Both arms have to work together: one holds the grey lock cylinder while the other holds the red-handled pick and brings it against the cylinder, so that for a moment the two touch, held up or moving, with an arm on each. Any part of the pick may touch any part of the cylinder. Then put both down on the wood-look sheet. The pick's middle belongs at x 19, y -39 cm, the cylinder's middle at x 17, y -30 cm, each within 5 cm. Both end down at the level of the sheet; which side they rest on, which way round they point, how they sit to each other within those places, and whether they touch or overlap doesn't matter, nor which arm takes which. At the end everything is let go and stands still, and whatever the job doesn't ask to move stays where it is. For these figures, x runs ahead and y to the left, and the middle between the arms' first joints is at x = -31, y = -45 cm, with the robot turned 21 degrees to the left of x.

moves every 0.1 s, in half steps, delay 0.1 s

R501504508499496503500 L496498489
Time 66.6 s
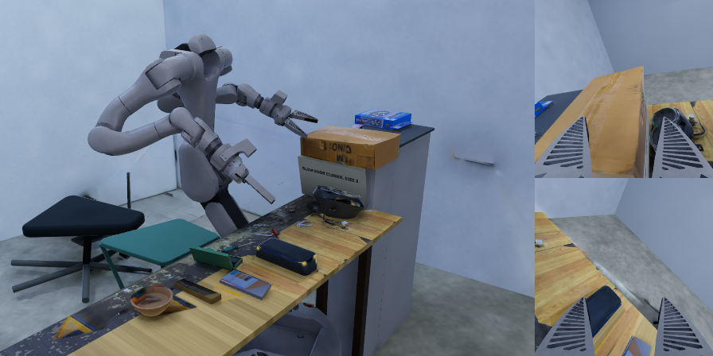C520 R508656615574560470499457410119e367617655 L553633766587539471458530414119e393598788

R500508517499492504500 L490496478
R502510523499488504500 L487494477e490464536
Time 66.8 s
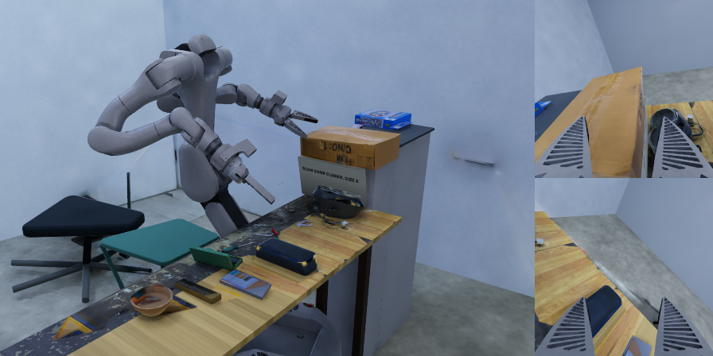C520 R508656616574561471501457410119e367616654 L552633764587539470458529414119e392597788

R502510523498488505500 L487494477e493458551
R500514523498488505500 L483500470
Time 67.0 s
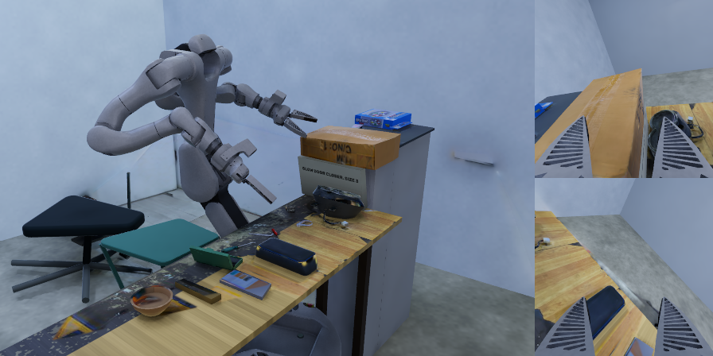C520 R509657618574561474505456410119e367616652 L552632762588538471459530414119e391594790

R497514522498488507500 L483500472
R499514522498488507500 L487500475e501474533
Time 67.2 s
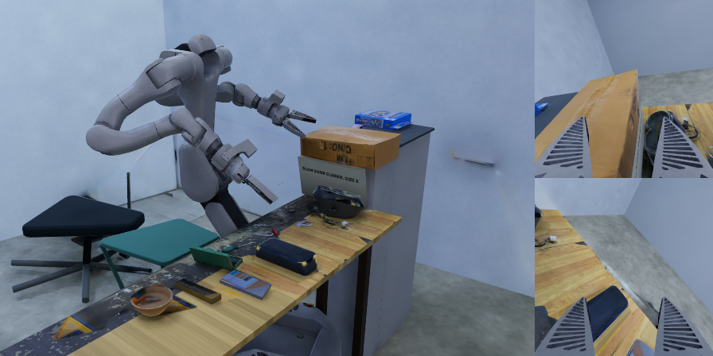C520 R509658620574563477509456411119e367615650 L550632759587539471458529414119e391591794

R499512522498488505500 L487498475503502501500e504476541
R502512523499488504500 L484500468
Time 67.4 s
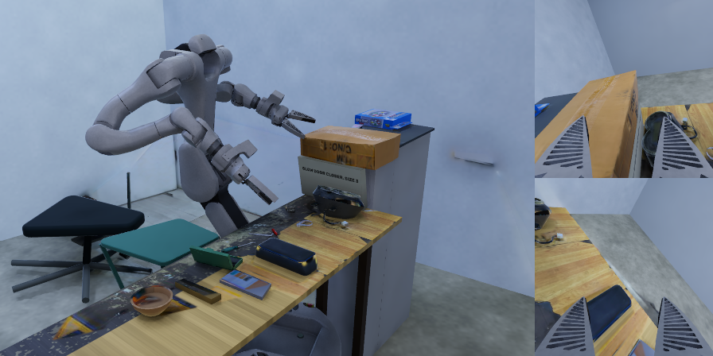C520 R508659622574564479514455412119e367614647 L549631757587539471458530414119e391589796

R499512522500488506500 L486500473
R500512519498488507500 L487502477503504503494
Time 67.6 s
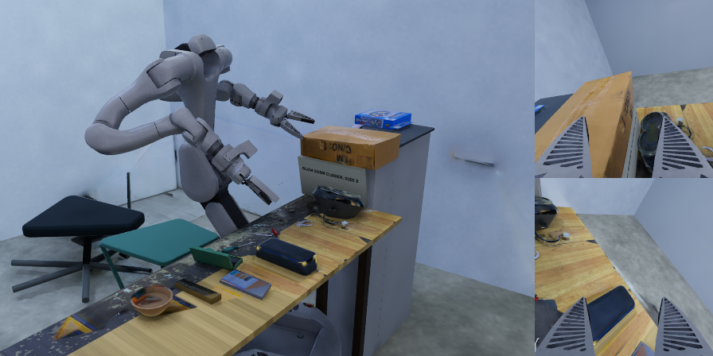C520 R509660625574565482518456412119e367613645 L548631753587540470457530415119e391588799

R500512519498488505500 L485504476506508504494
R502514523498486507500 L485504471506510506500
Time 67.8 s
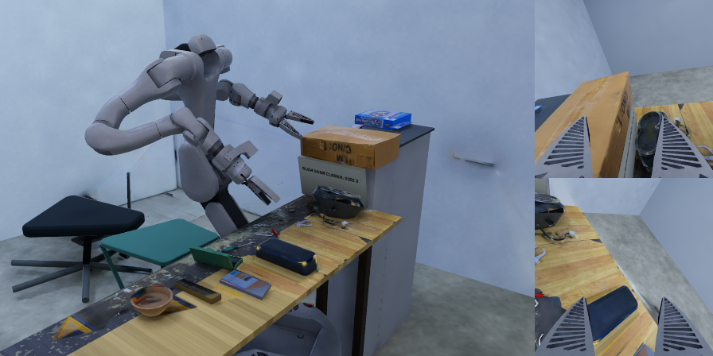C520 R509661626573567484522455413119e367613642 L547631751586541470456530416114e391587800

R501514525498486507500 L485506469506510506500
R502510518498488505500e508498480 L488502472504508505500
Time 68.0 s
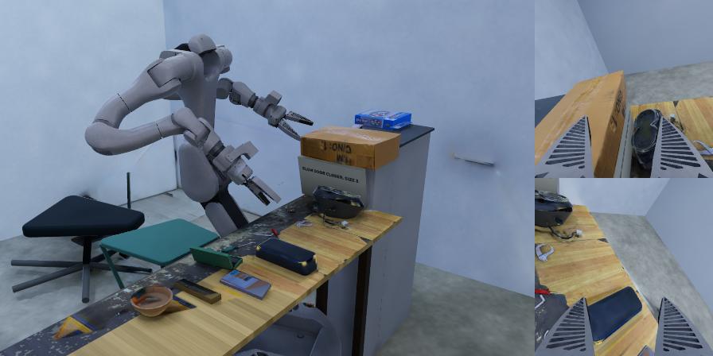C520 R509663629572568488527456415119e368612640 L545632749584543468452531418112e392588802

R500512519498486507493e507498483 L486506473504508505495
R503510520498486505493 L489504476506506506495e471544343
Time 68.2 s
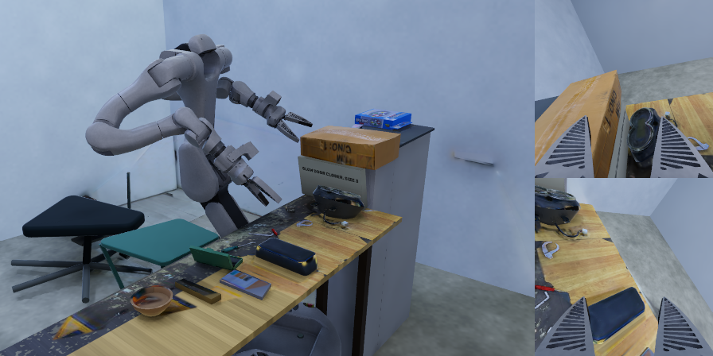C520 R509664631571570490532456416117e369612637 L543633745582545465449532420111e392590798

R503510520498486505500 L493504479505506507500e480540339
R501512521498486507500 L496502484502504506500
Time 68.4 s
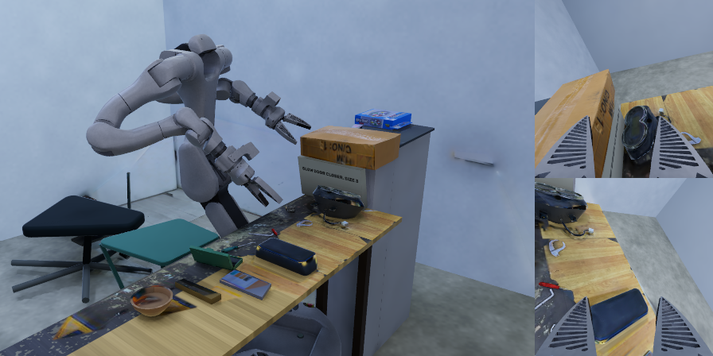C520 R509665633570571493537456418111e370612635 L541634742579549464445533423107e389593786

R503510520498486505500 L496502482503504503500
R502512518498486505492 L491508480506508504495
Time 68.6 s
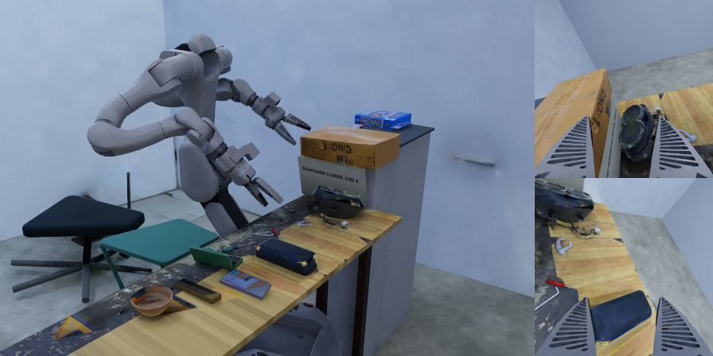C520 R509666635569573496542456420111e371611632 L541635740578551463443532424107e389596776

R502514523498484507492 L489512481506510504495e512522493
R501512521498484507500 L493512479504508505500
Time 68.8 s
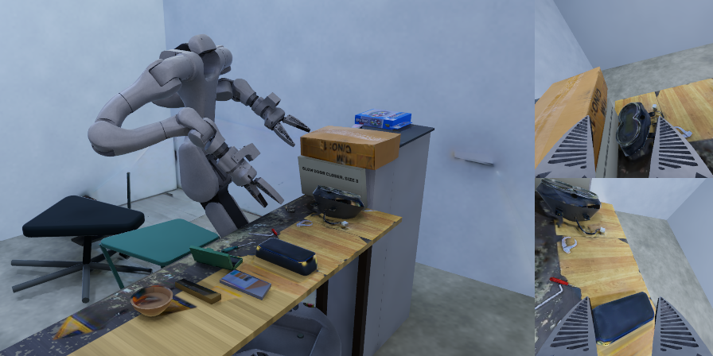C520 R509667636567574499546457423105e372611630 L540636739576553462440533427104e390597774

R501512521498484507500 L490518478506510506500
R503512520498486505500 L490516478506510506500
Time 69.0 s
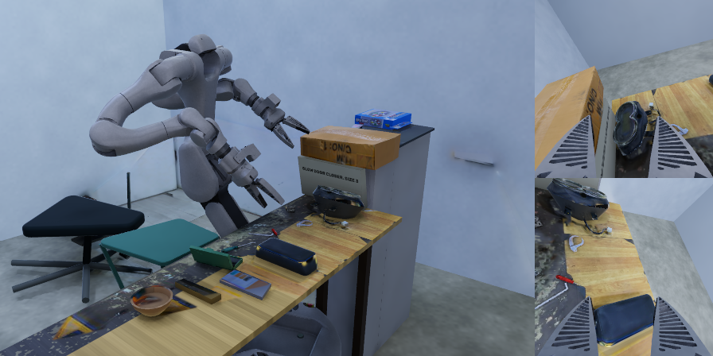C520 R509669639565576502552458426103e374610627 L539638737574555460437533429102e391600774

R503510520496486506493 L491518480504510505495e528534547
R501512521498484507493 L491522482505510507495e535536562
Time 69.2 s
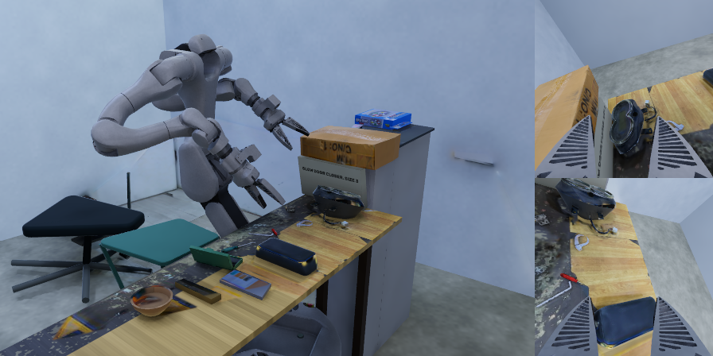C520 R509670641564577504556458429101e376609624 L538639735571557459434533432101e394603776

R502512516498484507500 L489524483506510506500
R504512518496486506500 L491522482506510506500
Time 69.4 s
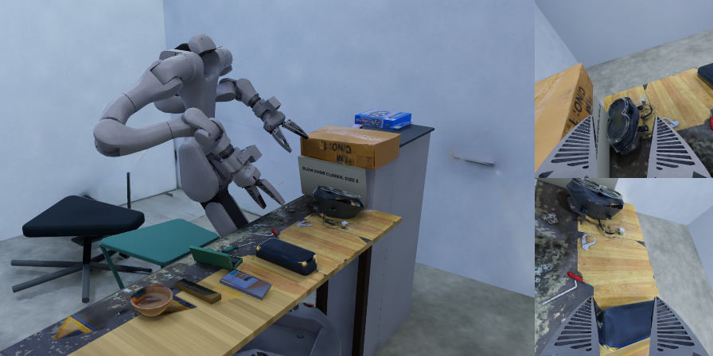C520 R509671643561579507561459432096e378609621 L537642733568560458431533435097e397606782

R503512520496486506500 L492524484506510506500e543534548
R503510514498486507492 L495524485506510504495e548534557
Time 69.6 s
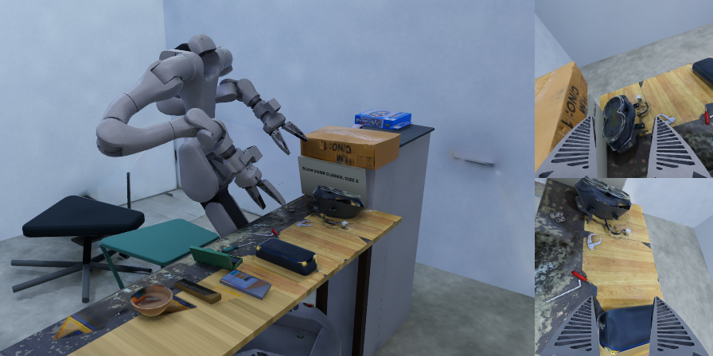C520 R509672645559580510565460436096e381608618 L536644732565563457429532438097e400609784

R504512516498484507492 L493526486506512506495
R504512518498484505500 L491528488506512506500
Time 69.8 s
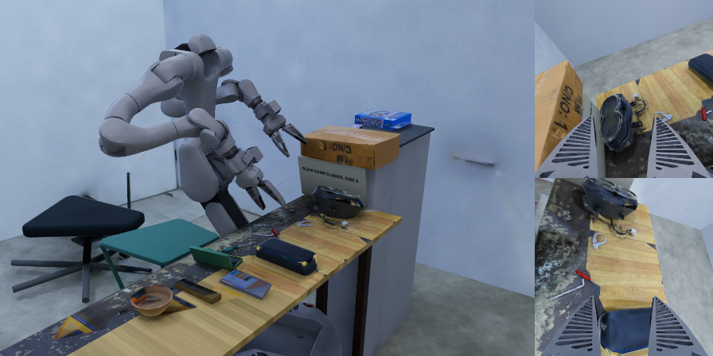C520 R509674647556582512569461439089e383607615 L535647730562565456426532441093e405613789

R504510518496484506500 L497526492508510505500
R502510516498486507500 L495526493506510506500e548526532
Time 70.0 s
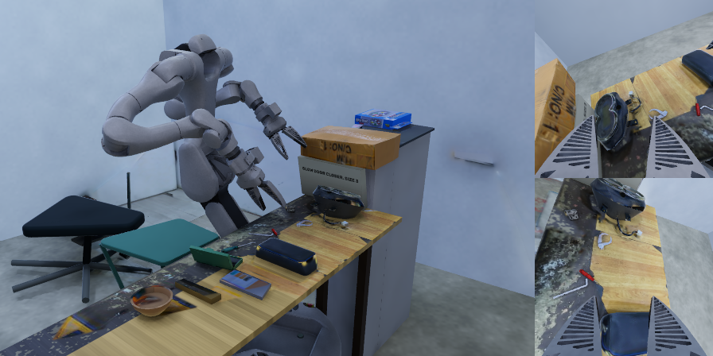C520 R509675649554583515573462443087e386607612 L534650729559567455423532445091e409615791

R506508511498486505493 L497524491506510506495e552524539
R505512515498484505493 L495528493506512506495
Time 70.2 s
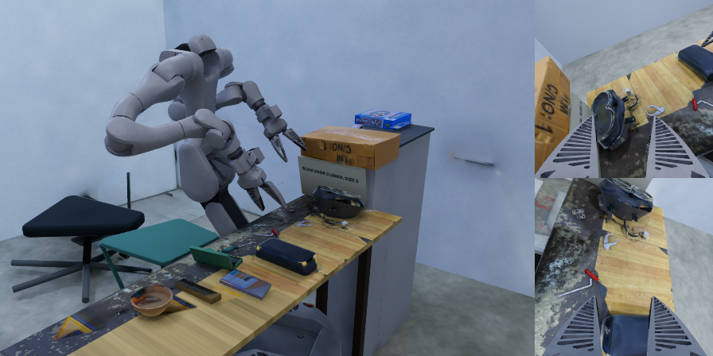C520 R509676650551584517577464447086e389606610 L533652729556570455420531448090e413618794

R504512516496484506500 L498528494506512506500
R507510512496484506500 L495528491506512506500e555514540
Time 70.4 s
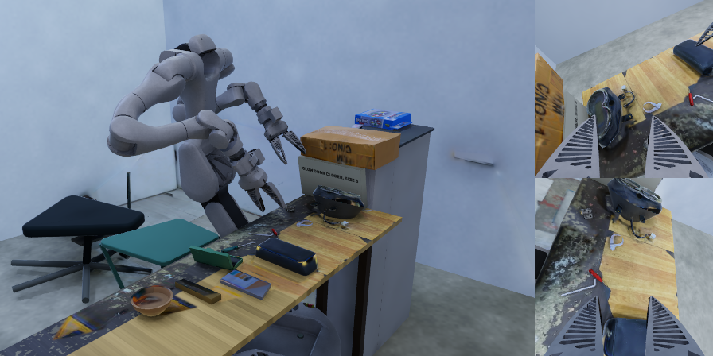C520 R508678653548586519581466452080e392605608 L533655728553572455417530452086e417620797

R510506509496486506500 L498526494506510506500e562510548
R510506511498486505492e531510493 L496528495506510506495
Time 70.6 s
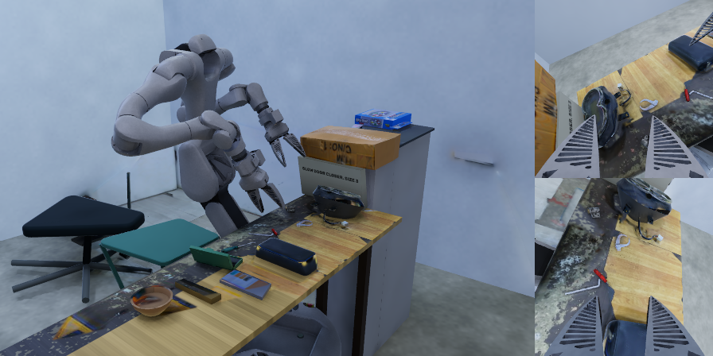C520 R508680655544587521584468457080e396605606 L532658728549574454415529456086e422621800

R512506509497486503492e528512496 L499530496506512506495
R510510516498486505500 L496530495507512508500e565500545
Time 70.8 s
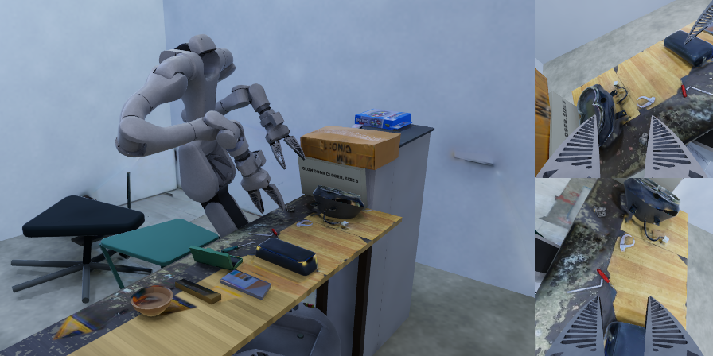C520 R508681656541589522587469461074e399605605 L532661727546576454413528460082e427622804

R511508513498486505500 L496528495506512506500e574496552
R517502507496486501500 L497528497506512506500
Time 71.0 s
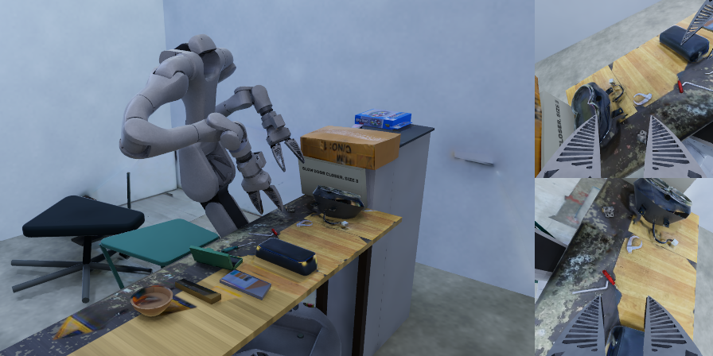C520 R508683658537590524590472466071e402606604 L531664727542578454411527464081e433622807

R512506510497486503492 L501530502508510505495
R509510514498486505492 L497530499506510506495e563492533
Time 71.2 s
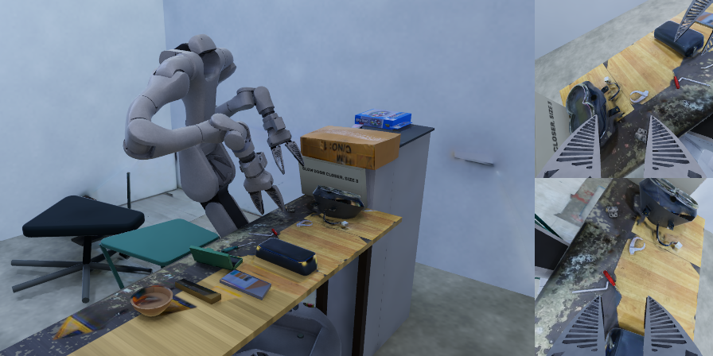C520 R508684659534591525592473471069e405607604 L531667727539580455409526468080e438621811

R515508512497486503500 L497530497506510506500e567486538
R513508512497486503500 L501530504508510505500
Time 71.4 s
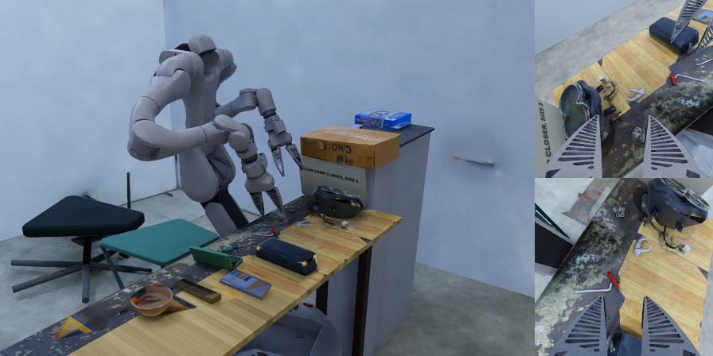C520 R508686661531592526594476476063e408608604 L531670726535582455407524472075e443620814

R511508513499486503500 L500528500508510505500
R512508515499486503493 L497528497507512508495e559486523
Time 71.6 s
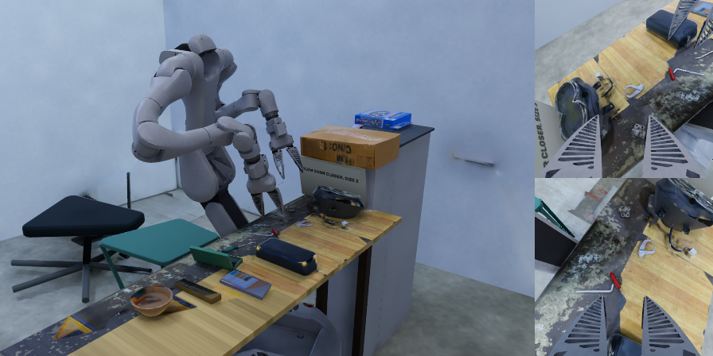C520 R508687662528592526595477481063e411609604 L531673726532584456406523475075e449619817

R507512514498486505493 L498528501506510506495e563480526
R510510516498486505500 L504528505508510505500
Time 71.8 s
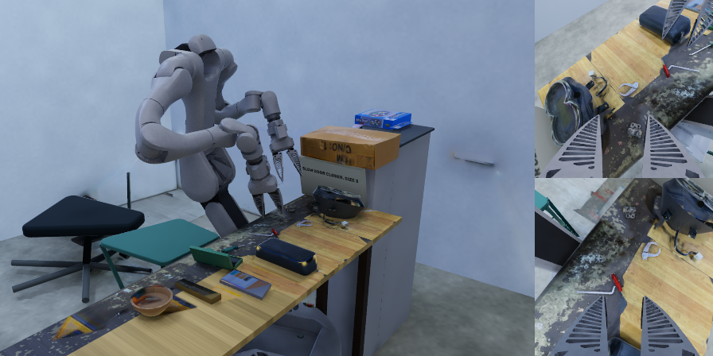C520 R508689664524593527597479486058e413610604 L530675726527586457404520480072e454618818

R512510515498486505500e542498493 L499532503508510505500
R511510513499486504500e543492489 L500528500506510506500
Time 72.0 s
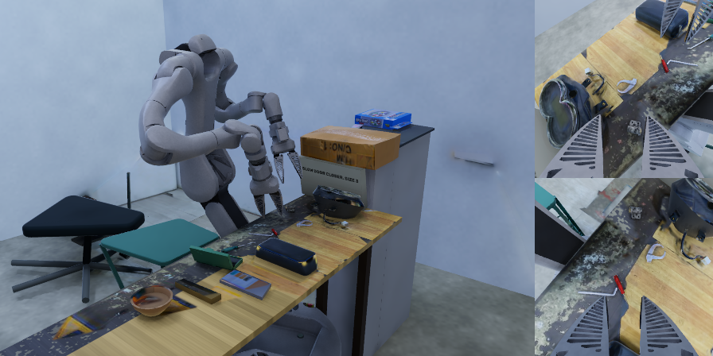C520 R508691666520594528598482491056e417611605 L530678726525587458403519483070e459617820

R521504505498488501492 L497528497505510507495e553476517
R512510509497486503492 L497528499506512506495e558470519
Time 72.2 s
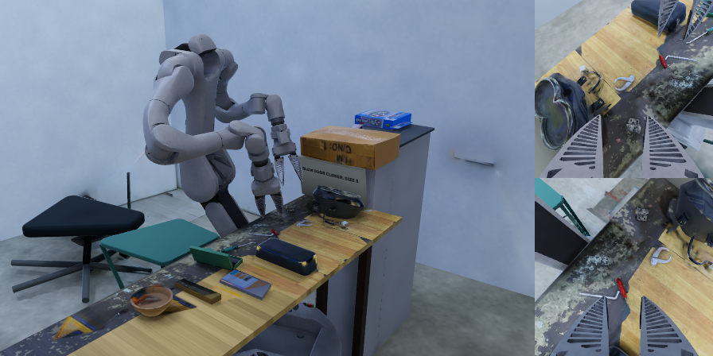C520 R508692667517594528599483495054e421611604 L530681726521589459402517487069e462616821

R505512513498486505500 L503530509510510505500
R509512514498486505500e542492493 L503530503506510506500
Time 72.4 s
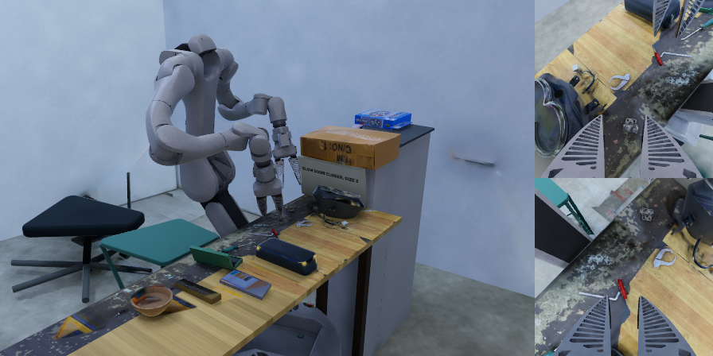C520 R509694668514595528599485500047e424611604 L529684726517590460402515491065e468613822

R507512514498488505500e543486491 L500528500505510507500
R522500503498488501493 L498526501506510506500e552472509
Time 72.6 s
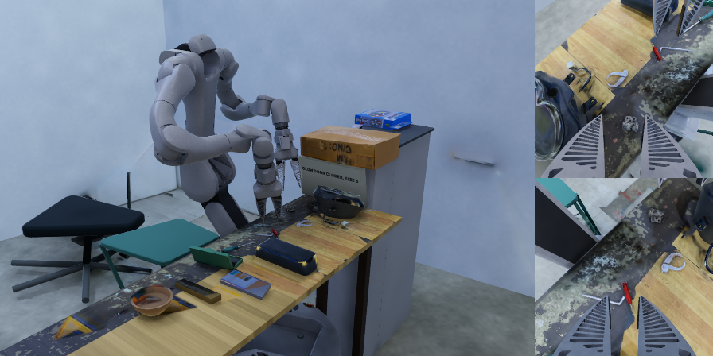C520 R507696670509595528599489505047e427611604 L530687726514591462401513494065e471613822

R515504505498488501493 L498524501506510506500e559466511
R505510509499488504500 L512520510507508502500
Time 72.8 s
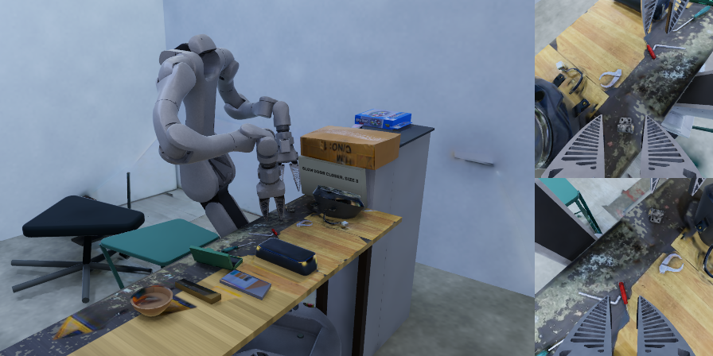C520 R509696670508596528599489509042e431611604 L528690725510592463401510499065e475611822

R505508509499490504500e536486493 L508520505505506502500
R505506509499490503500e536478489 L500518500506506504500e540478500
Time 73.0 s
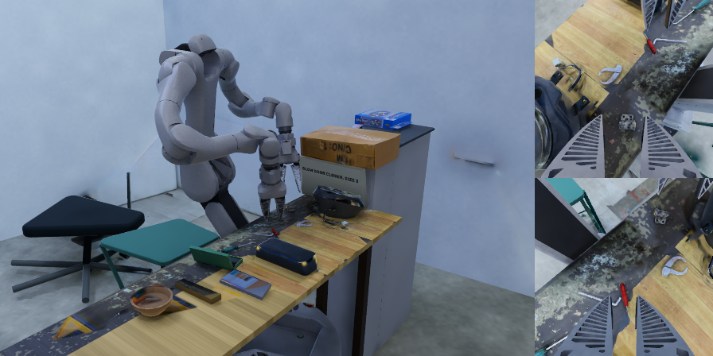C520 R508698672504596528599492513040e433611604 L529692726508593465400509501065e480609823

R519498500497492499500 L500516500504506505500e546472503
R513498500 L515506507
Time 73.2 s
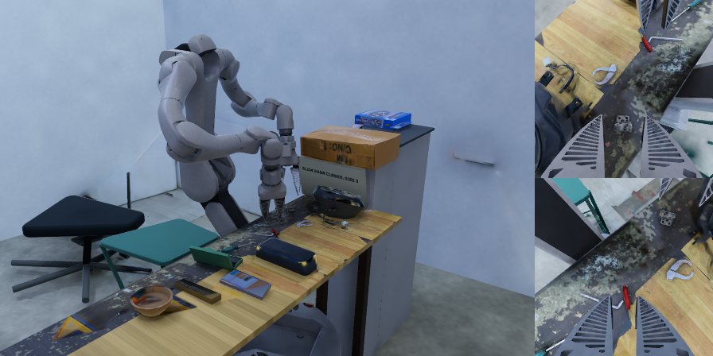C520 R509699672503596528598493516040e436609603 L528694725505594466400507504065e483607823

R501502504499494503500 L508508504504504501500
R499506504499492504500e531482493 L498510501503506503500
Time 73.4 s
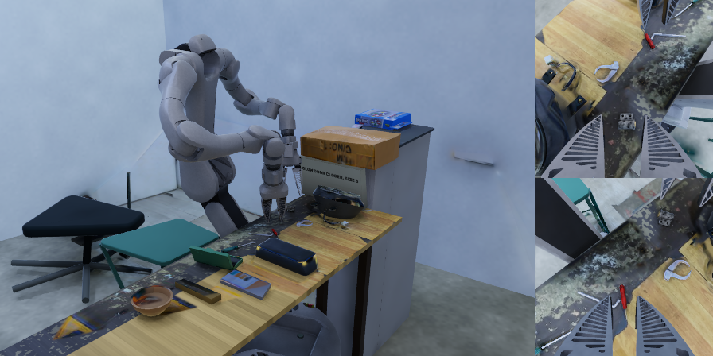C520 R509699672502596527598493518040e438608603 L529695726505594467400507505065e486605823

R504506505499492503500e535476492 L503510503503506503500e533476499
R520496497497492499500 L498510501503506503500e536474500
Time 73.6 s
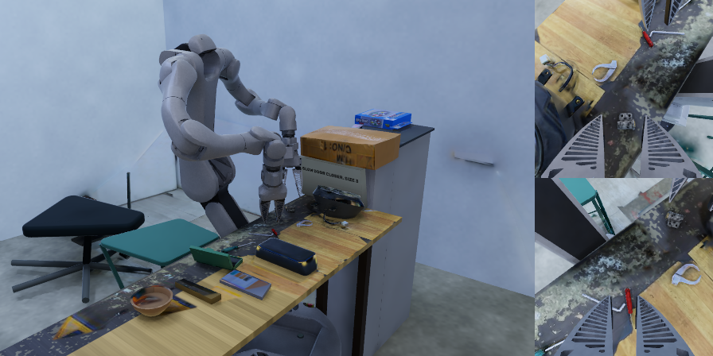C520 R508700673498596527598496521040e440607603 L528696726503594467400505507065e488605822

R511498502498492501500 L511506507504504501500
R502504506499494503500 L510506503504504501500
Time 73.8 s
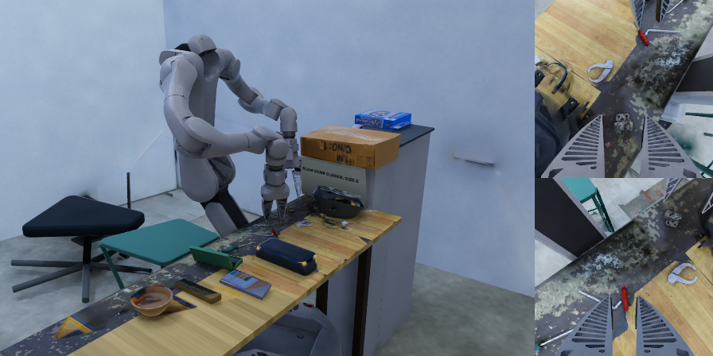C520 R509700673498596526597496523040e443606603 L528697726501595468400504509065e491602822

R502504506499494503500e526482495 L503508501503504503500
R501504504499494503500e530476494 L504506501503504503500
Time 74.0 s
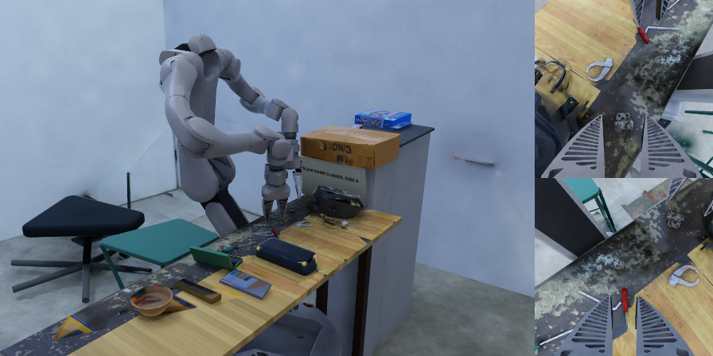C520 R508701674496596526597497525040e445605603 L528698726500595470401503510065e493602821

R519496500499494498500 L503508501e526480497
R511500502500494500500 L504508501503504501500e525478499
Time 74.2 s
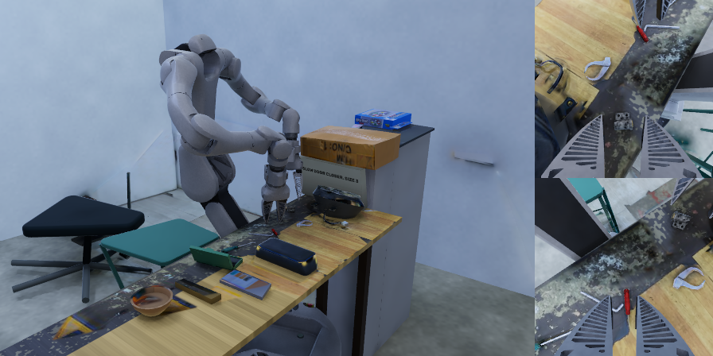C520 R509701674495597525596498527040e447604602 L528699726498595470401501512065e495601821

R502504506 L511506507
R499506504499496503500e525482497 L508506504503504501500
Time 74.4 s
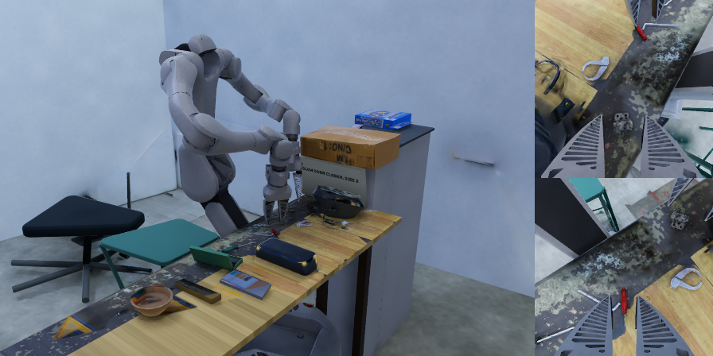C520 R510701674494597525596498529040e448603602 L528700726497596471401501513065e497600820

R498506505499494504500e528478496 L501508502
R517496500 L503508501503504501500
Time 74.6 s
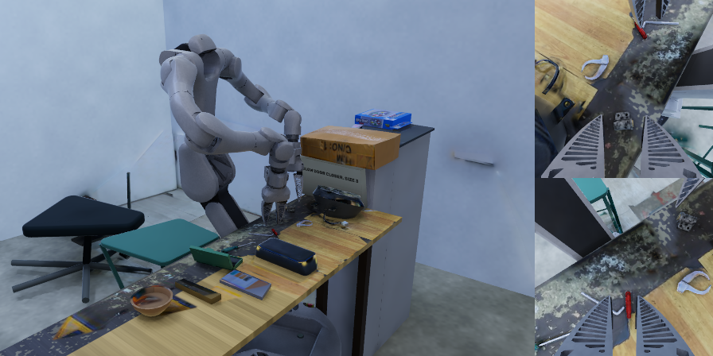C520 R508703675492596525595500531040e450602602 L529701726496596472401500514065e498600820

R510498503 L500506500e518486496
L504500501e515486499
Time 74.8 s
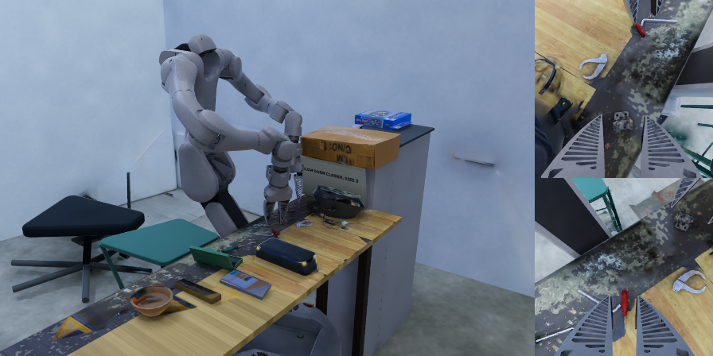C520 R510702675492597525595500532040e452601602 L528702726495596473401499515065e499599820

Re508490497 L510496503
Re508490497
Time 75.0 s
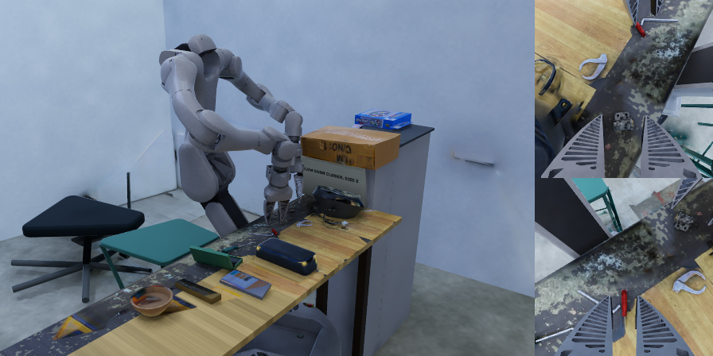C520 R509703675491596525595500532040e452601602 L529702726495596473401500516065e500598819

R508496499
hold
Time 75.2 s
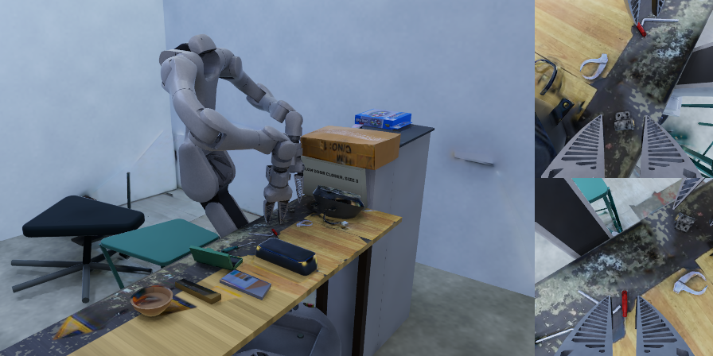C520 R510702675492596525595500532040e453600602 L529702726496596473401500516065e500598819

hold
hold
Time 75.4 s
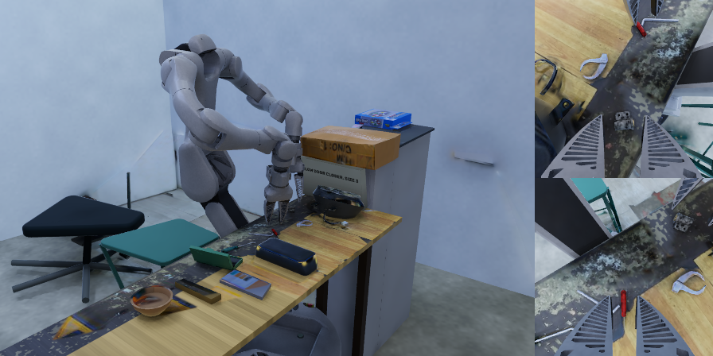C520 R510702675492596525595500532040e453600602 L529702726496596473401500515065e500598819

R497506499500498500500 L500504500
R499508498 L500508500500498500500
R500508500 L500510500500496500500
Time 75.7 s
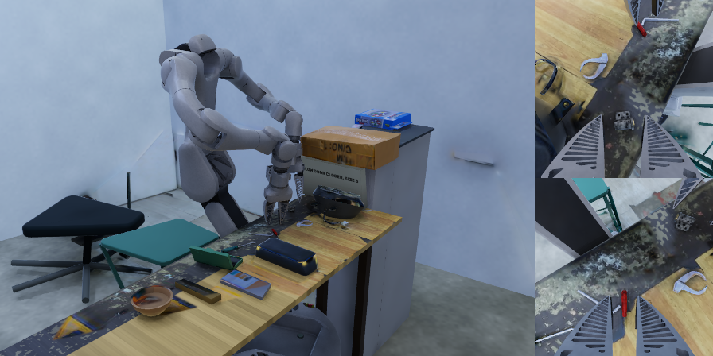C520 R510703675492596525595500532040e453600602 L529702726496596473401500515065e500598819

R502510499e512488498 L496510501501496502500
R500510500e514486497 L498510501501496502500
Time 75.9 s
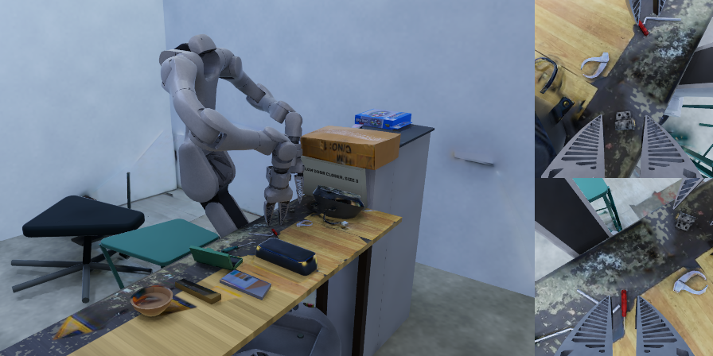C520 R509704675491596525595500532040e453600602 L529703726496596473401500514065e500599819

R510502498 L498510501
R504504501 L497510499498496501500
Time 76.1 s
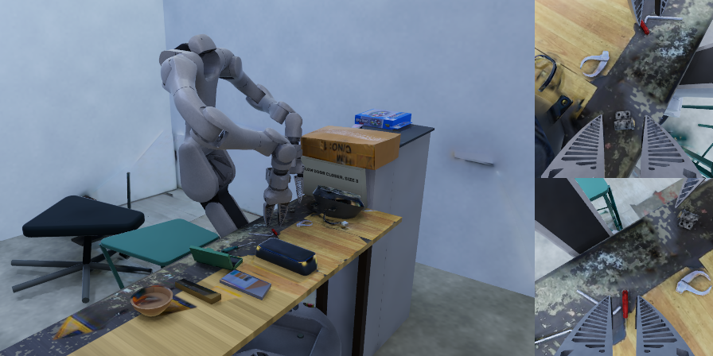C520 R509705675492597525595500532040e454598602 L529704727496596473401499513065e500599819

R498508501 L497512499
R498510501500498500500 L496512499500496500500
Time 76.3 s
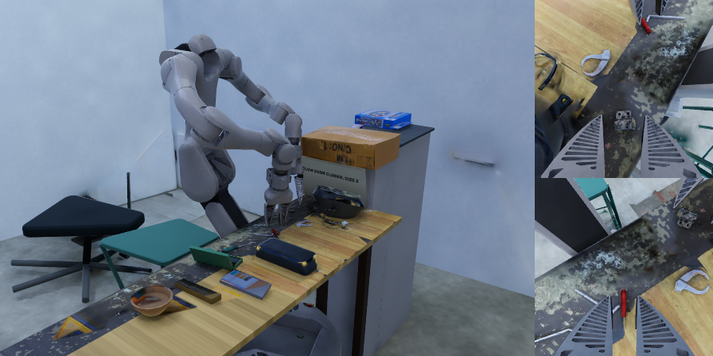C520 R510705674492597525595500532040e455598602 L529704727497596473401500511065e499600819

R498512501e511492500 L497510499
R496510501e510490498 L497508499
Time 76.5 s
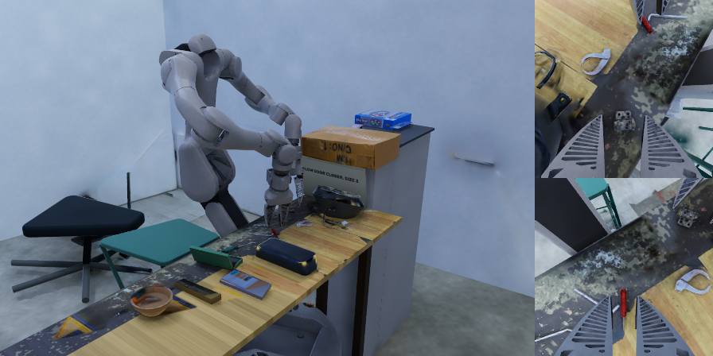C520 R509706674491597525595500533040e455598602 L529705727497596473401500510065e499600819

R506502500 L500508500
R504504501 L503510501
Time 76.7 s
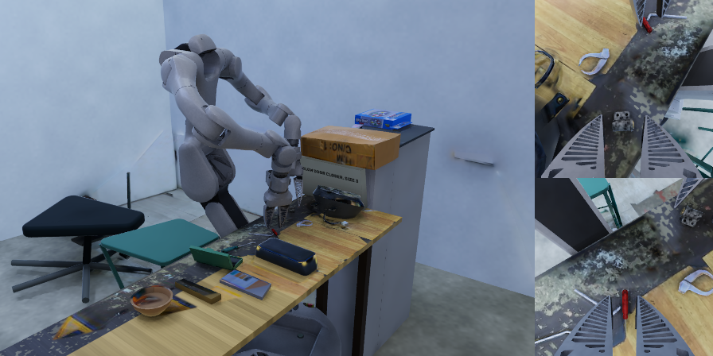C520 R510707674492597524594500533040e456597602 L528706727497596473400499510065e498601819

R499508503 L502510499
R497510503 L502510499
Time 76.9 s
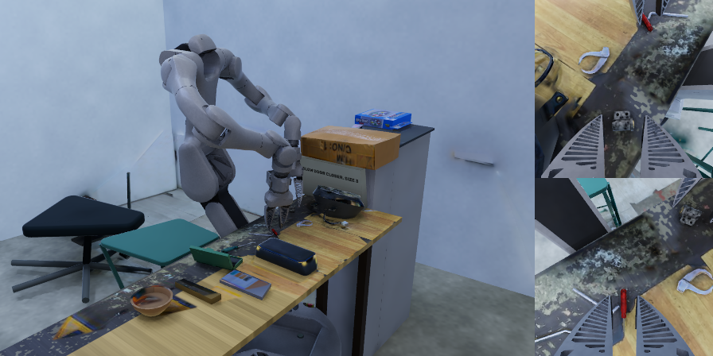C520 R510708674492597524594500533040e456597602 L528707727497596473400499510065e498601819

R497510503 L502510499
R496510501 L502510499
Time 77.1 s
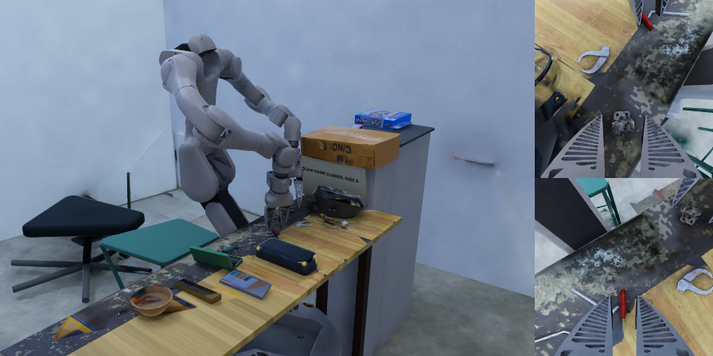C520 R510708674492597524595500533040e456598602 L528708727497596473400499510065e498601819

R496512501 L501510497
R494512502 L502512499
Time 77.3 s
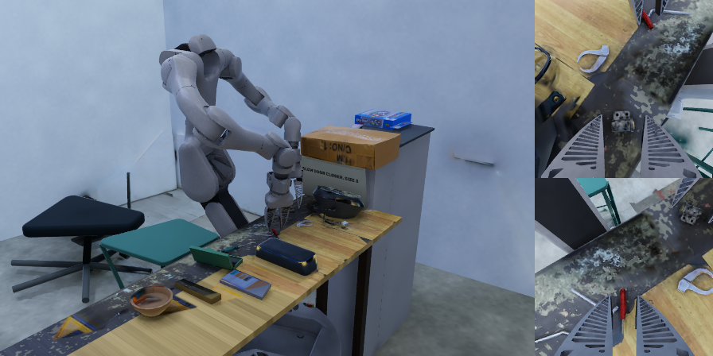C520 R510709674492597525595500533040e456598602 L528708727497596473400499510065e498602818

R494510502 L504508499
R496508501e506494500 L502506499
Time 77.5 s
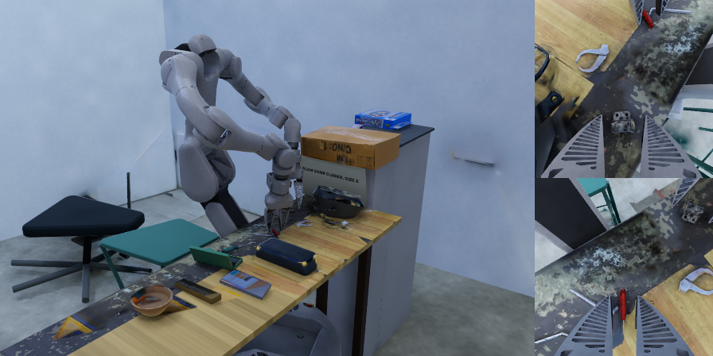C520 R510710674492597525595500533040e456598603 L528709727497596473400499510065e498602818

R498506501e508494499 L502506499
R500500500 L500500500
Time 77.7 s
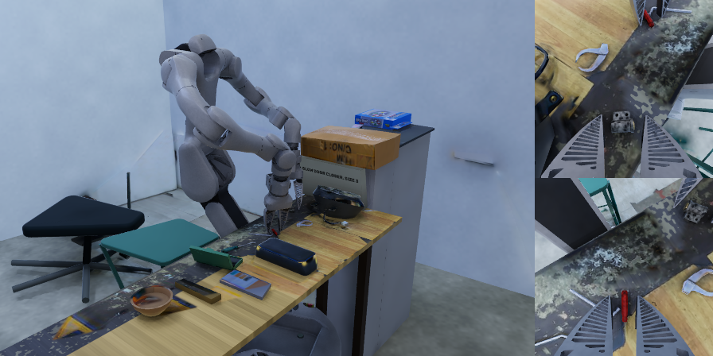C520 R510711675492597525594500533040e456598603 L528710727497596473400499510065e498602818

L500500500
hold
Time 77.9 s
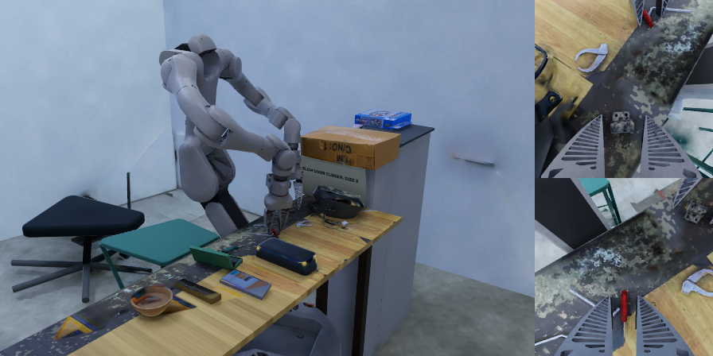C520 R510711675492597525594500533040e457598603 L528710726496596473400499510065e498602818

L505502502
R500500500500500500460 L505500502500500500460
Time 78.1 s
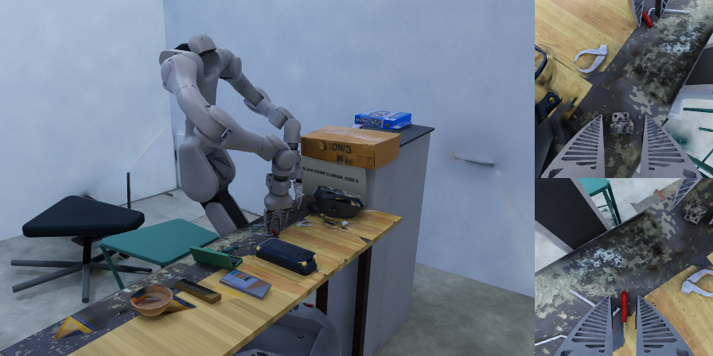C520 R510711675492597525594500533040e457598603 L528710726496596473401499510065e498602818

R500500500500500500460 L504500501500500500460
R499500498500500500480 L502500499500500500460
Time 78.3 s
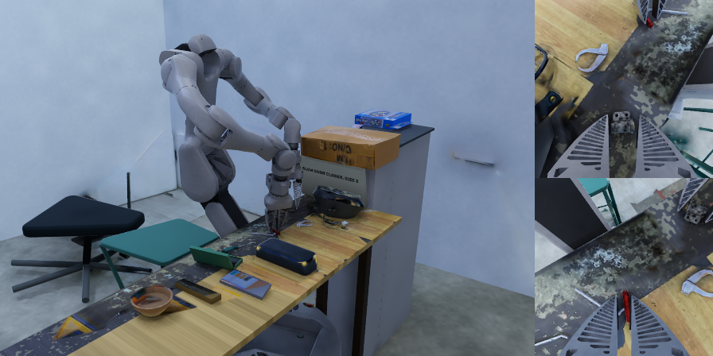C520 R510711675492597525594500533014e457598602 L528710727497596473400499510041e498602818

R499500498500500500492 L500502500500500500466
R499500498500500500492 L498502501500500500466
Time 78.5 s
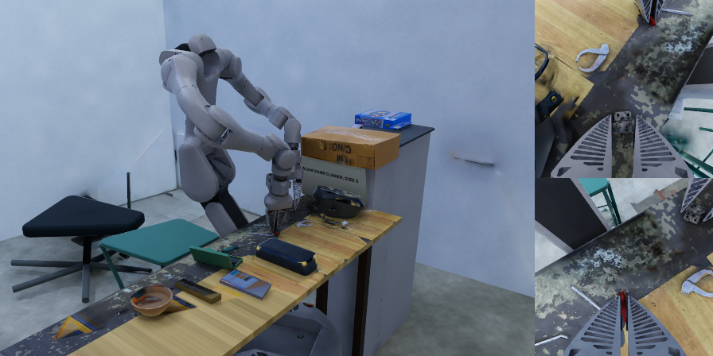C520 R510711675492597525594500533008e457598602 L529710727497596473400499510036e498602818

R499500498500500500492 L498500501500500500466
R500502500
R500502500
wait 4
R504486499500502500492 L501482491
R507470495 L505464483
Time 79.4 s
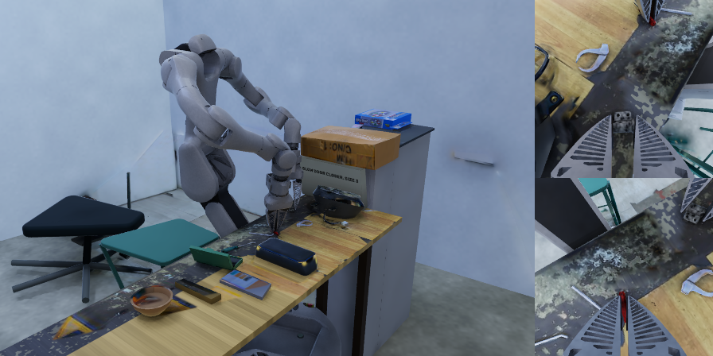C520 R510710675492597525594500533008e457597602 L528709727497596473400499510036e498602818

R521450493503510501492 L515444459496502499490
R534438488506514500492 L523434439494502500490
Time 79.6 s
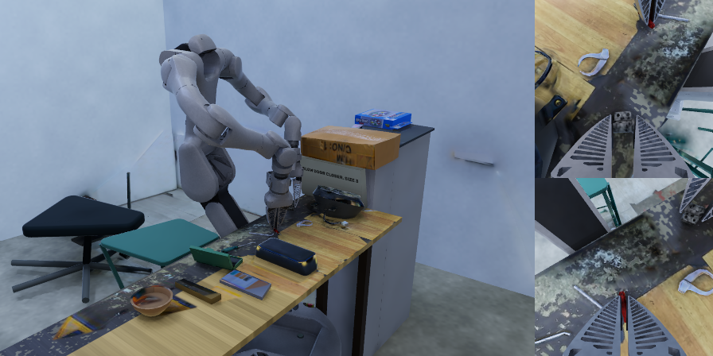C520 R511707675492596525595500531008e457596601 L528706724496596473401499510036e500602817

R544434480506516500492 L528430424491502499490
R548432479507518502492 L534428418491502499490
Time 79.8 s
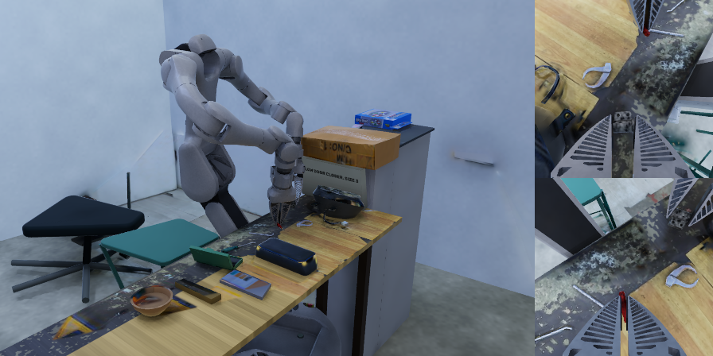C520 R514701673493596528596499526008e456594600 L530700719495596471401498511036e504602814

R553434477506520500492 L533430414491502499490
R556436473506520500492 L538430412490502497490
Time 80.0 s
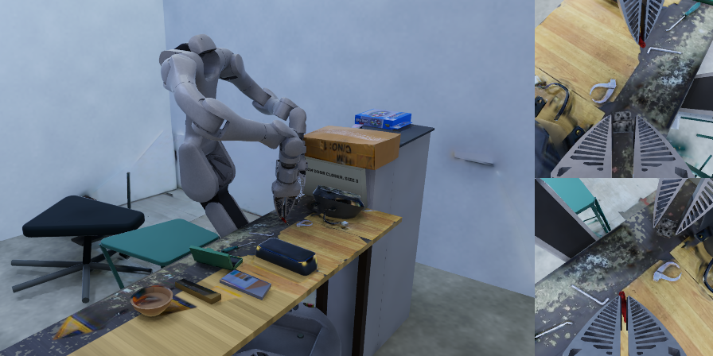C520 R519694672495595531598499520008e457592599 L532694711494595469401498512036e508602810

R556436473507520502492 L536432411489502500490e560476449
R557438475506520500492 L534434411489502500490e560470449
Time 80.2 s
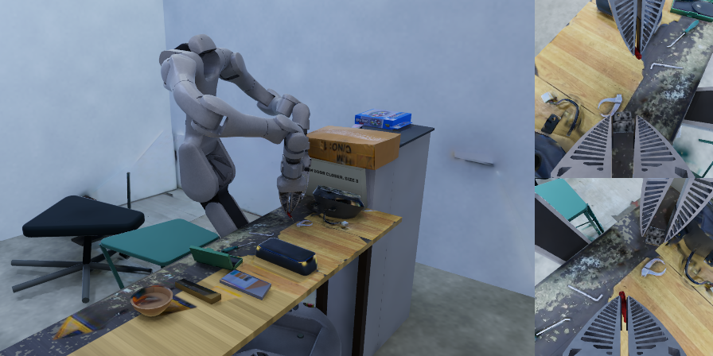C520 R524688670496594534599499513008e457589598 L534688702493594466401498513036e514601805

R555440476506520500492 L541432413490502497490
R553442477507520502492 L536434411491502499490
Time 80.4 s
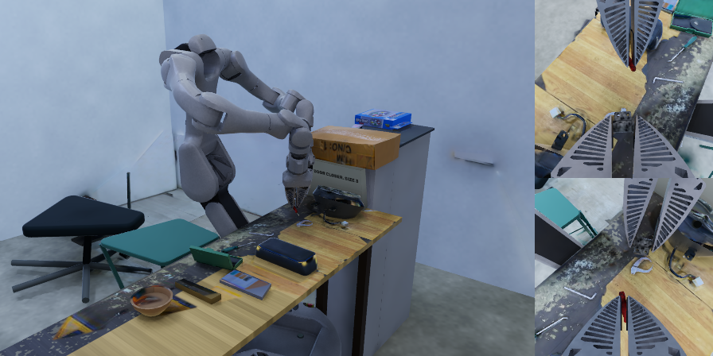C520 R530682668499593537600499506008e458588598 L537682694493593463401499514036e519599799

R538462482504516501492 L519454436492502501490
R520480491502510499492 L509472461494502500490
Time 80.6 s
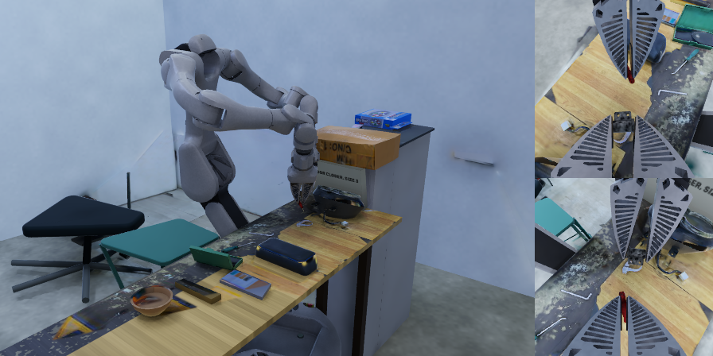C520 R534677666501592539600499500008e458586597 L541677687494592460401499514036e523598794

R511488496502506499492e502482495 L500484477e516480490
R511488496502506499492e504480494 L499484479e518478491
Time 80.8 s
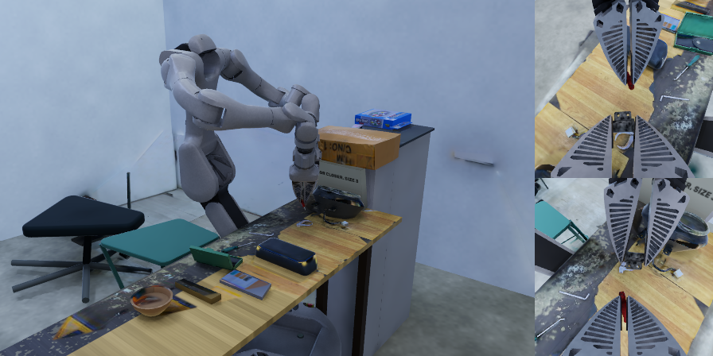C520 R535676665502592539600500497008e459585597 L541675684493591459401499515036e524597792

R517484494 L512484485497500499490
R511488496502504499492 L508488487
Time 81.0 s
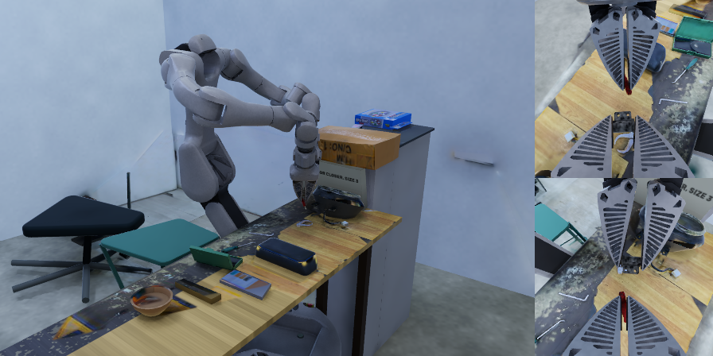C520 R537674665503592540600499495008e459584597 L541673682493591459401499515036e526595792

R506492498 L503490484
R508492497503504501492 L501490485
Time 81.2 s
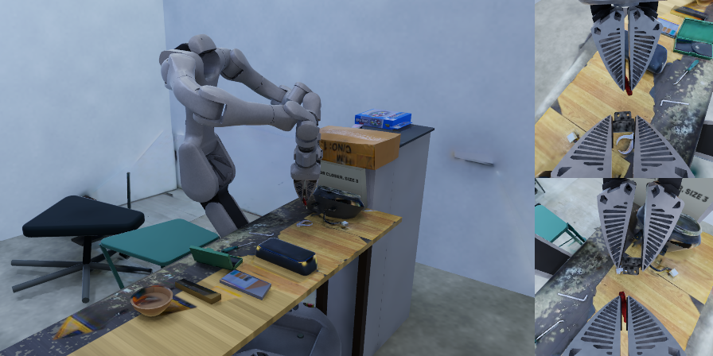C520 R537674664503592540600499494008e459583596 L542673681493591458401500515036e526595791

R506492498 L497494491
R506492498502504499492 L497494492497502503490e507486502
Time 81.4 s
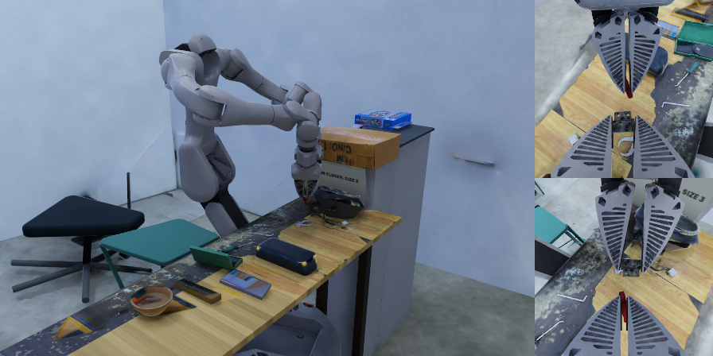C520 R538673664503591541600500493008e459583596 L543672680494590458401500515036e527594790

R506492498502504499492 L495494491e506486504
R506492498502506499492e501486496 L508492493
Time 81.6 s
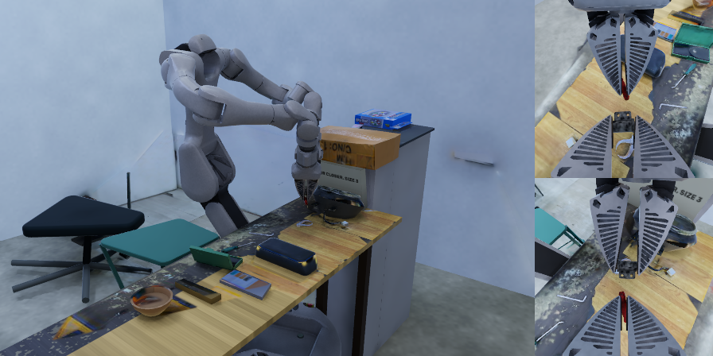C520 R538673664504591541600499492008e459583596 L542672679492590457401499516036e527593790

R504494501e501486496 L502494493
R509490497502504499492 L498494490498500501490
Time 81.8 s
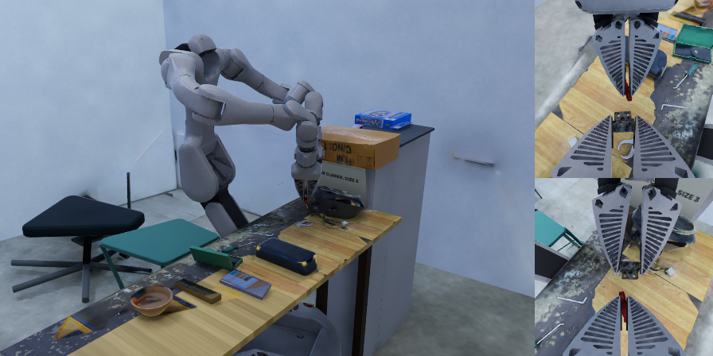C520 R538673664504591542599500490006e459582596 L543671678492590457401499516036e528593790

R506492498503504501500 L497494491
R508492497502506499500 L498494490496502501490
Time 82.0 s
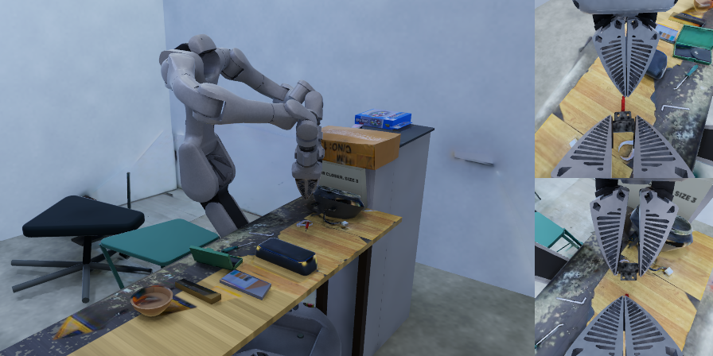C520 R539672664505591542599500489000e459581596 L543671677492590456401499516036e528592789

R506492498 L499494492
R500500500 L500500500500500500490
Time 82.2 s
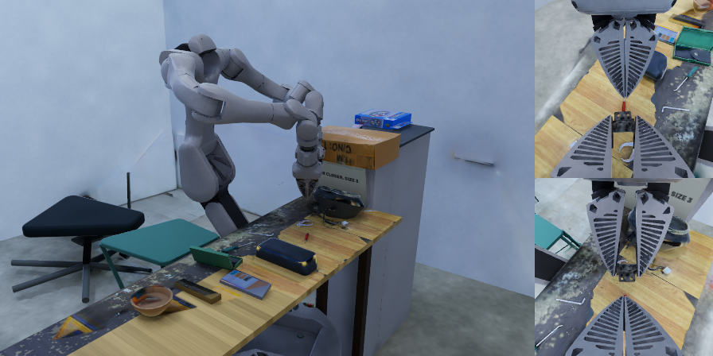C520 R540671663506590542599500487000e459581596 L543670677492589456401500517036e528593789

R500500500 L500500500
hold
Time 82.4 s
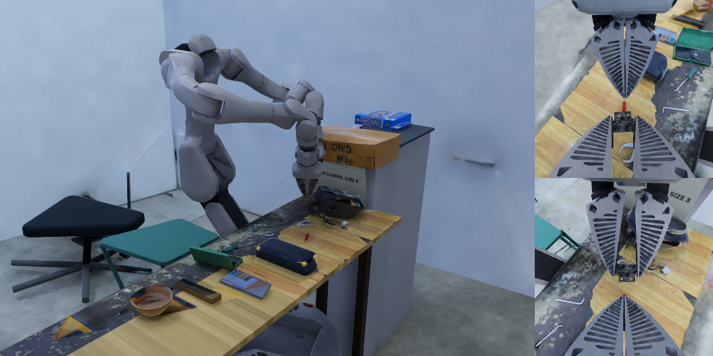C520 R540671663506590542599499487000e458581595 L544670677492589456401500517036e528593789

hold
hold
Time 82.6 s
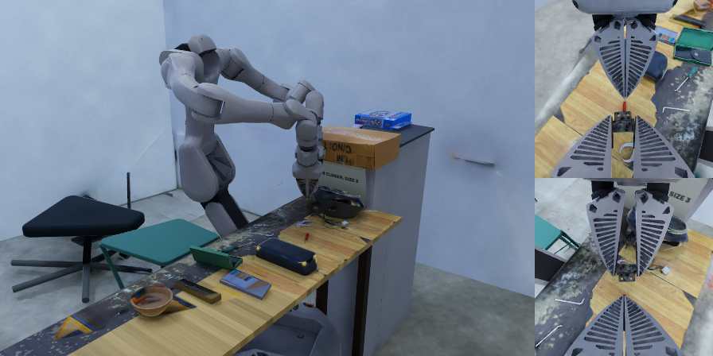C520 R540671663506590542599499487000e458581595 L544670676492589456401500517036e528592789

hold
R498512501500500500514 L508504504498504501490
R500524500500500500507 L515510507498506501490
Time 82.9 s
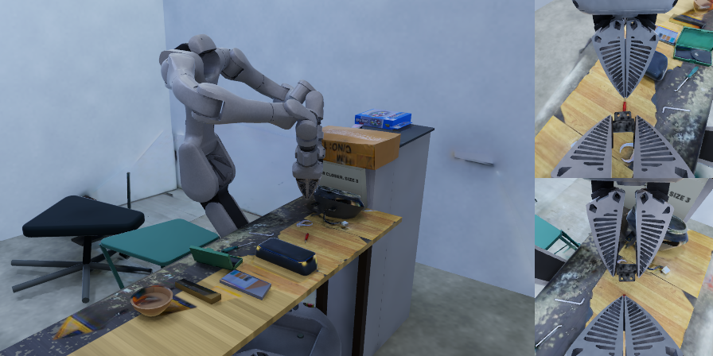C520 R540672663506590542599499486001e458581595 L544670676492589456401500517036e528592789

R499530498500500500505 L519512510500508500490
R497532499 L520512510500508500490
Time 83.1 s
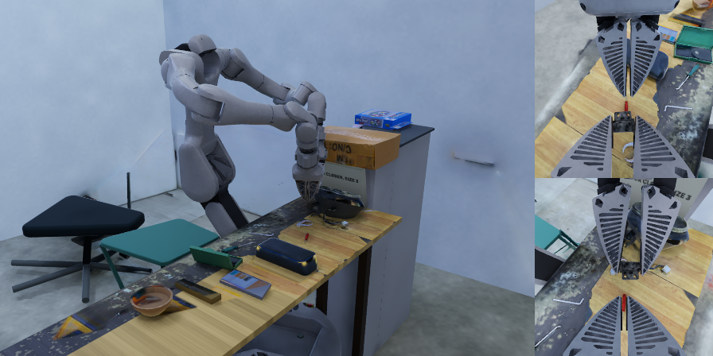C520 R540674663507590542599499486006e458582596 L546671677491589455402500519036e528591790

R500526500 L520508508500506500490
R500528500496500501508 L520510508500506500490
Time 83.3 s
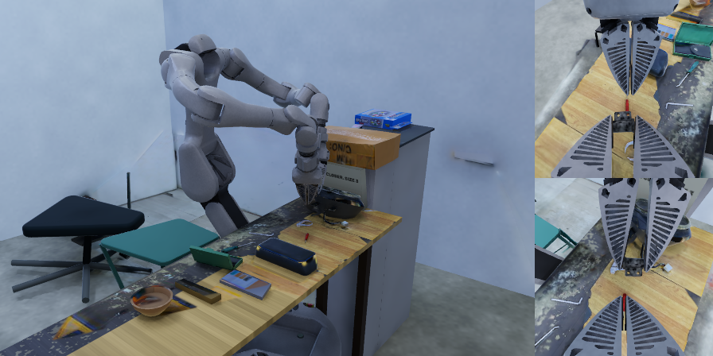C520 R540676663506590542599499486003e458583596 L547673678490589456402500522036e529590790

R500530500494500502508 L522512507500508500490e510476503
R498534501494500500505 L526514508499510498490e510474503
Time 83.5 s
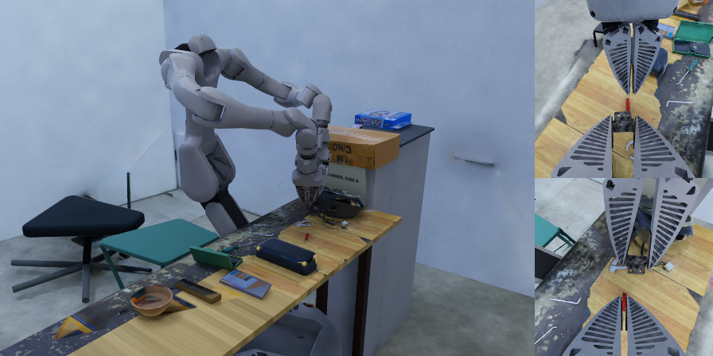C520 R540679663506591541599500486008e459584597 L548674678488589456403499524036e529589791

R499534498494500500500 L532508506497508499490
R497526499 L521506505498506501490
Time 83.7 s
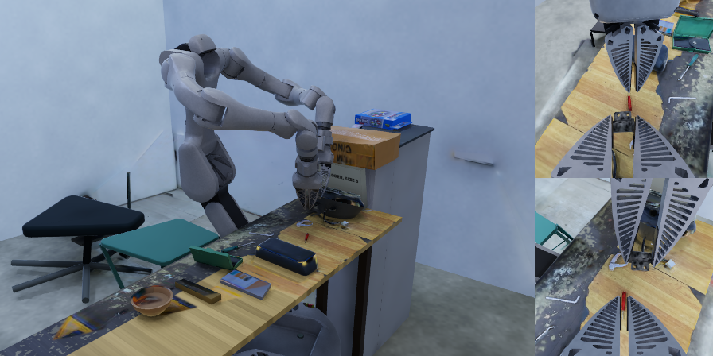C520 R540682663506592540599499486010e459585597 L551676679487589456404499527036e530587791

R500526500494502502509 L514510503500508500490
R500532500492502501509 L516514503500510500490
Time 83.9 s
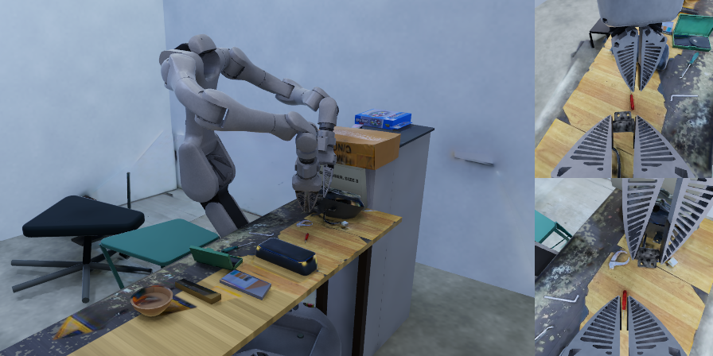C520 R540684662506592538599500485012e460586598 L553677679486589456404499529036e531586790

R498534501490502502506 L522514501499510498490
R498532501490502502500 L522514501497510499490e512480491
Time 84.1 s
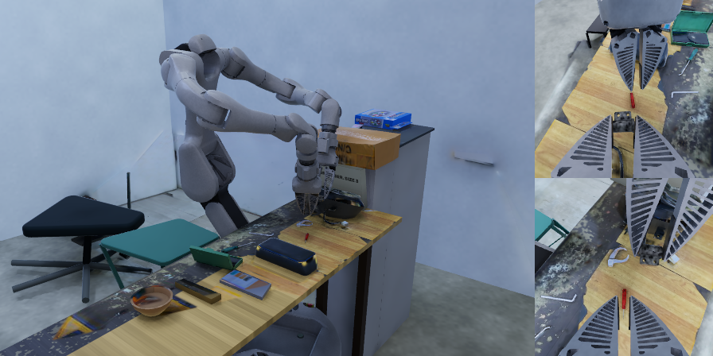C520 R540687662506593536599500485017e461587599 L555678680484589457405499532036e531586790

R501526502492500503500 L515510501498508501490e512478491
R501524502494500502509 L523502498499506498490
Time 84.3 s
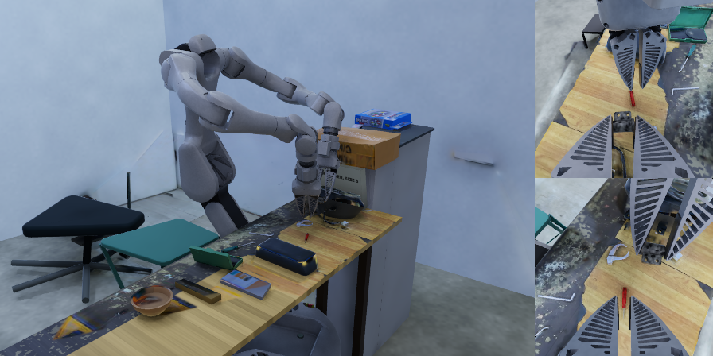C520 R540690662506594533599500484018e463588600 L555681680482589457407499536036e532584789

R500522500492502501509e509518514 L516506496499506498490
R498524501492502501505 L509508497498508501490
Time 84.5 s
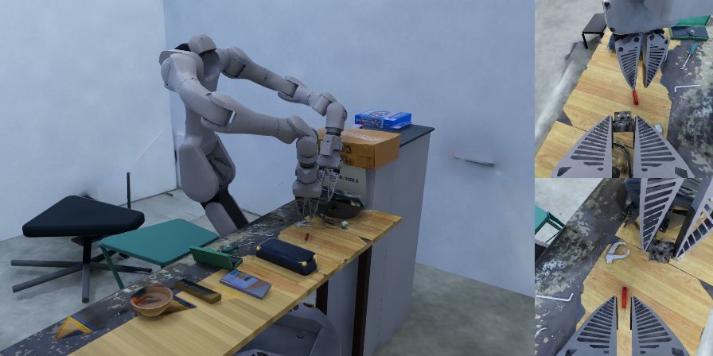C520 R540692662505595531599500483024e464589601 L558681680482589457407499537036e533583788

R494522506492502503500 L508510499500508500490
R497520503494500502500 L508510499499508498490
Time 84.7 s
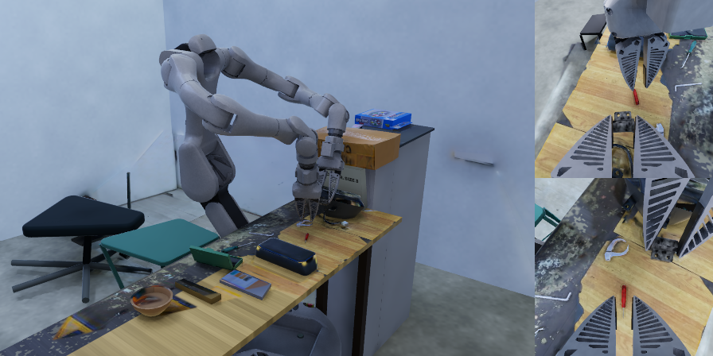C520 R540694662505596528598500483026e464590603 L558682680481588457408499539036e533583787

R500516500494500502500 L506506498499508498490e509482490
R502514499494502500508 L506506500500506500490e510478488
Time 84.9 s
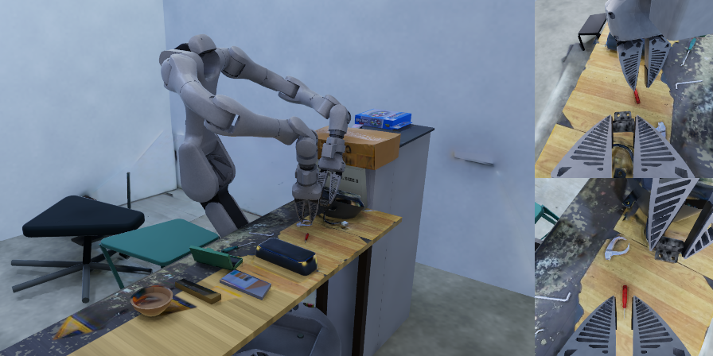C520 R540696663504596526598500482026e466591604 L558684680480589458409499542036e534583785

R500514500494502500508 L515496495497504499490
R498514501494500500505 L511500494497506499490
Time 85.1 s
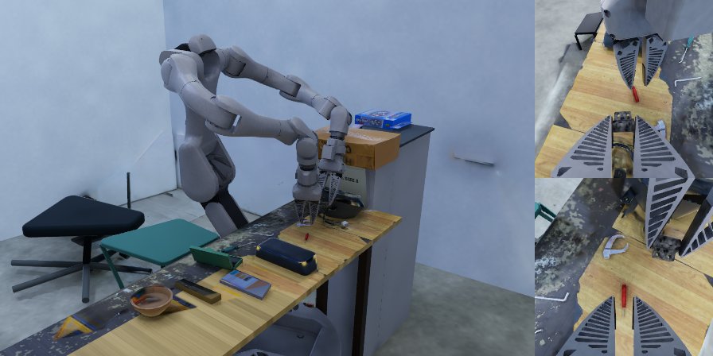C520 R540697662505597524598500481031e466591605 L559684680479589459410499543036e535581784

R499512503494500502500 L502504495498506501490
R501512502494500502500 L503504497500506500490
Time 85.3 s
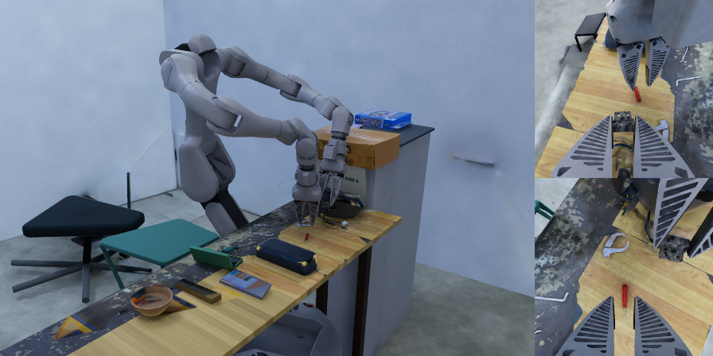C520 R540698663504597523598500481033e467592605 L560685679479588458411500545036e535581783

R500512500494500500500 L504506499e508486487
R500510500494500500500 L504504499500506500490e508484487
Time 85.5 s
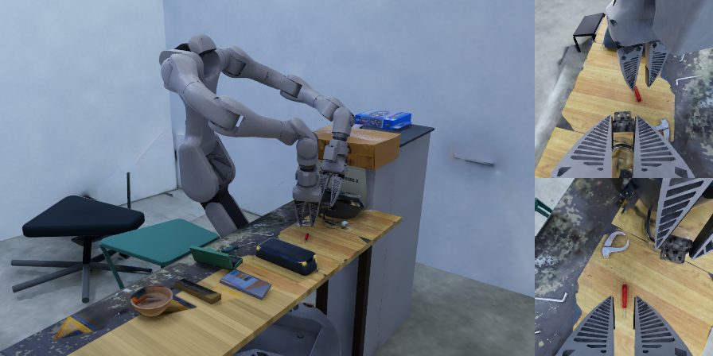C520 R540699663504598521598500481033e468592606 L560686679478588459411499546036e536580782

R500508500 L509494495
R500508500496500501500 L504498494
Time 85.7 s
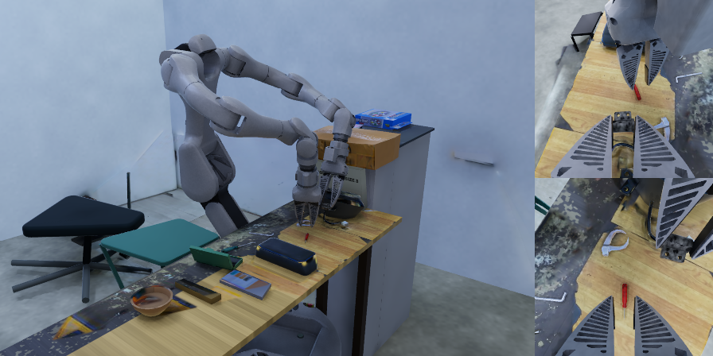C520 R540700663504598519598500481033e469592607 L561686679478589459412500547036e536579781

R500510500494502502500 L499504496498504501490
R501512502 L499506498
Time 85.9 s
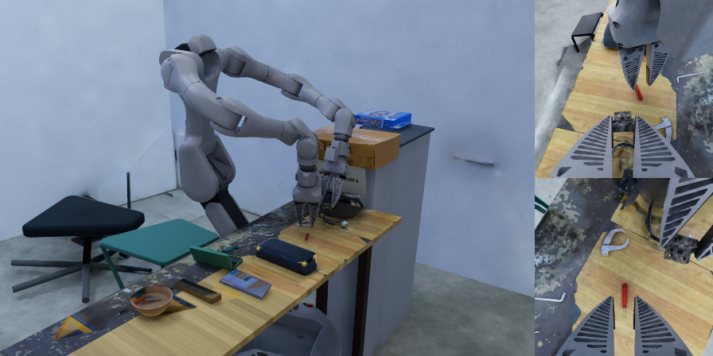C520 R540700663503598518598500480033e470593608 L562686679477588459412500548036e536579780

R500512500496500499500 L500506500e506488487
R499512498494500500500 L500508500501504502490e508486487
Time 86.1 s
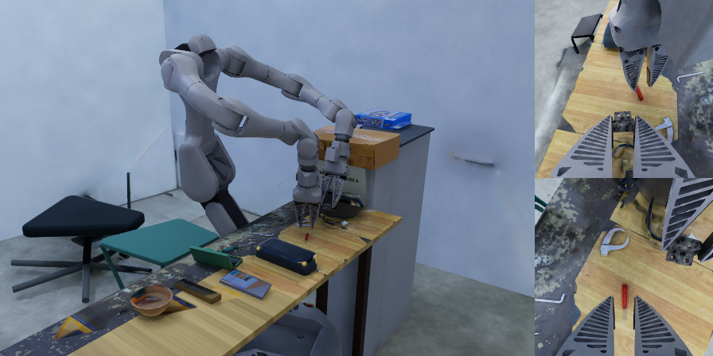C520 R540701663503599517598501480033e471593609 L561687679477588459413500549036e537579780

R500510500 L510496492
R501506502 L502498495
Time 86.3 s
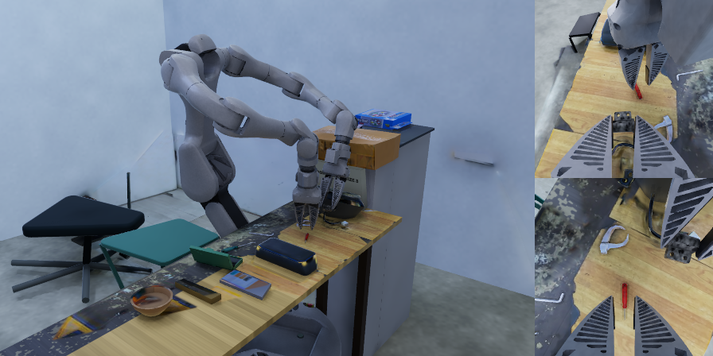C520 R540702663503599515598500480033e471593610 L562688679476588459413499549036e537578778

L495500498
L496498499
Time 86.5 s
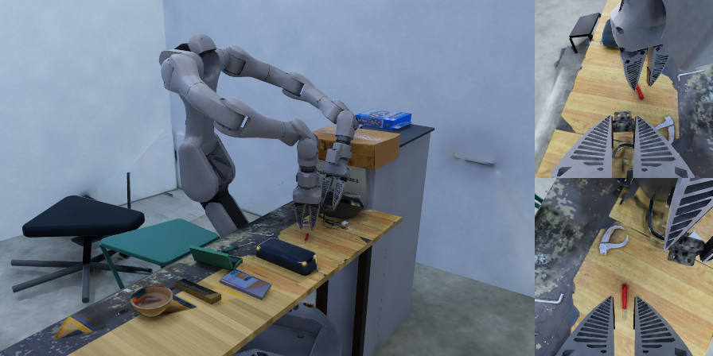C520 R540702663503599515598500479033e472594610 L563688679476588459413500550036e537578778

L496498499
L496498499
L496498499
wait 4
R500504500
R500506500
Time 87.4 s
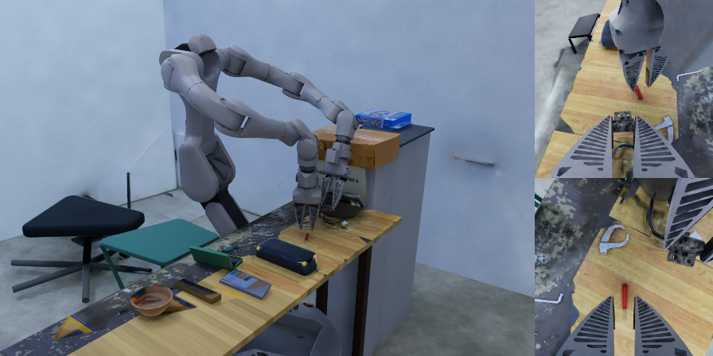C520 R540703663503599515598500480033e472594610 L562688678476588459413499550036e537578778

R503508501
R503508501
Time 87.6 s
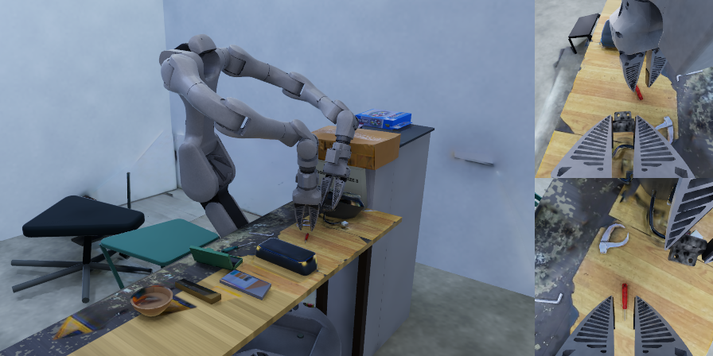C520 R540703663503599514598500480033e472594610 L562688678476588459413499550036e537578778

R501508502
R501508502
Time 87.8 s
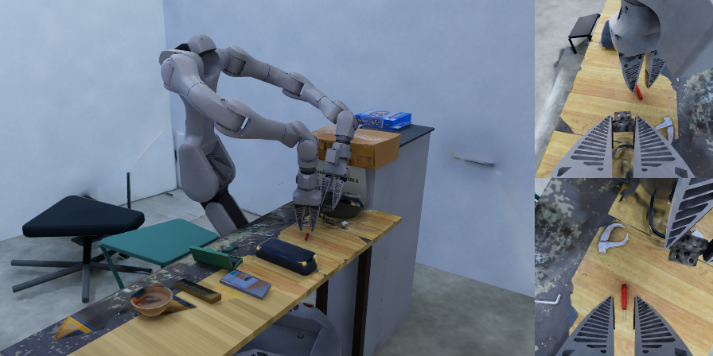C520 R540704663503599514598500480033e472594611 L562688678476588459413499550036e537578778

R501508502
R501508502
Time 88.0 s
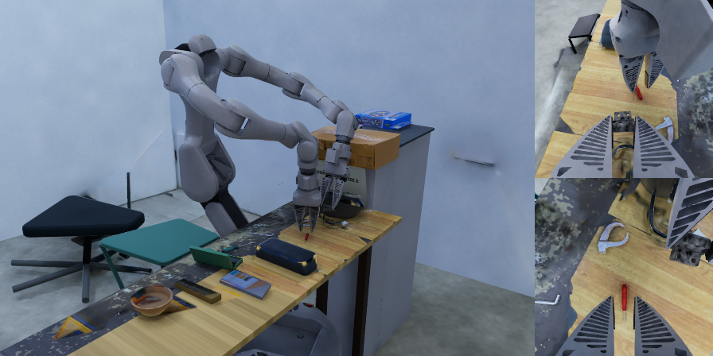C520 R540705663503599514598500479033e472595611 L562688678476588459413499550036e537578778

R503508501
R503508503
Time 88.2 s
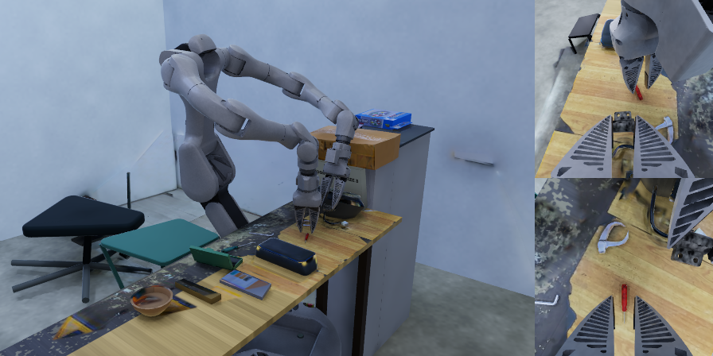C520 R540706663503599514598500479033e472595611 L562688678476588459413499550036e537578778

R501506502
R501506502
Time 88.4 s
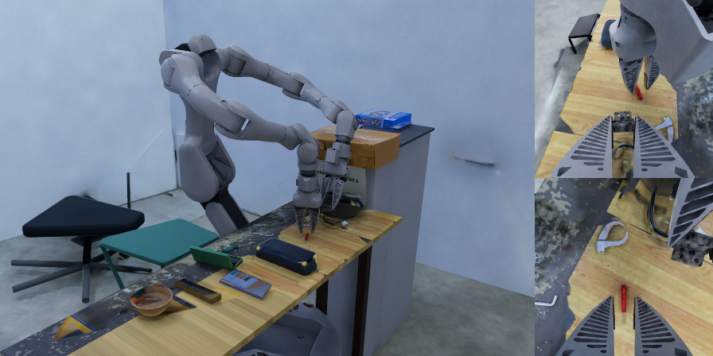C520 R540707663503599514598500479033e472596612 L562688678476588459413499550036e537578778

R501508502
R501508502
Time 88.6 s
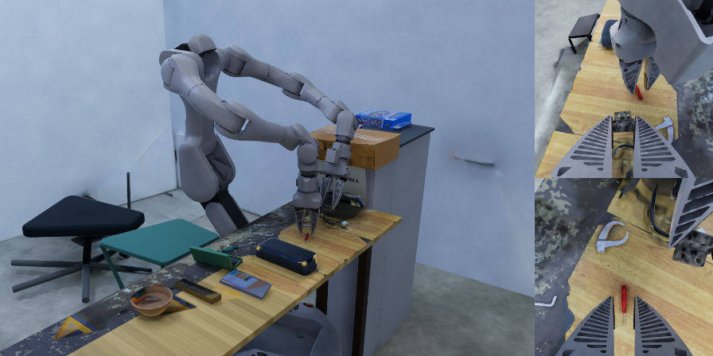C520 R540707663503599514598500479033e472596612 L562688678476588459413499550036e537578778

R501510502
R500508500
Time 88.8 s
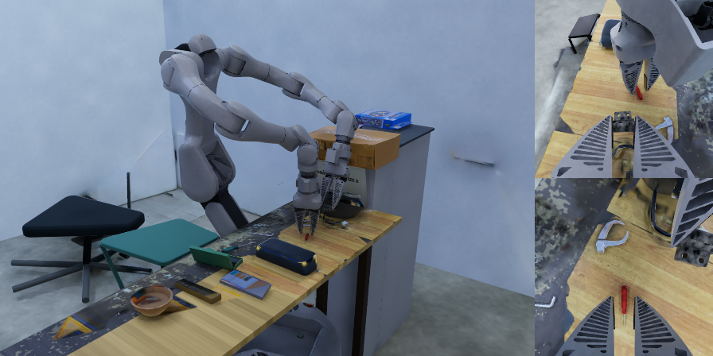C520 R540708663503599514598500480033e472596612 L562688678476588459413499550036e537578778

R500508500
R500508500
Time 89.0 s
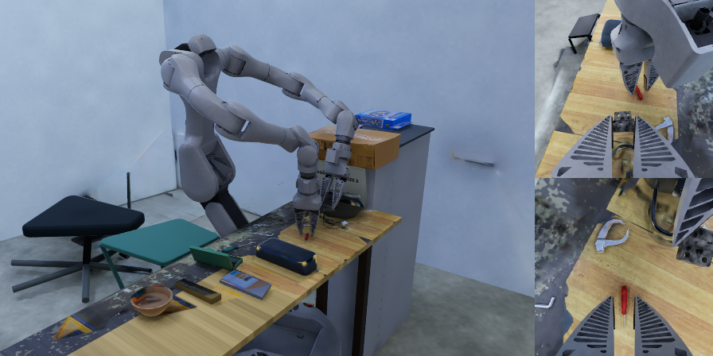C520 R540709663503599514598500480033e472597612 L562688678476588459413499550036e537578778

R501508502
R501506502
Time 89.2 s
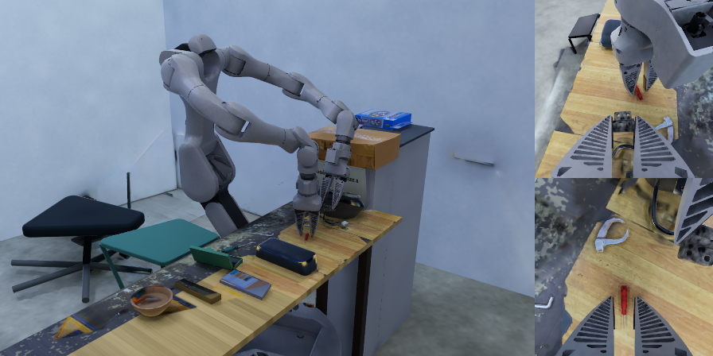C520 R540710663503599514598500479033e472597613 L562688678476588459413499550036e537578778

R501504502
R501504502
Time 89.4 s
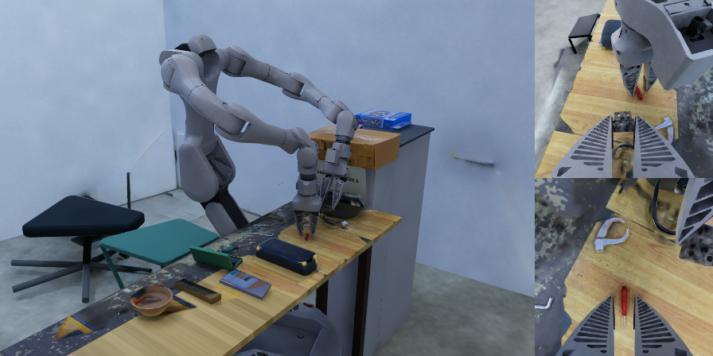C520 R540710663503599514598500480033e472597613 L562688678476588459413499550036e537578778

hold
R500504500
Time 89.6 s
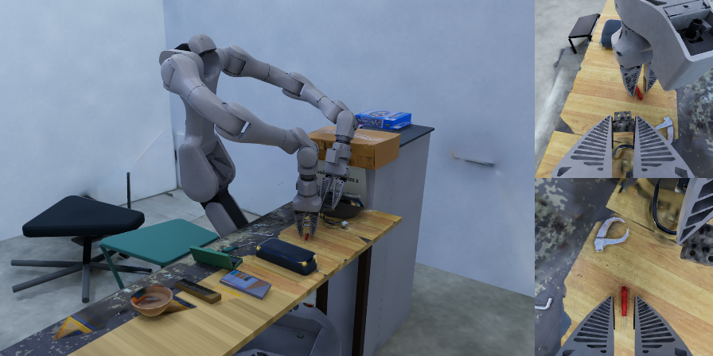C520 R540711663503599514598500480033e472598613 L562688678476588459413499550036e537578778

R502504499
hold
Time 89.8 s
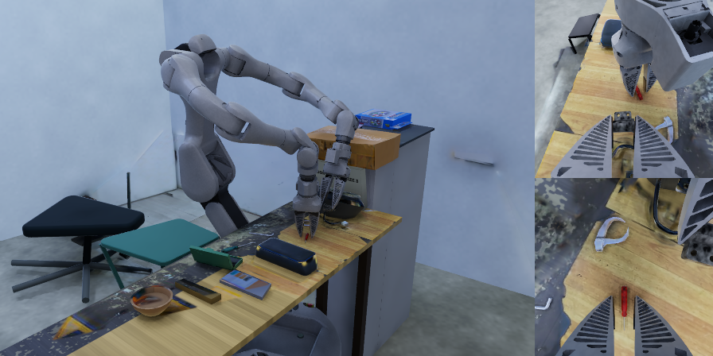C520 R540711663503599514598500480033e472598613 L562688678476588459413499550036e537578778

R501504502
R501504502
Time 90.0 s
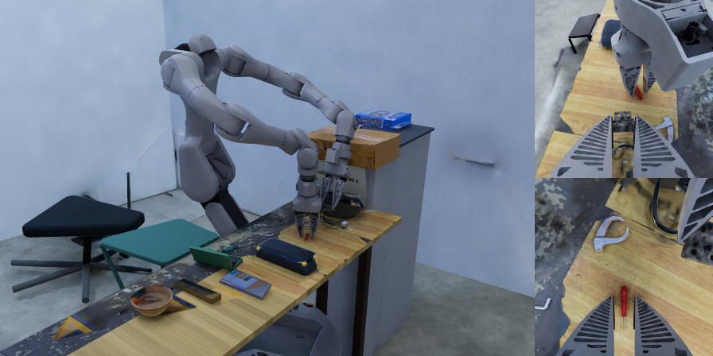C520 R540711663503599514598500479033e472598613 L562688678476588459413499550036e537578778

hold
R501504502
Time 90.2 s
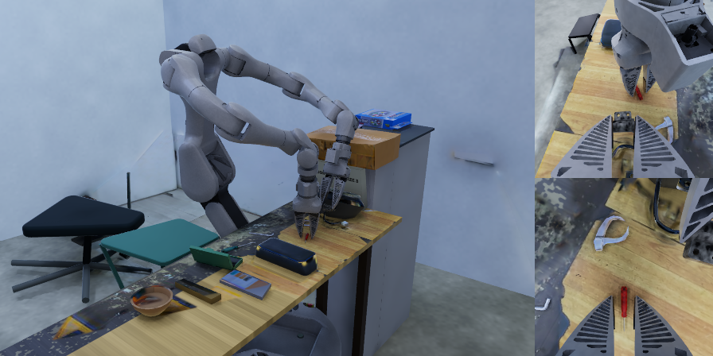C520 R540712663503599514598500480033e472598613 L562688678476588459413499550035e537578778

R501504502
R500504500
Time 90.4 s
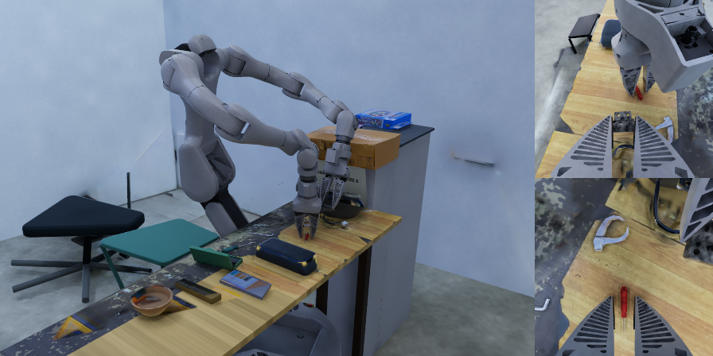C520 R540712663503599514598500479033e472598613 L562688678476588459413499550035e537578778

R500500500
hold
R500498500
R500496500
hold
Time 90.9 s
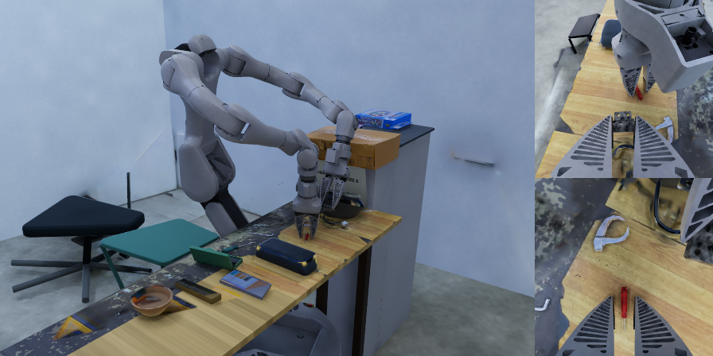C520 R540712663503599514598500480033e472598613 L562688678476588459413499550035e537578778

R499498498500500500467
R501498497500500500467
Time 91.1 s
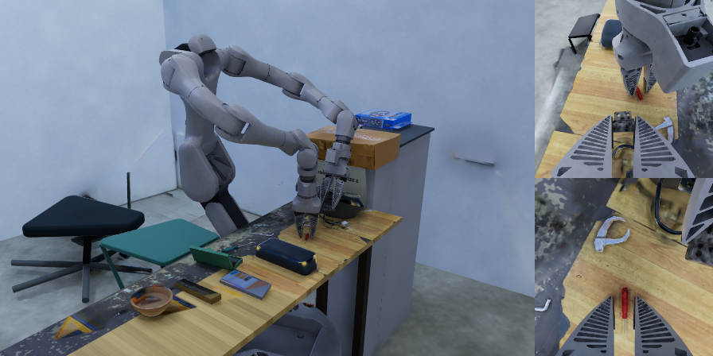C520 R540712664503599515598500480024e472598613 L562688678476588459413499550035e537578778

R501498496500500500486
R501498497500500500492
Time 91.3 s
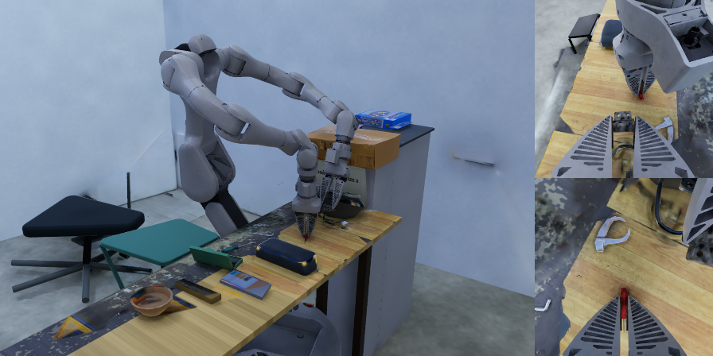C520 R540712663503599515598500480009e471598613 L562688678476588459413499550035e537578778

R502498499500500500492
R501498502500500500492
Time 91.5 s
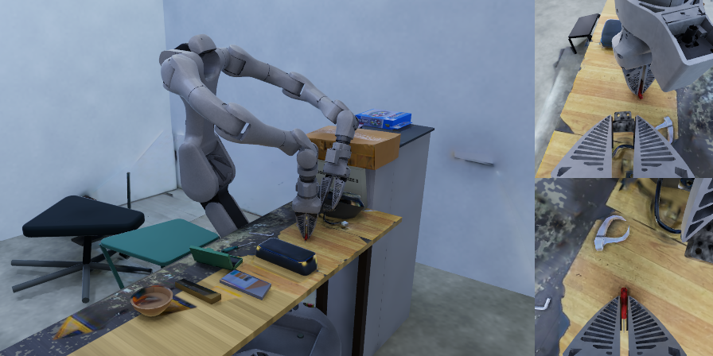C520 R540712663503599514598500480009e471598613 L562688678476588459413499550035e537578778

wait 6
R502484499502504499492
R504468499506506498492
R517450494511512496492
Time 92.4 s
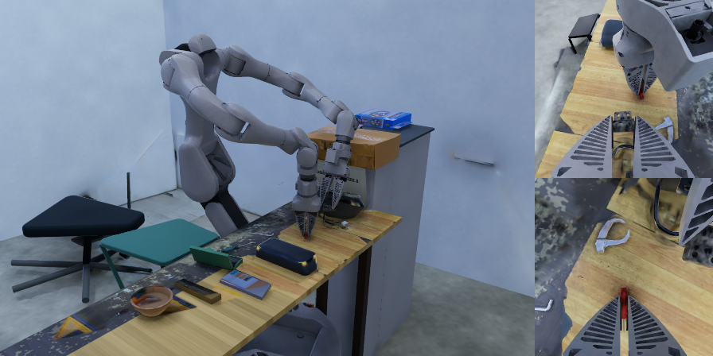C520 R540710664503599516598500479009e471597612 L562688678476588459413499550035e537578778

R528442490514518493492
R545442488516522492492
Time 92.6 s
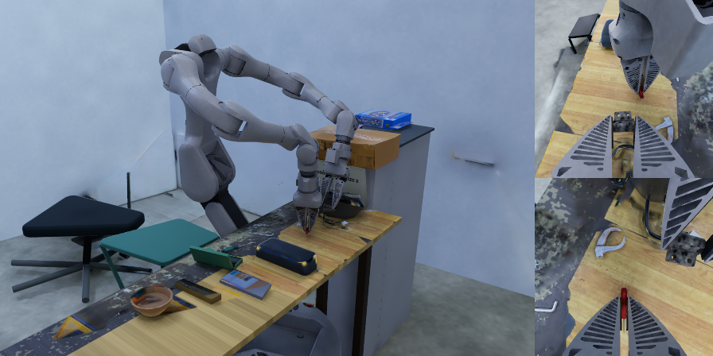C520 R542704664505598520597500474009e470596610 L562688678476588459413499550035e537578778

R550450492519522493492
R546466503521522493492
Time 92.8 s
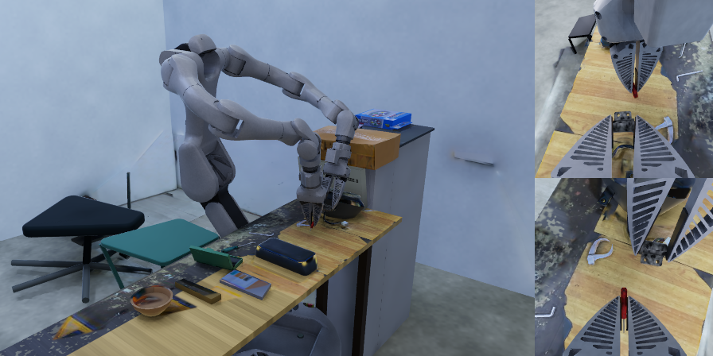C520 R547697664510596526594499467009e468595608 L562688678476588459413499550035e537578778

R536476510521522493492
R521488511517522494492
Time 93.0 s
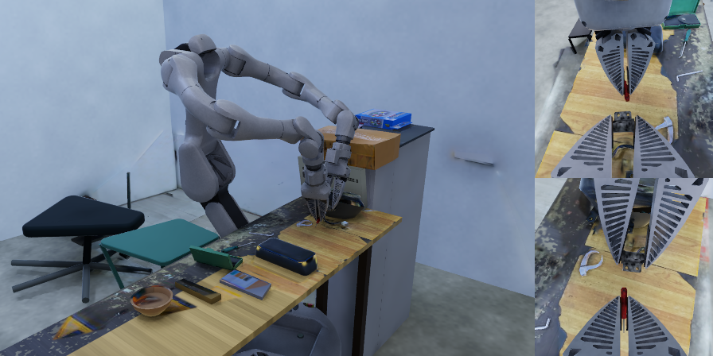C520 R552693665515594532592499460009e466595607 L562688678476588459413499550035e537578778

R513494512517520494492
R502498510510512498492
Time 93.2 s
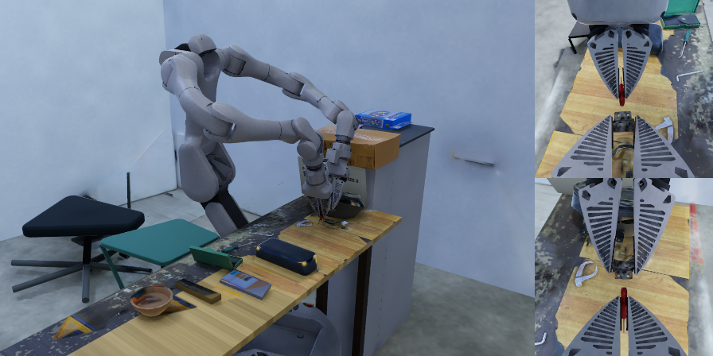C520 R555691666520591536588499453009e464597606 L562688678476588459413499550035e537578778

R498500507504504501492
R502498506e498512507
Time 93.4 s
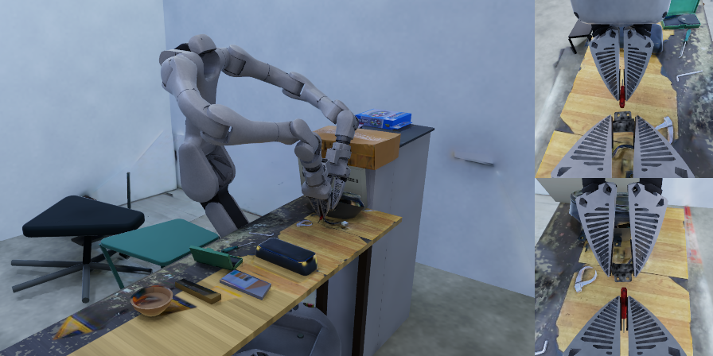C520 R555691667522590538587500450009e462598606 L562688678476588459413499550035e537578778

R501502504e496512506
R494508502
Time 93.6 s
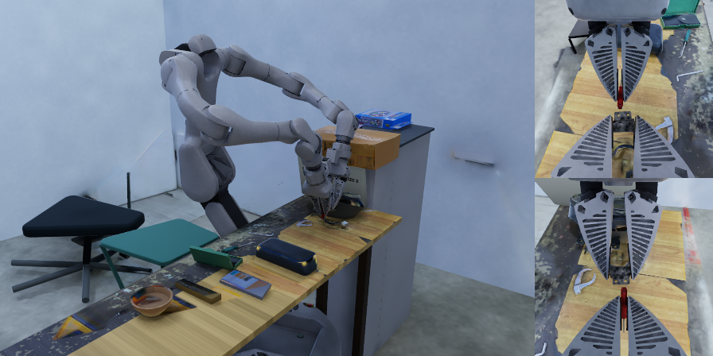C520 R556690667522589539587500450009e462599606 L562688678476588459413499550035e537578778

R496506499
R497504499
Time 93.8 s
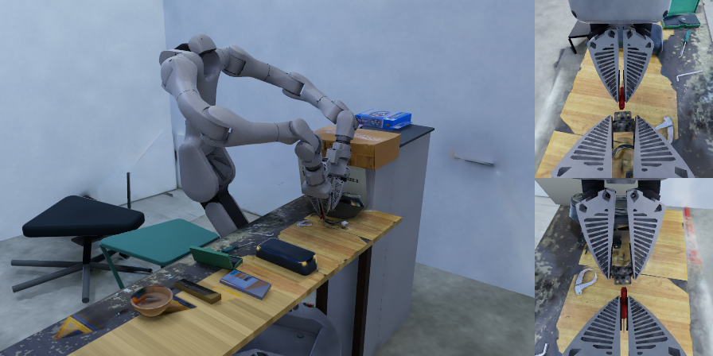C520 R556690668522589539587500450009e462599607 L562688678476588459413499550035e537578778

R497504499
hold
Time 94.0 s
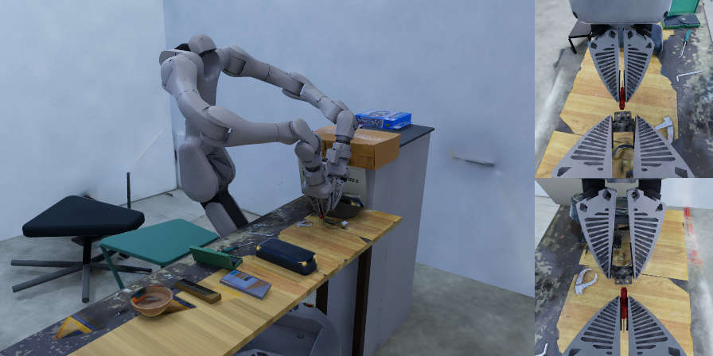C520 R556691668522589539587500450009e462599607 L562688678476588459413499550035e537578778

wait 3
R503500501
R504498505
R504498505
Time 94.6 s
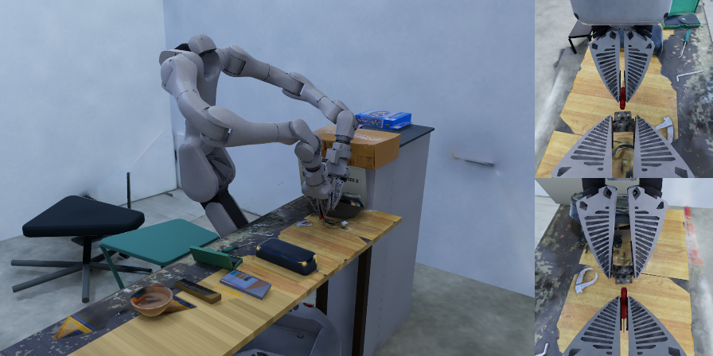C520 R555691668522590539587500450009e462600607 L562688678476588459413499550035e537578778

R506496504
R506496504
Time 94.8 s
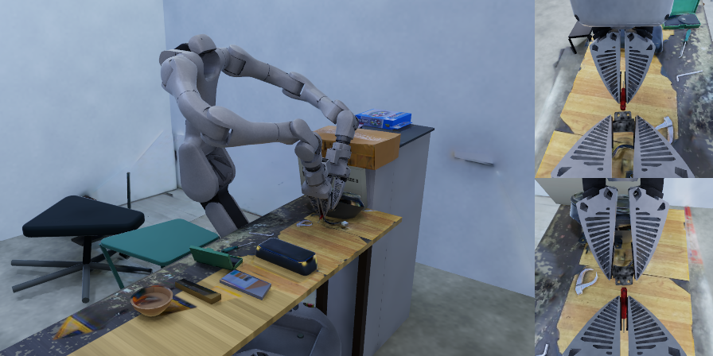C520 R556691668522590539587501450009e463600607 L562688678476588459413499550035e537578778

R506496504
R506494506
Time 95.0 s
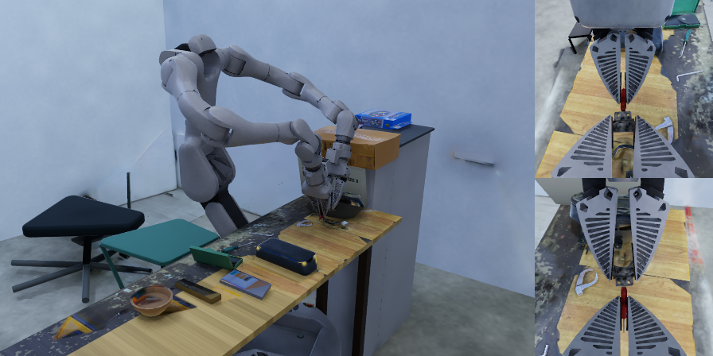C520 R556691669522590539587501450009e463600607 L562688678476588459413499550035e537578778

R508494505
R508494505
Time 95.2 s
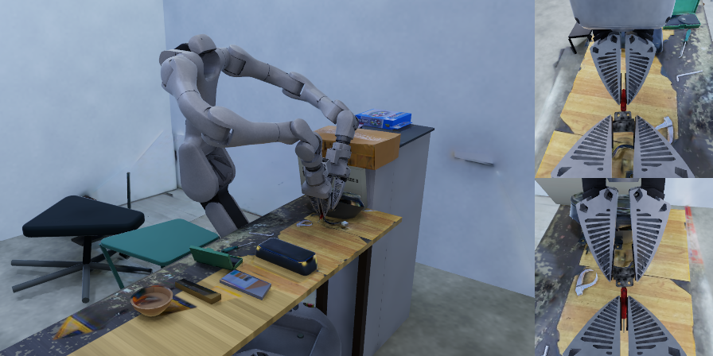C520 R556691669521590538587501450009e463600608 L562688678476588459413499550035e537578778

R508492505
R500500500
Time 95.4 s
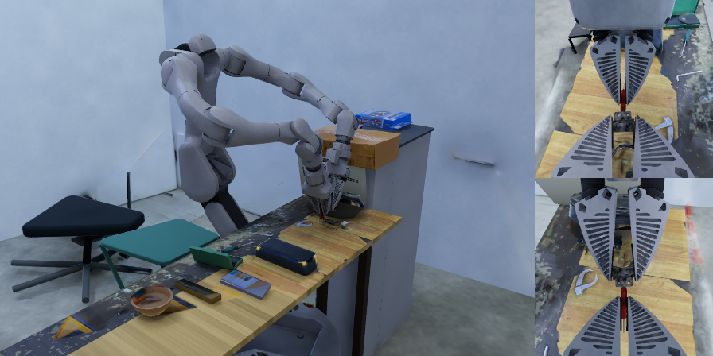C520 R556691669521590538587501450009e463600608 L562688679476588459413499550035e537578778

hold
hold
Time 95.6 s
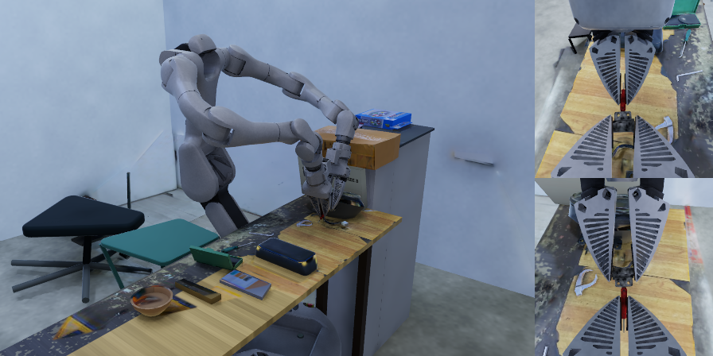C520 R556691669522590538587501450009e463600608 L562688679476588459413499550035e537578778

hold
hold
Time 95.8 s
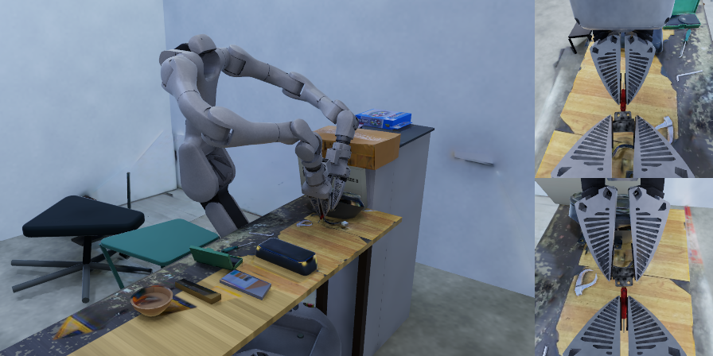C520 R556691669522590538587500450009e463600608 L562688679476588459413499550035e537578778

R501498502
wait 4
R497504492499500503492 L499510498
R491508482 L498518494
R489510474 L497524492501500497490
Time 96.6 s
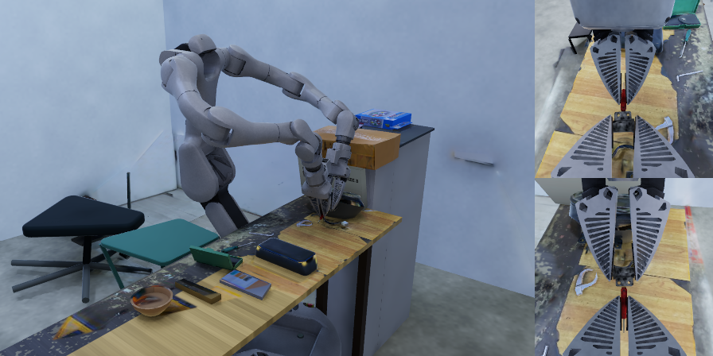C520 R555692669521590539587501450009e463600607 L562688678475588459413499550035e537578777

R487512469496500501492 L497526492
R487512475 L499524496
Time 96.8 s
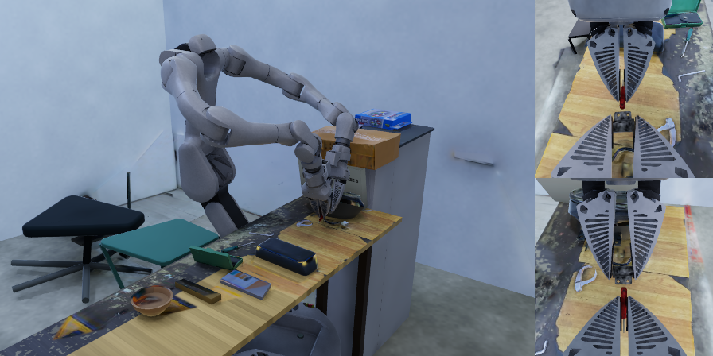C520 R555692666521590538587501450009e462600606 L561690677476588459414500550035e537579776

R487512477496500501492 L501524496504500499490
R487514475494500502492 L499524492e503498478
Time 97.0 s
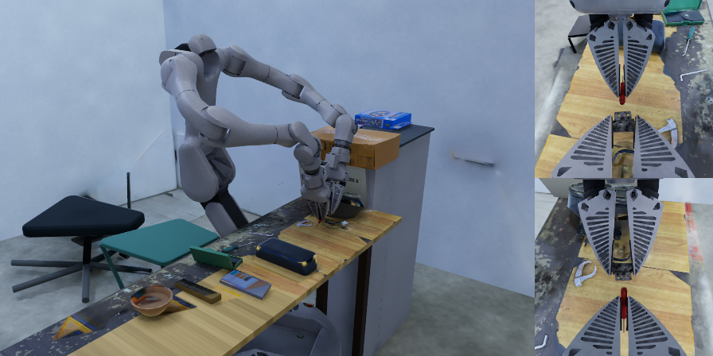C520 R554693664521590537587501450009e461599606 L561692677476588460414499550035e537580775

R484518474493500505492 L498524490503500497490
R485518471493500505492 L502516487503500497490
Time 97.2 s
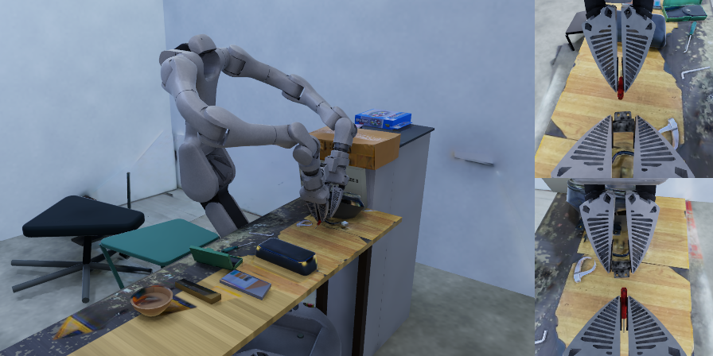C520 R552695662520591536587500450009e460599605 L560695676476589461414499551035e537580773

R490512474494500502492 L500514489
R490514474494502502492 L502516493503498497490
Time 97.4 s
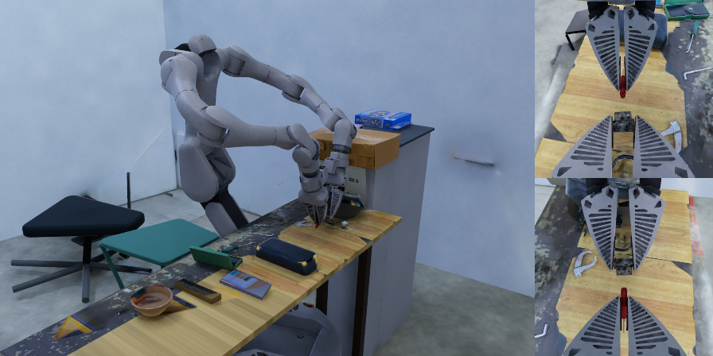C520 R551696660519592534587501450009e460599605 L560696675477589462414499551035e538580771

R489518474493500505492 L502520493505498496490
R488520472493500505492 L498524494505500496490
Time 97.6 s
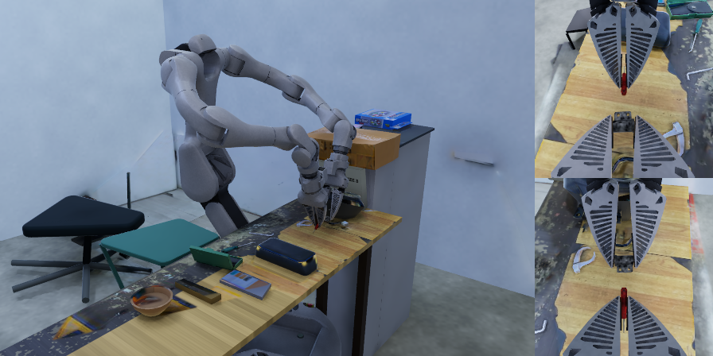C520 R550698658518593533587501450009e460599605 L560698674478590462413499550035e538580770

R492516473493500505492 L499522492505500496490
R492516477492500503492 L501520496
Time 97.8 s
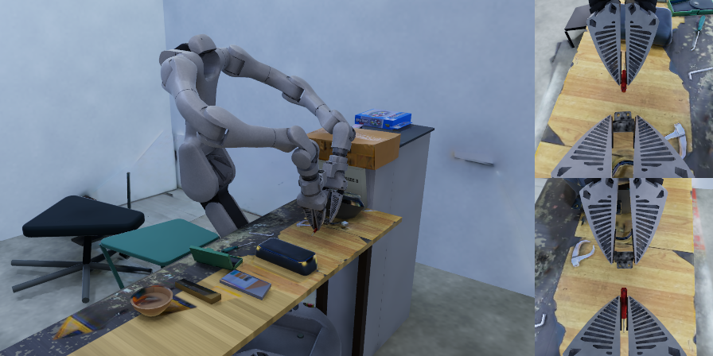C520 R549700655517594531587501450009e460599605 L560699673478591464414500550035e537581768

R493514481492500503492 L501518496504500499490
R494516483494500502492 L501518497505500496490
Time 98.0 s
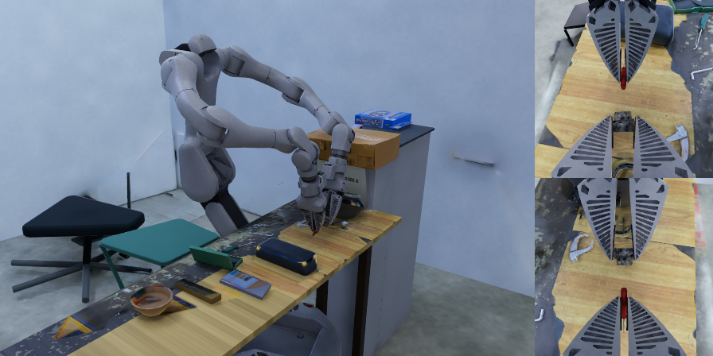C520 R548701653516595529587501450009e460599605 L559701672479591464414499550035e537582766

R496516482495500504492 L501516496
R495514485495500504492 L501514497503500497490
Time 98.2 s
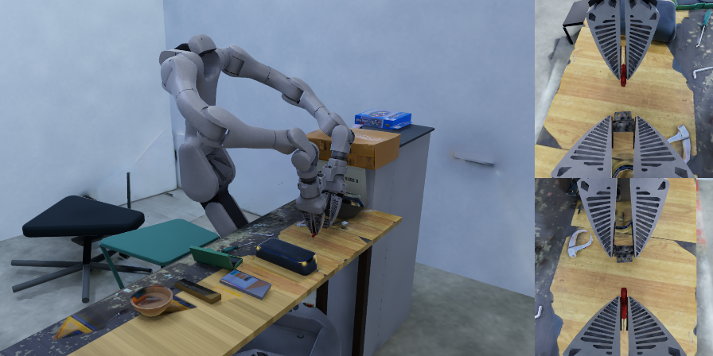C520 R547703652515595527587501450009e460599605 L559702671479592466414499550035e537582765

R496510489494500502492 L502514499
R495510487494500502492 L502514499504500499490
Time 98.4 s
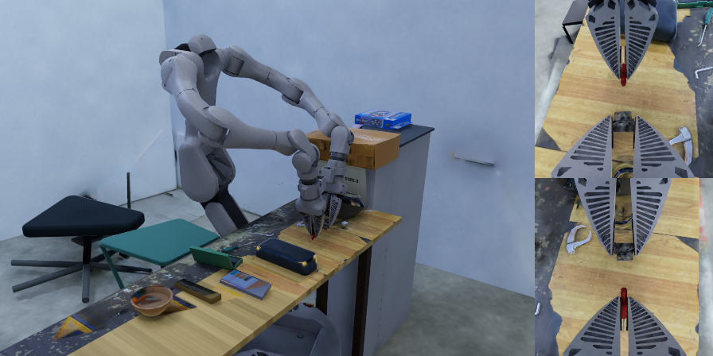C520 R546704651514596526587501450009e460599606 L559703671480592466414500551035e537582764

R498510488494500502492 L503514501506498498490
R500510489494500502492 L502512499
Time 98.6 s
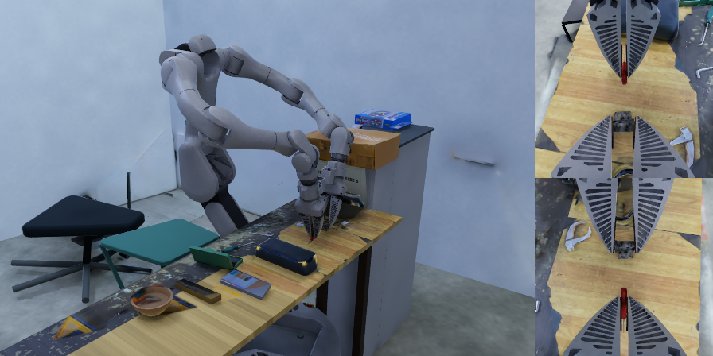C520 R546705650513596524587501450009e461599606 L559704670480592467414499550035e537583763

R498510490 L503510501503500497490
R497508491495500504492 L504510501
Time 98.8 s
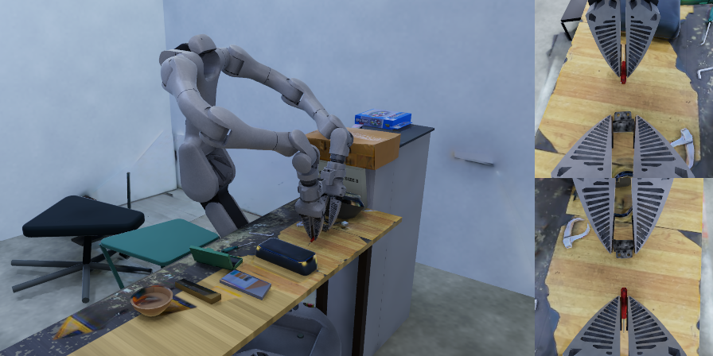C520 R546706649513596523587500450009e461600606 L559705670480593468413499550035e537583762

R497508491e505508509 L503510501503500497490
R500506494496500501492e503510509 L503510501
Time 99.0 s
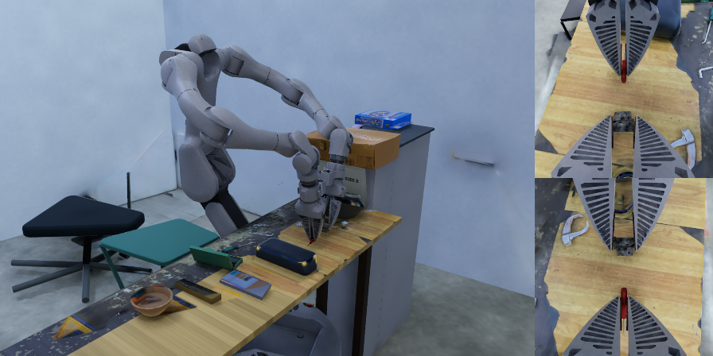C520 R546707648512597522587500450009e462600607 L559705670481593468414499550035e537583761

R494512494496502501492 L504510501
R494510496 L505510502503500497490
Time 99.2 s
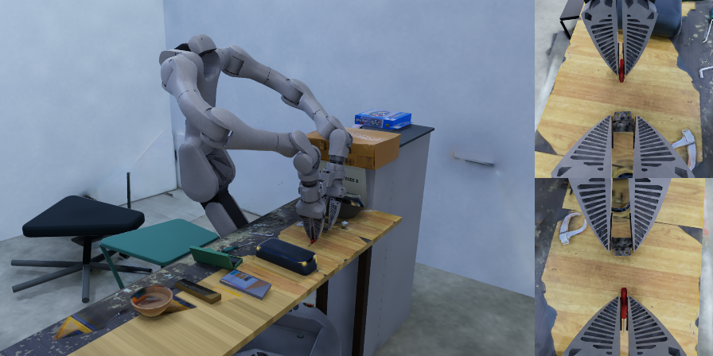C520 R546707648512597521587500450009e462601607 L558706670481593469414499550035e537583760

R499508496496500501492 L503510501
R498508494 L503510501
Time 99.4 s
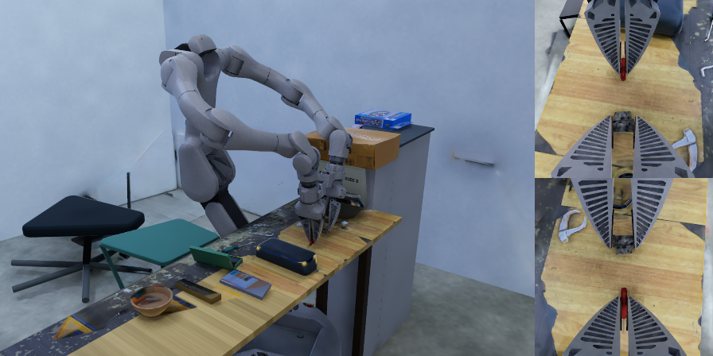C520 R545708648511597520586500450009e462601608 L558707670481593470414499550035e536583760

R497510492497500503492 L504510501503500497490
R497510492 L505512502
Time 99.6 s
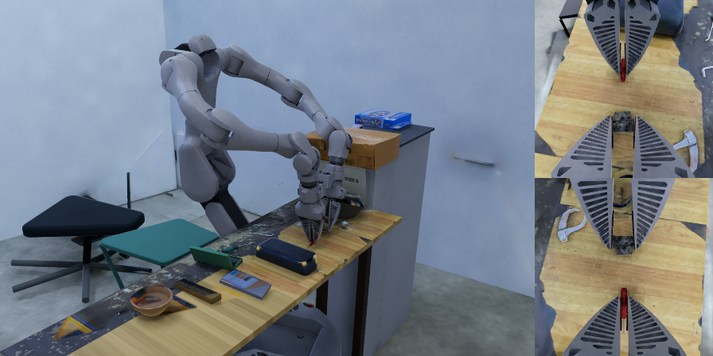C520 R545709647511598519586500450009e462601608 L558707669482594470414499551035e536583759

R498508494496500501492 L504510501
R500508494494500502492 L505510502503498497490
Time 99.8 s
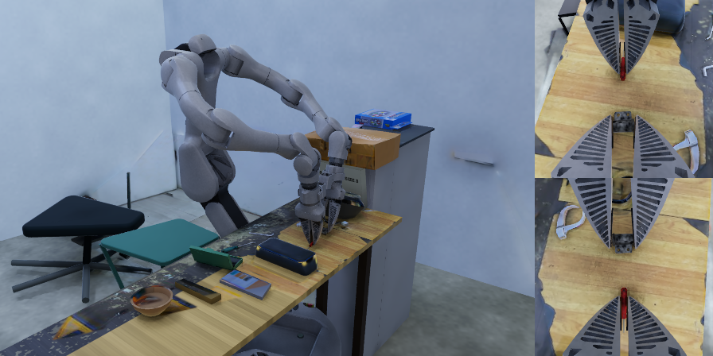C520 R545710647510598519586501450009e463602609 L558708669482594471414499551035e536584758

R501506496 L503508503
L503506503
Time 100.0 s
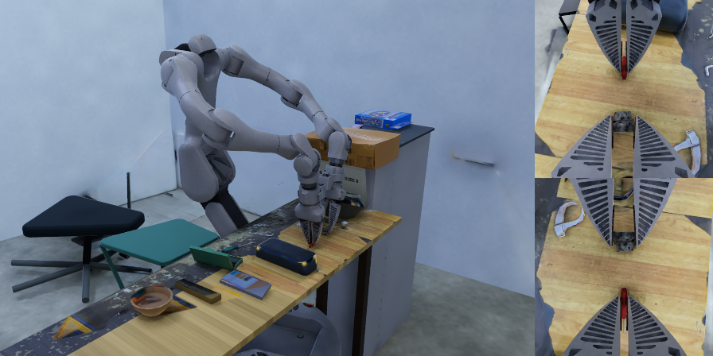C520 R544711647510598517586500450009e463602609 L559708669483594471413499550035e536584758

R501500496 L503504503
R500500494 L503504503
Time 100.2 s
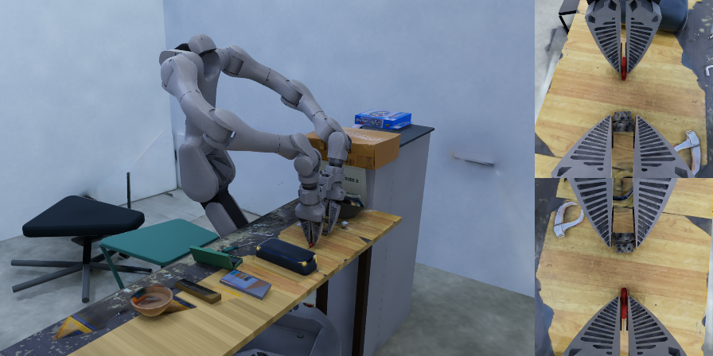C520 R545711647510598517586500450009e464602610 L558708669483594471413500550035e536584758

R500500494 L503502503
hold
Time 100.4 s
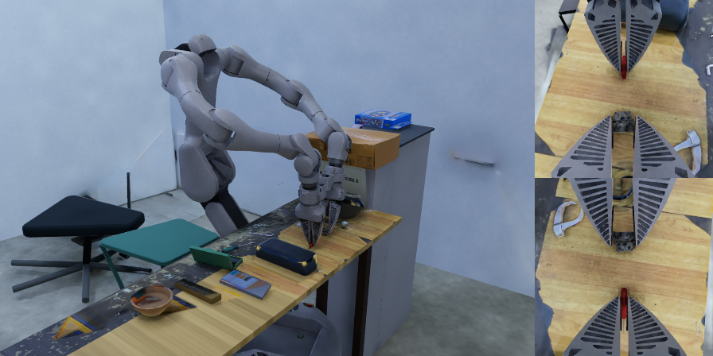C520 R545711647509598517586500450009e464602610 L559709670483594472413500550035e536584758

hold
hold
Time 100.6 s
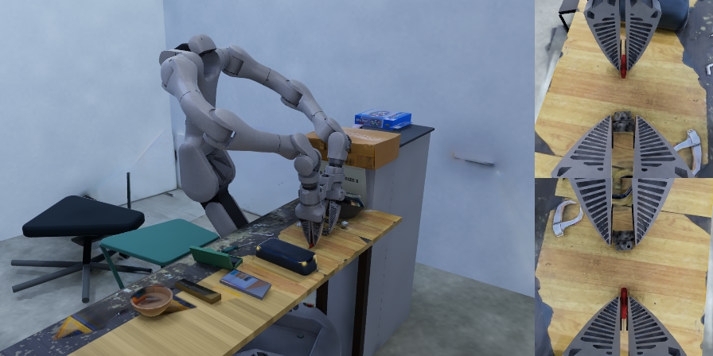C520 R545711646509598516586500450009e464602609 L559709670484594472413500550035e536584758

hold
R500502500500500500518 L500502500500500500516
R500502500500500500518 L500504500500500500516
R499502503500500500515 L500504500500500500515
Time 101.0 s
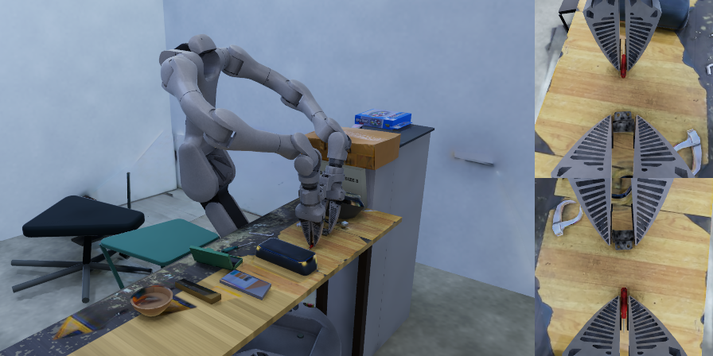C520 R545711646509598516586500449016e464602610 L559709670484595472413500550041e536584758

L499502498500502500505
R500486500 L499484498
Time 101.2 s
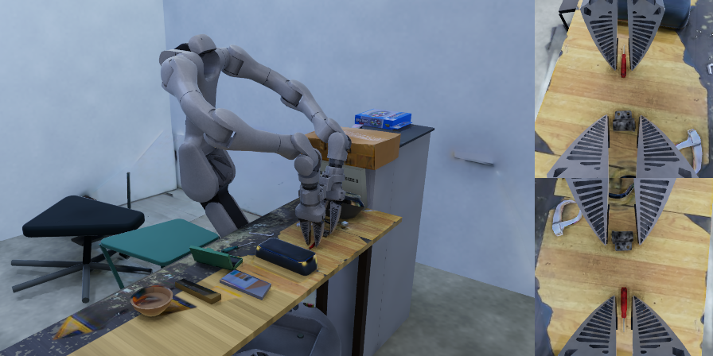C520 R545711646509598516586500449024e464602610 L559709670484595472413500550049e536584758

R501470502 L497466499
R498440494502500499513 L505440507501498502514
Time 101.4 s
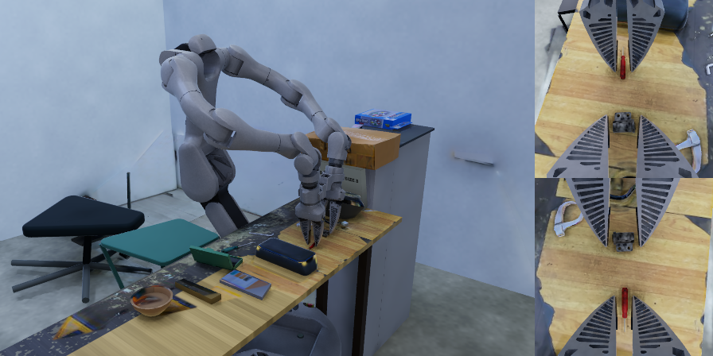C520 R544709646509598516586500450024e464601609 L558708669484595472414500551049e536583758

R496420489502500499513 L509420512499498503514
R493416475500500500526 L516414520498498501526
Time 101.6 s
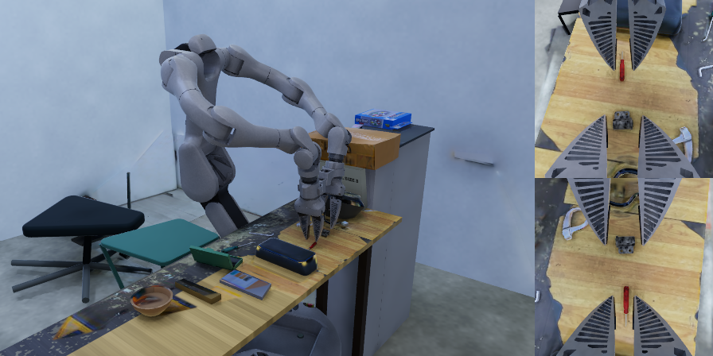C520 R544703646509598517587501450033e463598607 L559702670483595472414500551057e537580761

R489418470500502500520 L520416527500498500520
R490440472499502498511 L517438524500498500512
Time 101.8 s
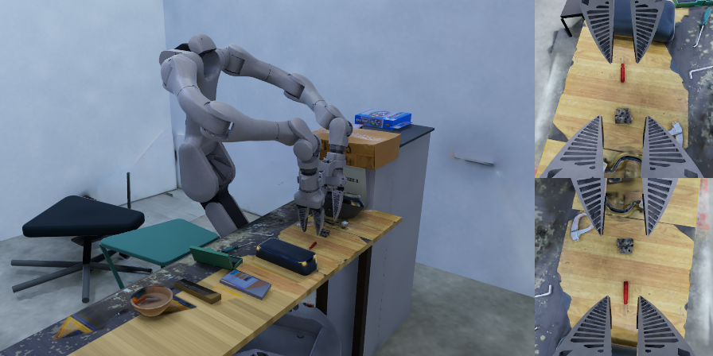C520 R543696644508598517587501450049e462594604 L560694672483595472414500551073e539576765

R494460479 L514458516
R497482491 L505480509
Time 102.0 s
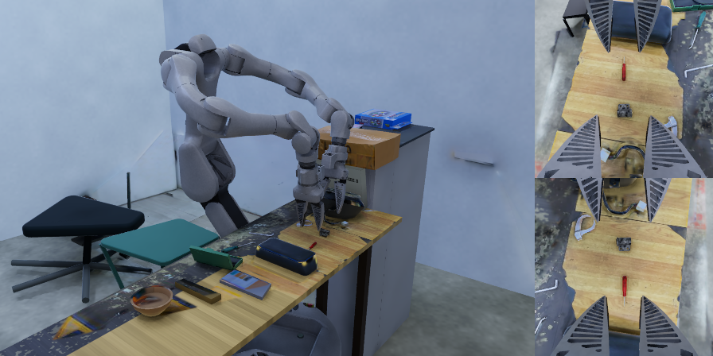C520 R542690641509598516587500450054e461592601 L562689674484595472414500550079e539574768

R499492498 L501490502
L497494499
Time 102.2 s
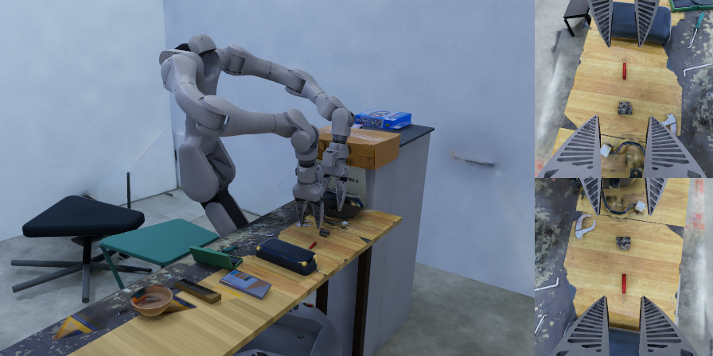C520 R541689641509598516587500450054e460591600 L562687675484595472414500550079e540573769

L497494499
L498496501
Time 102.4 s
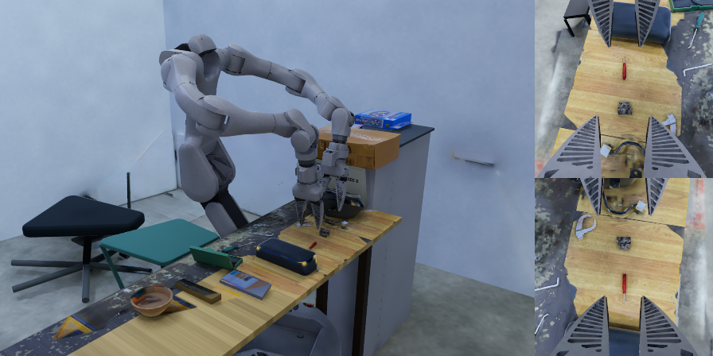C520 R541689641509598516587500450054e460591600 L562687675484595472414500550079e540573769

L498496501
hold
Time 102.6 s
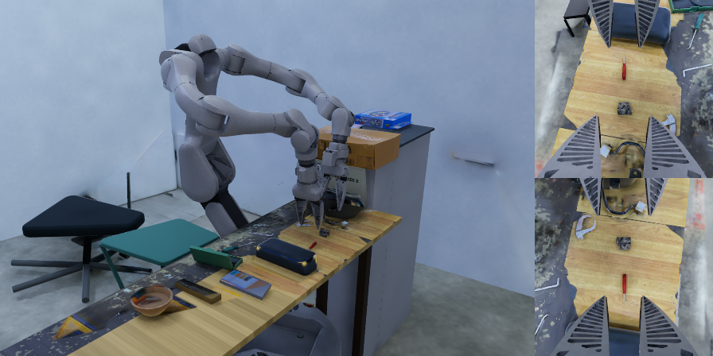C520 R541689641509598516587500450054e460591600 L562687675484595472413500550079e540573769

hold
hold
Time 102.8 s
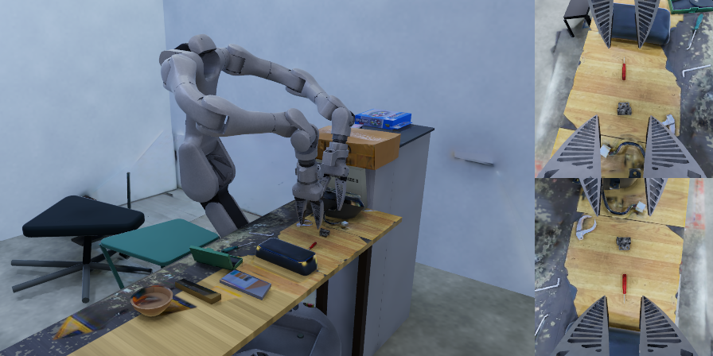C520 R541689641509598516586500450054e460591600 L562687675484595472413500550079e540573769

hold
hold
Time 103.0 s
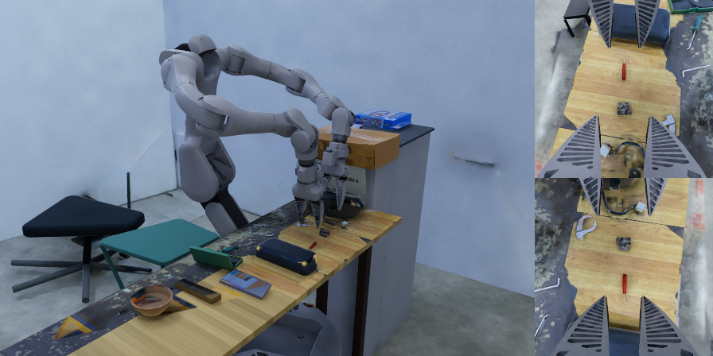C520 R541689641509598516586500450054e460591600 L562687675484595472413500550079e540572769

hold
hold
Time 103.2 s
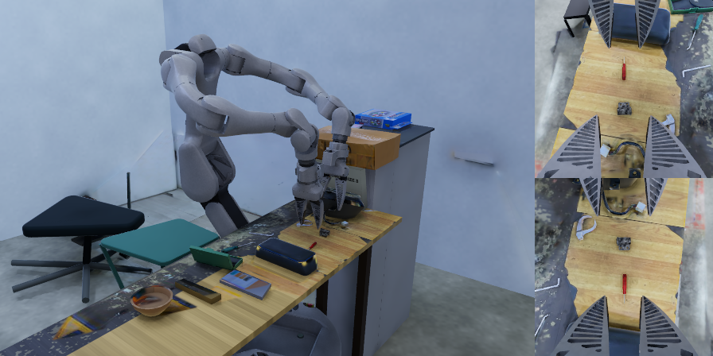C520 R541689641509598516586500450054e460591600 L562687675484595472413500550079e540572769

hold
hold
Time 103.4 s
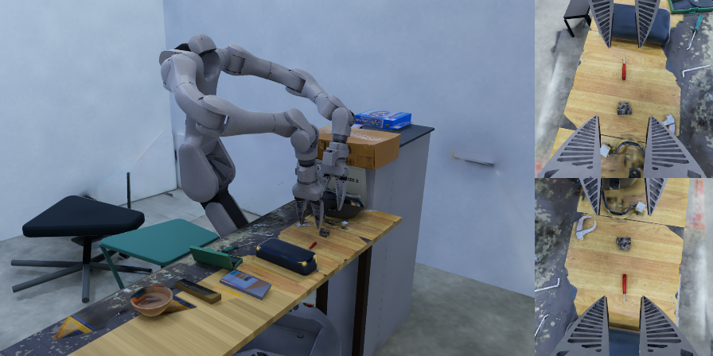C520 R541689641509598516586500450054e460591600 L562687675484595472413500550079e540572769

hold
hold
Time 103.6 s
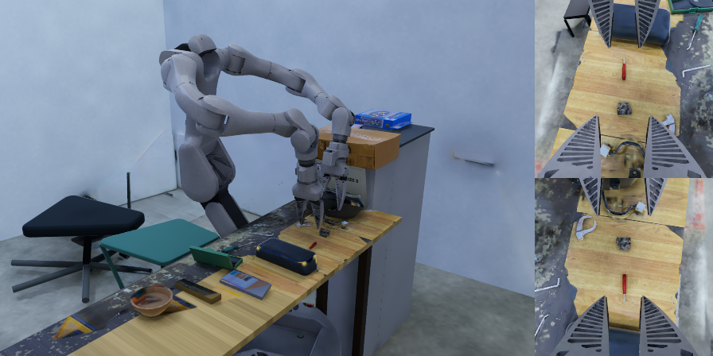C520 R541689641509598516586500450054e460591600 L562687675484595472413500550079e540572769

hold
hold
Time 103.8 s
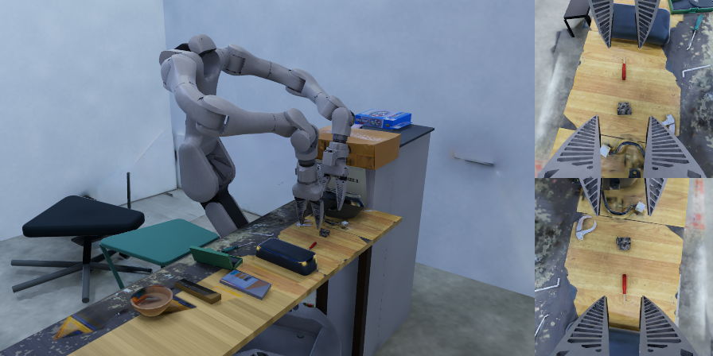C520 R541689641509598516586500450054e460591600 L562687675484595472413500550079e540572769

done
